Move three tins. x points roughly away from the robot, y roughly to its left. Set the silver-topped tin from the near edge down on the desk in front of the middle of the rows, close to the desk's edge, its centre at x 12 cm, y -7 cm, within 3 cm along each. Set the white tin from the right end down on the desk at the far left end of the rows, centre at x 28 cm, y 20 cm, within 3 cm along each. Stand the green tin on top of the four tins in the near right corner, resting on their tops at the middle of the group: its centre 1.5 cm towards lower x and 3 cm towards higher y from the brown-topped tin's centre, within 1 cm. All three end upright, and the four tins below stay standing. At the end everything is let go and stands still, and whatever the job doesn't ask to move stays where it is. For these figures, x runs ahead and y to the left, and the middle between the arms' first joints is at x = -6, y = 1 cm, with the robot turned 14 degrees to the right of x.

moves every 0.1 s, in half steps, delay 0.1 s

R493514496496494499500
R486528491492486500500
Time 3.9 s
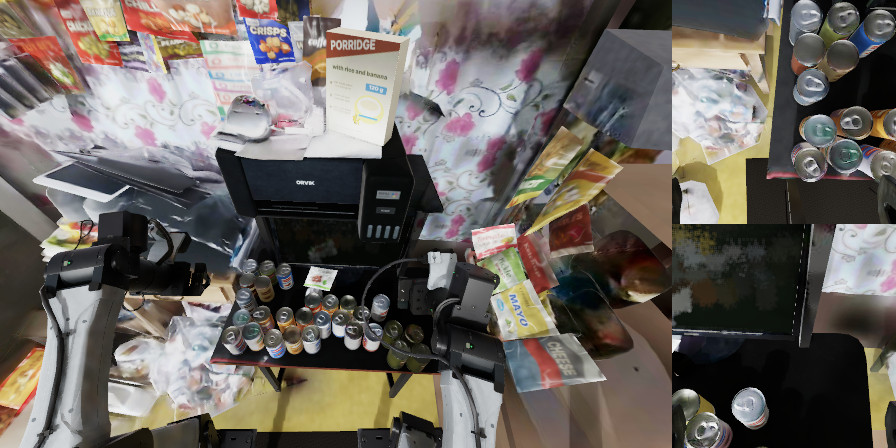C547 R550633331495555583600502505098 L414634331504591542600498495098

R474548486485474499500
R463562482479462499500
R460564481477454497494
R458564481474448496494
R460560479476446495495
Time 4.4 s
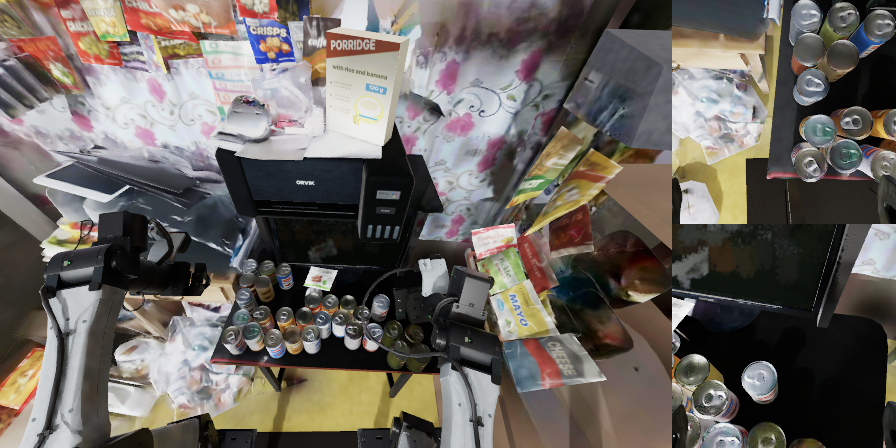C547 R546642329482565574597501522093 L414634331504591542600498495098

R457556475476446495500
R459550475478446493500
R459546475480444493500
R461540476479444491500
R460534479481444490500
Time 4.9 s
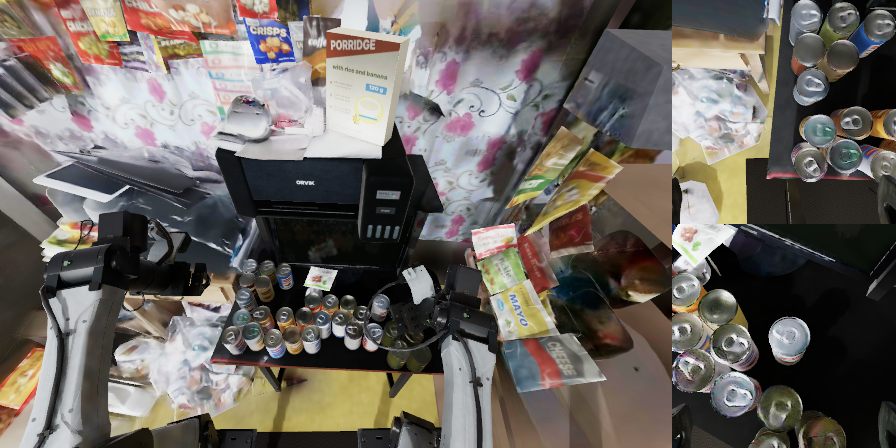C547 R542655326467578554587503549091 L414634331504591542600498495098

R460530479485444489495
R461532476485446487495
R465534475484446485495
R468536477484448483500
R474540475483448481500
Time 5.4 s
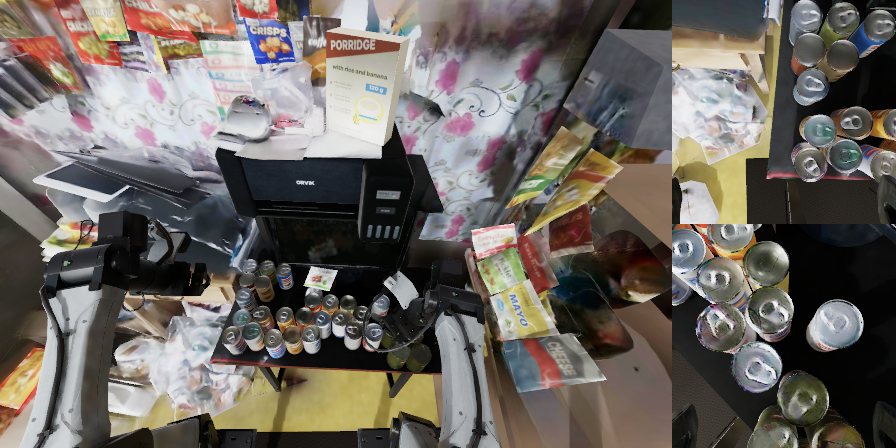C547 R536662323460586532567504574085 L414634331504591542600498495098

R476542475485450479500
R475546473485450479500
R475550471486450477500
R475560473484452477493
R478564476485458479493
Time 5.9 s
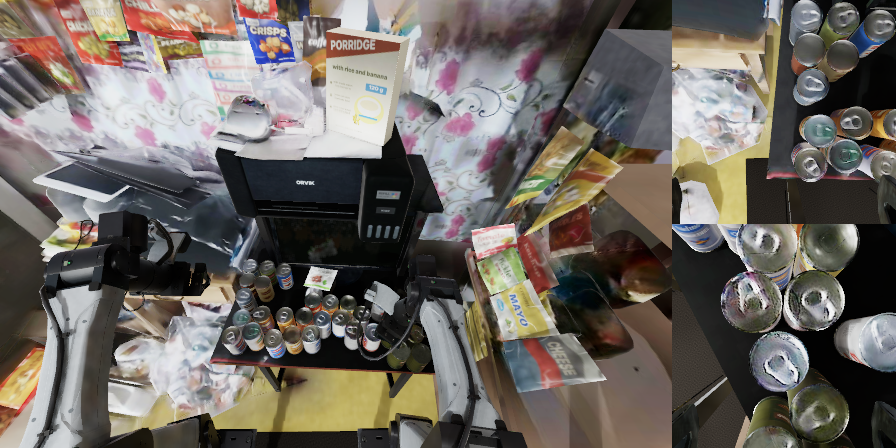C547 R530671321465593514542502591082 L414634331504591542600498495098

R486554485488466482500
R493544496493478487500
R497536503496486493500
R495532505497490495500
R495528503495492497500
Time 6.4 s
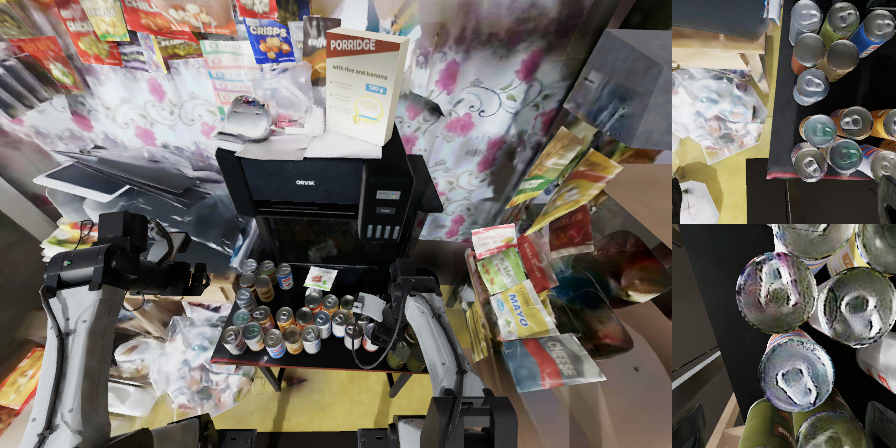C547 R528679321471595506529502596079 L414634331504591542600498495098

R494526501495494497500
R495520497494494499500
R495520497494496499500
R496518499494496499500
R496520501494496499500
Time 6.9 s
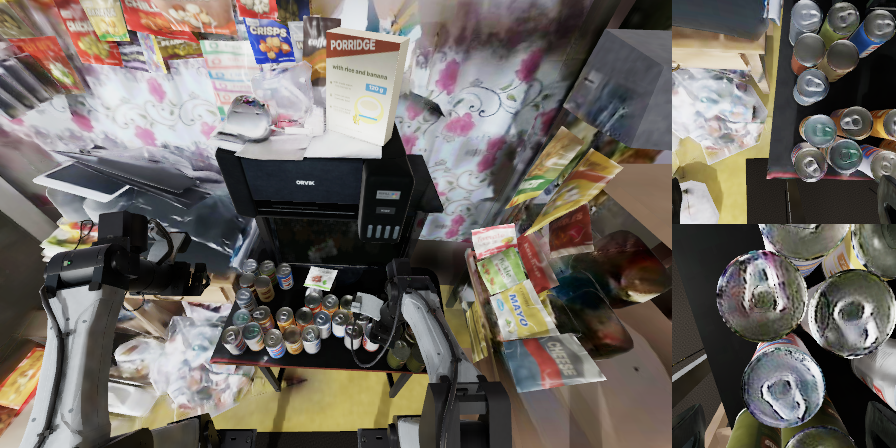C547 R528681323472596507528501596079 L414634331504591542600498495098

R495516497494496501500
R496512493494496501500
R495508489494496501500
R495508487492496502500
R495510487492496502500
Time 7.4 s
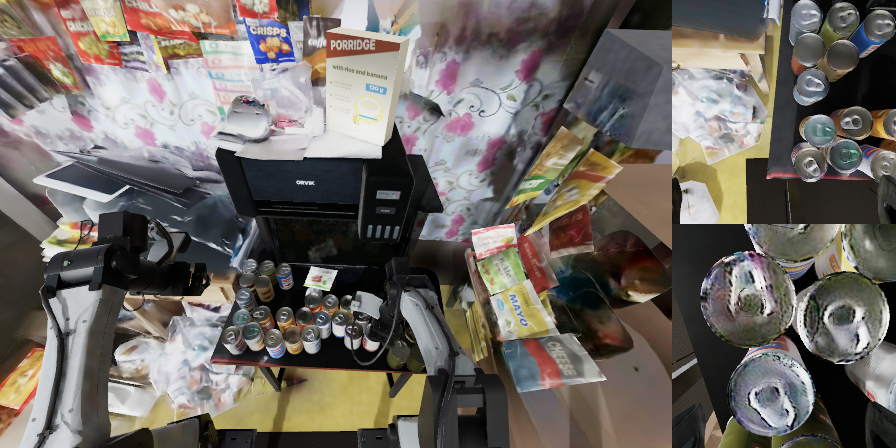C547 R528683325472596507527501596079 L414634331504591542600498495098

R495508487492496502500
R495508487492496502500
R495508487492498502500
R495508487492498502500
R495508487492498502500
R495508487492498502500
R495508487492498502500
R495508487492498502500
R495506489494498501500
R495504489
R496502491
R498502490
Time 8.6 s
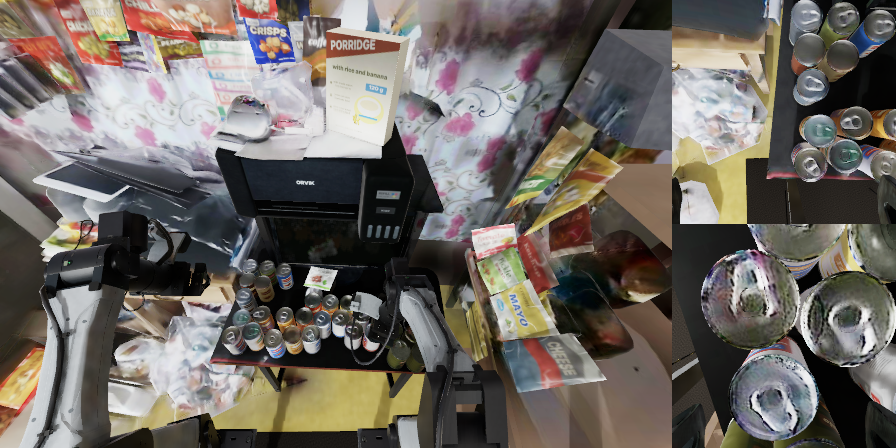C547 R528684324472596505527502596079 L414634331504591542600498495098

R498500492
R498500492
R498500492
R498500492
R498500492
R496500493
R497500495
R497500497
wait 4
R497508497
R497514497
R499522496
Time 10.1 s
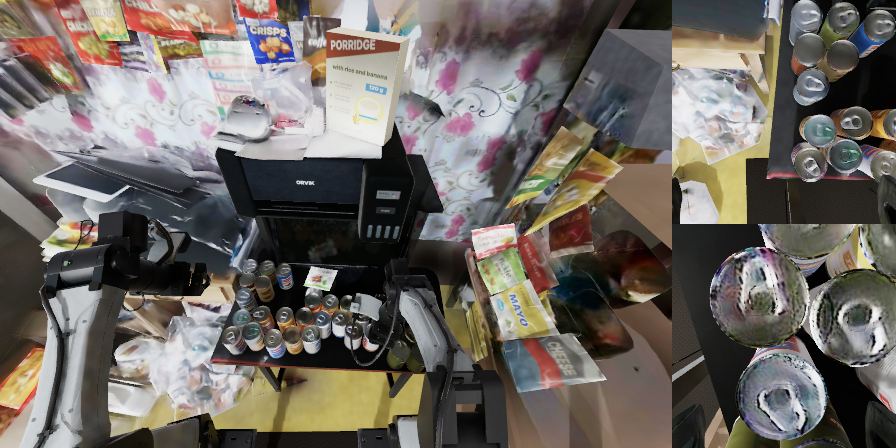C547 R527685322472596503527505596079 L414634331504591542600498495098

R499524502
R498526509
R499526513
R497526515506500501500
R497526515506500501500
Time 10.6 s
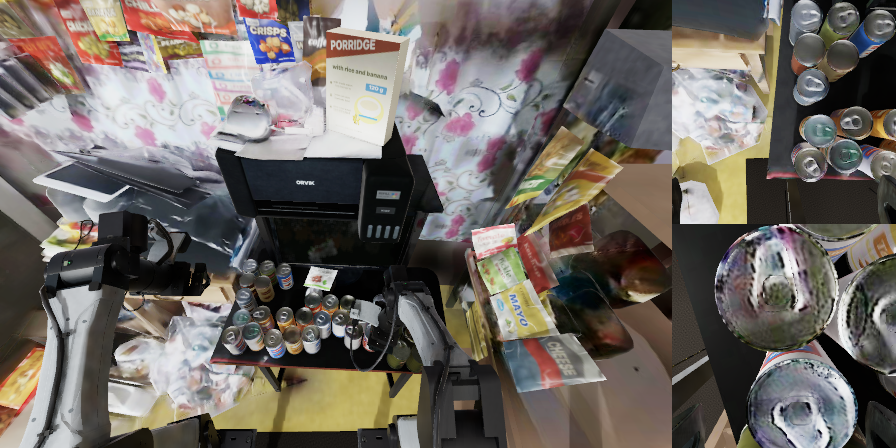C547 R527690321472596501527507596079 L414634331504591542600498495098

R499522515506500501500
R499520515506500501500
R499512515506500501500
R499506515506500501500
R499502513506500501493
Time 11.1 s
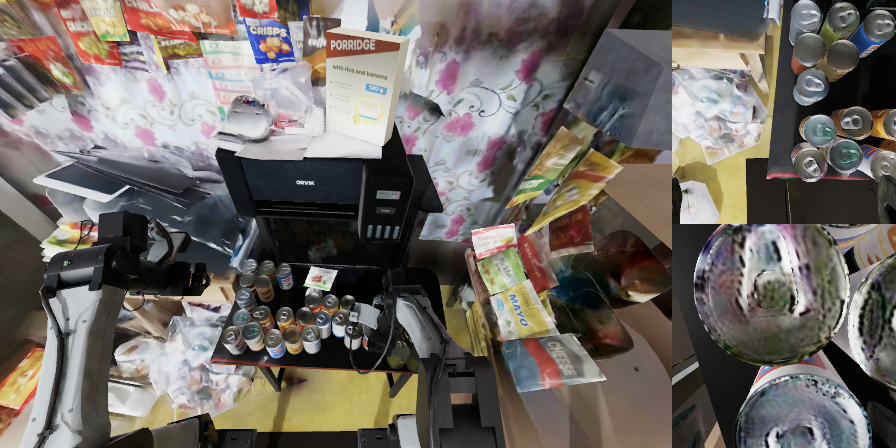C547 R527694321472596502526506596079 L414634331504591542600498495098

R498500511506500501493
R500500508504500501486
R500500508504500501486
R500500508504500501486
R500500508504500501486
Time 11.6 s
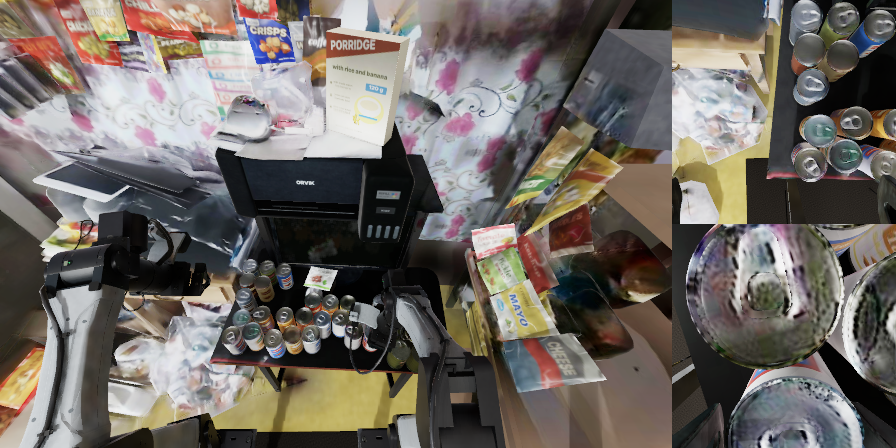C547 R527694322472596503526505596057 L414634331504591542600498495098

R499500506504500501486
R499500504502500500486
R499500504502500500493
R499500504502500500493
R499486506502500500493
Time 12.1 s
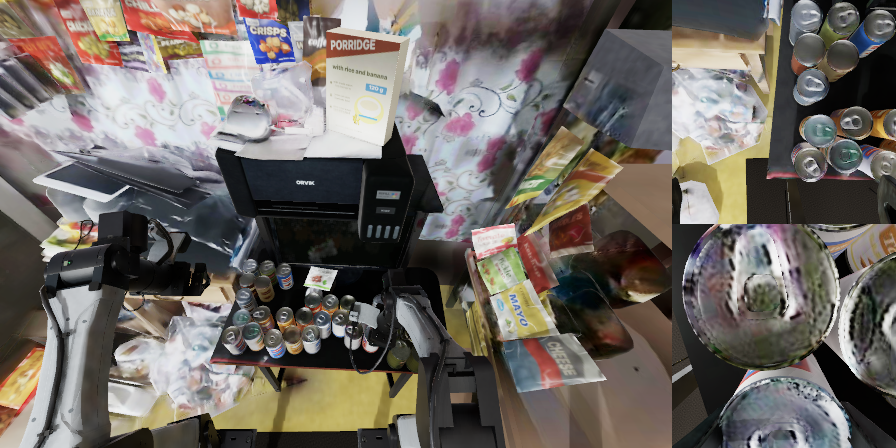C547 R527694322472596503526505596052 L414634331504591542600498495098

R499472506
R499454506
R501438512
R501438514506502501490
R500444510506502501490
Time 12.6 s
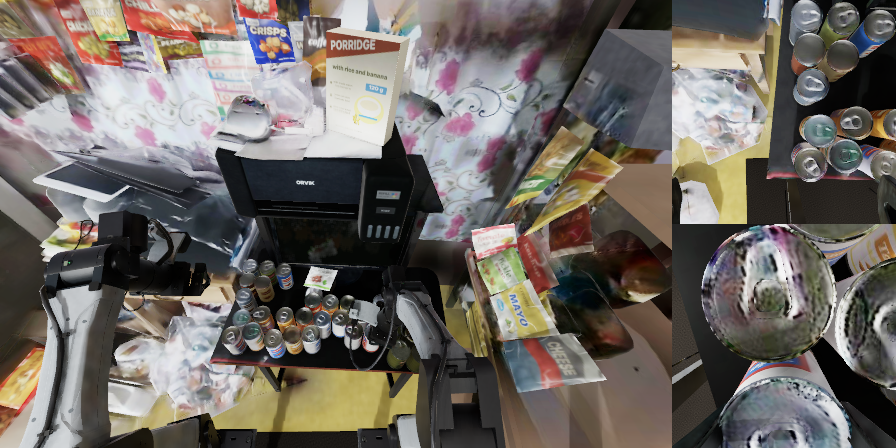C547 R527689323472596501526506596052 L414634331504591542600498495098

R501458504506502501490
R501466506506502501490
R500470510508502500490
R501472512510502500490
R501472514511502502490
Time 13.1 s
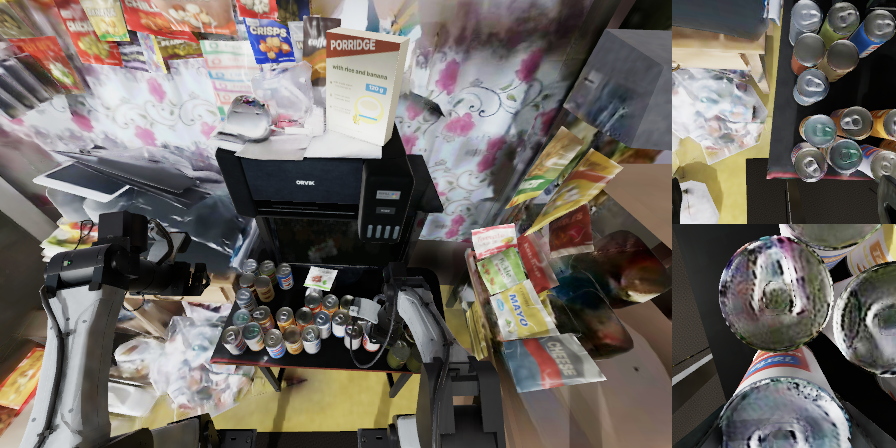C547 R527687321472596499526508596052 L414634331504591542600498495098

R501474514511502502490
R500474516511502502490
R502474516510502500490
R500474516511502502490
R500474516511502502490
R500474516511502502490
R500474516511502502490
R500474516511502502490
R501476514510502500490
R500484508508502500490
R500492502
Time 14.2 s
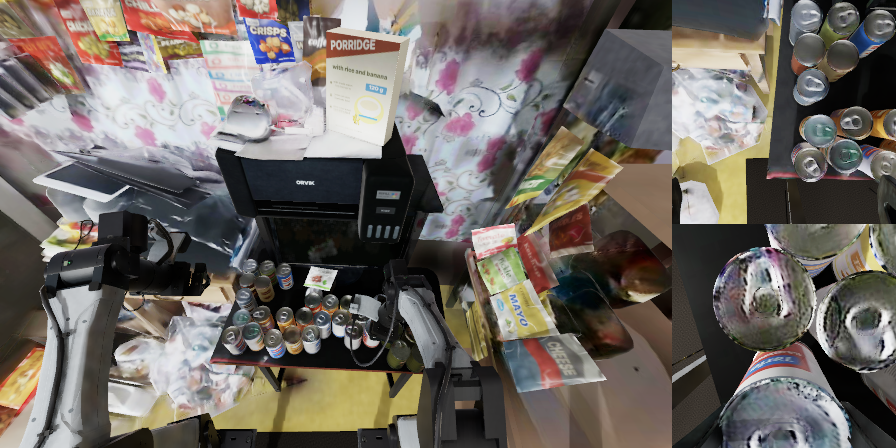C547 R527684323472596504526504597052 L414634331504591542600498495098

hold
hold
hold
R501498485
R501498471
R498498449
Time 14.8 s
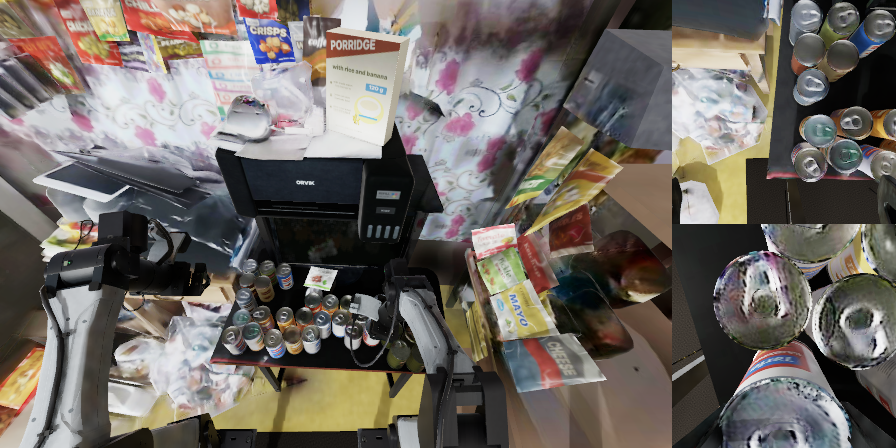C547 R527682323472596506526501597052 L414634331504591542600498495098

R495502429
R478508425492500500490
R460510429492500500490
R439514443492502500490
R429518453491506498490
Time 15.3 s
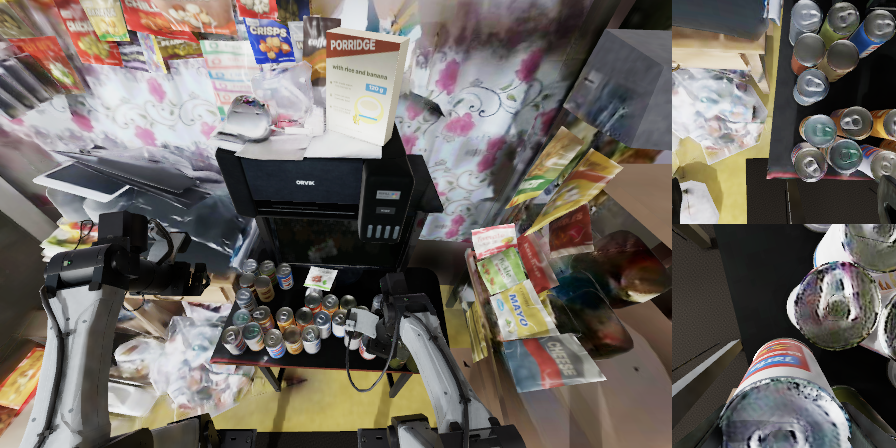C547 R521681310470595506522501598052 L414634331504591542600498495098

R447518469493510498490
R447520484495514495490
R441520496499516496490
R454518505501512496490
R451524518501514496490
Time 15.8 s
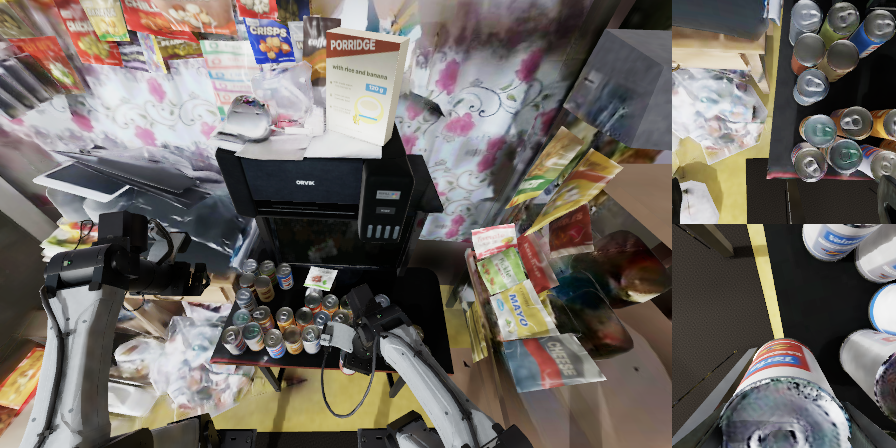C547 R506682303470595501519505598052 L414634331504591542600498495098

R446530533501514496490
R454526532503510495490
R453518544508510498490
R455510554510510500490
R457510553510508500490
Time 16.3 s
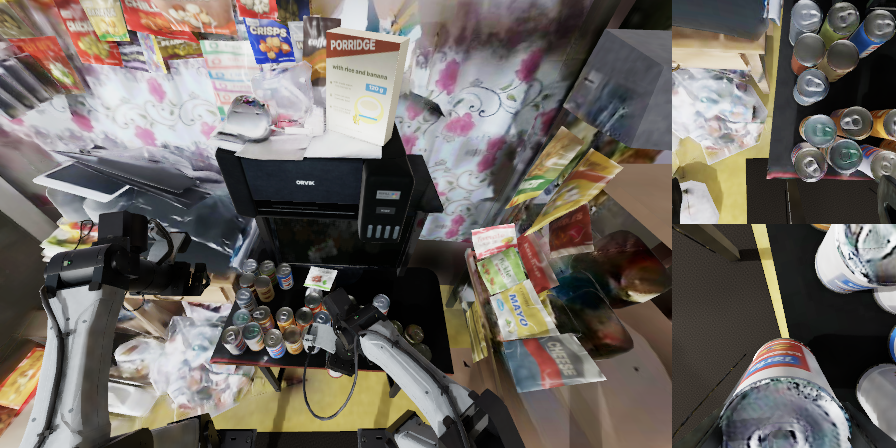C547 R499686305472596499523508597052 L414634331504591542600498495098

R464518546510506500490
R474524539508506500490
R481522533508504498490
R486524528508504498490
R490524525508504498490
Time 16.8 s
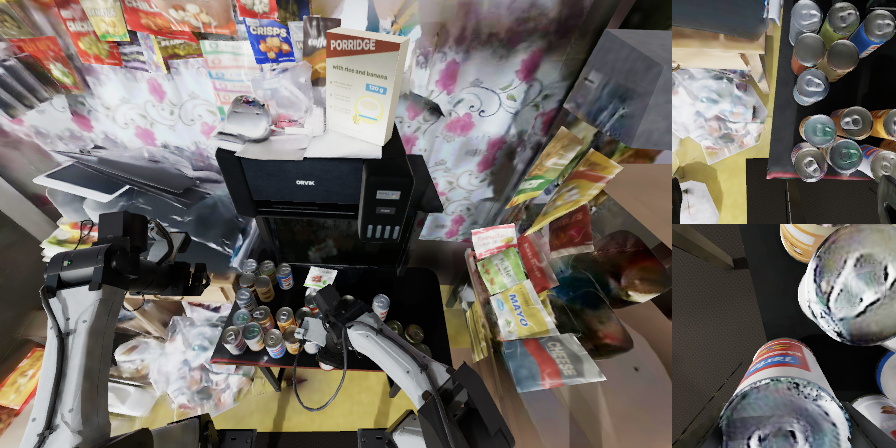C547 R494689309472596500525507597052 L414634331504591542600498495098

R493526522508504498490
R498530517505504497490
R501534512503502497490
R502536510
R502536510
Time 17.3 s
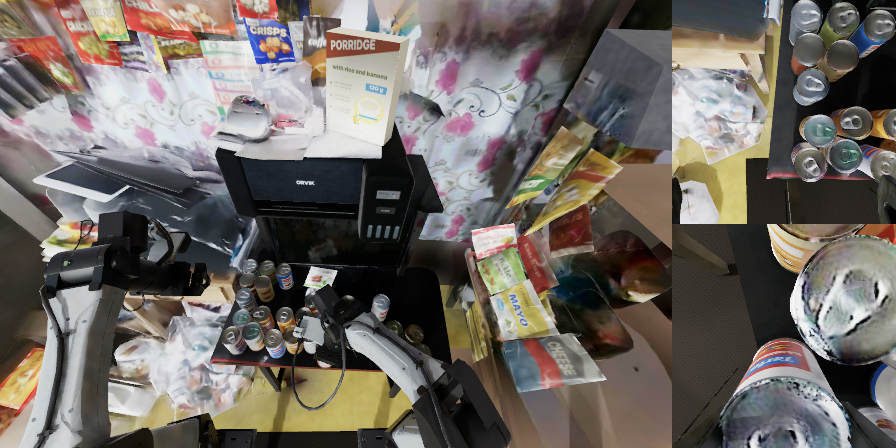C547 R493691310471596502525506597052 L414634331504591542600498495098

R500530510
R500524510
R500522510
R502520510
R504522507
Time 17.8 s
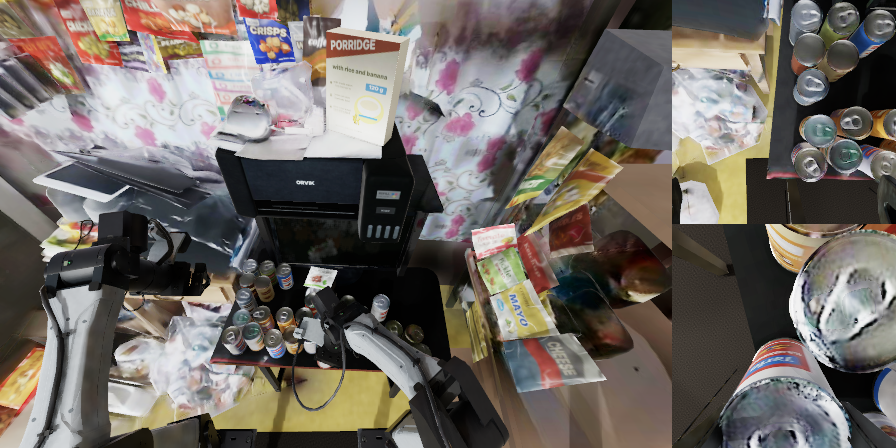C547 R493692311470595503525505597052 L414634331504591542600498495098

R504522507
R504520507
R504520507
R504520507
R504520507
R504520507
R504520507
R504518507
R504510507
R501506506
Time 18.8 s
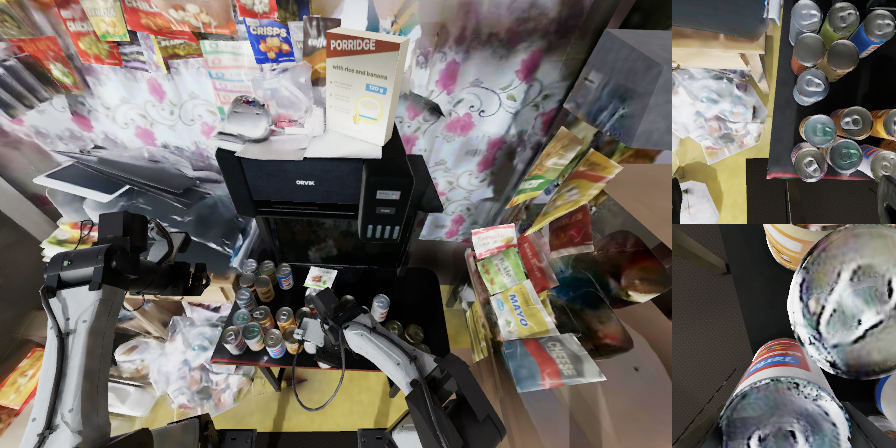C547 R493694311471596502525505597052 L414634331504591542600498495098

R503506505
R503506505
R503506505
R503506505
R503506503
R503506503
R503506503
R503506503
R502506501
R501504504501502498521
R499500504501502498521
R498484507500502498515 L487502491502498500500
R497466503 L477504481
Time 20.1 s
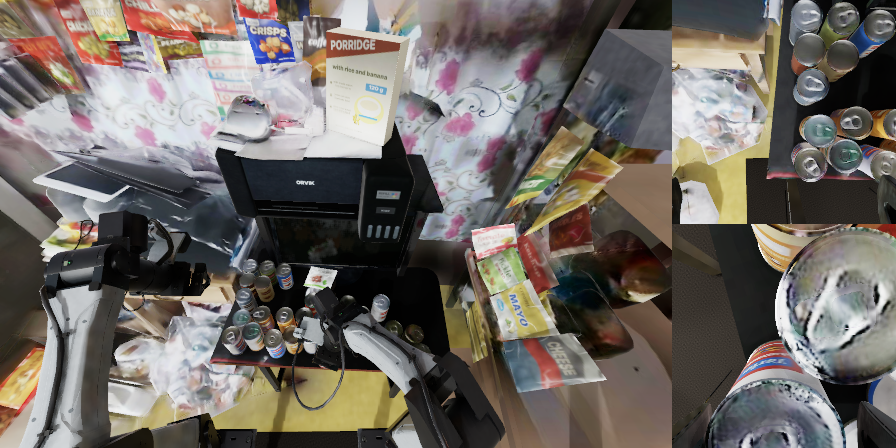C547 R493694312471596504526503597071 L414634331504591542600498495098

R493440506 L457506465506494501491
R493422506 L448500455513492501491
R505426505 L442498448517490502489
R519436504495500497500 L442496448519492504493
R549462509494502499500 L441498452521492503490
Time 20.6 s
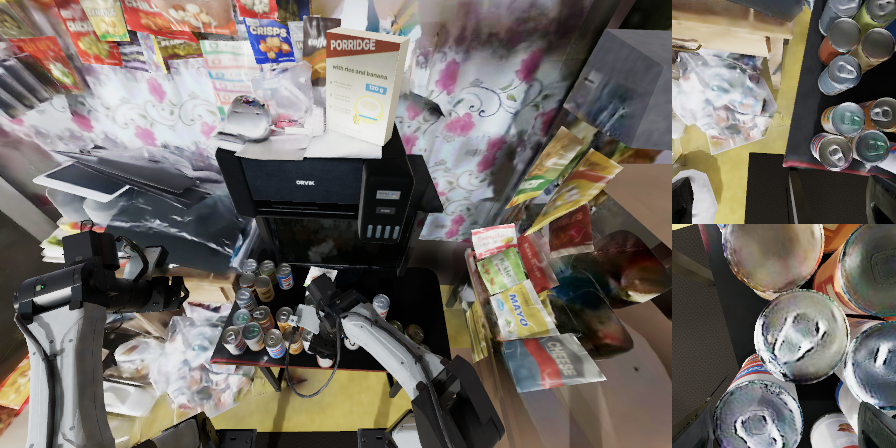C547 R490682317470595507526501596071 L401637321498589545600498507083

R570478518495502505500 L442500456521494503494
R580484526499500513500 L450500463521496503491
R574484525503494520500 L455496468520498506494
R559488515503490520500 L466494477517502504500
R553490514503490522500 L468494479517502504494
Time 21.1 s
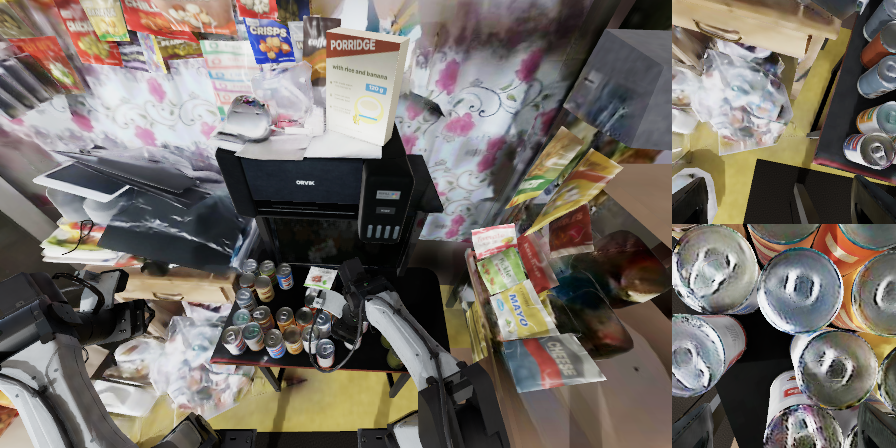C547 R507680326467594510535502594071 L388639311492585551598498519072

R552488518506490525500 L468496479517504504494
R550490521506490525500 L473496480515502505500
R551494525507490527505 L478492485514504505500
R549496525505488528505 L483492488512506505500
R551494531507490527500 L483494488511506504500
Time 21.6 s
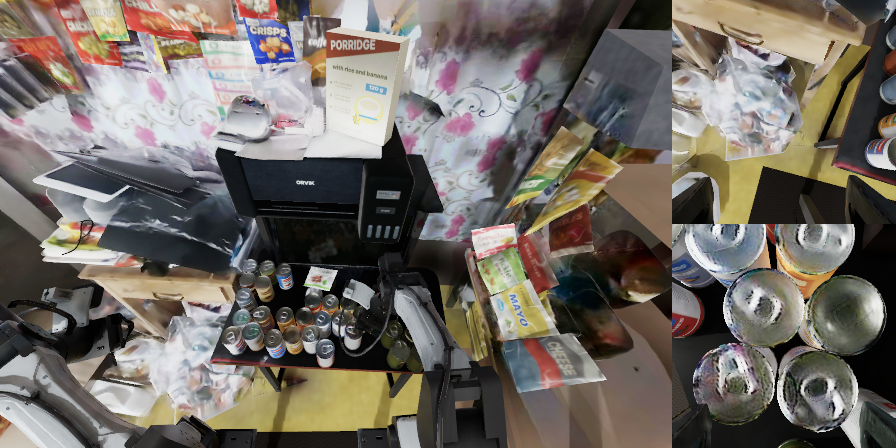C547 R521681332456589514536504593075 L381640305488582556597498523066

R549488540510490526500 L487496491509506502495
R538484538510490524500 L493498496509506502495
R528486532508490523500 L498498500508506500500
R513486520506490517500 L500498502506506499500
R503490514504492516500 L501494504506506501500
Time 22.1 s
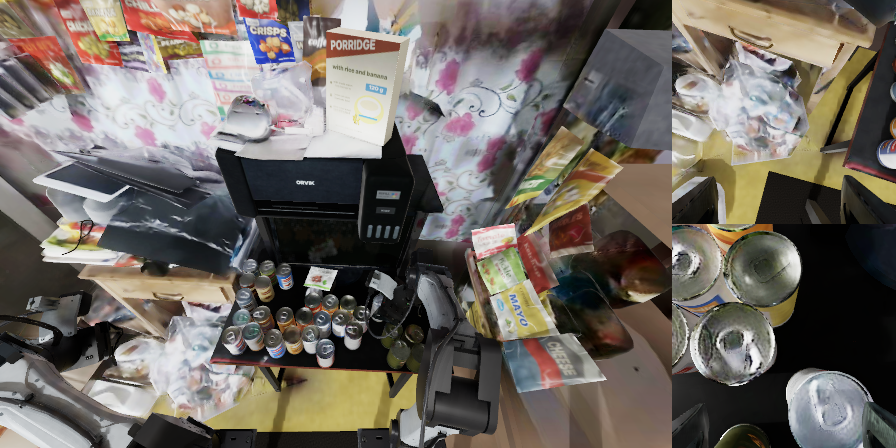C547 R533682341448584519536502593075 L378640303487581557597500523062

R497492513501492512500 L503494505506504499500
R498496517499494513500 L503494505506504499500
R499496515498496511500 L503494505506504499500
R498494511498496511500 L503494505506502499500
R497490505500496508500 L503494505
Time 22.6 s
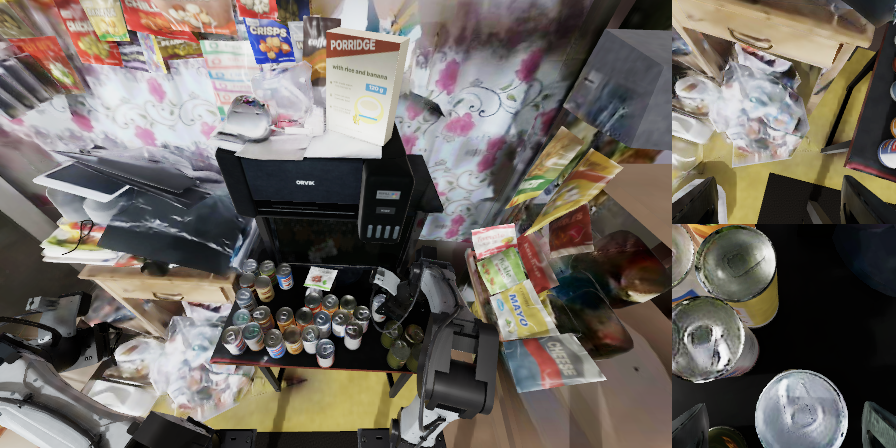C547 R535684344446582518534502594075 L378640303487581558598500522062

R496490507500498508500 L503494505
R494494508500498508500 L503494505
R495496512500498508500 L505494505
R494496510500498508500 L503494503
R493492506500498508500 L502496501
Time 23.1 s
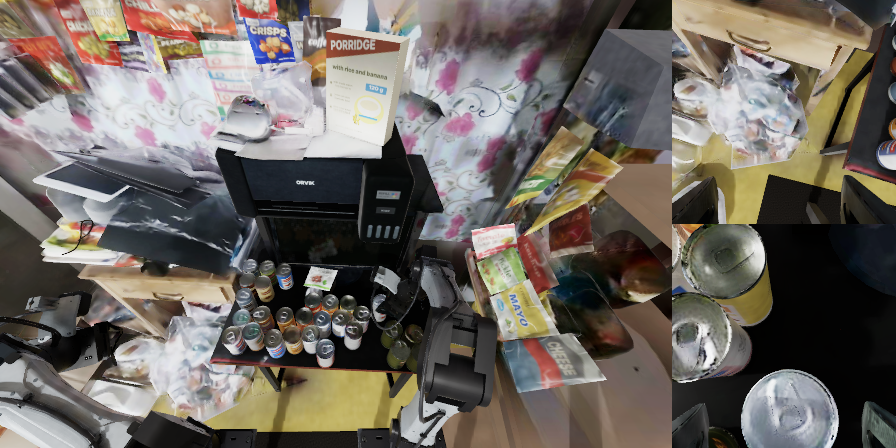C547 R535685346446582517534502594075 L378640303488580559598499521062

R492488502500498508500 L502496501
R492486500500498508500
R492486500500498508500
R492488500500498508500
R492486500500498508500
R492486500500498508500
R492488500500498508500
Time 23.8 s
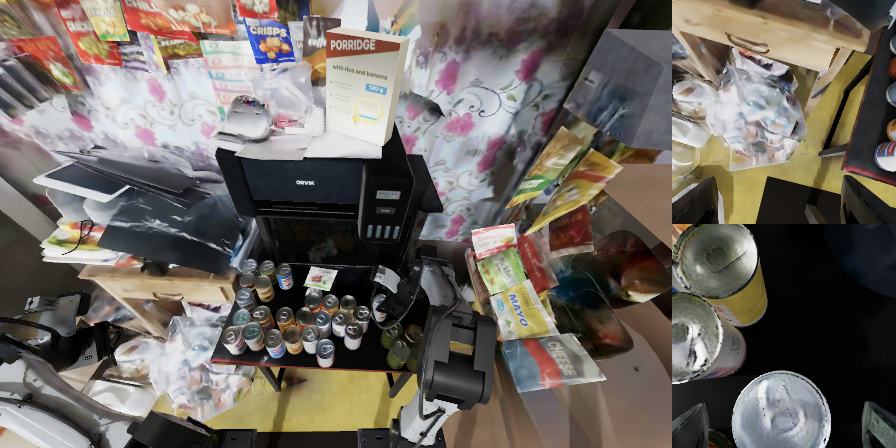C547 R535685347446582518534502594075 L378640303488580559598499521062

R492486500500498508500
R491488498498498509500
R491488498498498509500
R491488498500498508500
R491488498498498509500
R491488498498498509500
R493496498498498509500
R495504495498498509500
R495510495500498508500
R494516493498498509500
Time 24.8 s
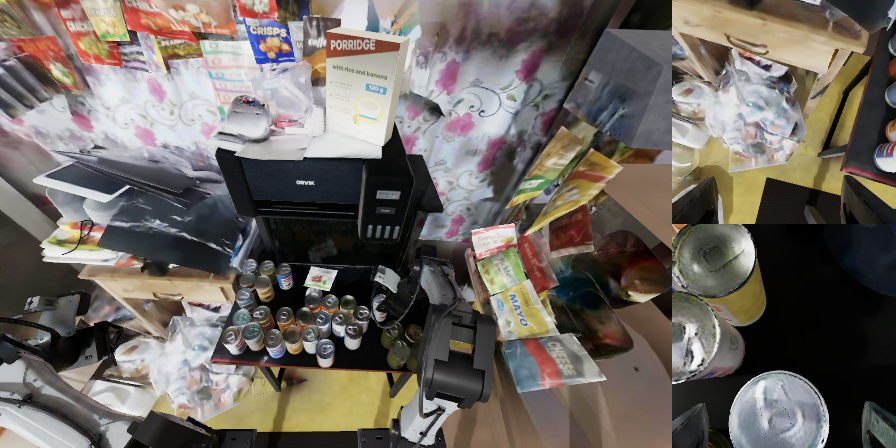C547 R536686347446582518534501594075 L378640303488579560598498521062

R491514490498498509500
R491516490496498509500
R491516490496498509500
R491516490496498509500
R489518488496498509500
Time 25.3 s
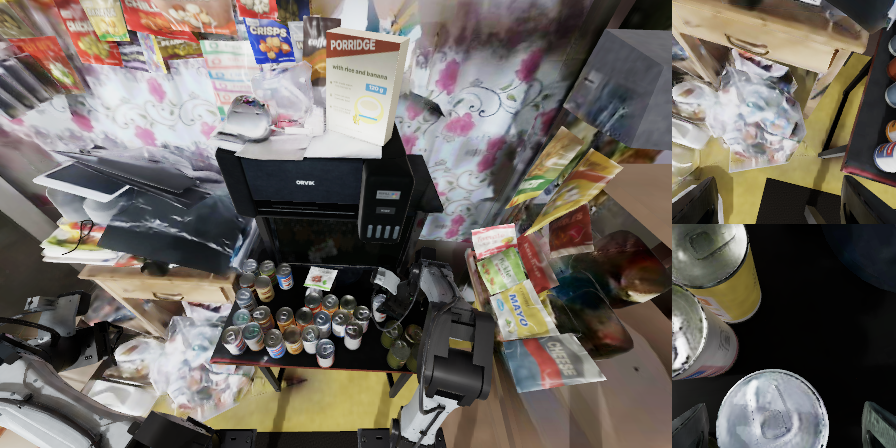C547 R536690347447582519534501594075 L378640303488579560598498521062

R489516488496498509500
R489512490496498509500
R489506490496498509500
R489502488496498509500
R488500486496498509500
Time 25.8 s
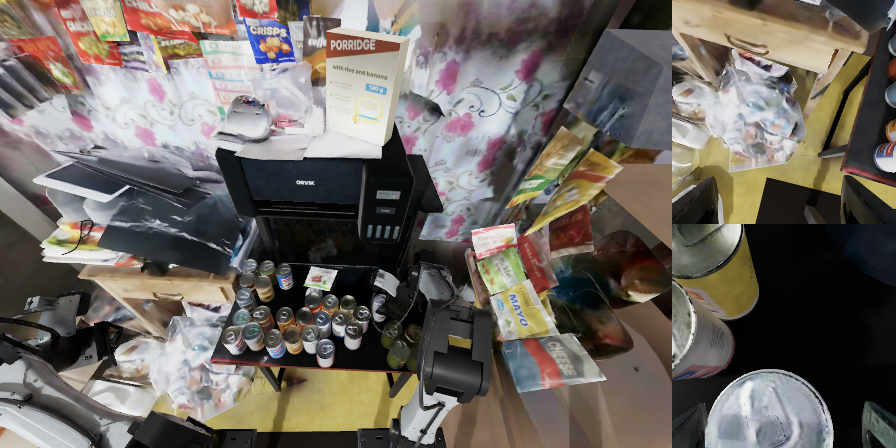C547 R536692348447582519534500594075 L378640303488579560598498521062

R488500486494498510500
R488500486494498510500
R488498486494498510500
R488498486496498509500
R488498486496498509500
R488500486496498509500
R488498486494498510500
R488498486494498510500
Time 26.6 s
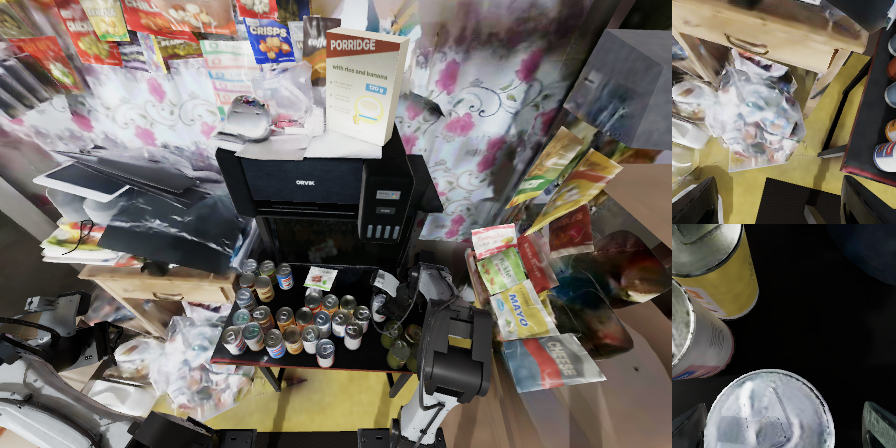C547 R536692348447582519534500594075 L379640303488579560598498521062

R489498488494498510500
R489498488496498509500
R489496488496498509500
R489498488496498509493
R489500488496498509493
R489484490496498511486
R489468490497498513486
R490468492497498513486
R490470494499498513486
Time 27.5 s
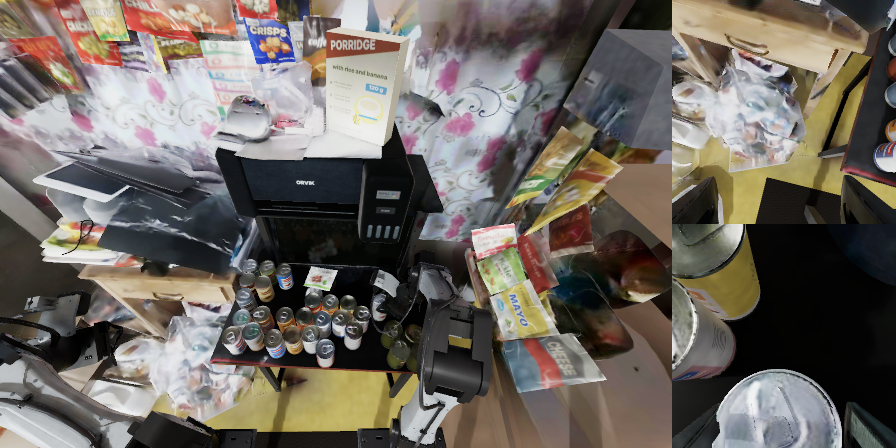C547 R536691347446582519534501594054 L379639303488579560598498521062

R490474494498498511486
R488478495498498511486
R488476495498498511493
R489476496500498510493
R489476496500498510493
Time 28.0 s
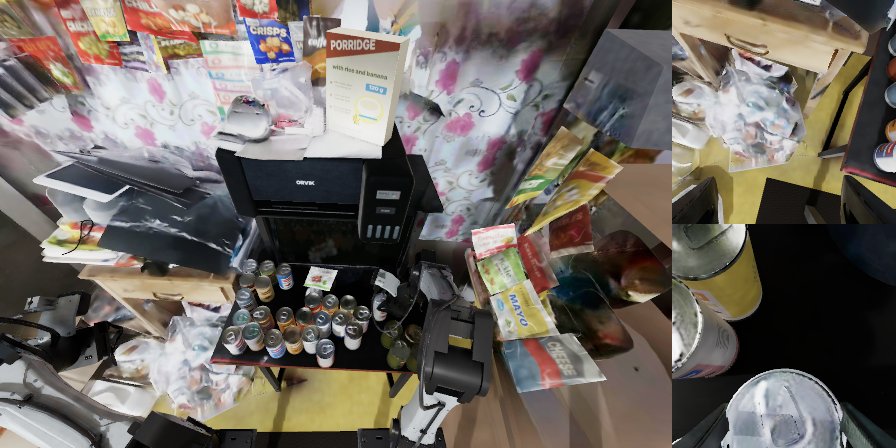C547 R536691347446582518534502594052 L379639303488579560598498521062

R489476496500498510490
R489476496500498510490
R489476498500498510490
R489476496500498510490
R489476496500498510490
R489476496500498510490
R489476496500498510490
R489476498500498510490
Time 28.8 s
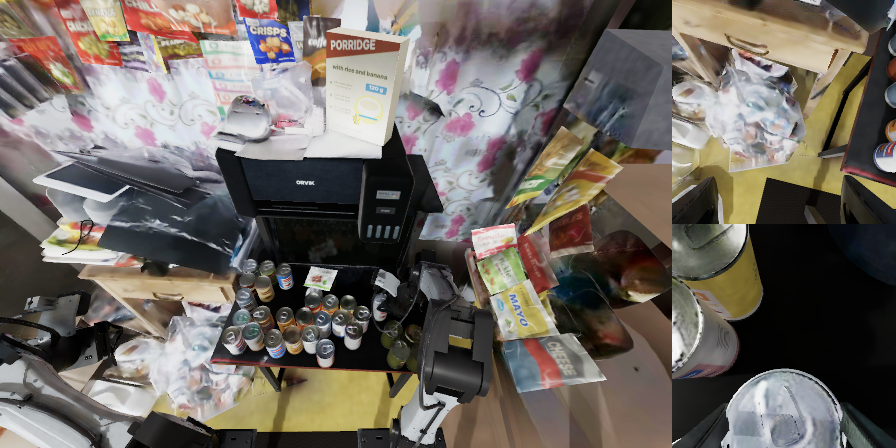C547 R536691347445582518534503594052 L379639303488579560598498521062

R489478498502498510490
R492482500502498508490
R493486498501498506490
R494488499
R494488501
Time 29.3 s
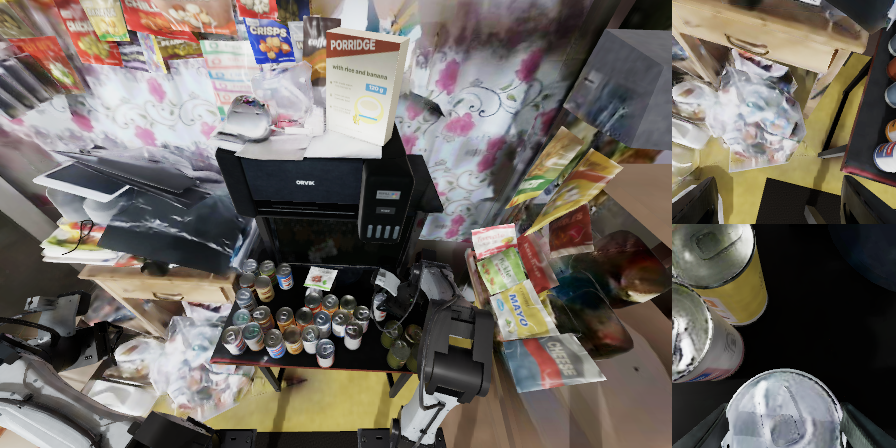C547 R535690347444581517534503594052 L379639303488579560598498521062

R494486501
R496488501
R494488501
R496488501
R494488501
R494488501
R494488501
R494480501
R494472501
R496474501
R496480499
R495484497
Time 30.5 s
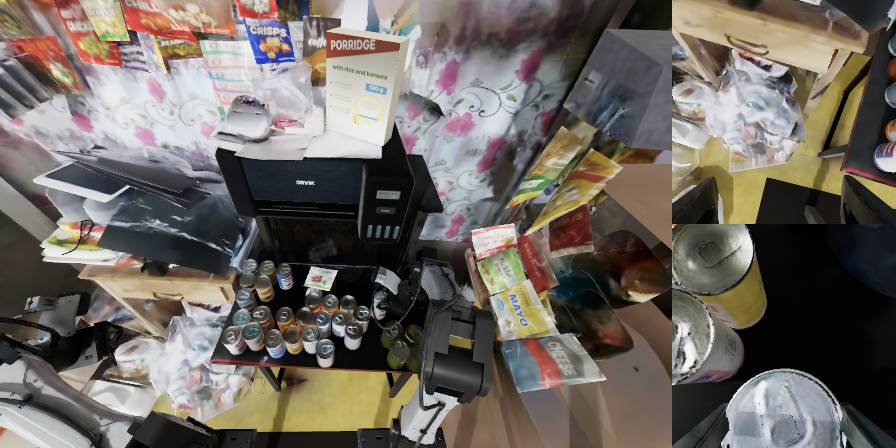C547 R535688347443580517533504594052 L379639303488579560598498521062

R495486497
R496486499
R496486499
R498486499
R498486499
R496486499
R496486499
R496486499
R496486499
R496486499
R498486500
R498488500
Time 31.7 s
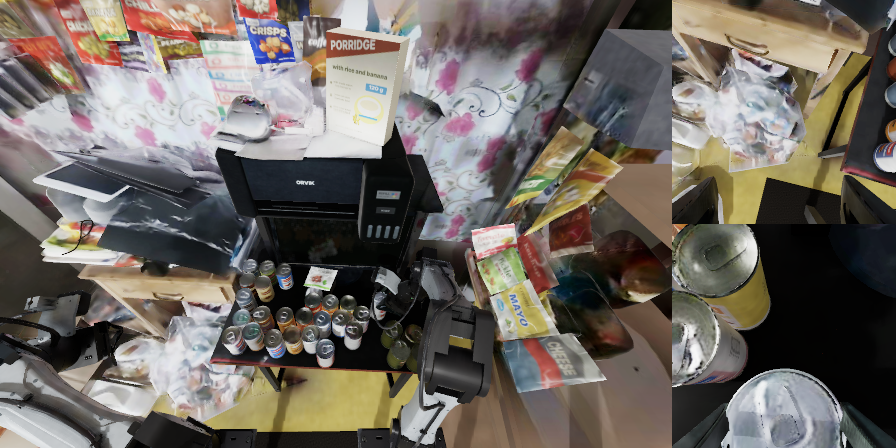C547 R535688347442580517533504594052 L379639303488579560598498521062

R500490500
R500494502
R500494502
R500494502
R500494502
R500494502
R500494502
R500496502
hold
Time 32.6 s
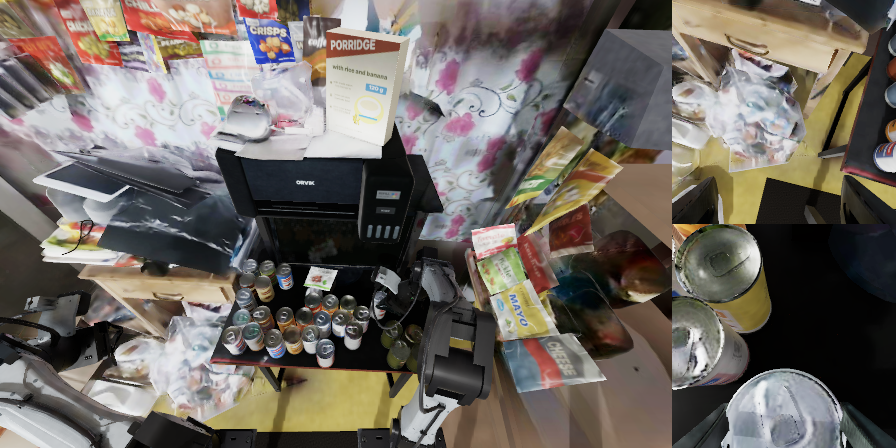C547 R535686347442580517533504594052 L379639303488579560598498521062

hold
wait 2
R500484500
R500468500
R500436500
R500414498
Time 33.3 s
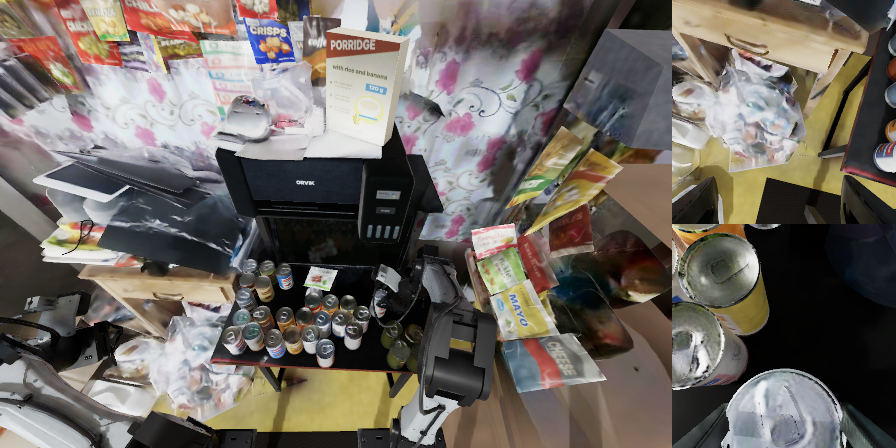C547 R535682348442579518533502594052 L379639303488579560598498521062

R498404492
R496404484494500501490
R496426466490502502490
R495444452488504503490
R492472426488508503490
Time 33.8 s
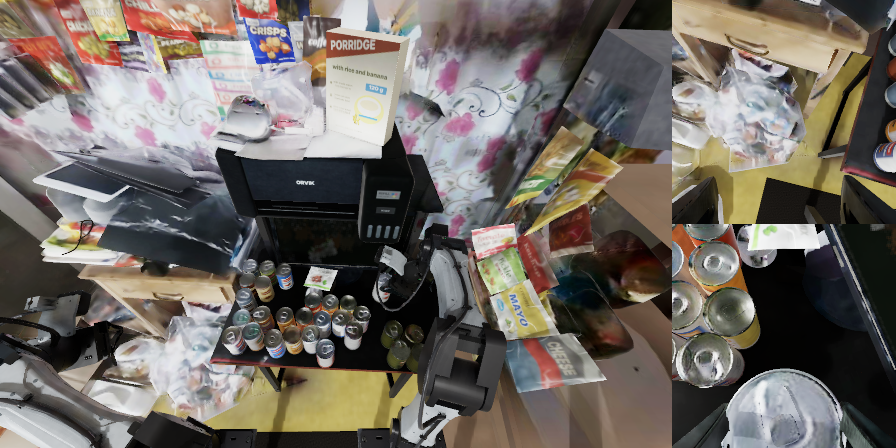C547 R535663347443579521534499594052 L379639303488579560598498521062

R491488412488512503490
R493504430490512502490
R491514428488516503490
R489520429488520503490
R491522436490520502490
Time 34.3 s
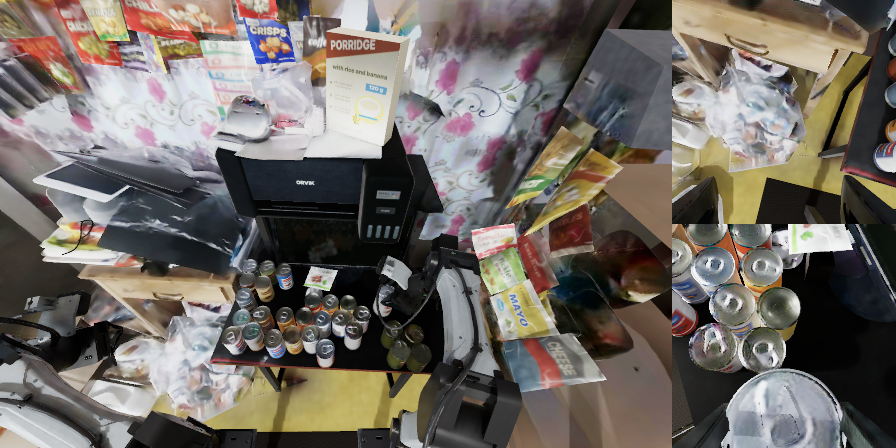C547 R533659332443579524539500592052 L379639303488579560598498521062

R487514437494526501490
R481516439494530501490
R471522441492536502490
R464518453492540500490
R458518479491540498490
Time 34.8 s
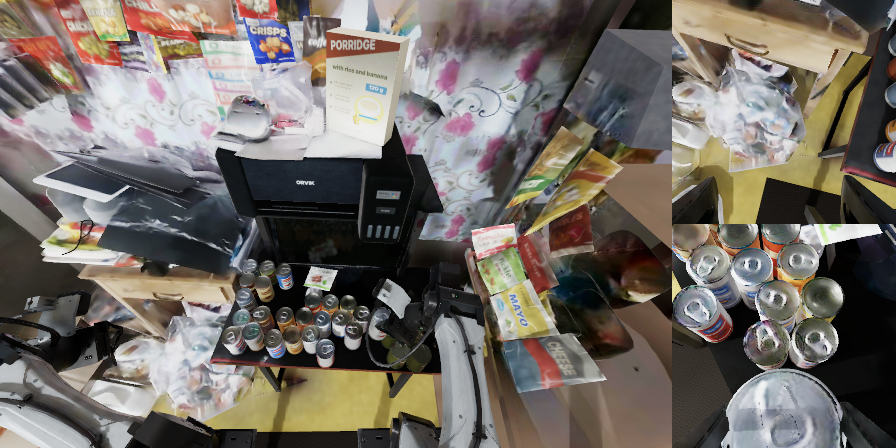C547 R527658317446577532552501585052 L379639303488579560598498521062

R459522500491540498490
R455524519491540496490
R450524532493540496490
R441518539497534495490
R437514544503530495490
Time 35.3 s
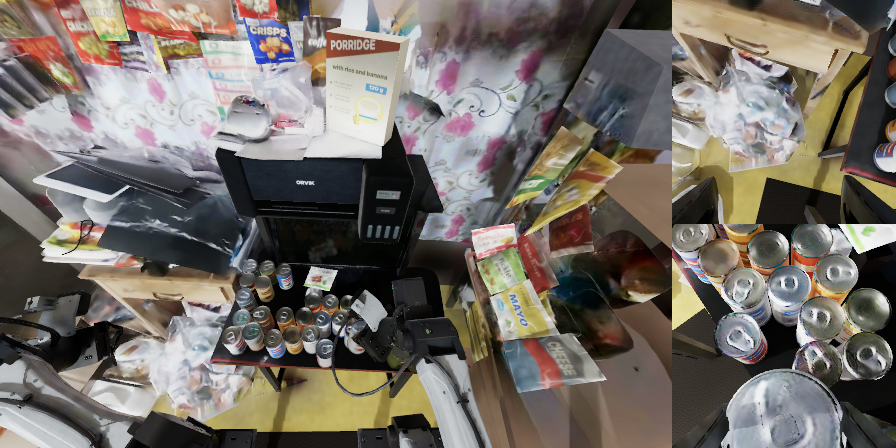C547 R512659312449579533560506580052 L379639303488579560598498521062

R458510547505528497490
R454512550508524498490
R445512552508518498490
R427512548510510498490
R419508548513508501490
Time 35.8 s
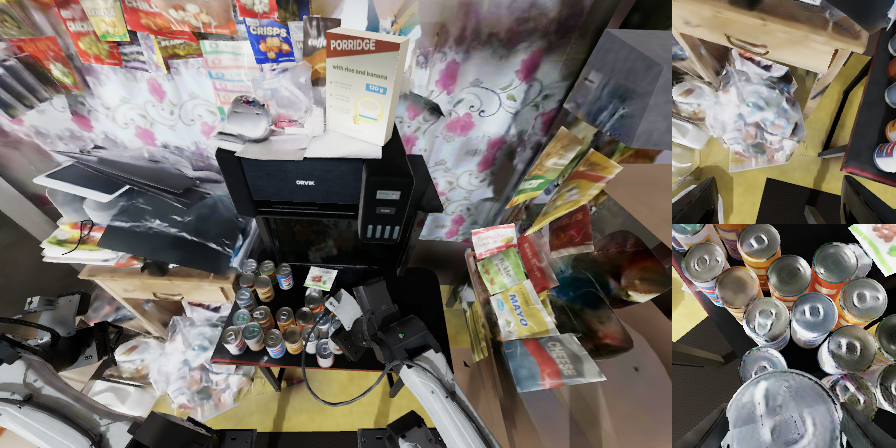C547 R499661312449580531561507579052 L379639303488579560598498521062

R417496555517508502490
R409488559520506506490
R430482560520508506490
R426478561521508509490
R418476561521506509490
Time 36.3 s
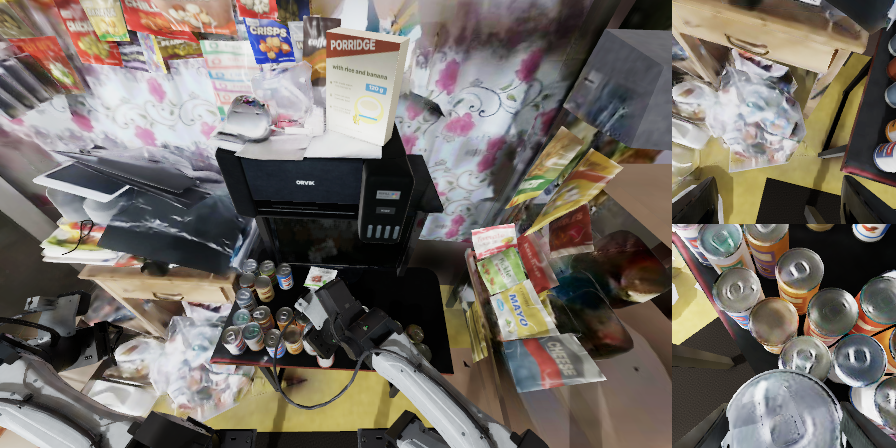C547 R485663314448580529557507582052 L379639303488579560598498521062

R401476559521502509490
R418478554520504507490
R418478554521504509490
R415476555519504510490
R399478557519502510490
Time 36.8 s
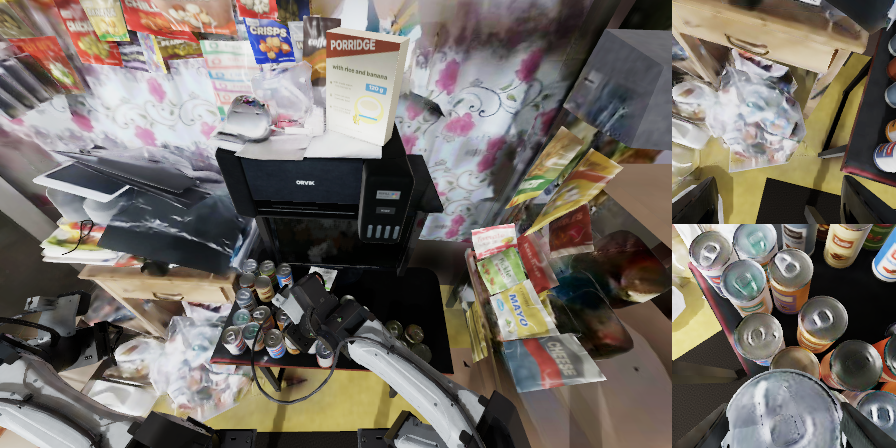C547 R471661317445579527551507585052 L379639303488579560598498521062

R414480553519504510490
R416480551519502512490
R412478552519502512490
R396478554519498512490
R411480548519500512490
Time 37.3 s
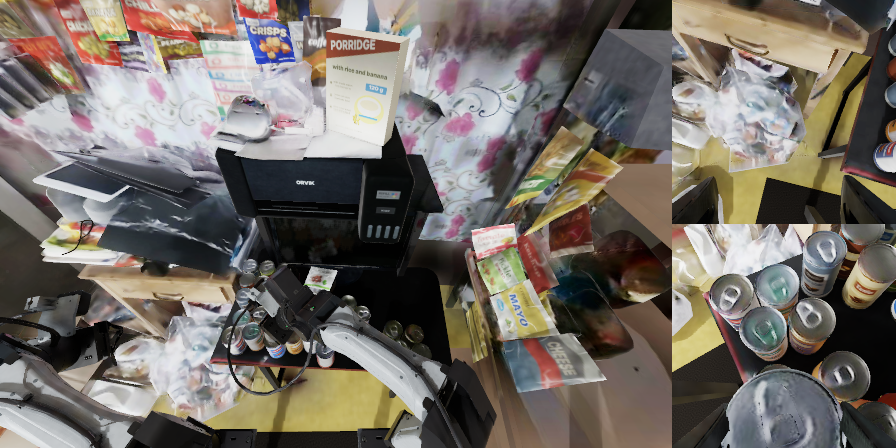C547 R456660321441577525546507589052 L379639303488579560598498521062

R410482546517500512490
R406482545517498512490
R390482549518496514490
R409486540515498513490
R408488538515498513490
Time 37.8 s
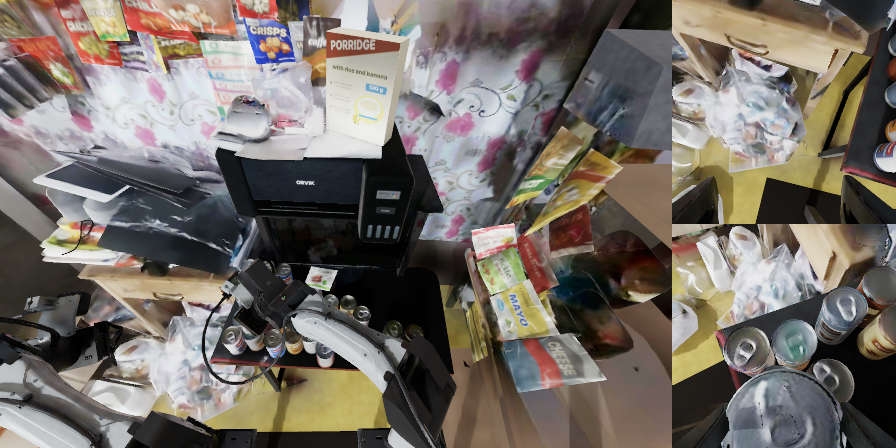C547 R442659325437574523541506591052 L379639303488579560598498521062

R404484537515496513490
R388482539515494513490
R386488538513494511490
R387492535513494509490
R418498528510498508490
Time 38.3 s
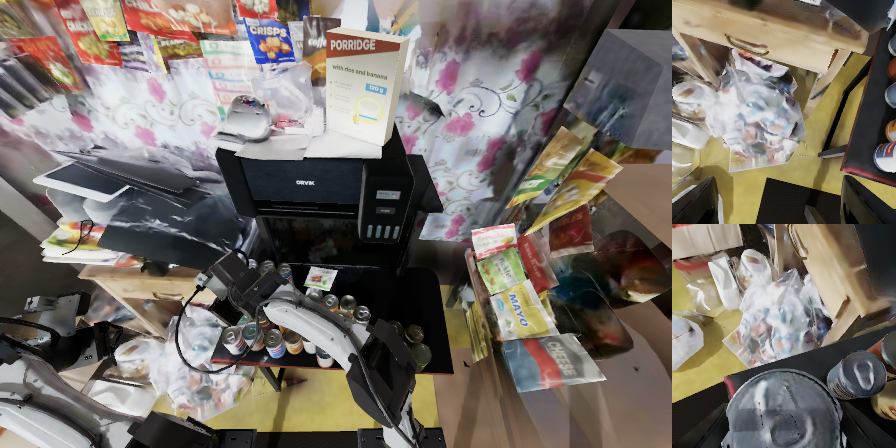C547 R425656329432570522535505593052 L379639303488579560598498521062

R427510524510498506490
R431520523509498504490
R432540525508500498490
R439562521504500491490
R460582514502502483490
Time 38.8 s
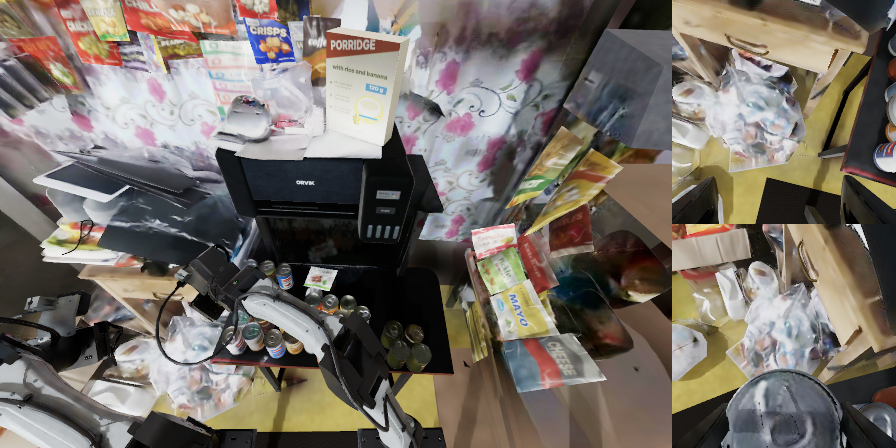C547 R414659331432570519532506595052 L379639303488579560598498521062

R473590515502504481490
R483590514504504483490
R486584518507506486490
R488578519510506489490
R490580517510506489490
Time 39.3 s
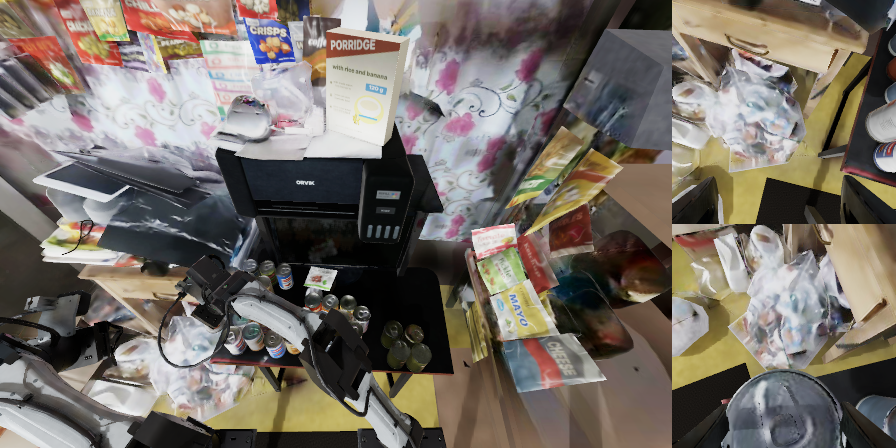C547 R413671331439578514532508595052 L379639303488579560598498521062

R492584516508504490490
R490586517510504489490
R488578519511504493490
R486568520512506497490
R484560520512506499490
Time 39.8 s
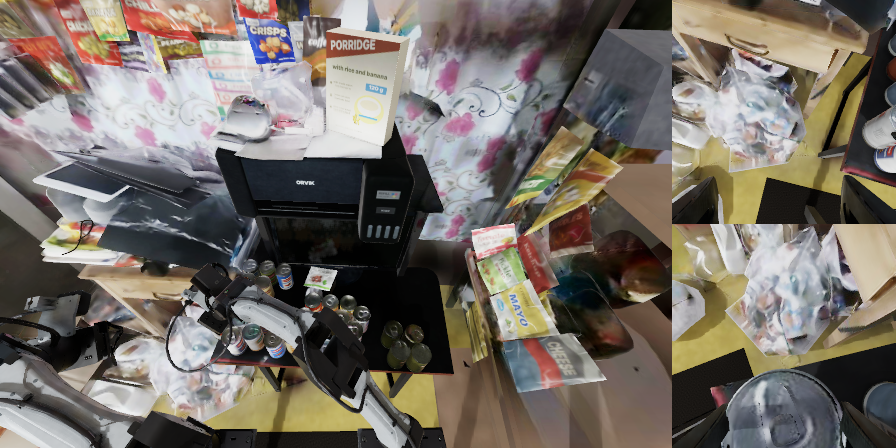C547 R415681330444582512532508595052 L379639303488579560598498521062

R484558520512506499490
R484550520514506499490
R484550520514506499490
R484550520512506499490
R484552518512504499490
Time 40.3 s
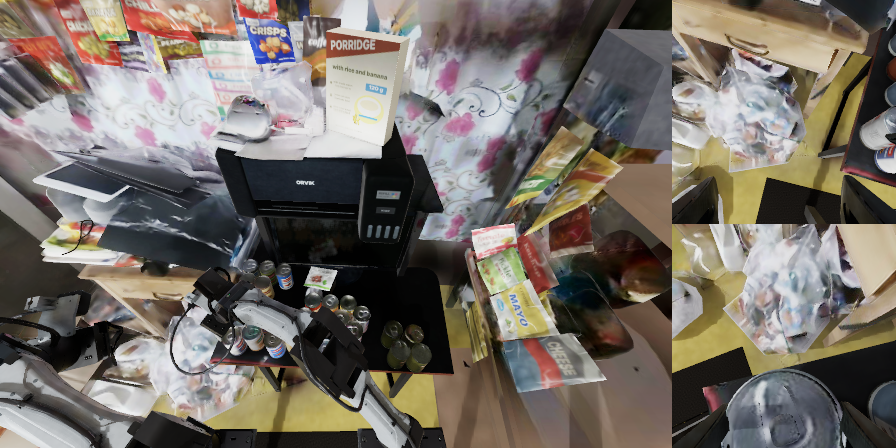C547 R415684330444582512532508594052 L379639303488579560598498521062

R486554518512504499490
R488556517512504499490
R486550518512506499490
R484542518512506499490
R486538518512506499490
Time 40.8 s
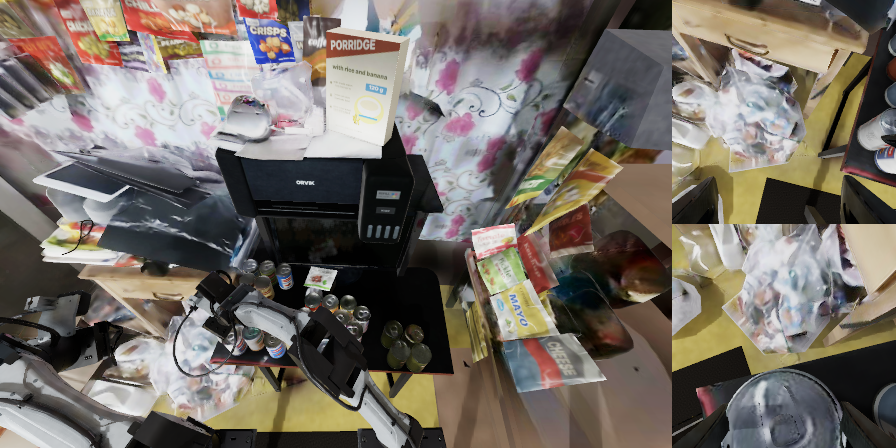C547 R415688330444582512532508594052 L379639303488579560598498521062

R486534518512506499490
R486534518513506501490
R486534518512506499490
R488534517512506499490
R488532517512506499490
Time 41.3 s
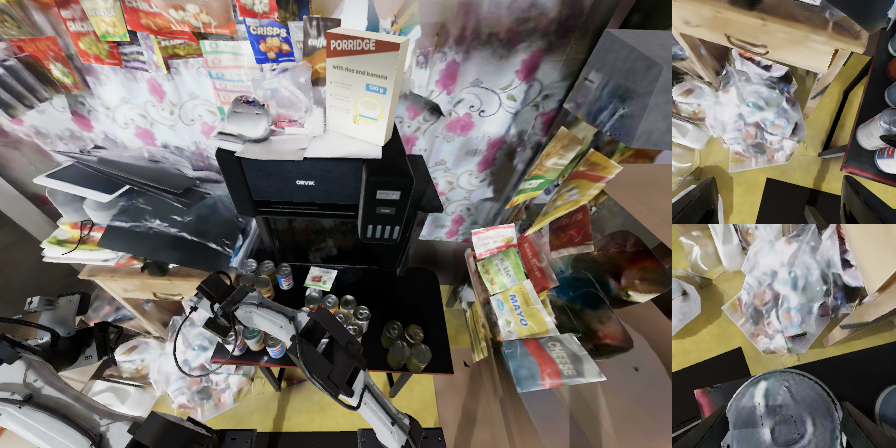C547 R415688330444582512532508595052 L379639303488579560598498521062

R488532517512506499490
R488532517512506499490
R488532517512506499490
R488532517512506499490
R487528515510504500490
R489518513508504500490
R494510510506502501490
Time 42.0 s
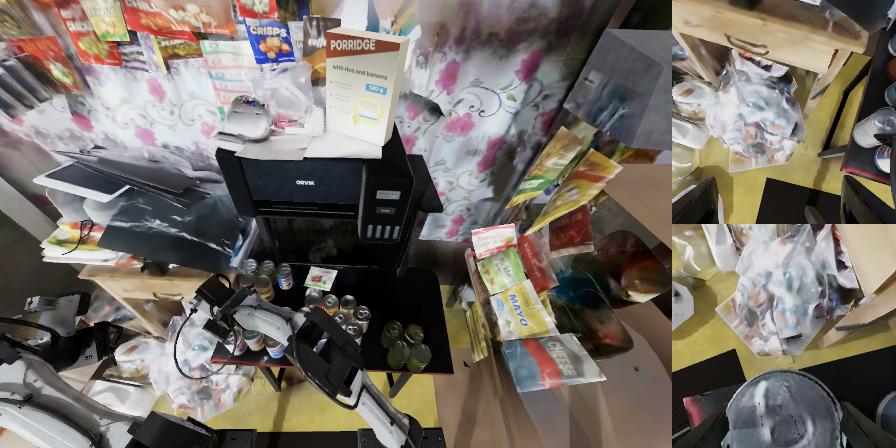C547 R413691331444581515532504594052 L379639303488579560598498521062

R498510509
R499510506
R499510506
R499510506
R499510504
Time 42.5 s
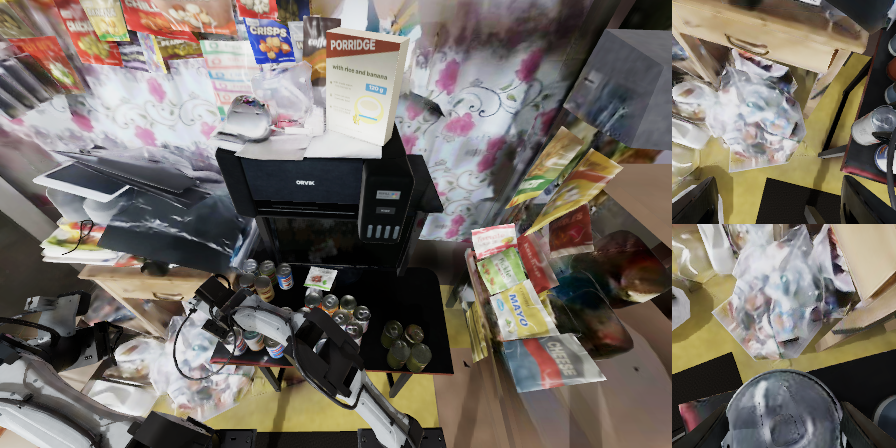C547 R413691331444581516533504594052 L379639303488579560598498521062

R499510504
R499510506
R499510506
R499510504
R499510504
R499510504
R498504507502502500515
R498500507502502500515
R496486507502502500511
R494472508
R490450509
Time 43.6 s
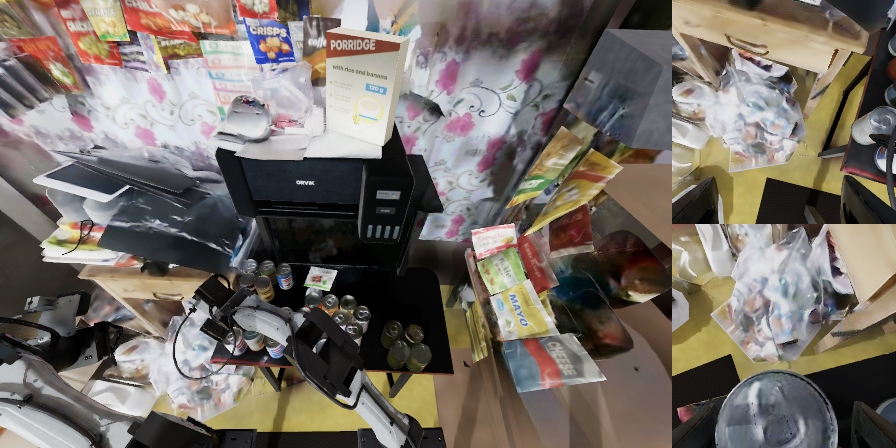C547 R412689332442580518533503594065 L379639303488579560598498521062

R492438508
R503444503496502493500
R514458499493500489500
R539484493492502485500
R558500492492504485500
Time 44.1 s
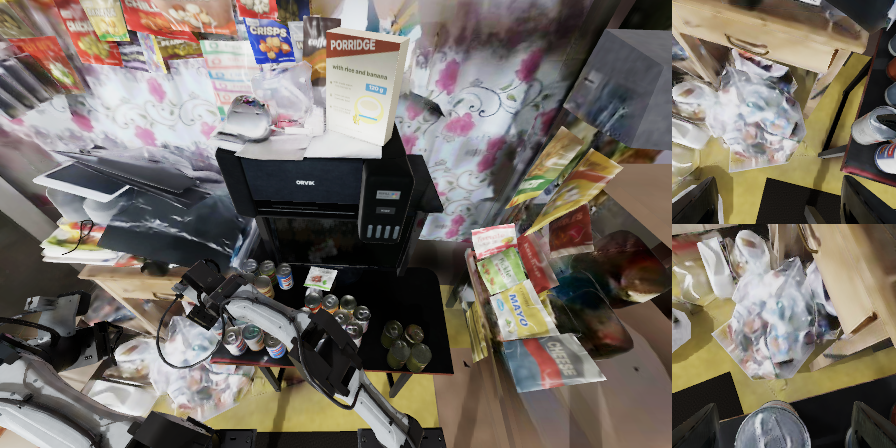C547 R409674334439577520533502594065 L379639303488579560598498521062

R582506491493508487500
R599486493496512493500
R604452504500514502500
R596434514506514509500
R578438516509512510500
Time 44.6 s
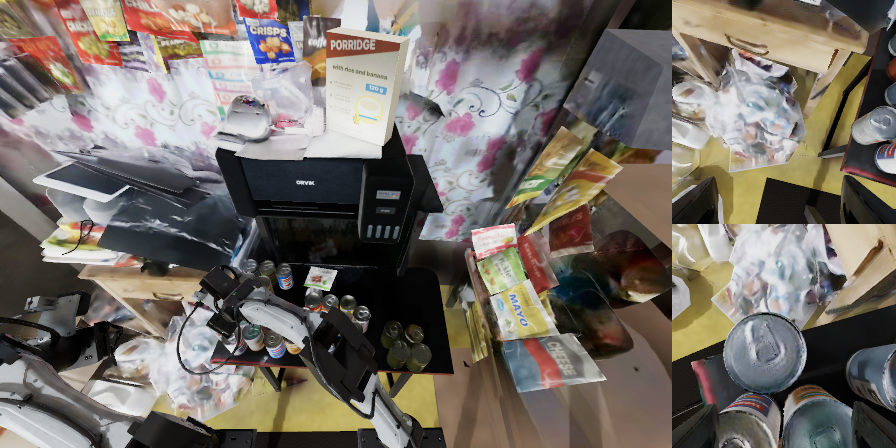C547 R426679331448583518537504593065 L379639303488579560598498521062

R579454512506514507500
R582464509503514505500
R595468508503518503500
R573466511503516503500
R570462510505514505500
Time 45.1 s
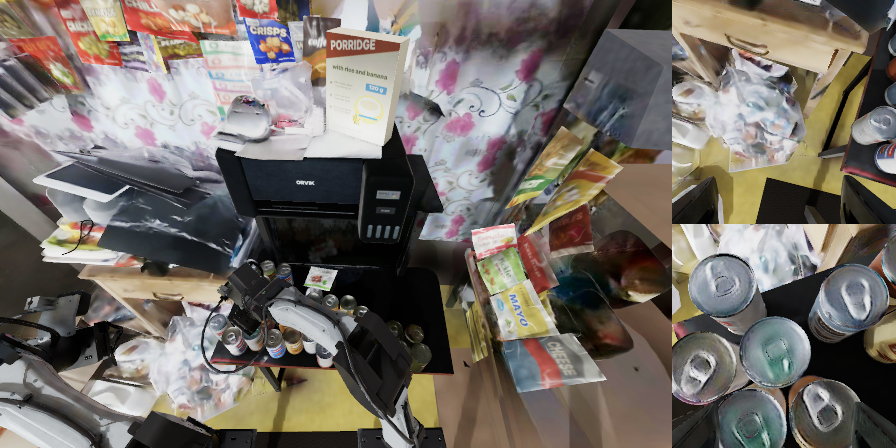C547 R442676332448583523545503589065 L379639303488579560598498521062

R574466509503514505500
R596474504502518501500
R578470506503514503500
R575468505503516503500
R579472502503518503500
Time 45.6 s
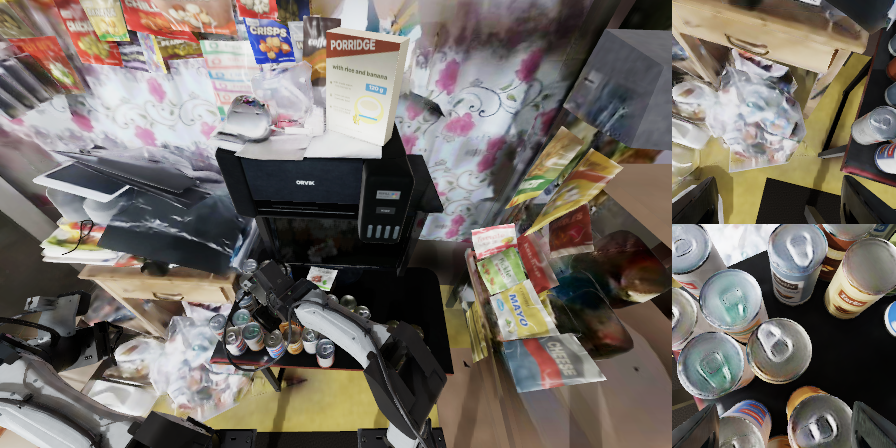C547 R455672332449582528551503586065 L379639303488579560598498521062

R595478500500522502500
R578478500500518502500
R578476498500520502500
R583480493500520500500
R600484488498524499500
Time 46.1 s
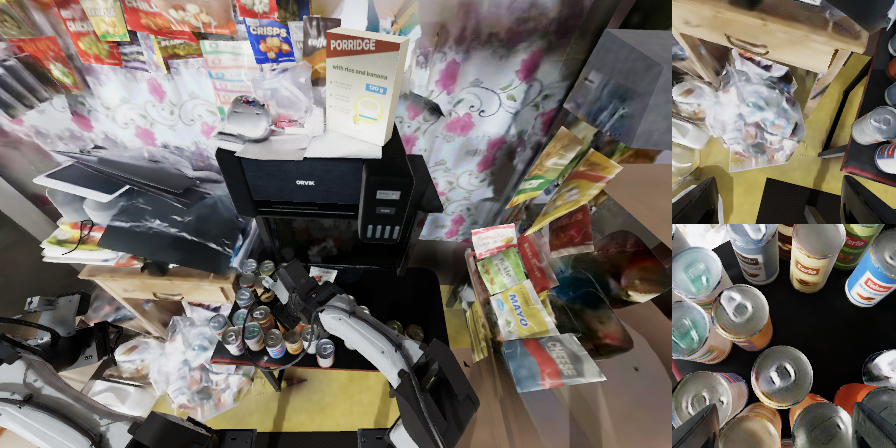C547 R469670333451581534559503580065 L379639303488579560598498521062

R582484491498520499500
R583486486498520499500
R588492481495520497500
R604494477493524498500
R584492480495520497500
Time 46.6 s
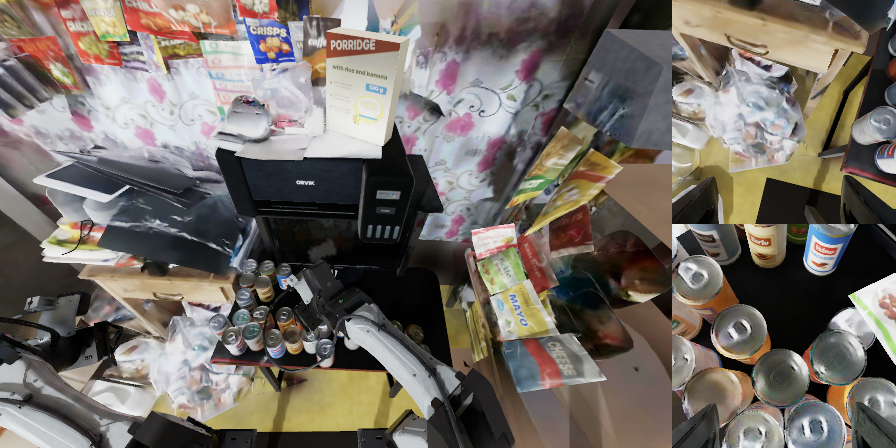C547 R484667332455580540569502572065 L379639303488579560598498521062

R580492475495522497500 L506502507500502500500
R583496470493524498500 L511506512500504500500
R599496466493530498500 L515508519
R584494472493526498500 L512508516500504500500
R581496468493526498500 L521514526500506500500
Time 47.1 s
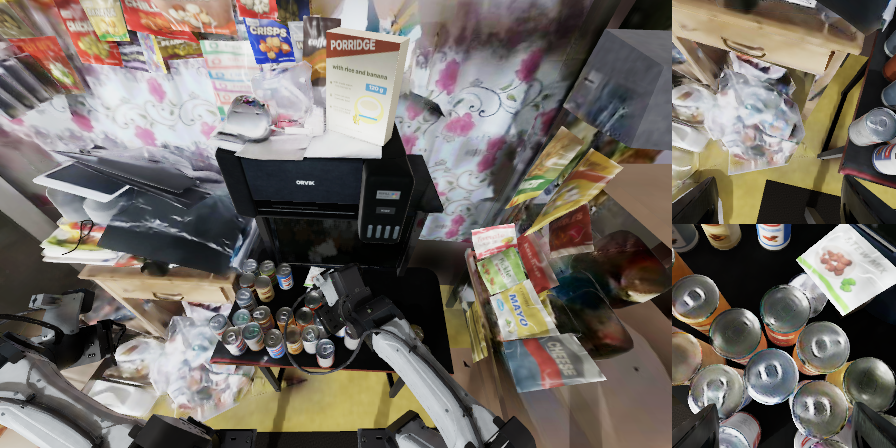C547 R499664329461579547578502562065 L381639305489579561598499519062

R584500463491528498500 L527520537500510500500
R595502459491532496500 L536524547502512500500
R594496455491532498500 L540524554504516501500
R590496454491532498500 L539526561504518501500
R589502450489532498500 L543526568505520503500
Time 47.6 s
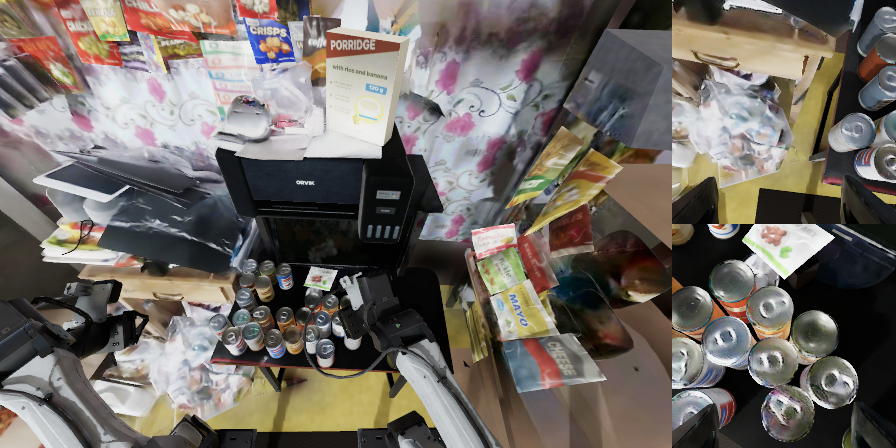C547 R514660326469578554588502548065 L389643314498578562600498506062

R583504445489532498500 L543526570507522502500
R579504444489532498500 L542526572509524502500
R573504443489530498500 L539524569509524502500
R569504444489534498500 L540524573509526502500
R568504442487536499500 L543528576508530500500
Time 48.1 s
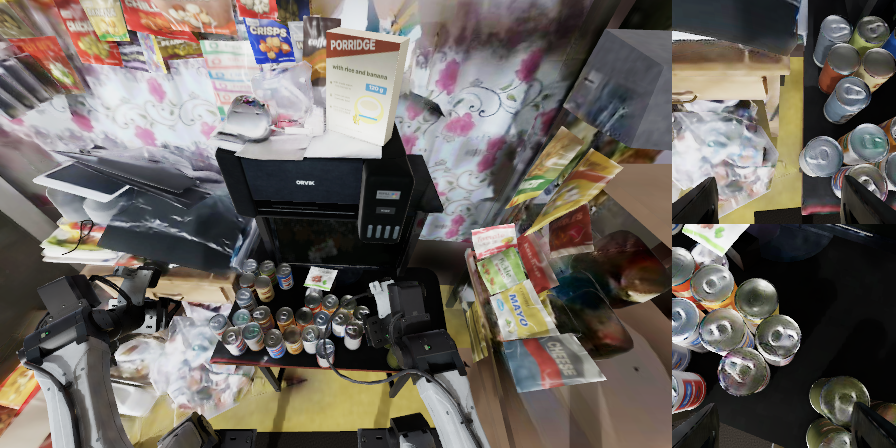C547 R529658319481578559596502529065 L400648327511576564599498486062

R559506447488534501500 L539526569508528500500
R557504447490532500500 L543526570510530500500
R555500446492532502500 L550524572512534497500
R548496450492528502500 L549520568512534497500
R543496449492530502500 L552524570512536497500
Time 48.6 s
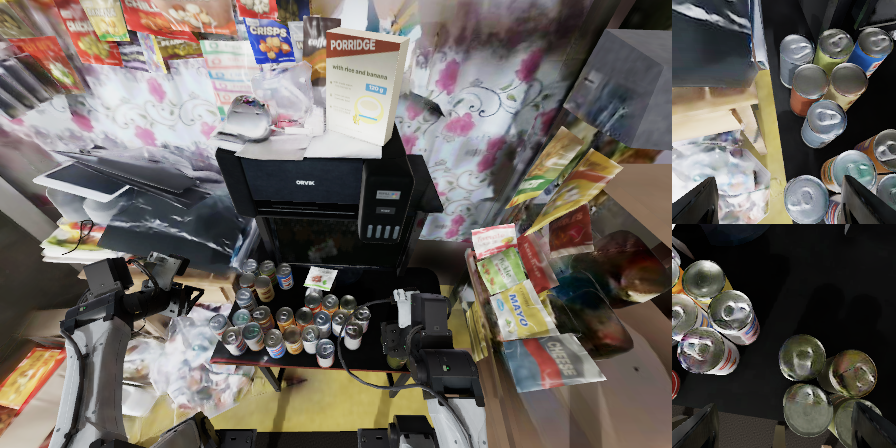C547 R540657313493579561600502509065 L409653339524574563594498466062

R539492449492530502500 L556522571512538497500
R536490454494530501500 L555518567512536497500
R537486456496530501500 L556518569512536497500
R535488457496528501500 L557510573516538496500
R533488457496528501500 L555504575518538498500
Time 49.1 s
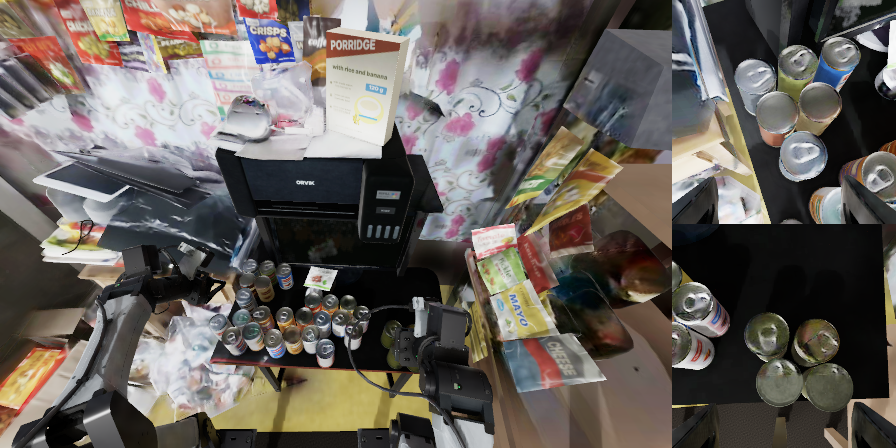C547 R547656307503580560600502492065 L419659350539572558585496448062

R529486458498528500500 L559506576516538496500
R525486459498526500500 L561508576516536496500
R527486459498530500500 L566508577515536494500
R520490464499524502500 L551504558513528495500
R518490465497524503500 L549506558511526495500
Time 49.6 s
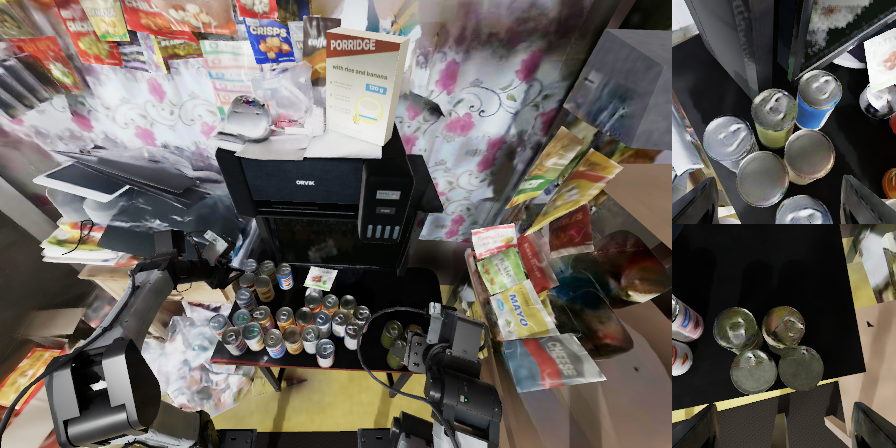C547 R553654302512580558597502477065 L429663364552568551572497431062

R520490464499524502500 L554508561511526495500
R520486464499524502500 L559512566511528495500
R525486459498530500500 L558530560507524496500
R527484457499534502500 L550540556507520494500
R526484455499536502500 L537550545505514497500
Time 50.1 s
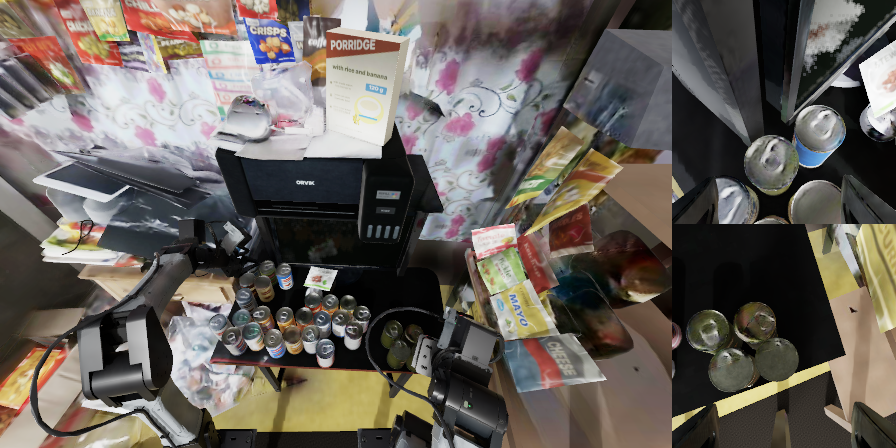C547 R558652298521581555593502462065 L437668374559566546563498422062

R524486455499534502500 L527552535507510496500
R514488464498526500500 L518540522508508498500
R511490467498524500500 L514538515505506497500
R509490469498524500500 L514542509501506498500
R511490469499524502500 L515546505499506496500
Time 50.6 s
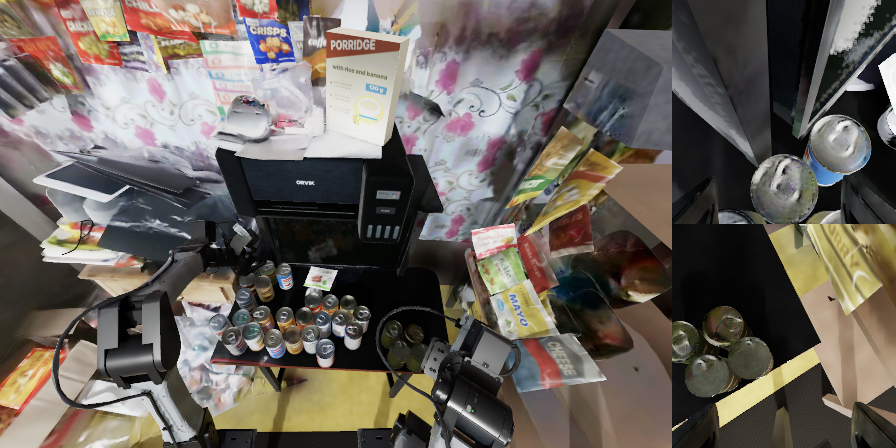C547 R562651294529581551585502448065 L439674379560564547561500421062

R511490469499524502500 L515546503499506496500
R510492471499522502500 L516542500499506496500
R503494477499514502500 L516534500499506496500
R501496479499512502500 L516532500499506496500
R502496481498510500500 L516534498497506497500
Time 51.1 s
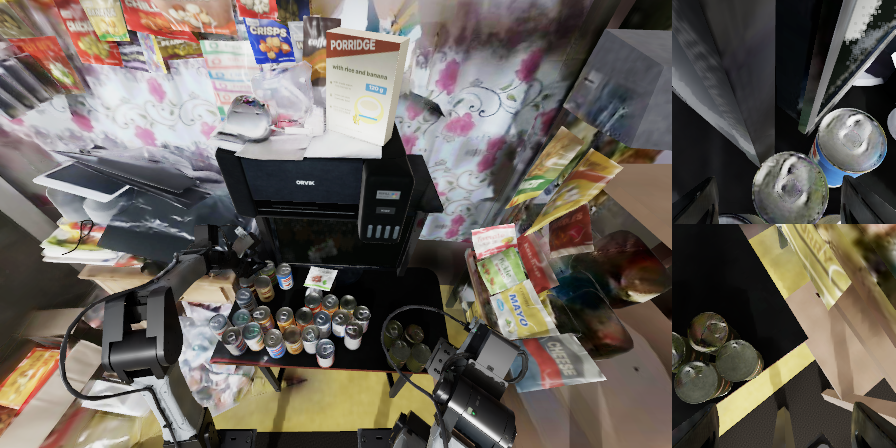C547 R565650292534581549580503440065 L439678380560564547561501421062

R500494482498510500500 L516538498497506497500
R498494482498508500500 L516536496497506497500
R498496482499508502500 L515532494497506497500
R498496484499508502500 L517526494497506497500
R496496484499506502500 L517522494497506497500
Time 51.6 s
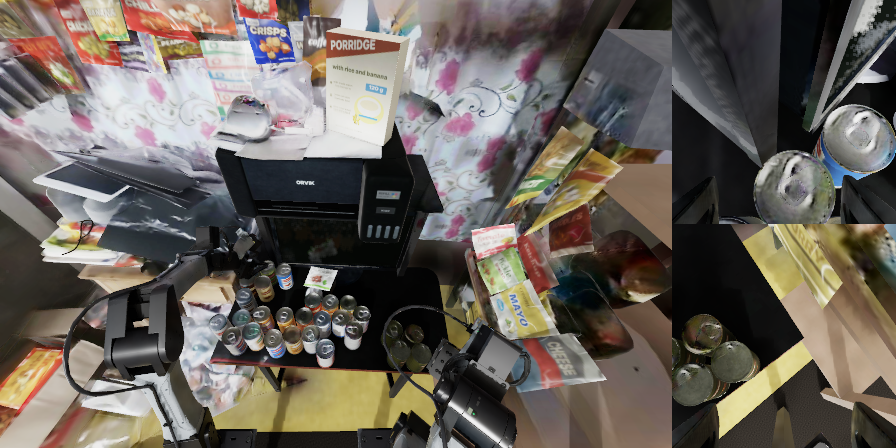C547 R566649291535581548578502438065 L439680381560564547561501421062

R493496487 L517522494497506497500
R493496487 L517524494497506497500
R493498487 L517524494497506497500
R493498487 L517524494497506497500
R493498487 L517524492495506497500
R493498487 L517524492495506497500
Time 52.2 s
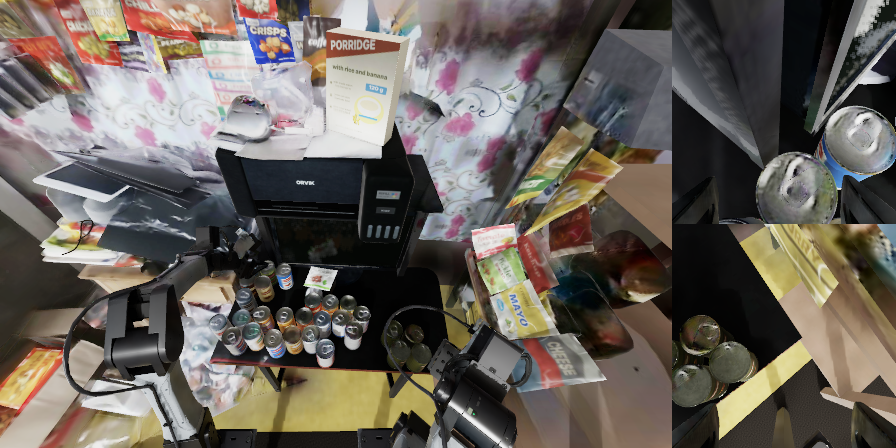C547 R566649291535581548578502438065 L439680381560564548561501421062

R493498487 L517524492495506497500
R493498487 L517524492495506497500
R493498487 L517524492495506497500
R493498487 L517524492495506497500
R493498489 L515522492495504497500
R494496491 L509514494
R494496491 L504504499
R496496493
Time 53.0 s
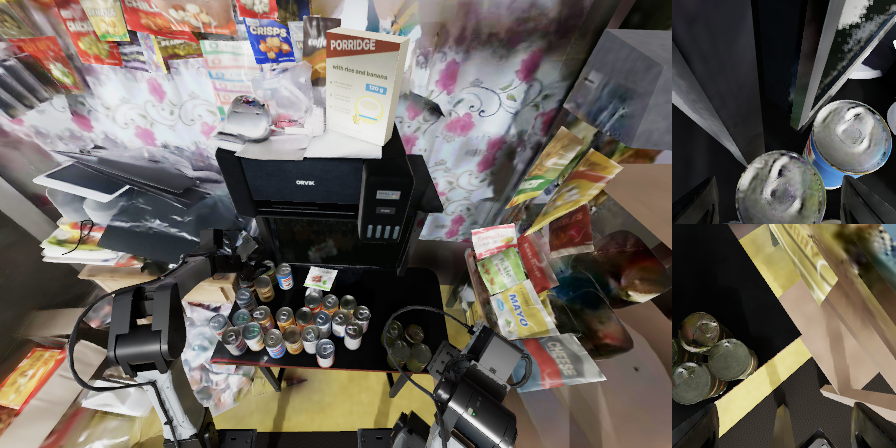C547 R565649291535581547578502438065 L441683380562565545560498420062

R496496493
R496496493
R496496493
R496496493
R496496493
R496496493
R496498493
R495498495
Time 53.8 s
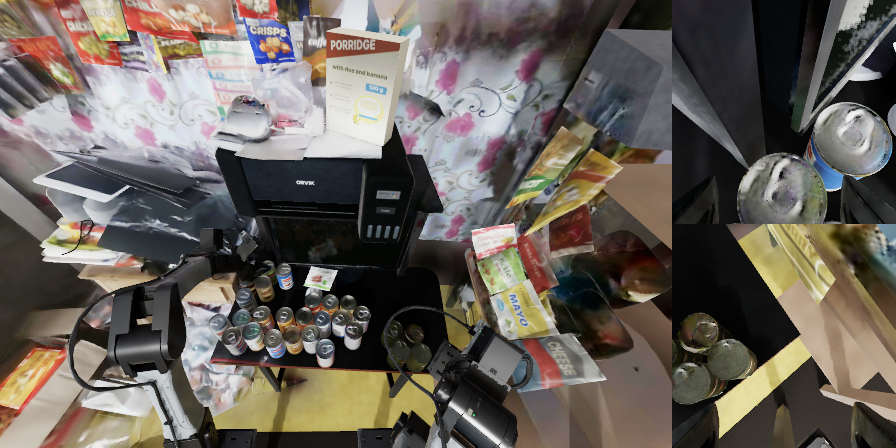C547 R565649290535581547578502437065 L441683380562564545559499420062

R495498495
R495498495
R497498495
R497498495
R495498495
R495498495
R495498495
R497498495
R497498495
R495498497 L502508501
R495498497 L505514503
R495498497 L507520502
R495498497 L506524501
R495498497 L502518500
R497498495 L500516500
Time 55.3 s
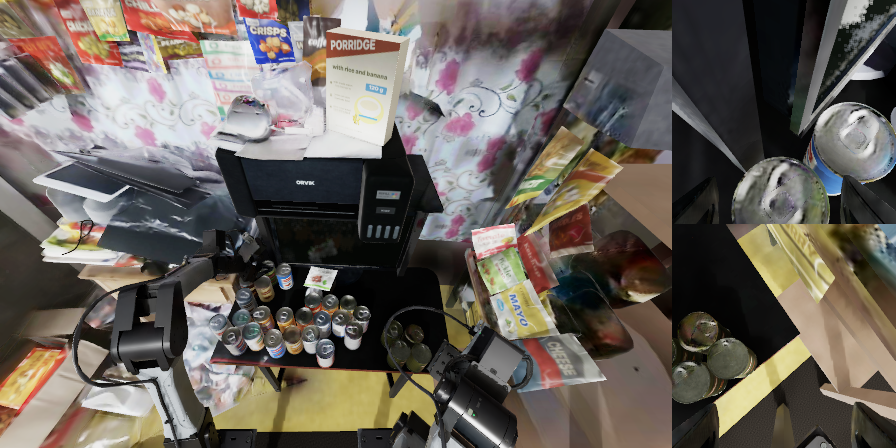C547 R565649290535581546578502437065 L442686380563564545559499419062

R497498495 L498516500
R497498495 L498518499
R495498497 L500522498
R497498495 L500520498
R497498495 L500518498
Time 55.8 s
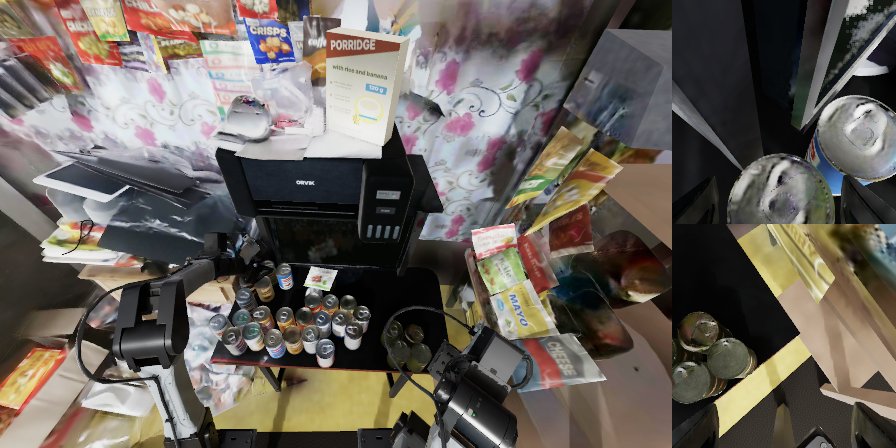C547 R565649290535581546578502437065 L442688381563564545559499419062

R497498495 L498512499
R495498497 L498510499
R495498497 L498506499
R497498495 L497506497
R497498495 L499506496
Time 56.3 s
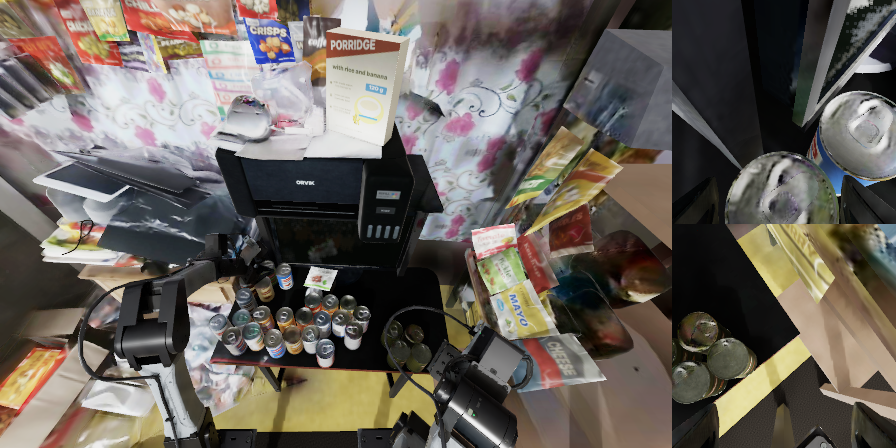C547 R565649290535581546577502437065 L442689381563563545559499419062

R495498497 L499506496
R495498497 L497506497
R495498497 L499506496
R497498495 L499506496
R497498495 L499506496
R495498497 L497506497
R495498497 L499506496
R495498497 L499506496
R497498497 L497506497
R497498495 L497506497
R497498495 L499506496
R495498497 L499506496
R495498497 L497506497
R495498497 L497506497
R497498497 L499506496
R497498495 L497506497
R497498495 L497506497
R495498497 L497506497
R497498497 L499506496
R497498495 L499506496
R497498495 L499506496
R495498497 L499506496
R495498497 L499506496
R495498497 L499506496
R495498497 L497506497
R497498495 L497504497
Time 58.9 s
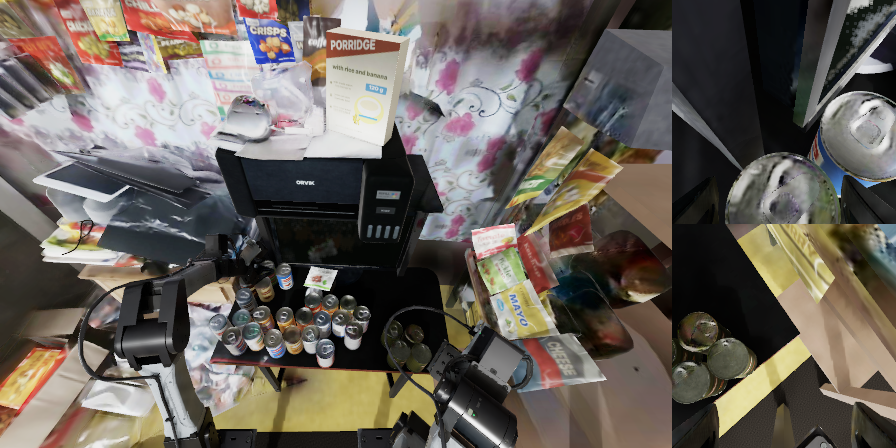C547 R565649290535581546578502437065 L442689381563563546559500419062

R497498495 L499504496
R497498497 L499504496
R497498497 L499504496
R497498497 L497502497498500500493
R497498497 L497500497498500500493
R497498497 L499484496504500499486
R497498497 L498468499508500500486
R497498497 L498468499508500500486
R497498497 L498470499508500500493
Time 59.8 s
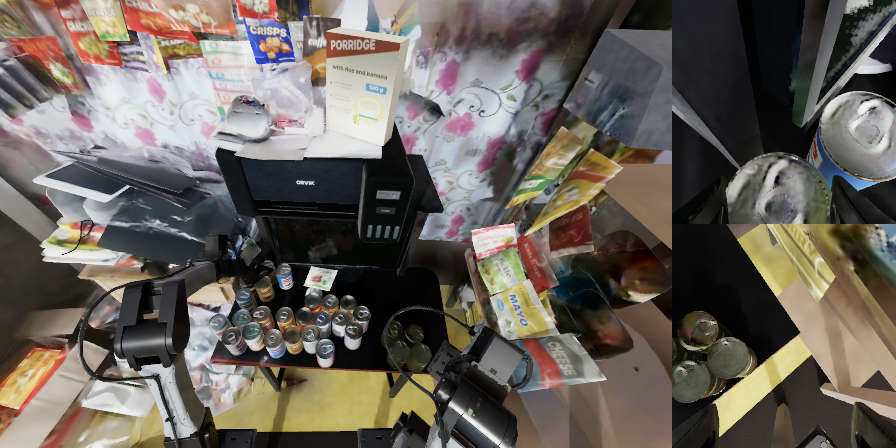C547 R565649290535581546578502437065 L442689381563563546559500419052

R497498497 L498470499508500500493
R497498497 L498470500508500500493
R497496497 L498470500506500501490
R497496497 L496470501506500501490
R498496499 L496470501506500501490
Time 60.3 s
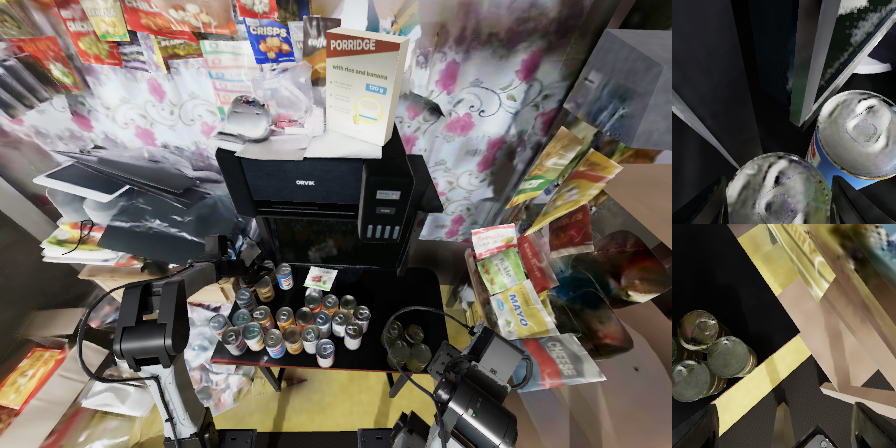C547 R565649290535581546578502437065 L442689380563563546559501419052

L498470500506500501490
L498470500506500499490
L498470500506500501490
L498470500506500501490
L496470501506500501490
L498456500506500501490
L498444500506500501490
L496420501506500501490
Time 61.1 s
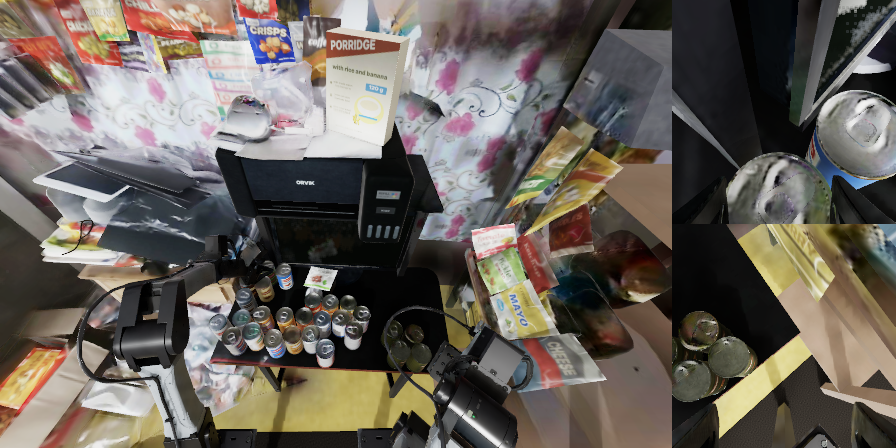C547 R565649290535581546577503436065 L442689380563563546559500419052

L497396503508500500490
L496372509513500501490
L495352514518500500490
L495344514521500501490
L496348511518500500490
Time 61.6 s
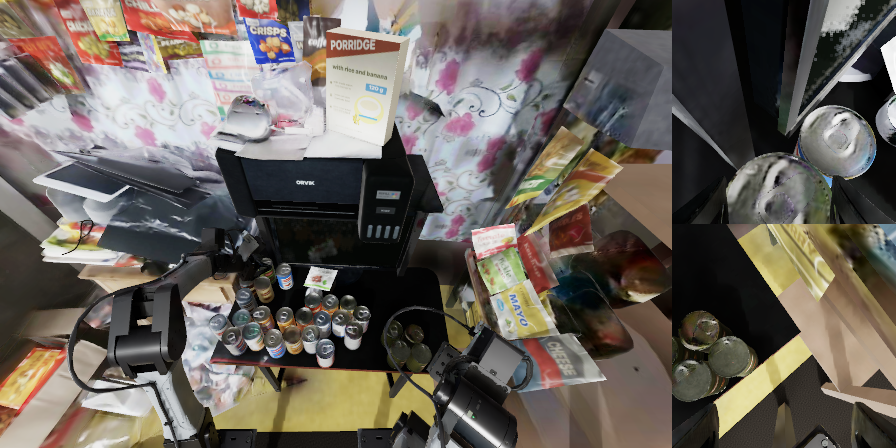C547 R565649290535581546577503437065 L442678379563565543559497420052

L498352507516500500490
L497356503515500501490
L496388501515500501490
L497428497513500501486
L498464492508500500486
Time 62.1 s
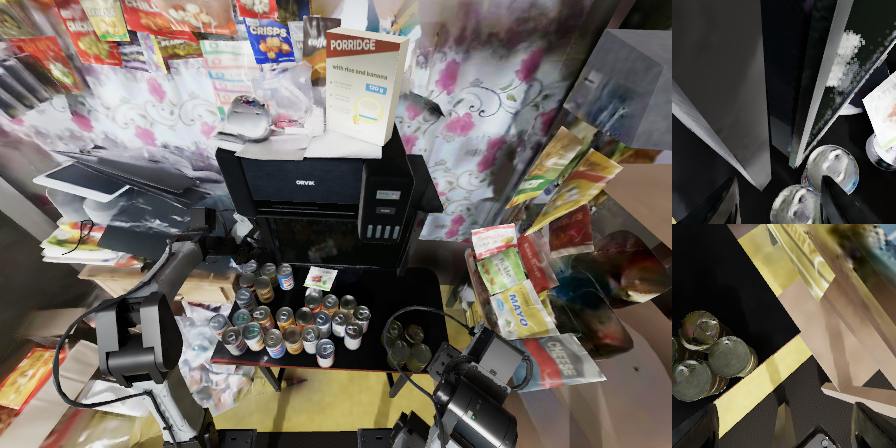C547 R565649290535581546577503437065 L442661381562563546559500420035

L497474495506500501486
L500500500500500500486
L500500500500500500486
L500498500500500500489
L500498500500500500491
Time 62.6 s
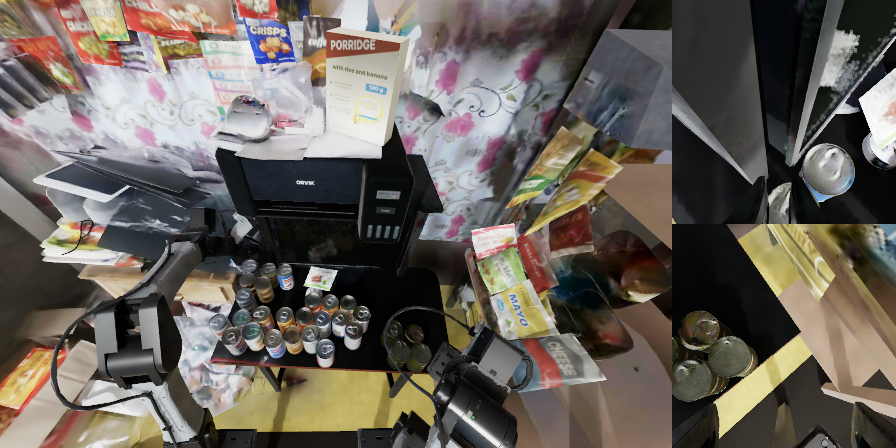C547 R565649290535581546577503437065 L442663380563563546560499420009

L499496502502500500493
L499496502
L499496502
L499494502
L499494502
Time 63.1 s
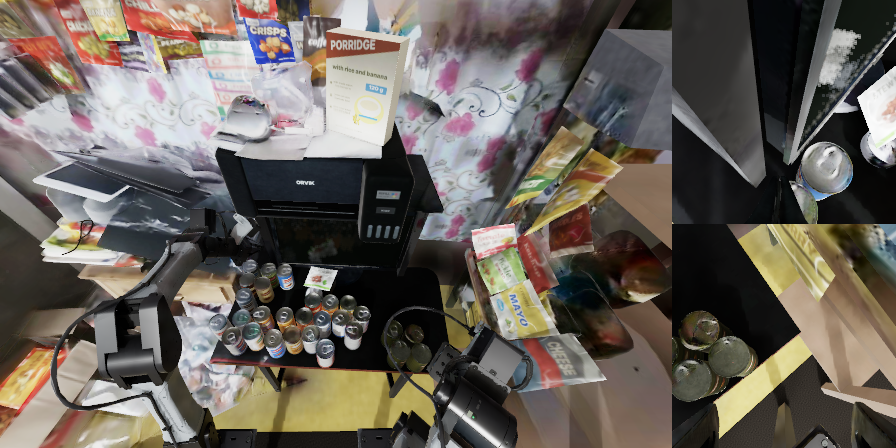C547 R565649290535581546577503437065 L442663380563564545560498420000

L499492504
L500508500501500504521
L501522498499500506521
L502544493495502514540
L502556493493502520535
L500542498496502517522
L496544499497500515511
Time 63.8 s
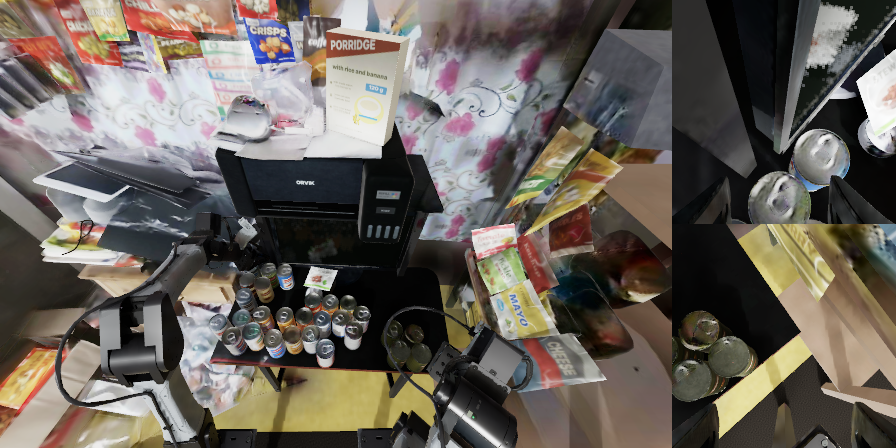C547 R565649290535581546577503437065 L444671378560569541559496420054

L492540500501500512507
L493534504502500510500
L496528507504502509500
L496522511506502507500
L496518511508502506500
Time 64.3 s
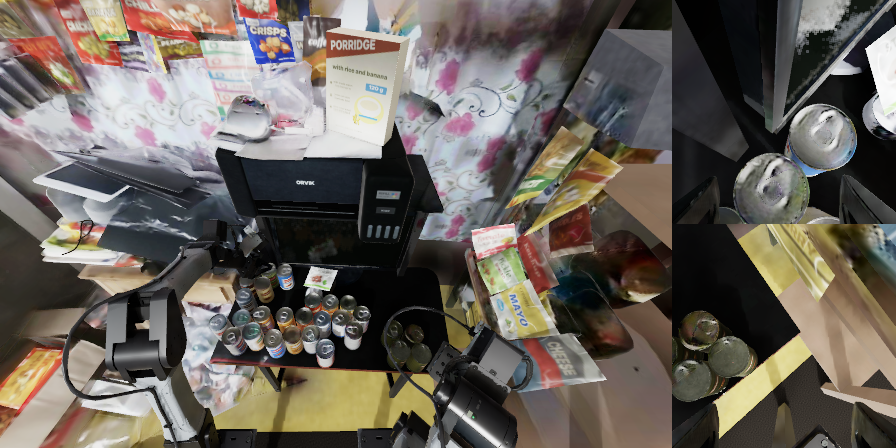C547 R565649290535581546577503436065 L444678376557572539560495420061

L496516511508502506500
L496514511506502507500
L496512511506502507500
L496512511505502505500
L496512511507502504500
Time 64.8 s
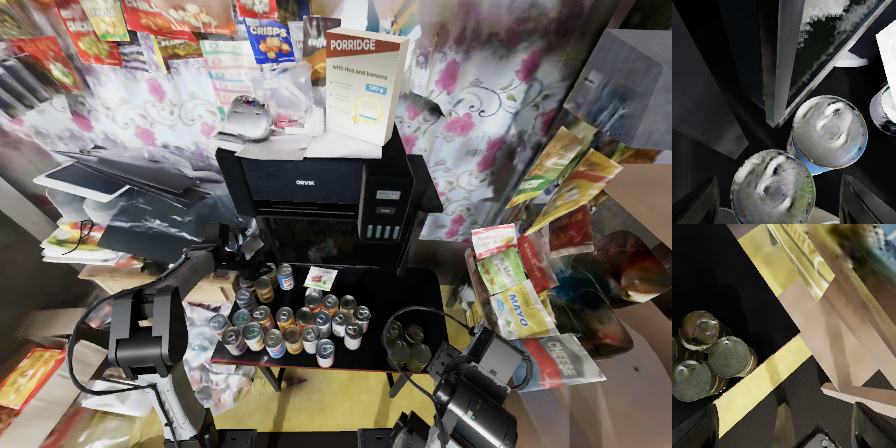C547 R565649290535581546577503436065 L443682377557573538560496420061

L496508509507502504500
L496502509507502504500
L496498509507502504500
L496496509507502504500
L498496509505502505500
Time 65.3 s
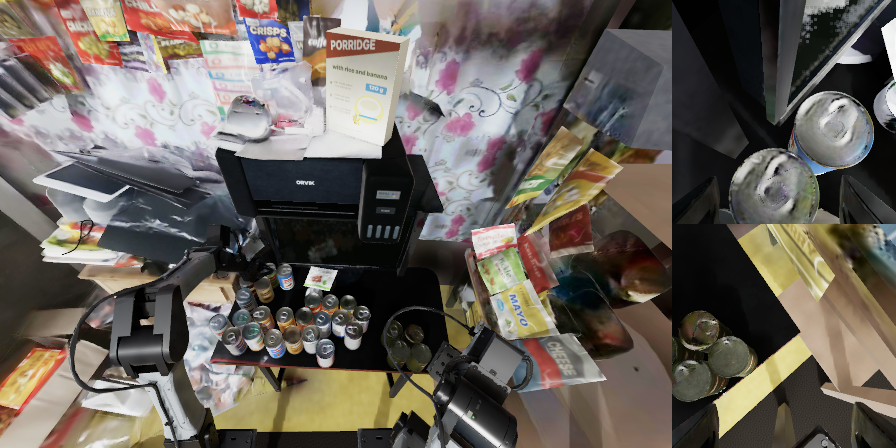C547 R565649290535581546577503436065 L443683377556573539560496420061

L498496507505502505500
L498496507505502505500
L498496507505502505500
L498496507505502505500
L498496507505502505500
L498496507505500503500
L498496507
L498496507
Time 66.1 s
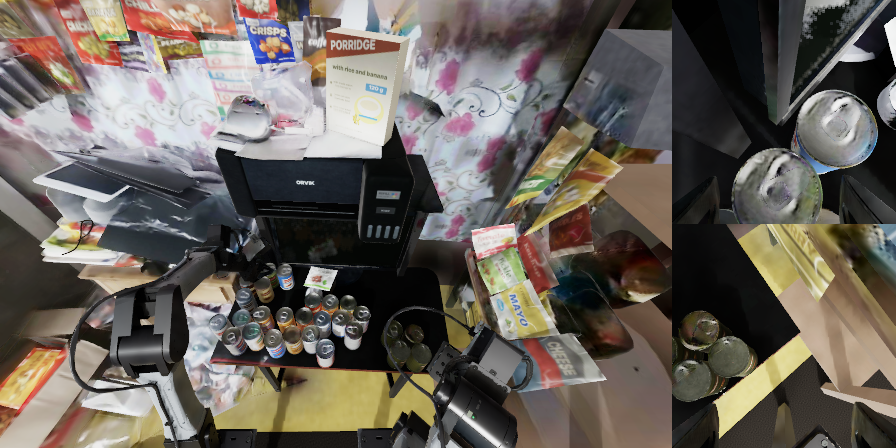C547 R565649290535581546577503436065 L443683377555573539559498420061

L499496504
L499496502
L499496502
L499496502
L499496502
L499496502
L499496502
L499496502
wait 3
L500506502
L503514503
L505520503
L506526499
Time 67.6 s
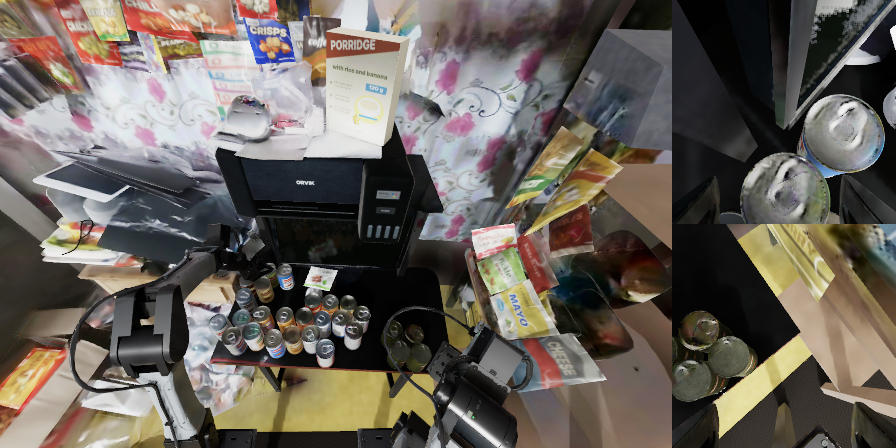C547 R565649290535581546577503436065 L443683379555572541559501420061

L505530497
L505532497
L503530497
L503530497
L503528497
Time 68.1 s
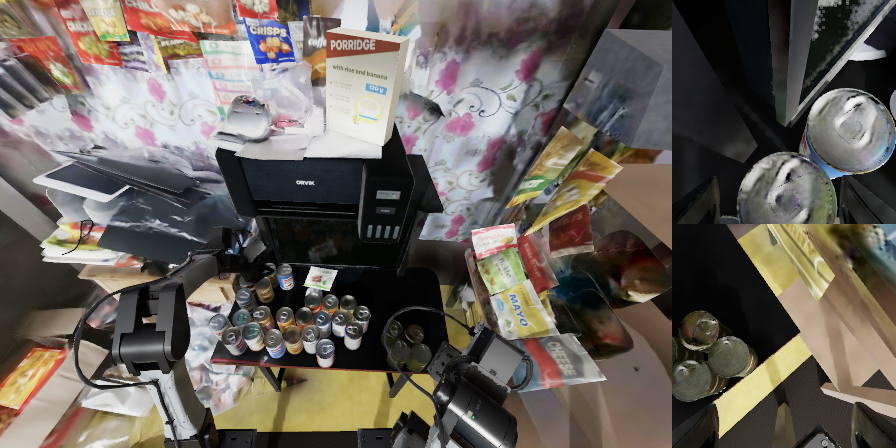C547 R565649290535581546577503436065 L443687379555573541559501420061

L503526497
L503522495
L503518495
L505516495
L504516493
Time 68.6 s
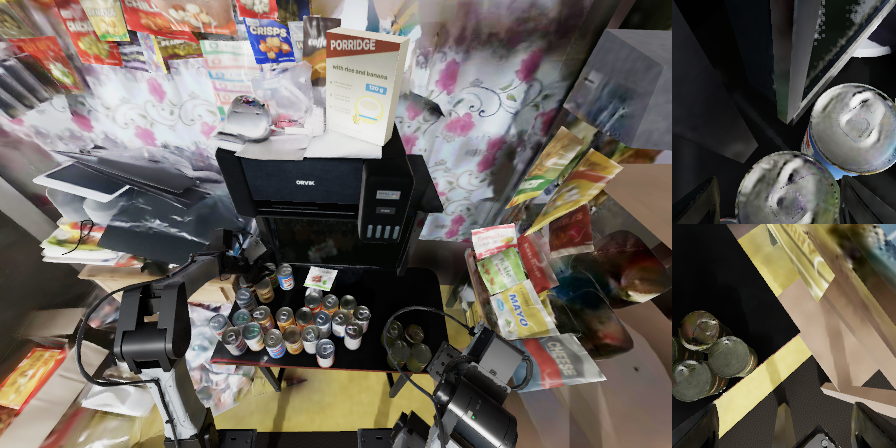C547 R565649290535581546577503436065 L443688379555572542559501420061

L504516493
L504516493
L504516493
L504516493
L504516493
L504516493
L504516493
L502516491
L500516492
L500516492
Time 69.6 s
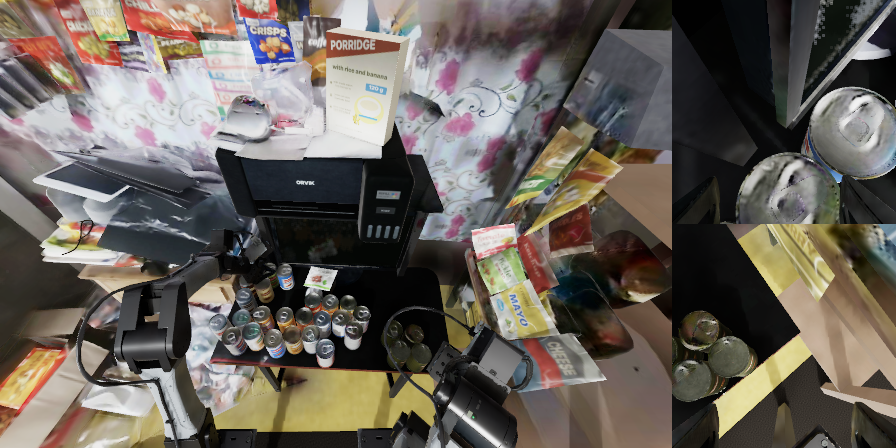C547 R565649290535581546577503436065 L444688379556572542559501420061

L498516492494500501500
L498516492494500501500
L498500492494500501500
L497486495494500501500
L498482492494500501500
L498478490
L499476496498500500506
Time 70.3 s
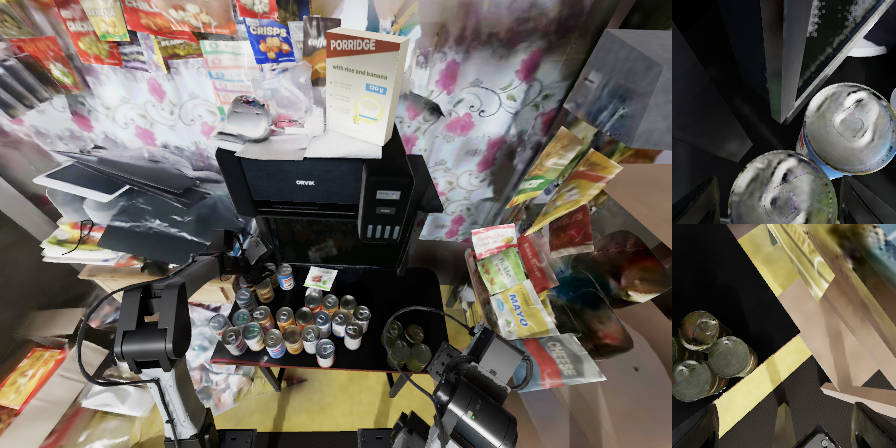C547 R565649290535581546577503436065 L444689378555573539560498420061

L500472502502500501506
L499470506
L500468508506502501500
L498468509508502500500
L498466511508500500500
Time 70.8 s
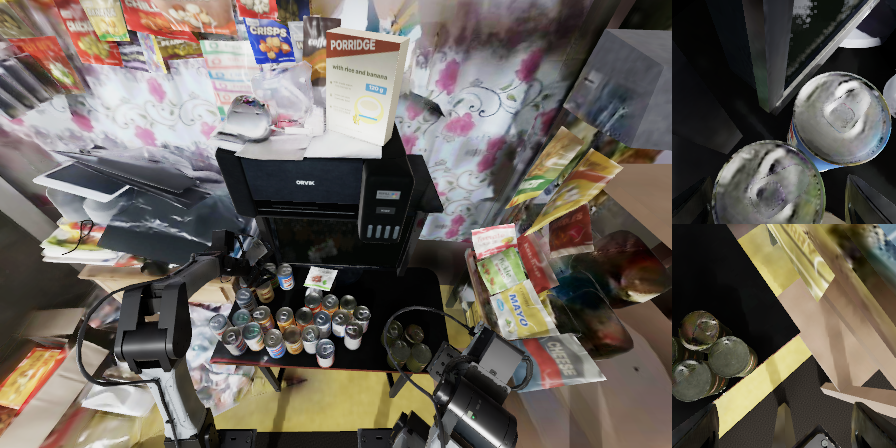C547 R565649290535581546577503436065 L444690376555575537560496420066

L498466511508500500500
L498466511508500500500
L498466511508502500500
L498466511508502500500
L498466511508500500500
L499466513508500500500
L499466513508500500500
L499466513510502500500
L499466513510502500500
L499466513510500500500
L499466513508500500500
L499466513508500500500
L497466513510500500500
L499474513510502500500
L499480513508502500500
L499484513508500500500
L499490513508500500500
L498498511508500500500
L500504508506502501500
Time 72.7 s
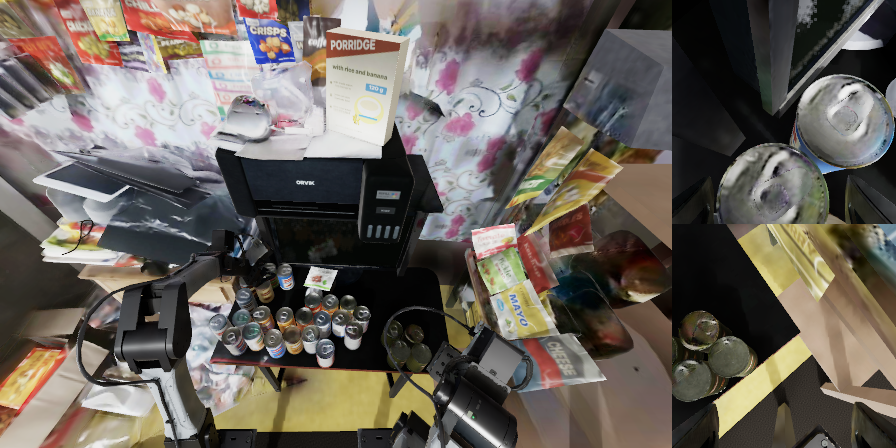C547 R565649290535581546577503436065 L444689377555574539560498420066

L499504506
L499500506
L497498503
L497498503
hold
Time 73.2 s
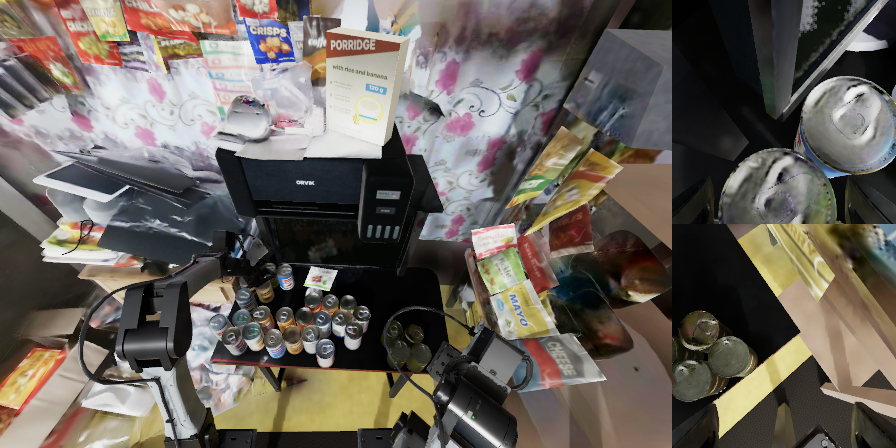C547 R565649290535581546577503436065 L444690378555573540559499419066

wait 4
L498496500500500500493
L498494500500500500493
L501478506506500499486
L501462512512500499486
L501464512512500499486
L498464511512500499486
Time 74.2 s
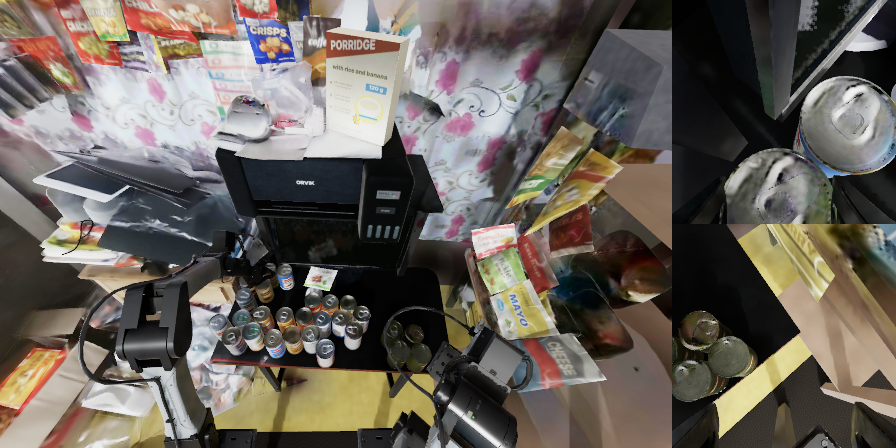C547 R565649290535581546577503436065 L444690378555573540559499419052

L498464511512500499493
L500464510510500500493
L500464510512500499493
L501464512512500499490
L500464510512500499490
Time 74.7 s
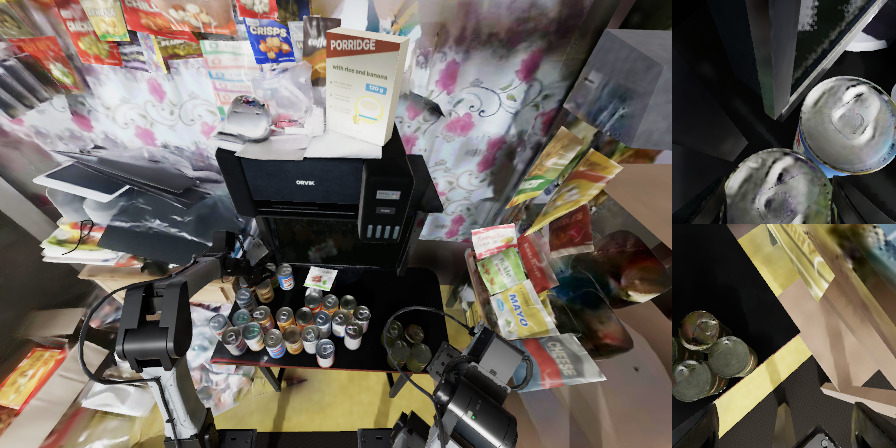C547 R565649290535581546577503436065 L444690378555573540559499419052

L500464510512500499490
L500464510510500500490
L500464510512500499490
L501464512512500499490
L498464511512500499490
L498464511512500499490
L500464510512500499490
L500464510510500500490
L500464510512500499490
L500464510512500499490
L500464510510500500490
L500464510512500499490
L500464510512500499490
L500464510510500500490
L500464510512500499490
L500464510512500499490
L498456517514500499490
L499448523516500498490
L499434523516500498490
L501418520516500498490
L501394520516500498490
L500376518518500500490
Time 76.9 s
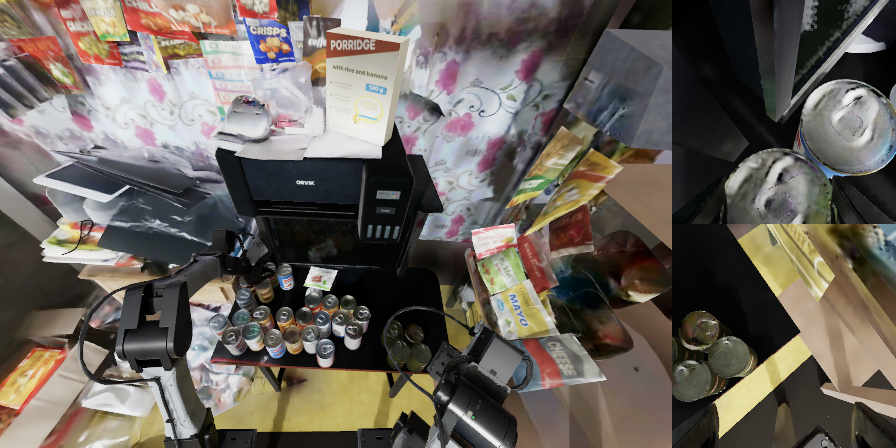C547 R565649290535581546577503436065 L444688378555574539559499419052

L502360516518500500490
L501348512518500500490
L501340514522500497490
L502356518526500496490
L505348521530500497490
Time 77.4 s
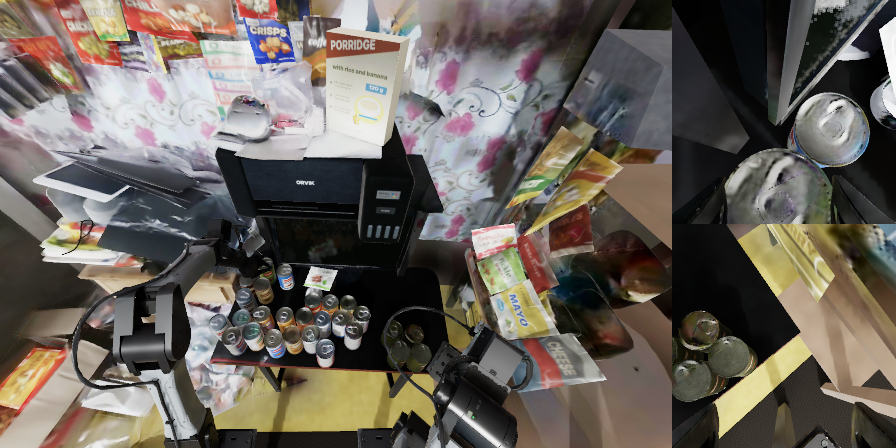C547 R565649290535581546577503436065 L443679377554577535560494420052

L507342521530502495490
L507356521530502495490
L509350520532502494490
L500500500500500500490
L500500500
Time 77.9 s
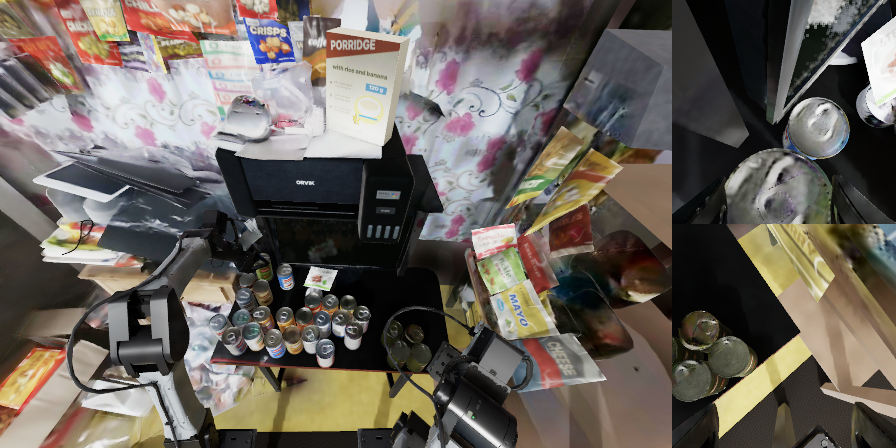C547 R565649290535581546577503436065 L442672376553578532560492420052

L500504502
L501494504
L501482506506500499490
L501478506508500498490
L501478506508500498490
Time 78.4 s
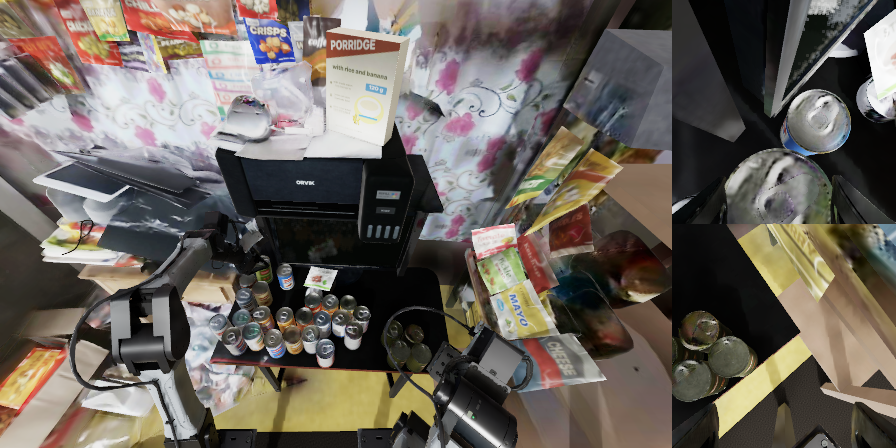C547 R565649290535581546577503436065 L442676376552579531560491420052

L503458505512500499490
L503440503516500498490
L503422505522500497490
L506404507528500497490
L508388508534500496490
L511376510537500493490
L513378513537500491490
L515388513535502490490
L517412512528502489490
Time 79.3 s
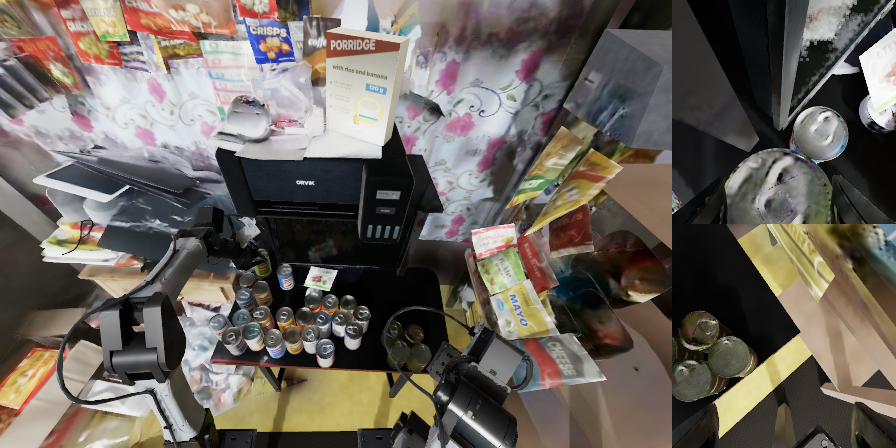C547 R565649290535581546577503436065 L442666376552576539561499420052

L517428512524504488490
L517432510522504491490
L516434508520504491490
L516436506519504491490
L516436506519502491490
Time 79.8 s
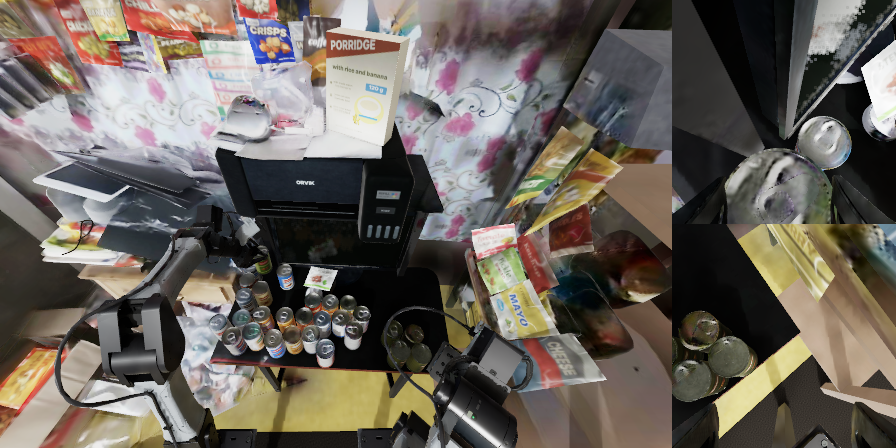C547 R565649290535581546577503436065 L442665377553575540561500420052

L516436506519504491490
L515436505519504491490
L515436505519504491490
L515436505519504491490
L515436505519504491490
L516436506519504491490
L516436506519504491490
L514438505519504493490
L512440505519502493490
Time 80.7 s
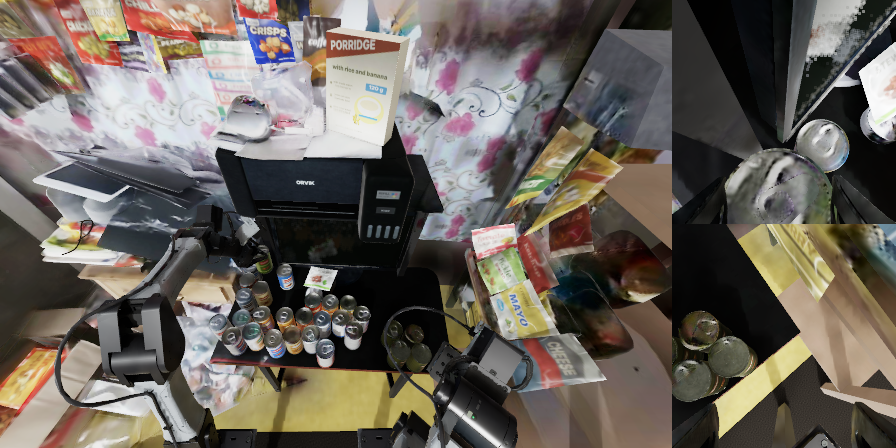C547 R565649290535581546577503436065 L443665378554574540560500420052

L512440505518502496490
L511442504518502496490
L511444502515502494490
L509446502515502494490
L509446502516502496490
L509446502516502496490
L509446502516502496490
L509446502516502496490
L509446502516502496490
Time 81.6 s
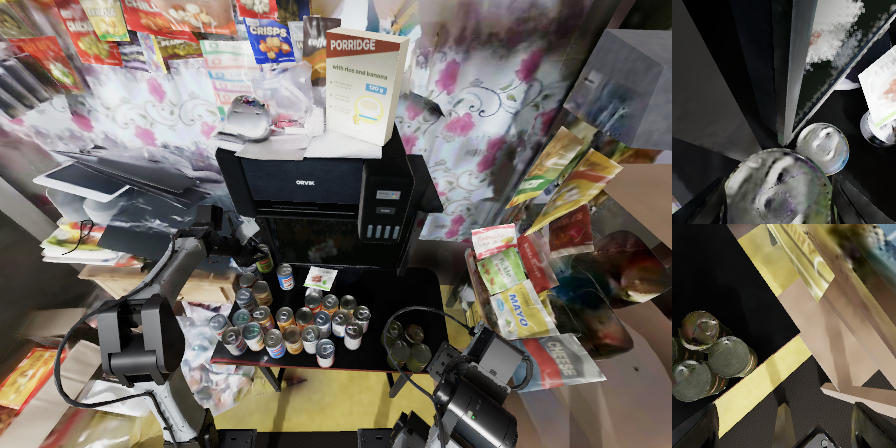C547 R565649290535581546577503436065 L443664378554573541560500420052

L509450504516502496490
L507464504511502495490
L503482505505502497490
L501496506
L499500506
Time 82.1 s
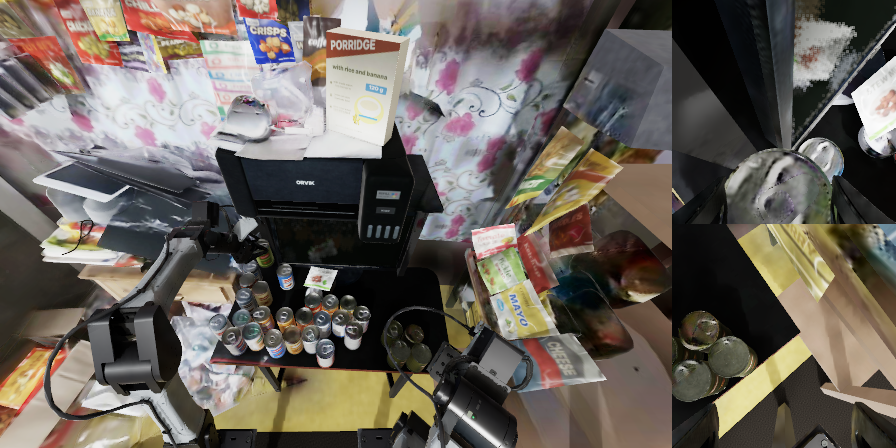C547 R565649290535581546577503436065 L444658377556569545560504420052

L499500506
L499500506
L499500506
L499500506
L499504504
L499508502
L499510502
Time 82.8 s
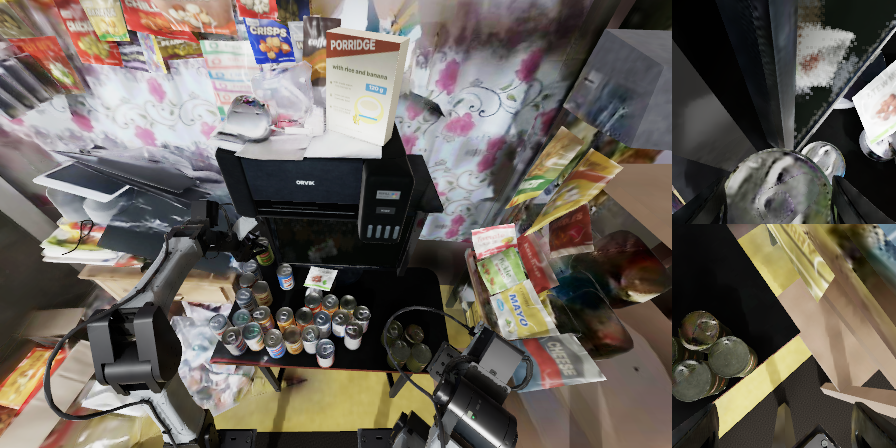C547 R565649290535581546577503436065 L444656378556569546559505420052

L499510502
L501510487
L504510474
L510510446
L514506421498502500490
L513500427
L514496429500504502490
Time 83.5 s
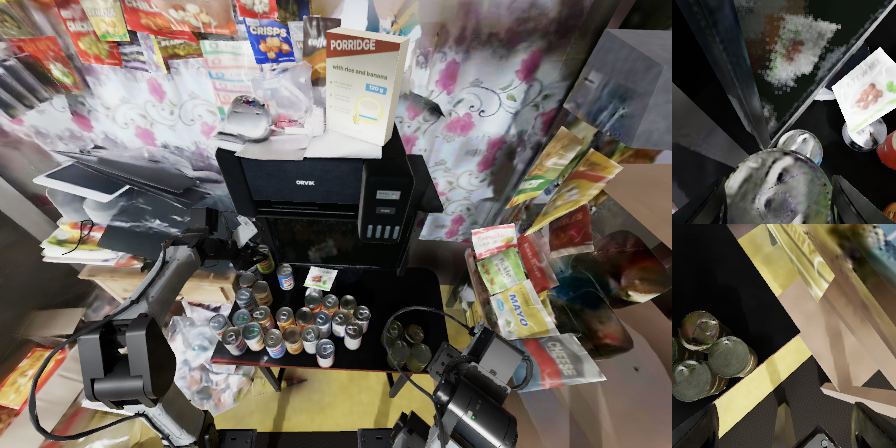C547 R565649290535581546577503436065 L446656368557569545559504419052

L515504426
L518516411496504501490
L514518429496504501490
L519512432496504501490
L524514430494504501490
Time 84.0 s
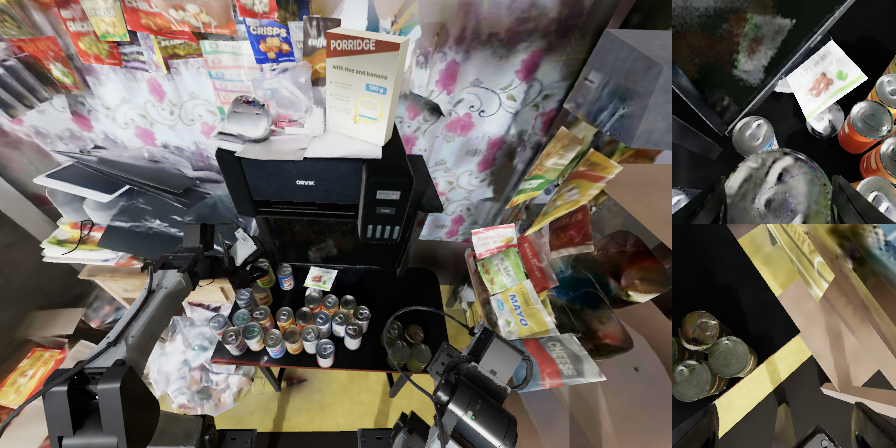C547 R565649290535581546577503436065 L449654355558568545557506418052

L533522416492506502490
L525520432492504502490
L526520438492502502490
L533526439491500504490
L544530428489502505490
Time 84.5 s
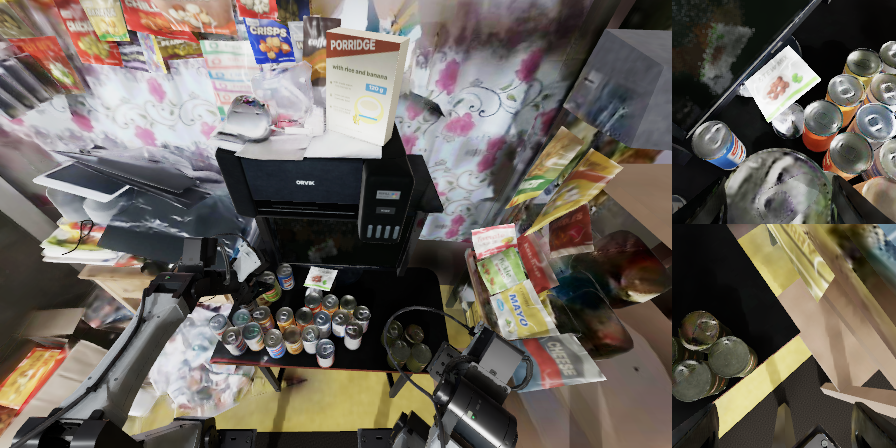C547 R565649290535581546577503436065 L458653341562567541551505414052

L531526447491498506490
L531522458491496506490
L538528462491494506490
L553534454490496509490
L536530471494496508490
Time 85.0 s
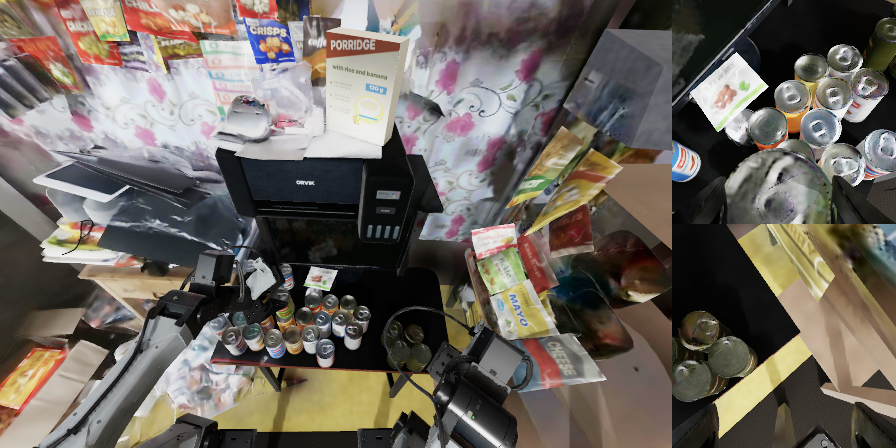C547 R565649290535581546577503436065 L470653329564568535545503411052

L535522483496492507490
L541522490498490507490
L556524485498492509490
L565524480498494507490
L561522488498490507490
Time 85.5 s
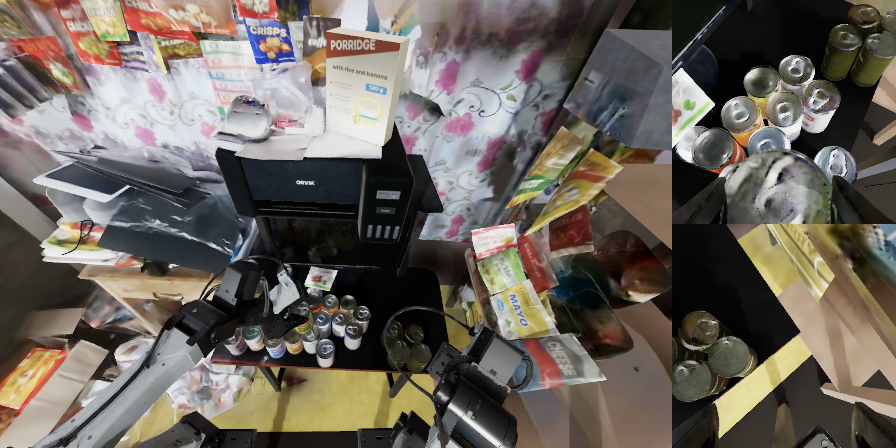C547 R565649290535581546577503436065 L483653321566569529540501408052

L564524493499488506490
L543524506500486508490
L546520510502486508490
L553512508503488505490
L569506504505490505490
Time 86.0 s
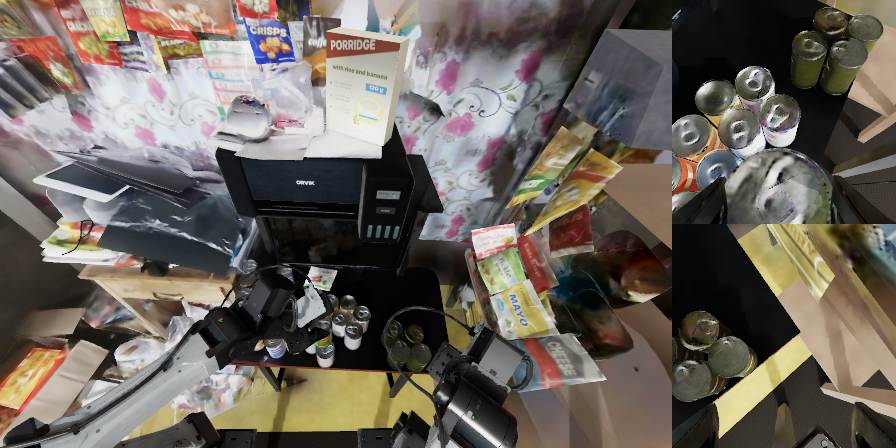C547 R565649290535581546577503436065 L495656314564572526538499408052

L557500507507492502490
L558498511509488502490
L562500508509488502490
L577500502507490502490
L561502506506490501490
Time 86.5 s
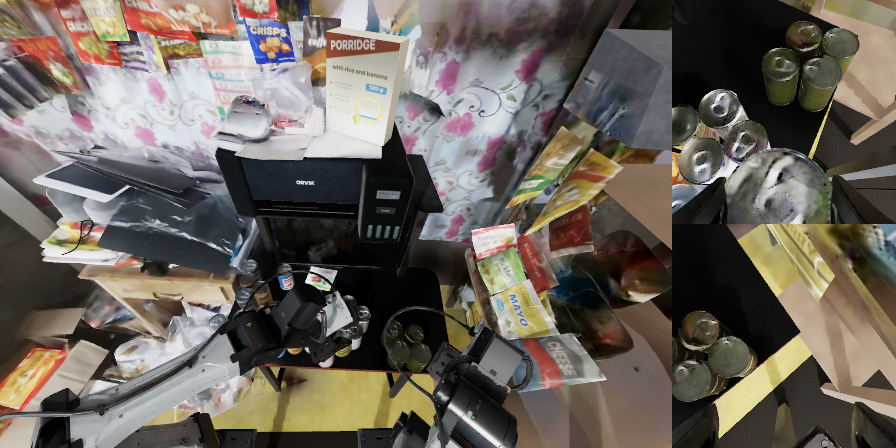C547 R565649290535581546577503436065 L510656308565573522534498406052

L560502510506488501490
L564502509508488500490
L570502510509488502490
L576506515508490500490
L566508525508488500490
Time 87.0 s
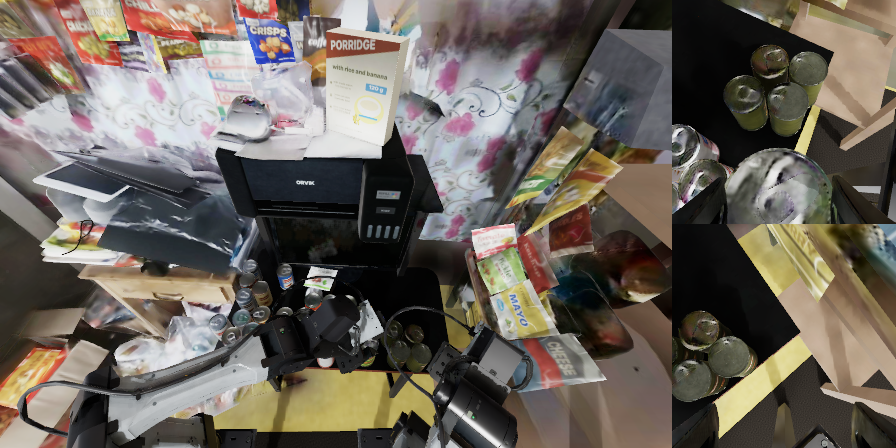C547 R565649290535581546577503436065 L523656304565573520532497405052

L558508535509486502490
L537506534511486502490
L533506533511488502490
L524508533509488502490
L529508536509488502490
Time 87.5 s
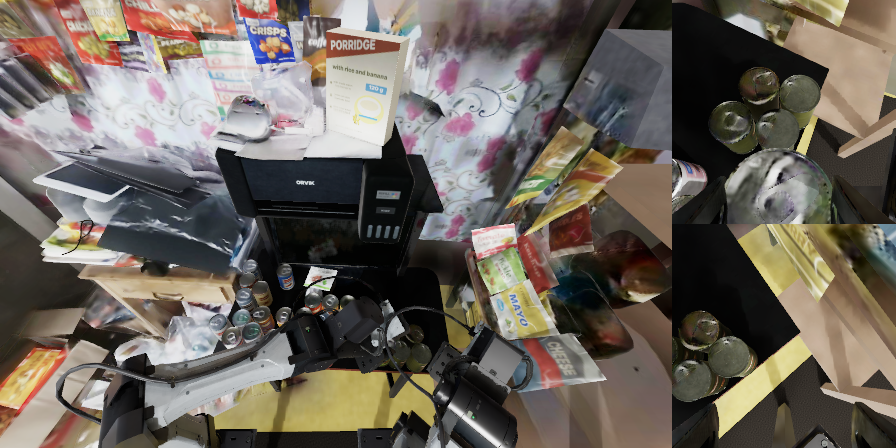C547 R565649290535581546577503436065 L532656306565573521534498406052

L526512533509490502490
L522512532509490502490
L517512529509490502490
L520508530509490502490
L520508530509490502490
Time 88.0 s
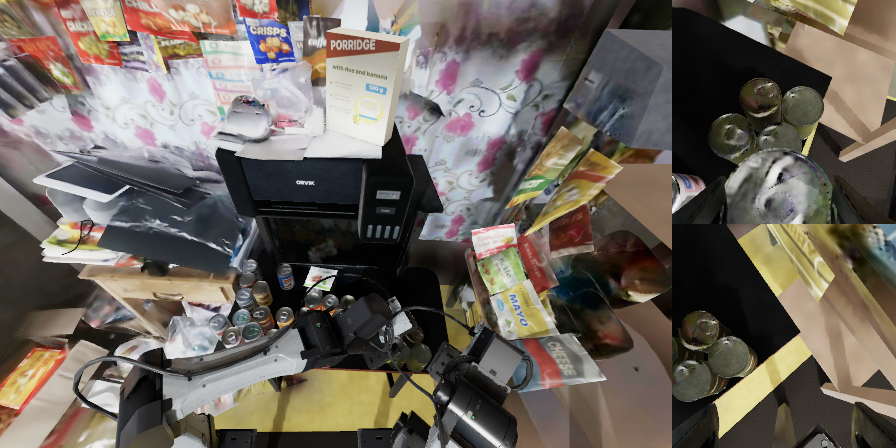C547 R565649290535581546577503436065 L535657307565573522534497406052

L522510530509492502490
L515512527509492502490
L510514524509492502490
L506510523509492502490
L506510523509492502490
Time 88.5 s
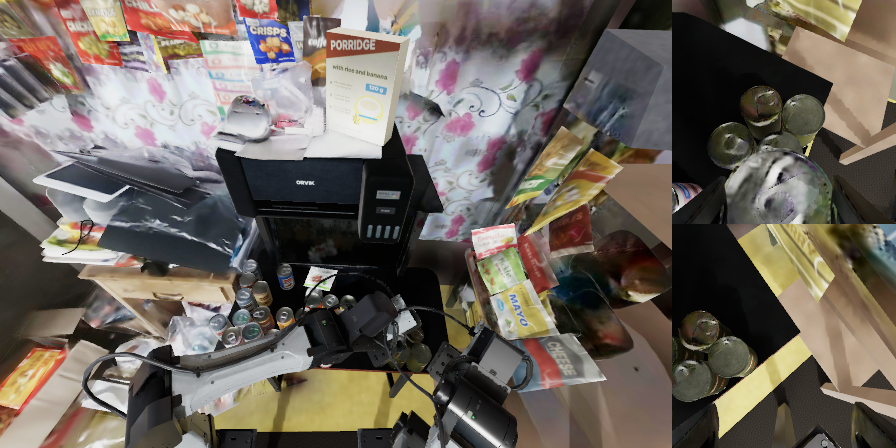C547 R565649290535581546577503436065 L537657308565573522534497406052

L506510523509492502490
L506510523509492502490
L506510523509492502490
L506510523509492502490
L506510523509492502490
L505510519507492502490
L504504516506494501490
L500500510
L501496506
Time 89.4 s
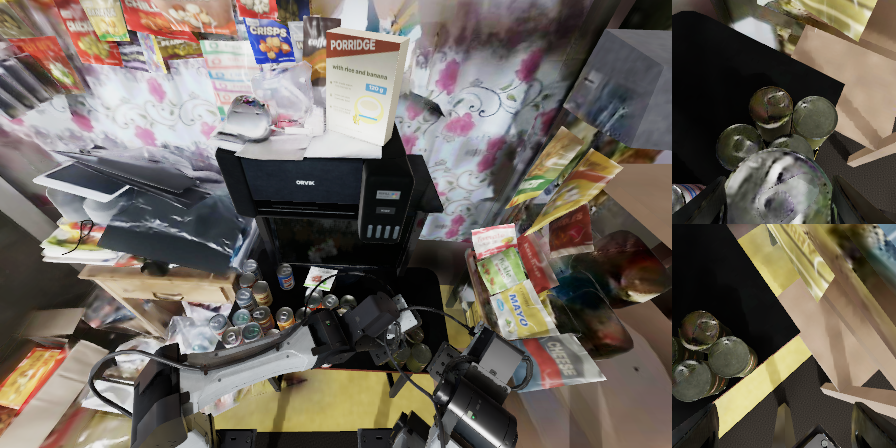C547 R565649290535581546577503436065 L538659311564573526537500407052

L501496504
hold
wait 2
L512500507
L526502514
L542504521
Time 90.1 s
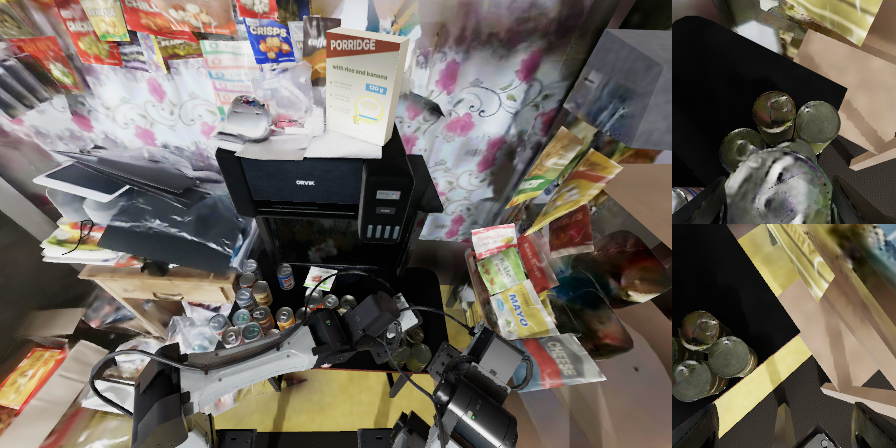C547 R565649290535581546577503436065 L539658312564572527538501407052

L549508525
L535508516
L528510516
L524510513
L526508514
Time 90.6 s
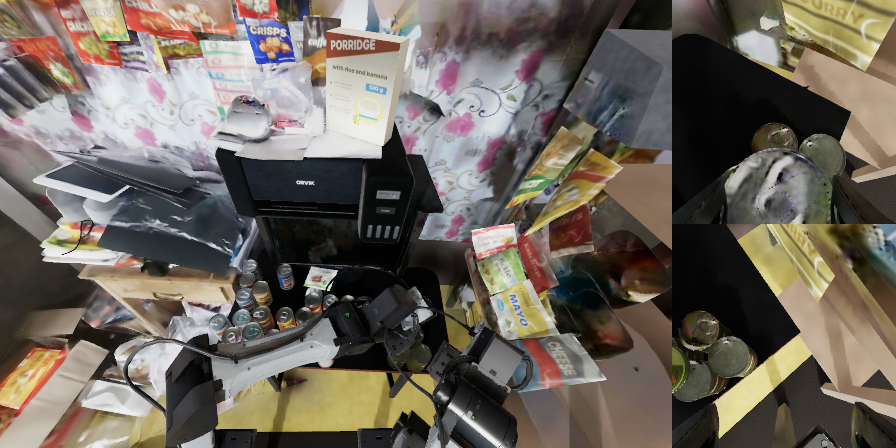C547 R565649290535581546577503436065 L548658316565571527538501407052

L521518511498500507490
L512524507498500507490
L505528505498500507490
L500526502498500507490
L500524502
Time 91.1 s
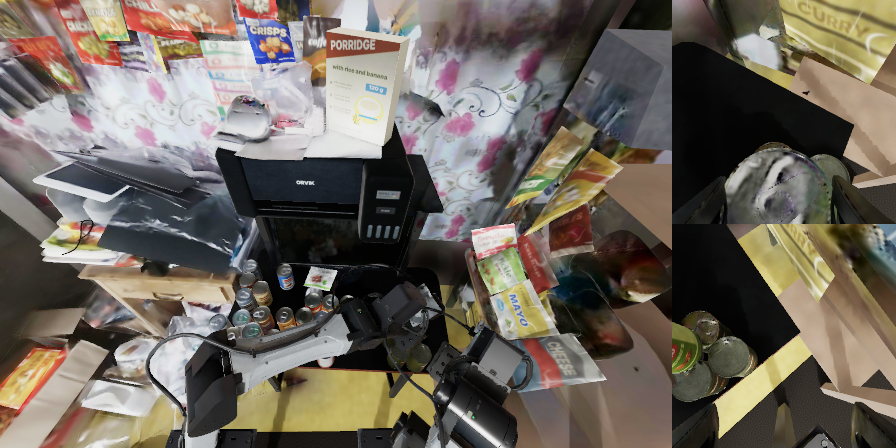C547 R565649290535581546577503436065 L553661318565571527538501407052

L500524502
L500522502
L500518502
L498518500
L496518501
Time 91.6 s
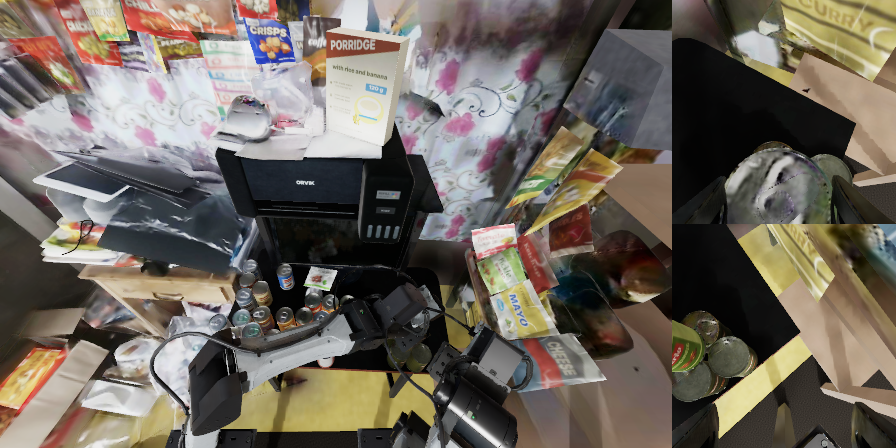C547 R565649290535581546577503436065 L553662318564572527538501407052

L496518501
L496520499
L496520499
L494520499
L494520499
L496520499
L494520499
L494520499
L494520499
L494520499
L494520499
L494520499
L496518499
L496514501
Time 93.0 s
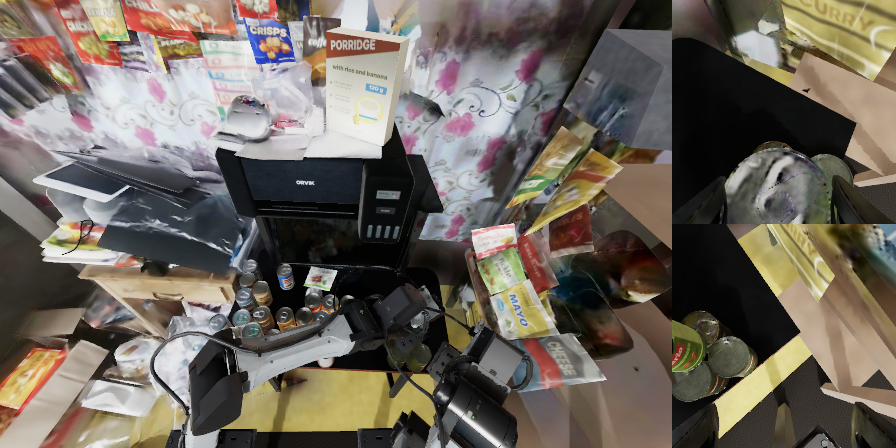C547 R565649290535581546577503436065 L553663318564572527538501407052

L498506500
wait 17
L500506500
L500512500
L500516500
L502514501
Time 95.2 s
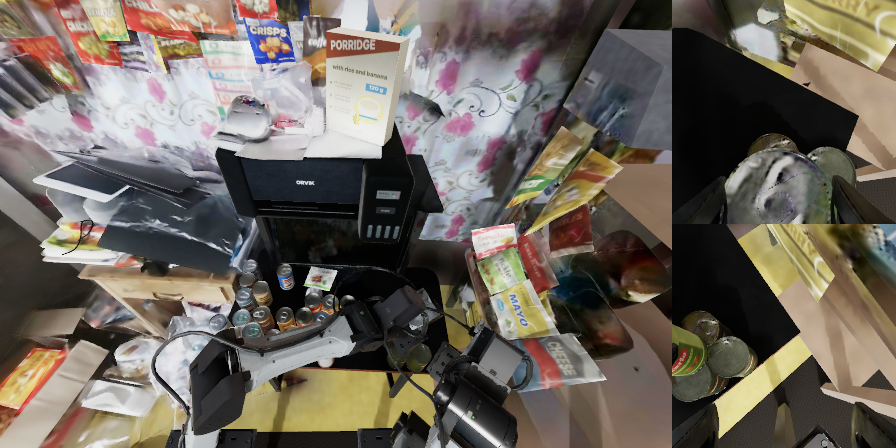C547 R565649290535581546577503436065 L552666318562574526538501407052

L505504503
L507498504
L507494504
L507496502
L506496501
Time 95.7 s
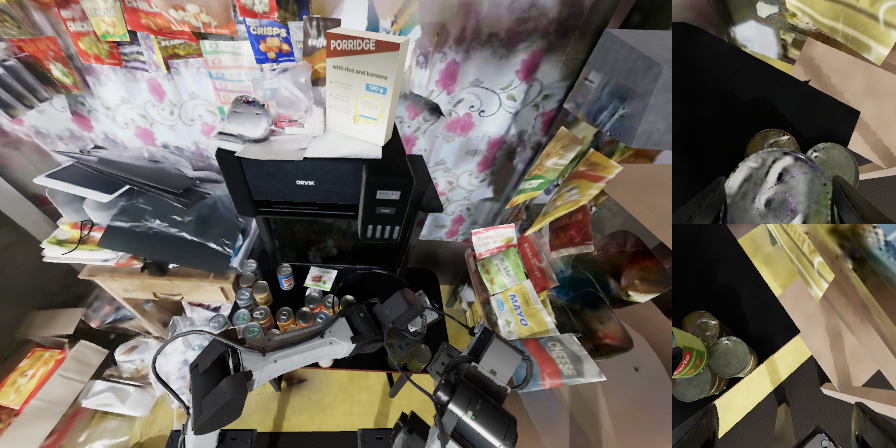C547 R565649290535581546577503436065 L552667318562574526538501407052

L506498501
L504496501
L505498503
L505498503
L505498503
L504498501
L504498501
L504498501
L502498501
hold
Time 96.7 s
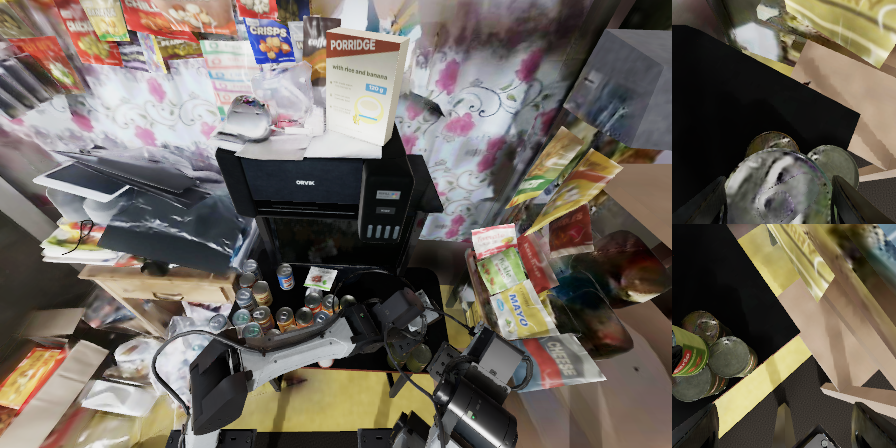C547 R565649290535581546577503436065 L552667318563573526538501407052

hold
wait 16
L502506500
L501512498
L501516498
L501518498
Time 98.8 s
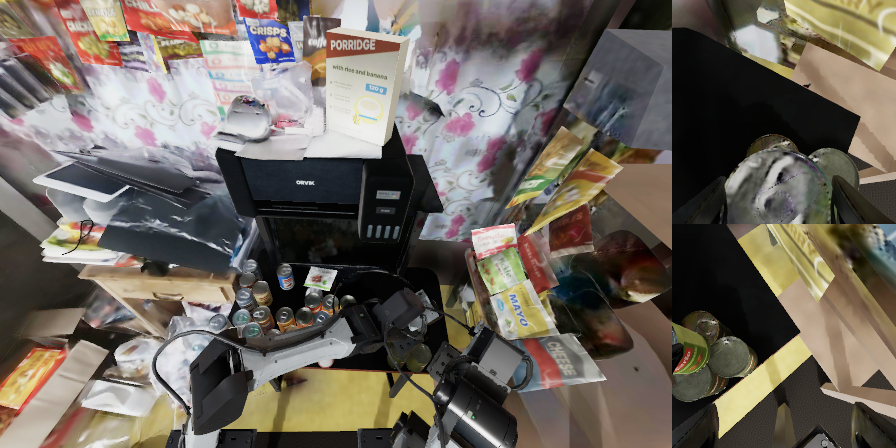C547 R565649290535581546577503436065 L552668318563573527538501407052

L501512498
L500510498
L499510496
L497510497
L497510497
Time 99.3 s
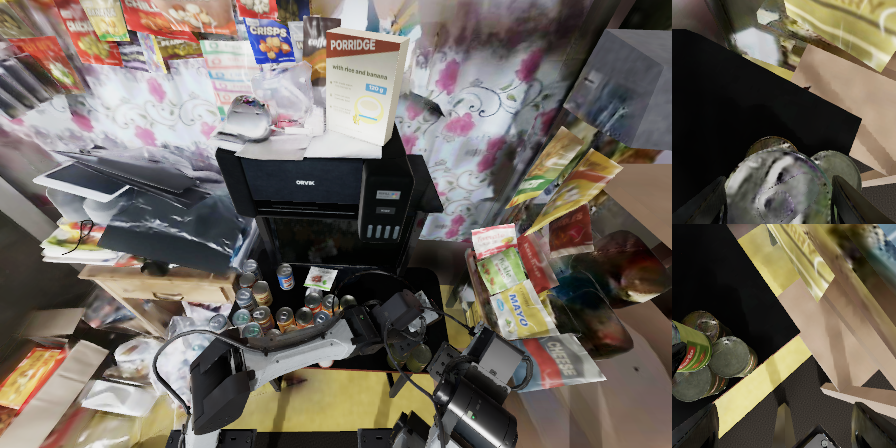C547 R565649290535581546577503436065 L553668318564572527538501407052

L497510497
L497510497
L497510497
L497510497
L497510497
L497510497
L497510497
L497510497
L497510497499500504529
L497510497497500505529
L497508497497500505519
L497506497
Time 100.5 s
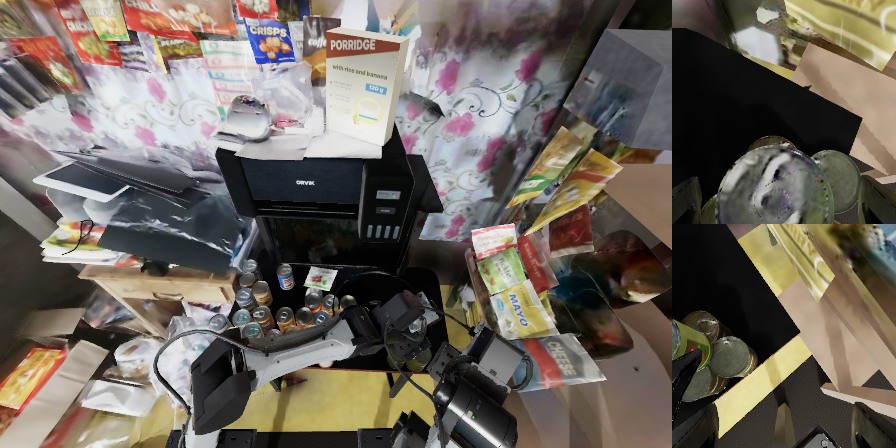C547 R565649290535581546577503436065 L553669318564572527538501407079

L495502497
L495500497
L498488500
L502478501
L507456504
L512438507
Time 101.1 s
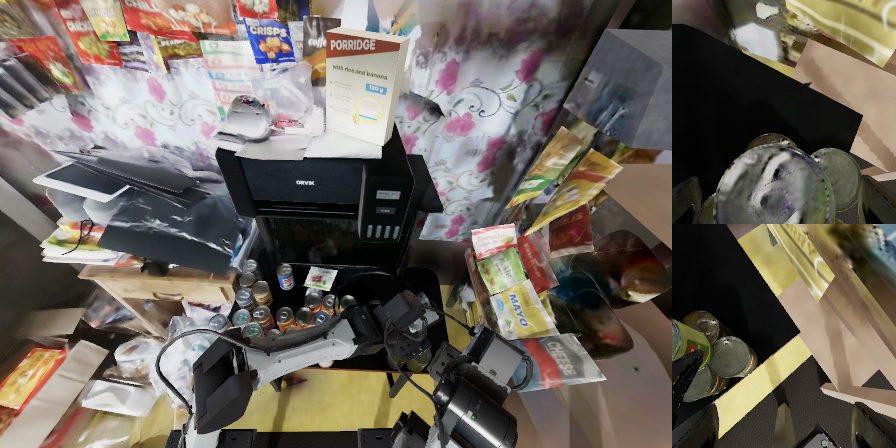C547 R565649290535581546577503436065 L554668318563573527538501407079

L503436505
L492444500
L467466489498500507500
L448476482498500507500
L425474471
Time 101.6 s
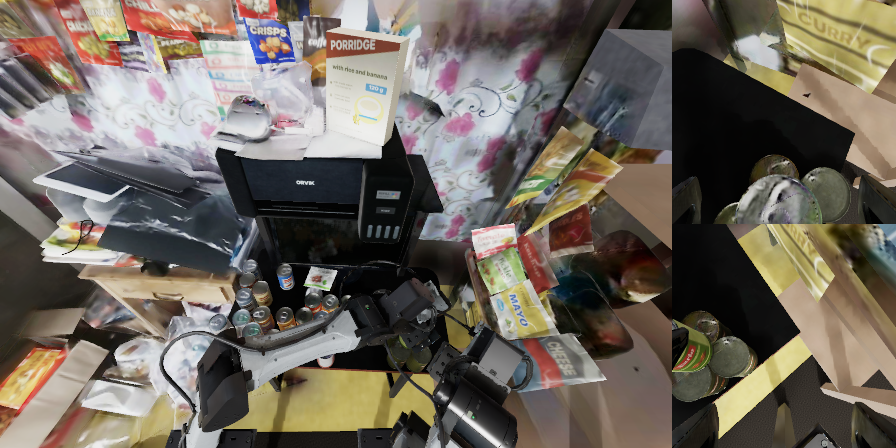C547 R565649290535581546577503436065 L554661318563573527538501407079

L409456464
L423440469
L432438473502500493500
L439452478501500494500
L439470478
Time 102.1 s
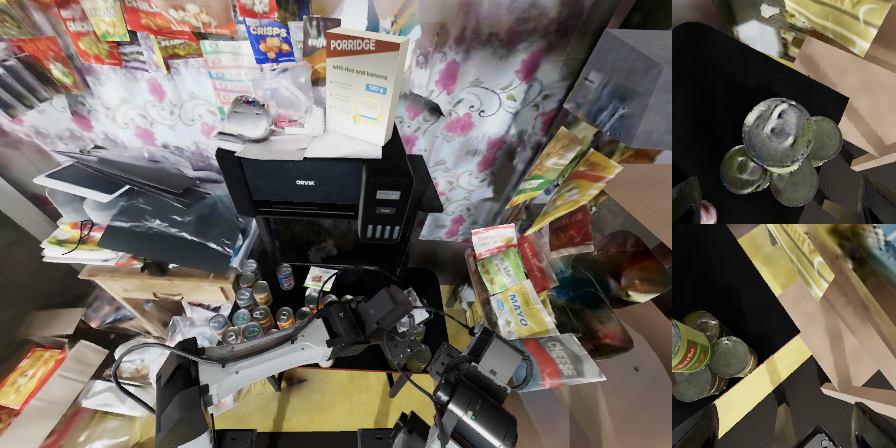C547 R565649290535581546577503436065 L541657312562574526538501407079

L453472483
L461466483
L463466484
L463470484
L466470486
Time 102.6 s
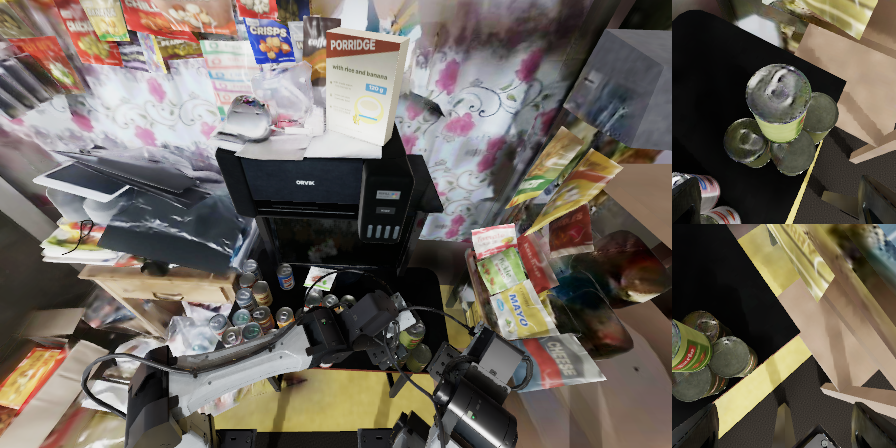C547 R565649290535581546577503436065 L534656309562574526538501407079

L468472487
L473476490
L473478490
L472478488
L471478489
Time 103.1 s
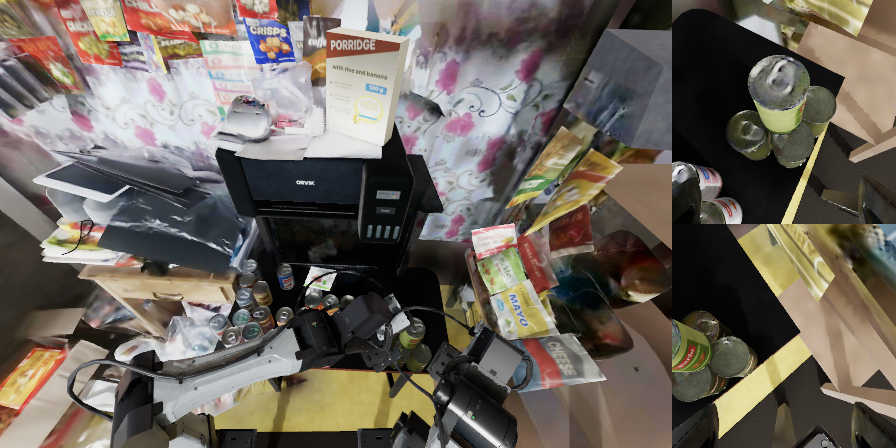C547 R565649290535581546577503436065 L532655308562574526538501407079

L475476490
L480476493
L484478494
L484480494
L484480494
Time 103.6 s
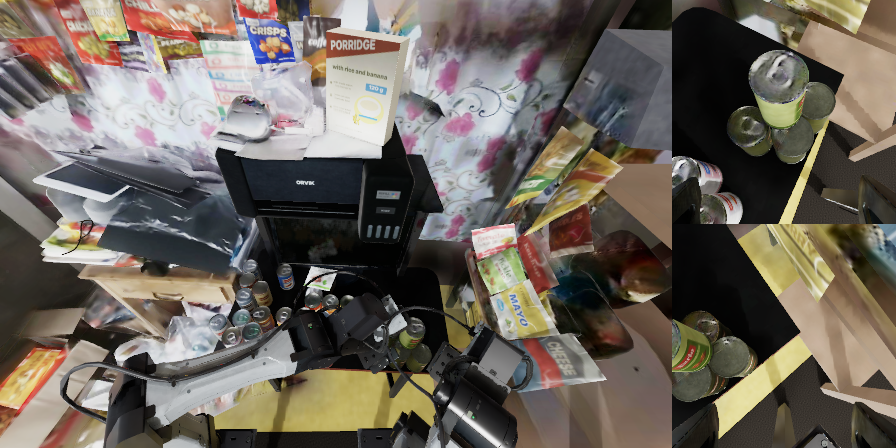C547 R565649290535581546577503436065 L531654308562573527538501407079

L484480494
L484480494
L486482493
L491488496
L496498499
L498504500
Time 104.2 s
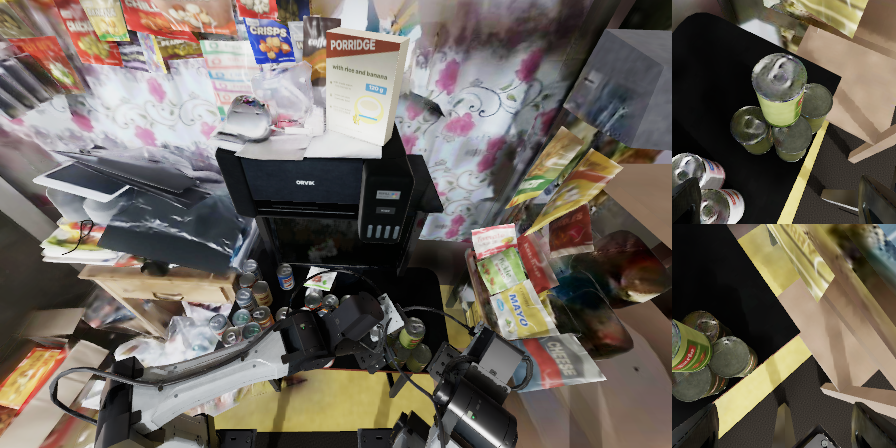C547 R565649290535581546577503436065 L529651307563572527538501407079

L498506500
L500504500
L500504500
L500504500
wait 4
L484508504
L469512509
L444514515500502502500
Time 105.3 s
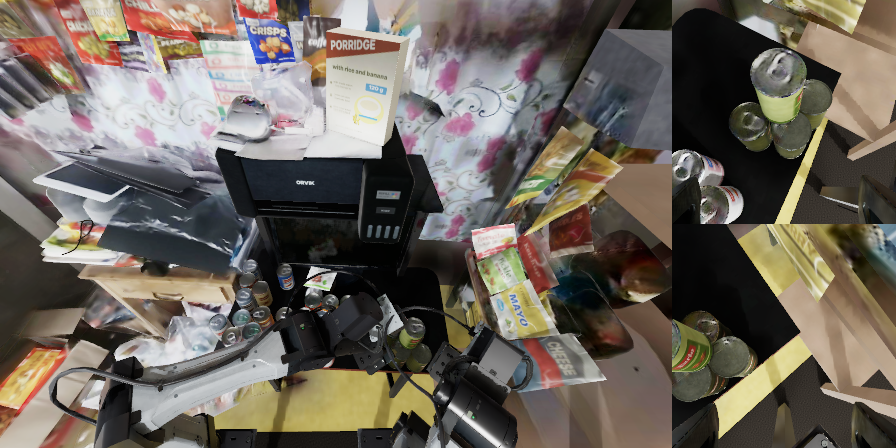C547 R565649290535581546577503436065 L527654307562574526538501407079

L429506521502506500500
L438498517503508497500
L438502515501510498500
L437510513500512500500
L428518515500514502500
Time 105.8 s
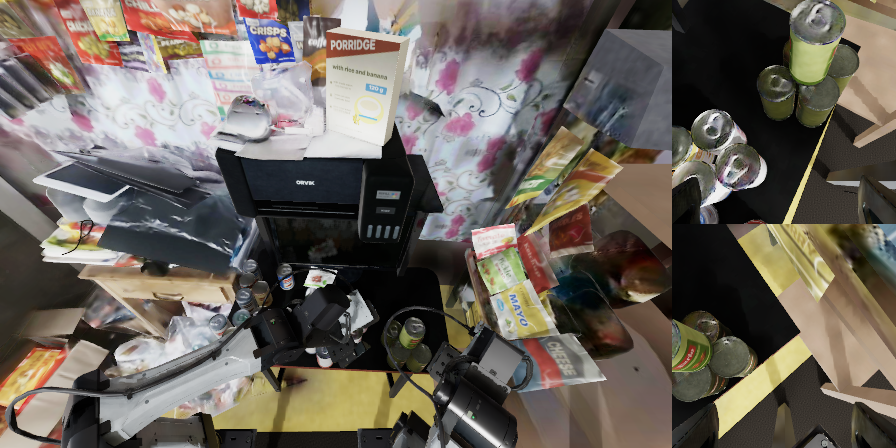C547 R565649290535581546577503436065 L512656312561575525538500407079

L447512509500512502500
L446510505500514502500
L442512506499516502500
L424520510497516505500
L442516506499514502500
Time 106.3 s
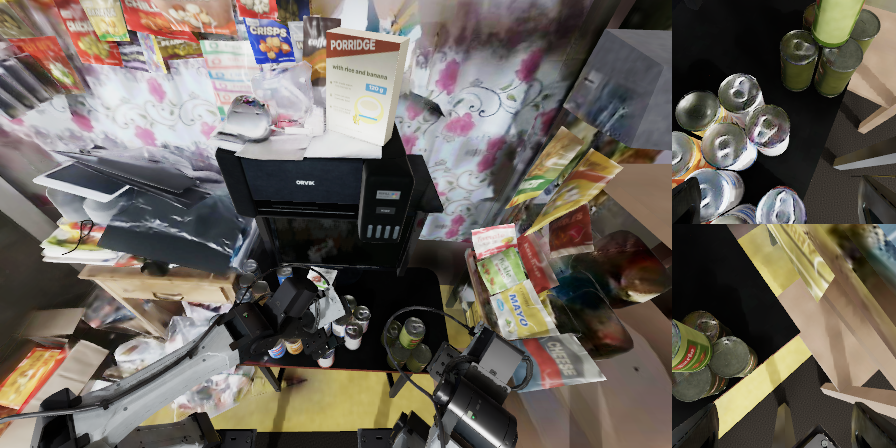C547 R565649290535581546577503436065 L497659316561576523535500406079

L445516501499518502500
L441518502497520503500
L426522508497520505500
L447516502497516505500
L452516499497520503500
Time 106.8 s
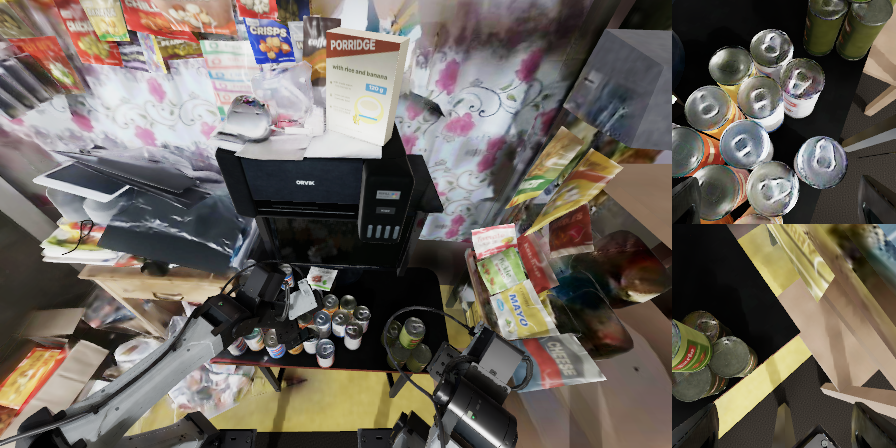C547 R565649290535581546577503436065 L482662321559578521533501405079

L448516506497522503500
L434520518497520503500
L430524527495520505500
L440518531495524503500
L441512537499526502500
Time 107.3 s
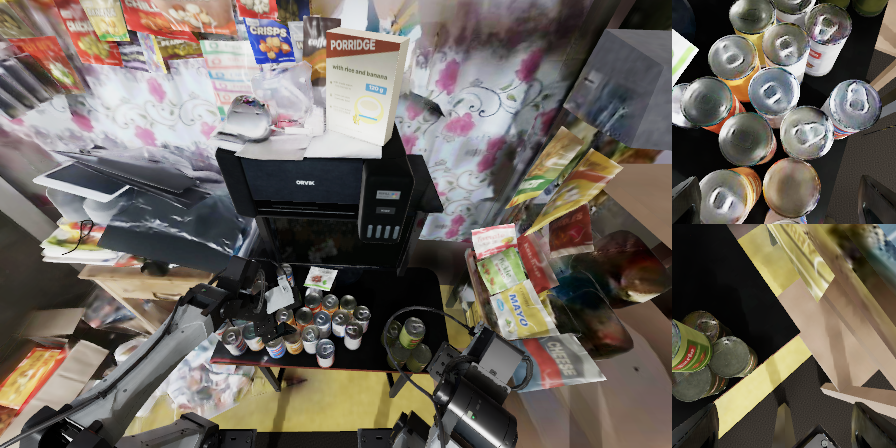C547 R565649290535581546577503436065 L469667326556581515527499404079

L462504523500522500500
L465506525498522499500
L463506534498522499500
L452510549496520499500
L463510536496516499500
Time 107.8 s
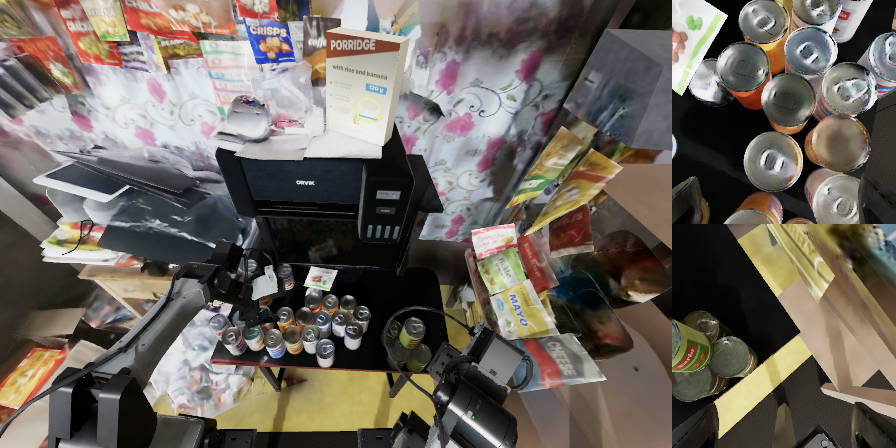C547 R565649290535581546577503436065 L457669337555583512519501402079

L469508532496516499500
L470506538496516499500
L462508554494514499500
L457514562493512498500
L461518559491512498500
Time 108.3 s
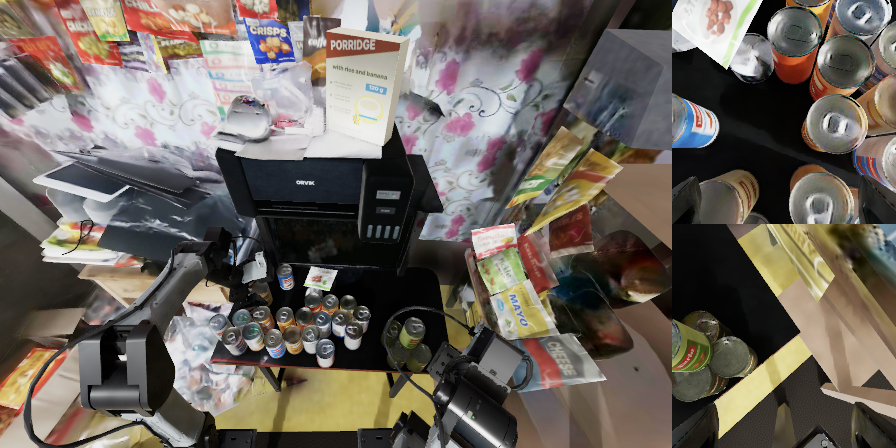C547 R565649290535581546577503436065 L448671349553584509514502401079

L473514541491512498500
L479522532491510498500
L483528523491510498500
L484532520489508498500
L487538513491504496500
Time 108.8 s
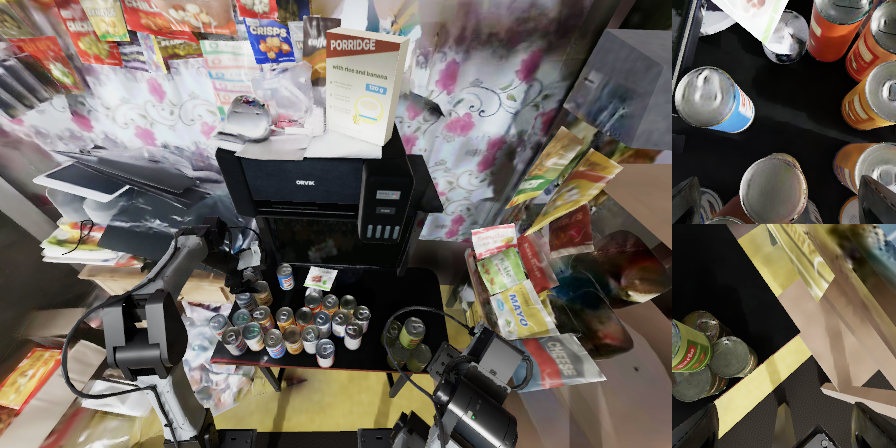C547 R565649290535581546577503436065 L443675359553585507509503400079

L493538504491504496500
L498536499491502498500
L500536498491502498500
L500540498491502496500
L501536496491502496500
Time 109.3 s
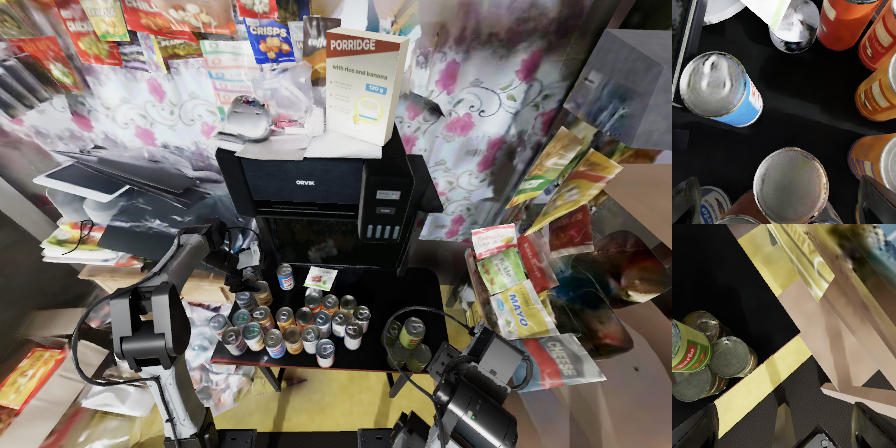C547 R565649290535581546577503436065 L442678360553585507508503400079

L501536494491500496500
L500534492491500496500
L500536492491500496500
L500532492491500496500
L502528493491500496500
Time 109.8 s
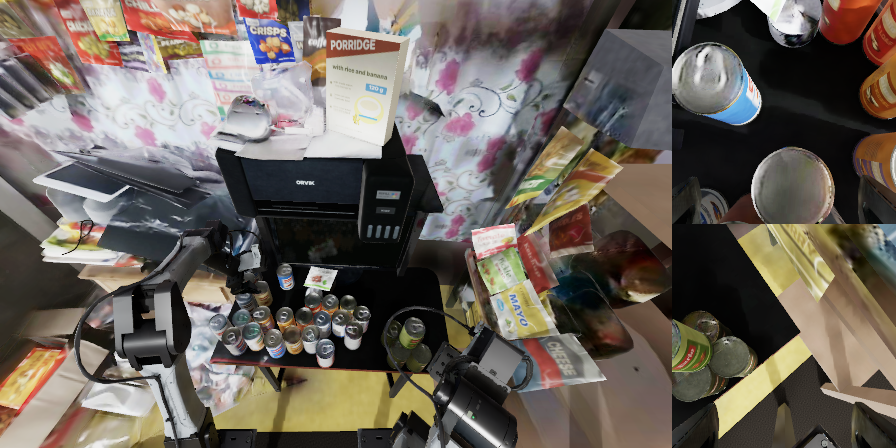C547 R565649290535581546577503436065 L441681360553585507508503400079

L502524493489500496500
L502522491489500496500
L502520491489500496500
L502518491489500496500
L502518491489500496500
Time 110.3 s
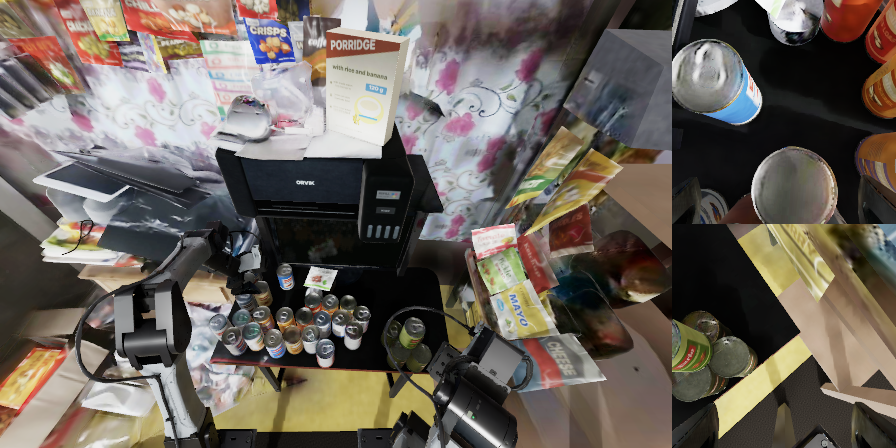C547 R565649290535581546577503436065 L441682361553585507508503400079

L502518491489500496500
L502518491489500496500
L502518491489500496500
L502514491491500496500
L502504493495500497500
L503496495
L501494498
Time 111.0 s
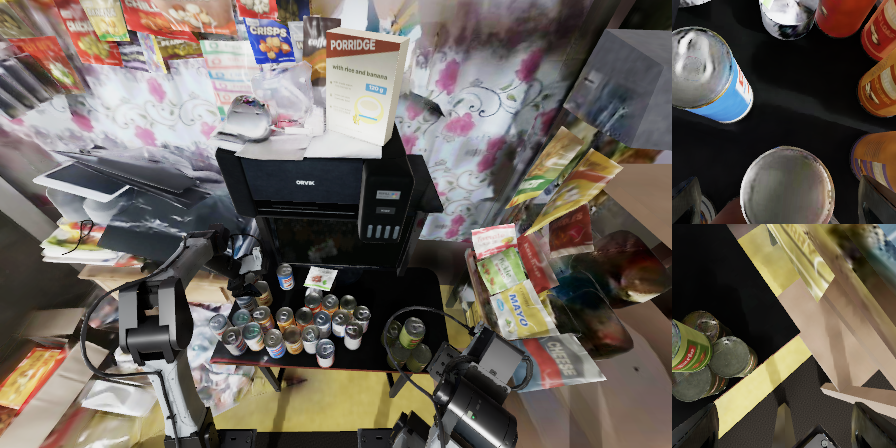C547 R565649290535581546577503436065 L441685360553585503508499400079

L503494497
L503496497
L503494497
L503494497
L503494497
L503494497
L503496497
L503496497
L503504495
L503512495
L503520495
L501522498
L500516502
L501516504
L501518504
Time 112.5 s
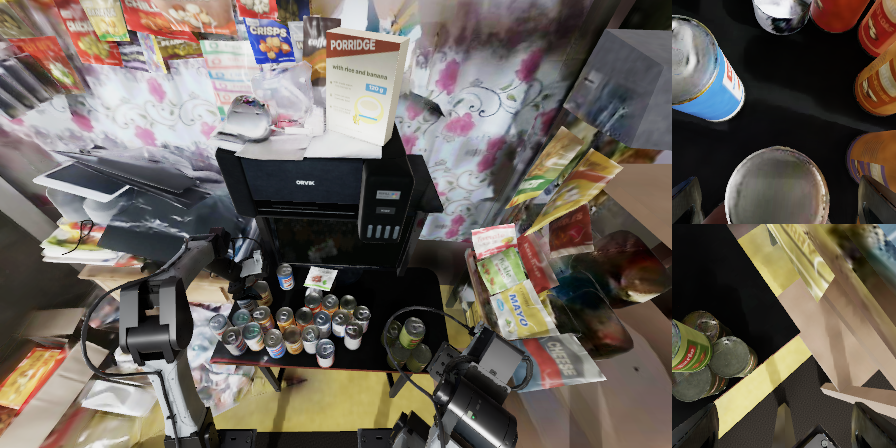C547 R565649290535581546577503436065 L441688359553585502508498400079

L502520501
L502522501
L501524504
L501522504
L502516501
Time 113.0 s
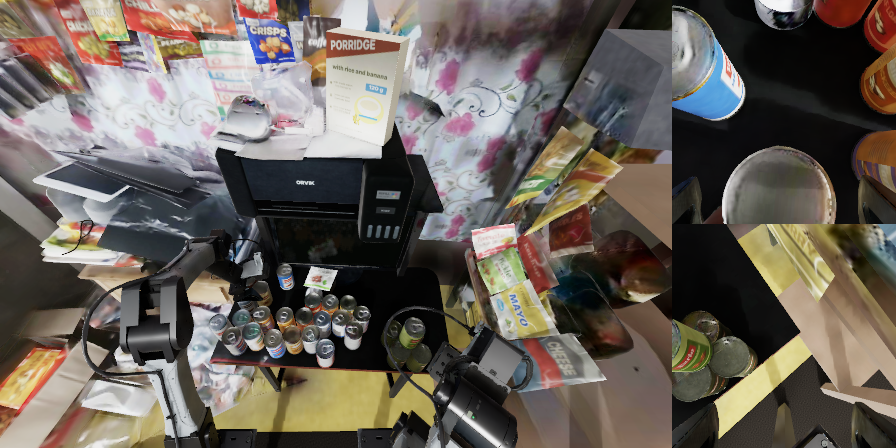C547 R565649290535581546577503436065 L441691359553585503508498400079

L502512501
L502508501
L502506500
L502506500
L502506500
L502508500
L502508500
L502508500
L502508500
L502508500
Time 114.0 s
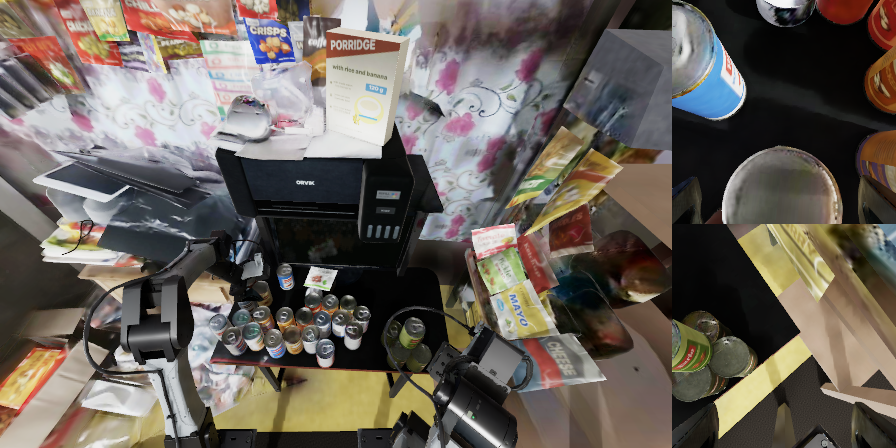C547 R565649290535581546577503437065 L441691359553585503508499400079

L502506500
L502504500
hold
hold
hold
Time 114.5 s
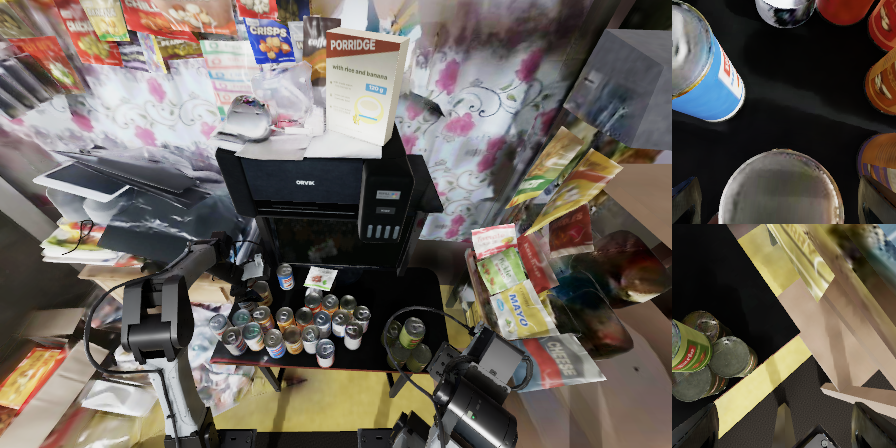C547 R565649290535581546577503437065 L442692359554584503508499400079

hold
L500500498498500500493
L500500498498500500493
L500500498498500500486
L500500498498500500486
L498500499498500500486
L498500499498500500486
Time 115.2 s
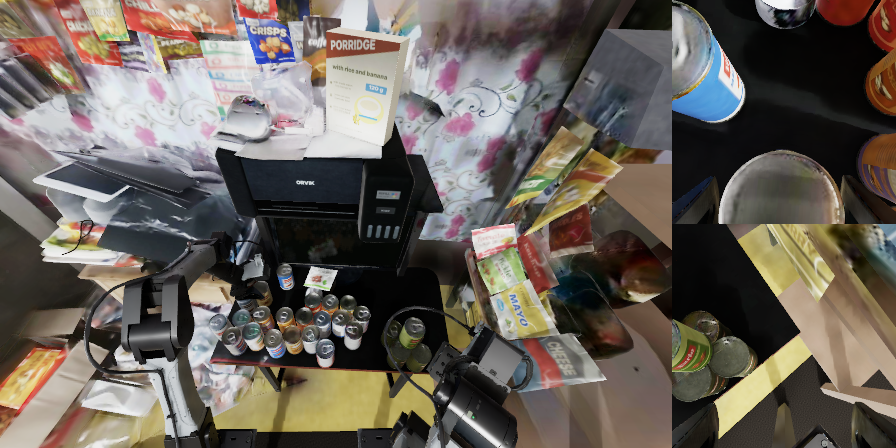C547 R565649290535581546577503437065 L442692359554584503507499400057

L498500499498500500486
L498500500500500502486
L498500500500500502493
L498500500500500502493
L499490513504500501493
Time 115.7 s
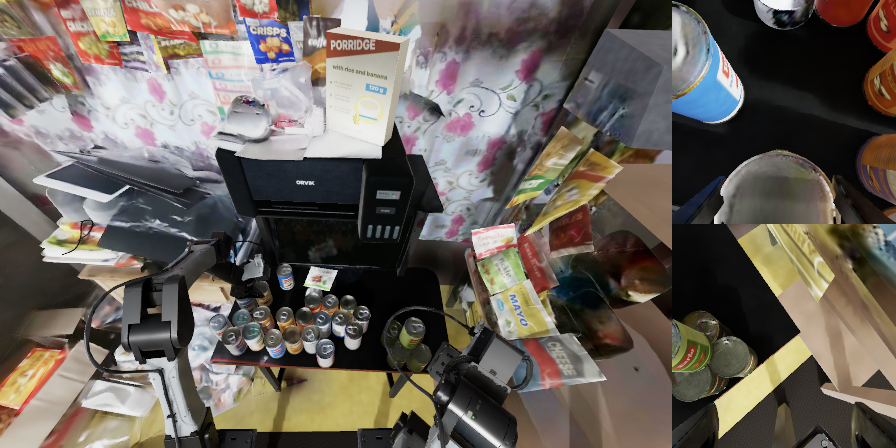C547 R565649290535581546577503437065 L442692359554584503507499400052

L502480524511500502490
L504478532511500502490
L506478535511500502490
L506478534511500502490
L507480531508500500490
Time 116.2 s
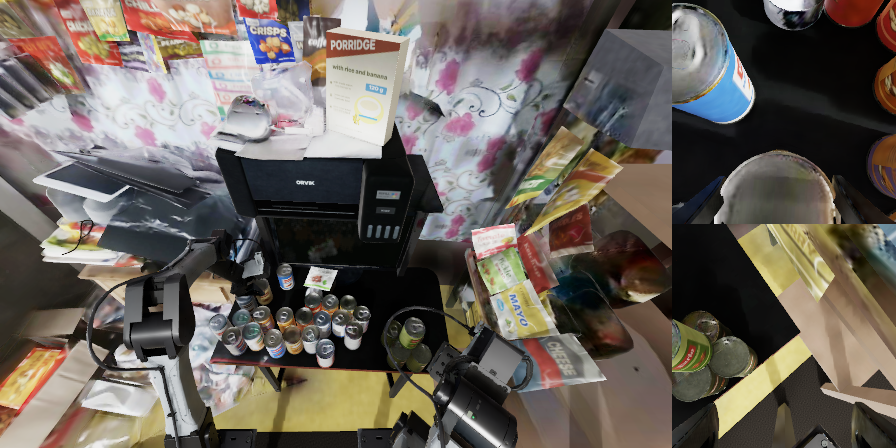C547 R565649290535581546577503437065 L442692362554584505507501400052

L507482529506500501490
L509482529506500501490
L510480524506500501490
L513480520
L512480516
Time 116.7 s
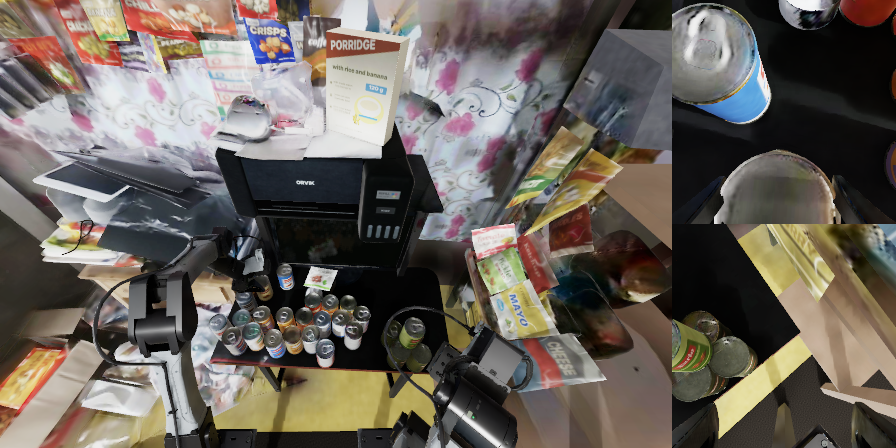C547 R565649290535581546577503437065 L441692365554584505507501400052

L512480514
L511482512
L509480512
L509480512
L509480512
L511482510
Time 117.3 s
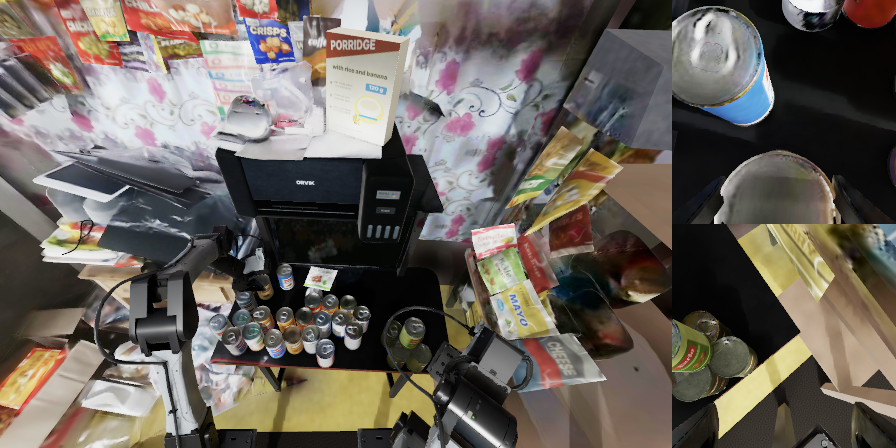C547 R565649290535581546577503437065 L442692365554584505507501400052

L511482510
L508484508
L506484509
L504484509
L506484509
L506484509
L506484509
L506484509
L506484507
L506486507
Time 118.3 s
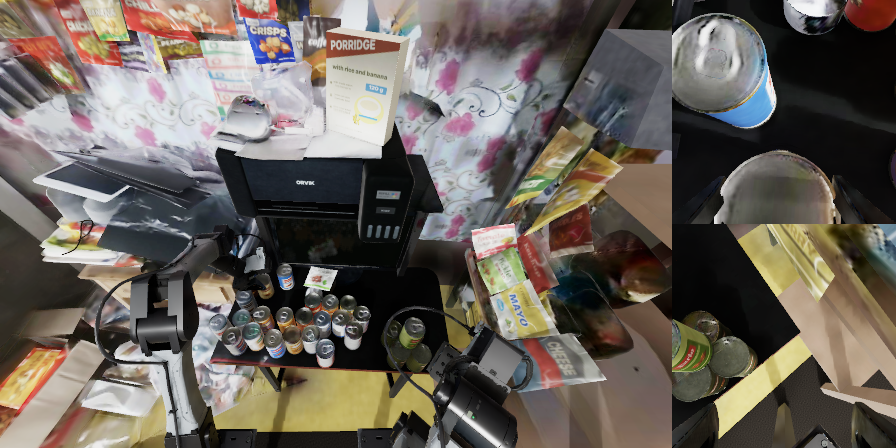C547 R565649290535581546577503437065 L442691366554584506507502400052

L504488507
L503488505
L503488505
L503488505
L503488505
L503488505
L503488505
L503488505
L503490503
L502492501
L502494501
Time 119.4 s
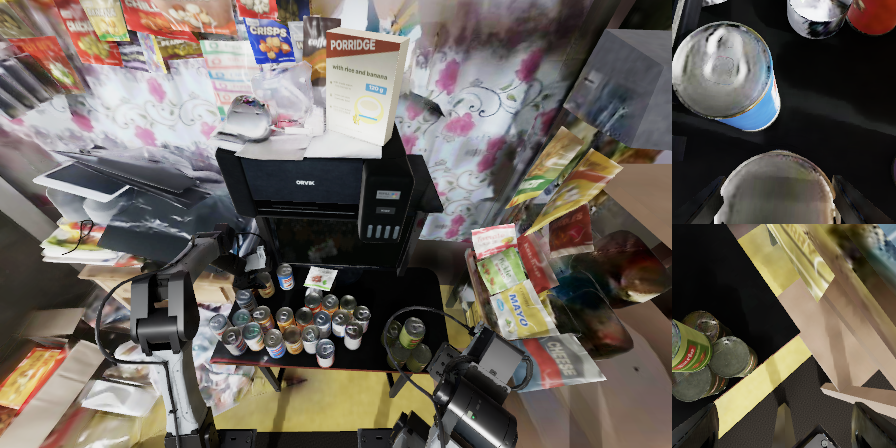C547 R565649290535581546577503437065 L443690366554584506507502400052

L500494502
L500492502
L500494502
L500494502
L500494502
L500494502
L500494502
L500494502
L500494502
L501500496498500500490
L500504492
L498504490496500501490
L497510486494500501490
L498514484492500502490
L498516484492500500490
L498520484492500500490
L498524484492500500490
L499524486494500499490
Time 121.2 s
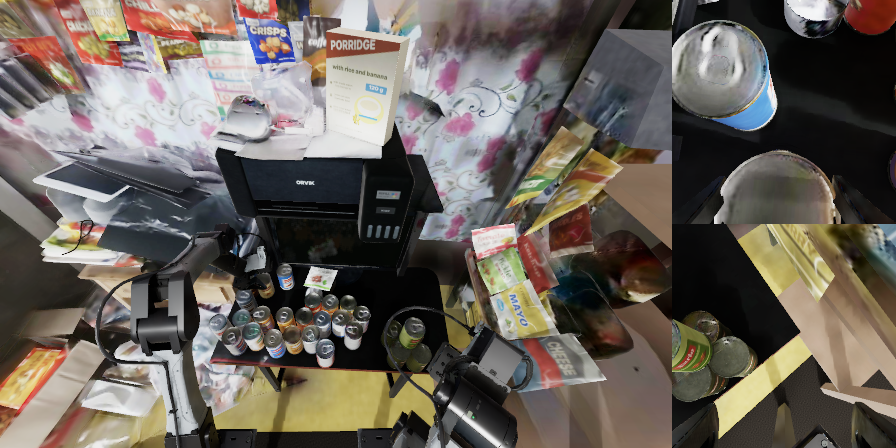C547 R565649290535581546577503437065 L443691366554584505507501400052

L499524486494500499490
L497522486494500499490
L498520490
L498520490
L498520490
L498520490
L498520490
L498520490
L498516492
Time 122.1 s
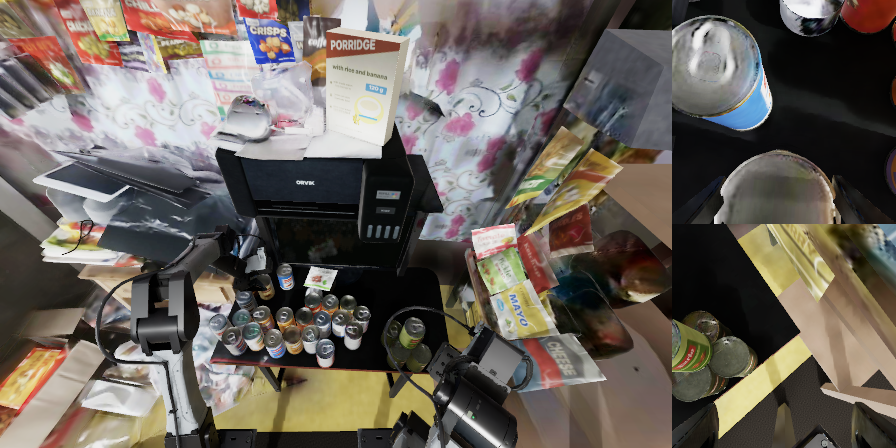C547 R565649290535581546577503437065 L443692365554584504507500400052

L499512494
L497510497
L497510497
L497510497
L499510496
L499510496
L499510496
L499510496
L499510496
L501510498
L501510498
L500506498498500500535
L500500500498500500535
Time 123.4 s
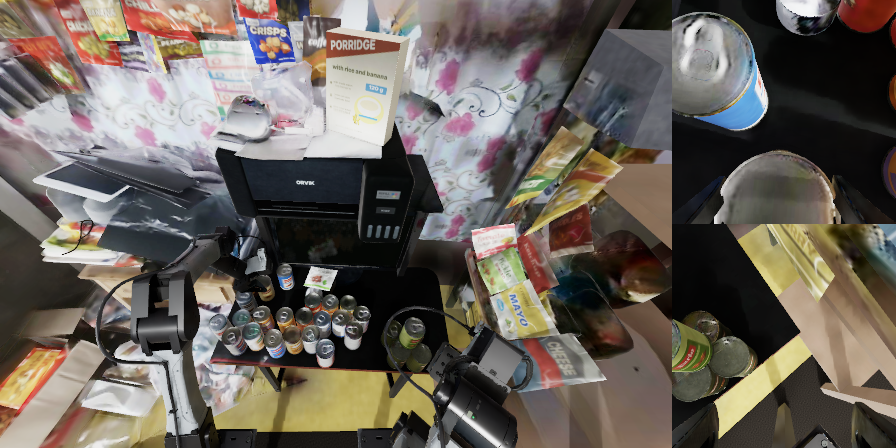C547 R565649290535581546577503437065 L443692364554584504507499400063

L501484504498500500522
L499468506
L500442510
L499424513
L495424495498496500500
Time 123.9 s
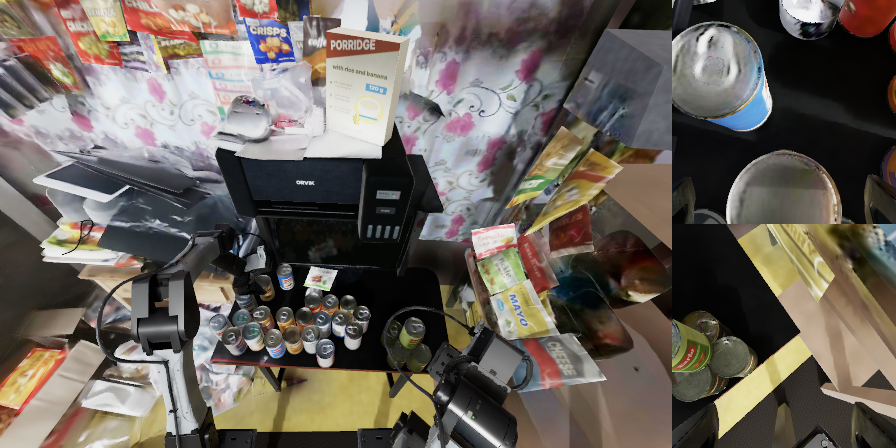C547 R565649290535581546577503437065 L443687366554584504507500400085

L490434476496492499500
L484450448493486498500
L476444436499480496500
L468438436503474495500
L470440452509474496500
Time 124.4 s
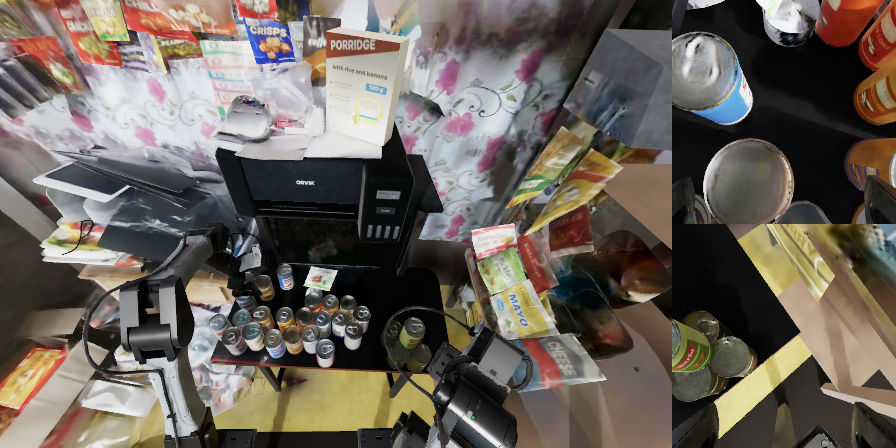C547 R565649290535581546577503437065 L440682357555584503514494401085

L478448470511478495500
L486458477509482496500
L488464484509484496500
L488466486507486496500
L489464488509488496500
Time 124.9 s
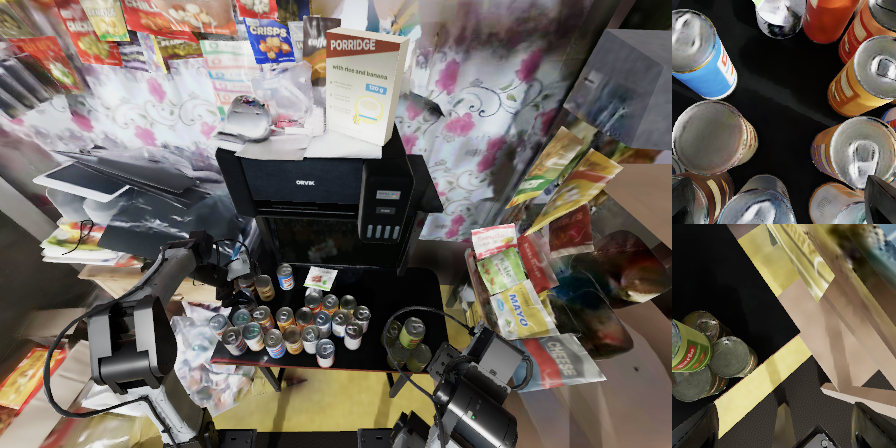C547 R565649290535581546577503437065 L436678350555583510524495403085

L492464492509492496500
L493466489507492496500
L493466489508494498500
L493468487508494498500
L494468493508494498500
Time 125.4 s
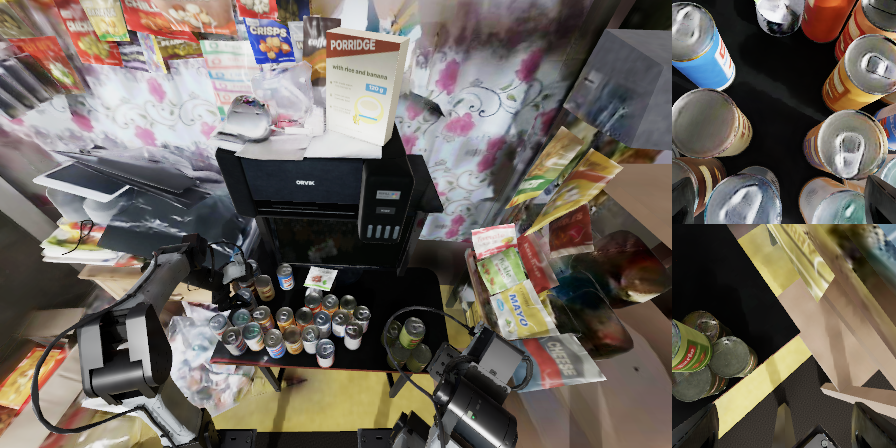C547 R565649290535581546577503437065 L435677348555582512527496404085

L497470497508496498500
L498472500508496498500
L500474500508496498500
L498474500508496498500
L499472502508496498500
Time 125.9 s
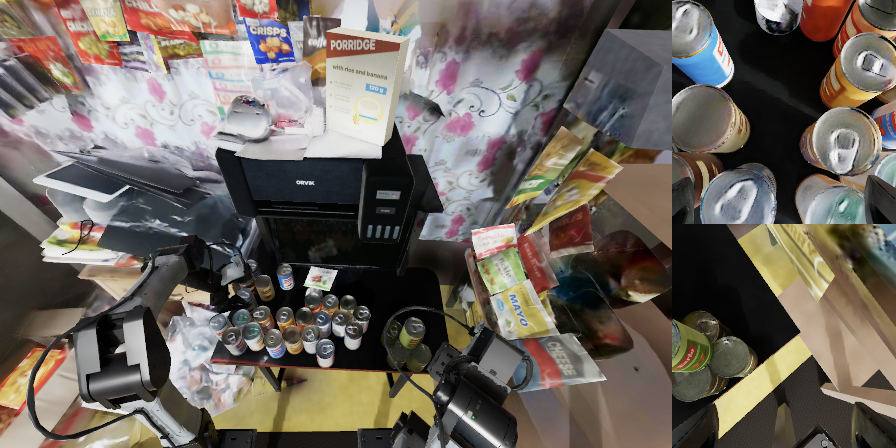C547 R565649290535581546577503437065 L435677347555582513528496404085

L499470502508496498500
L499472502508496498500
L499472502508496498500
L499472502508498498500
L499472502508498498500
L499472502508498498500
L499472502508498498500
L499472502508498498500
L499472502508498498500
L499474502506498501500
L499480502
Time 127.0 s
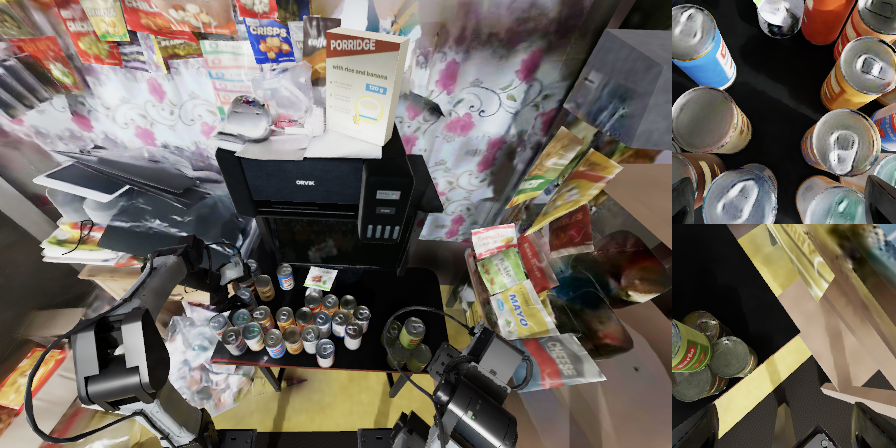C547 R565649290535581546577503437065 L435675347556582515529498404085

L500488502
L500492502
L499492502
L499492502
L499492502
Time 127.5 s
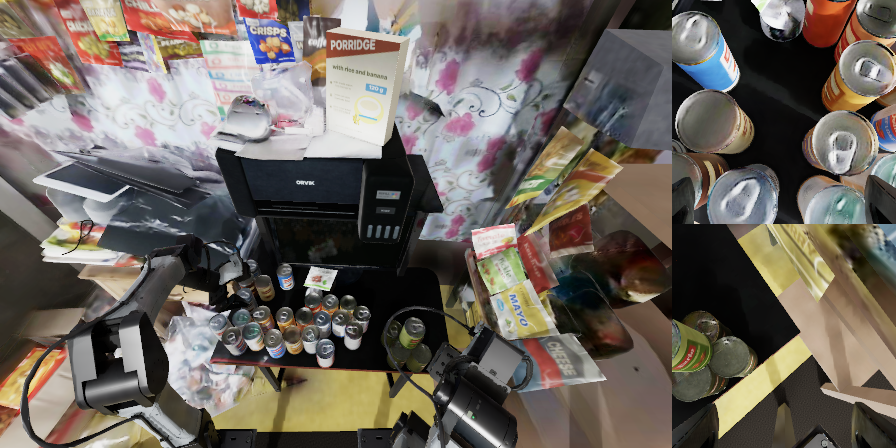C547 R565649290535581546577503437065 L435674347556582515529498404085

L499492502
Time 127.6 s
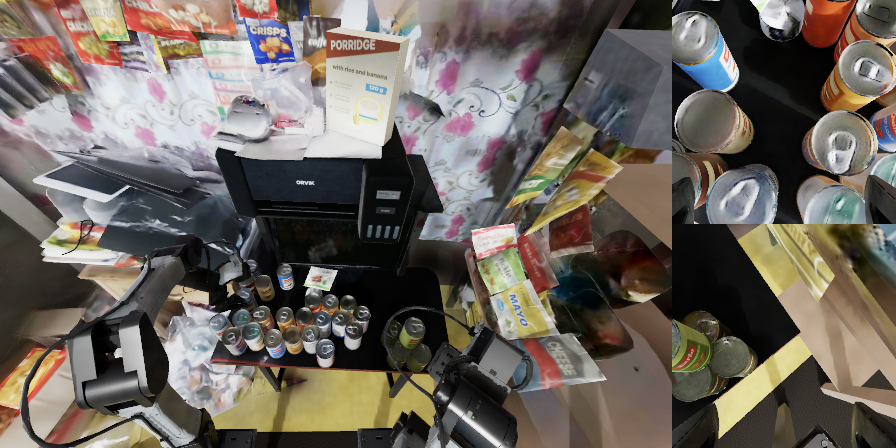C547 R565649290535581546577503437065 L435674347556582515529498404085

done
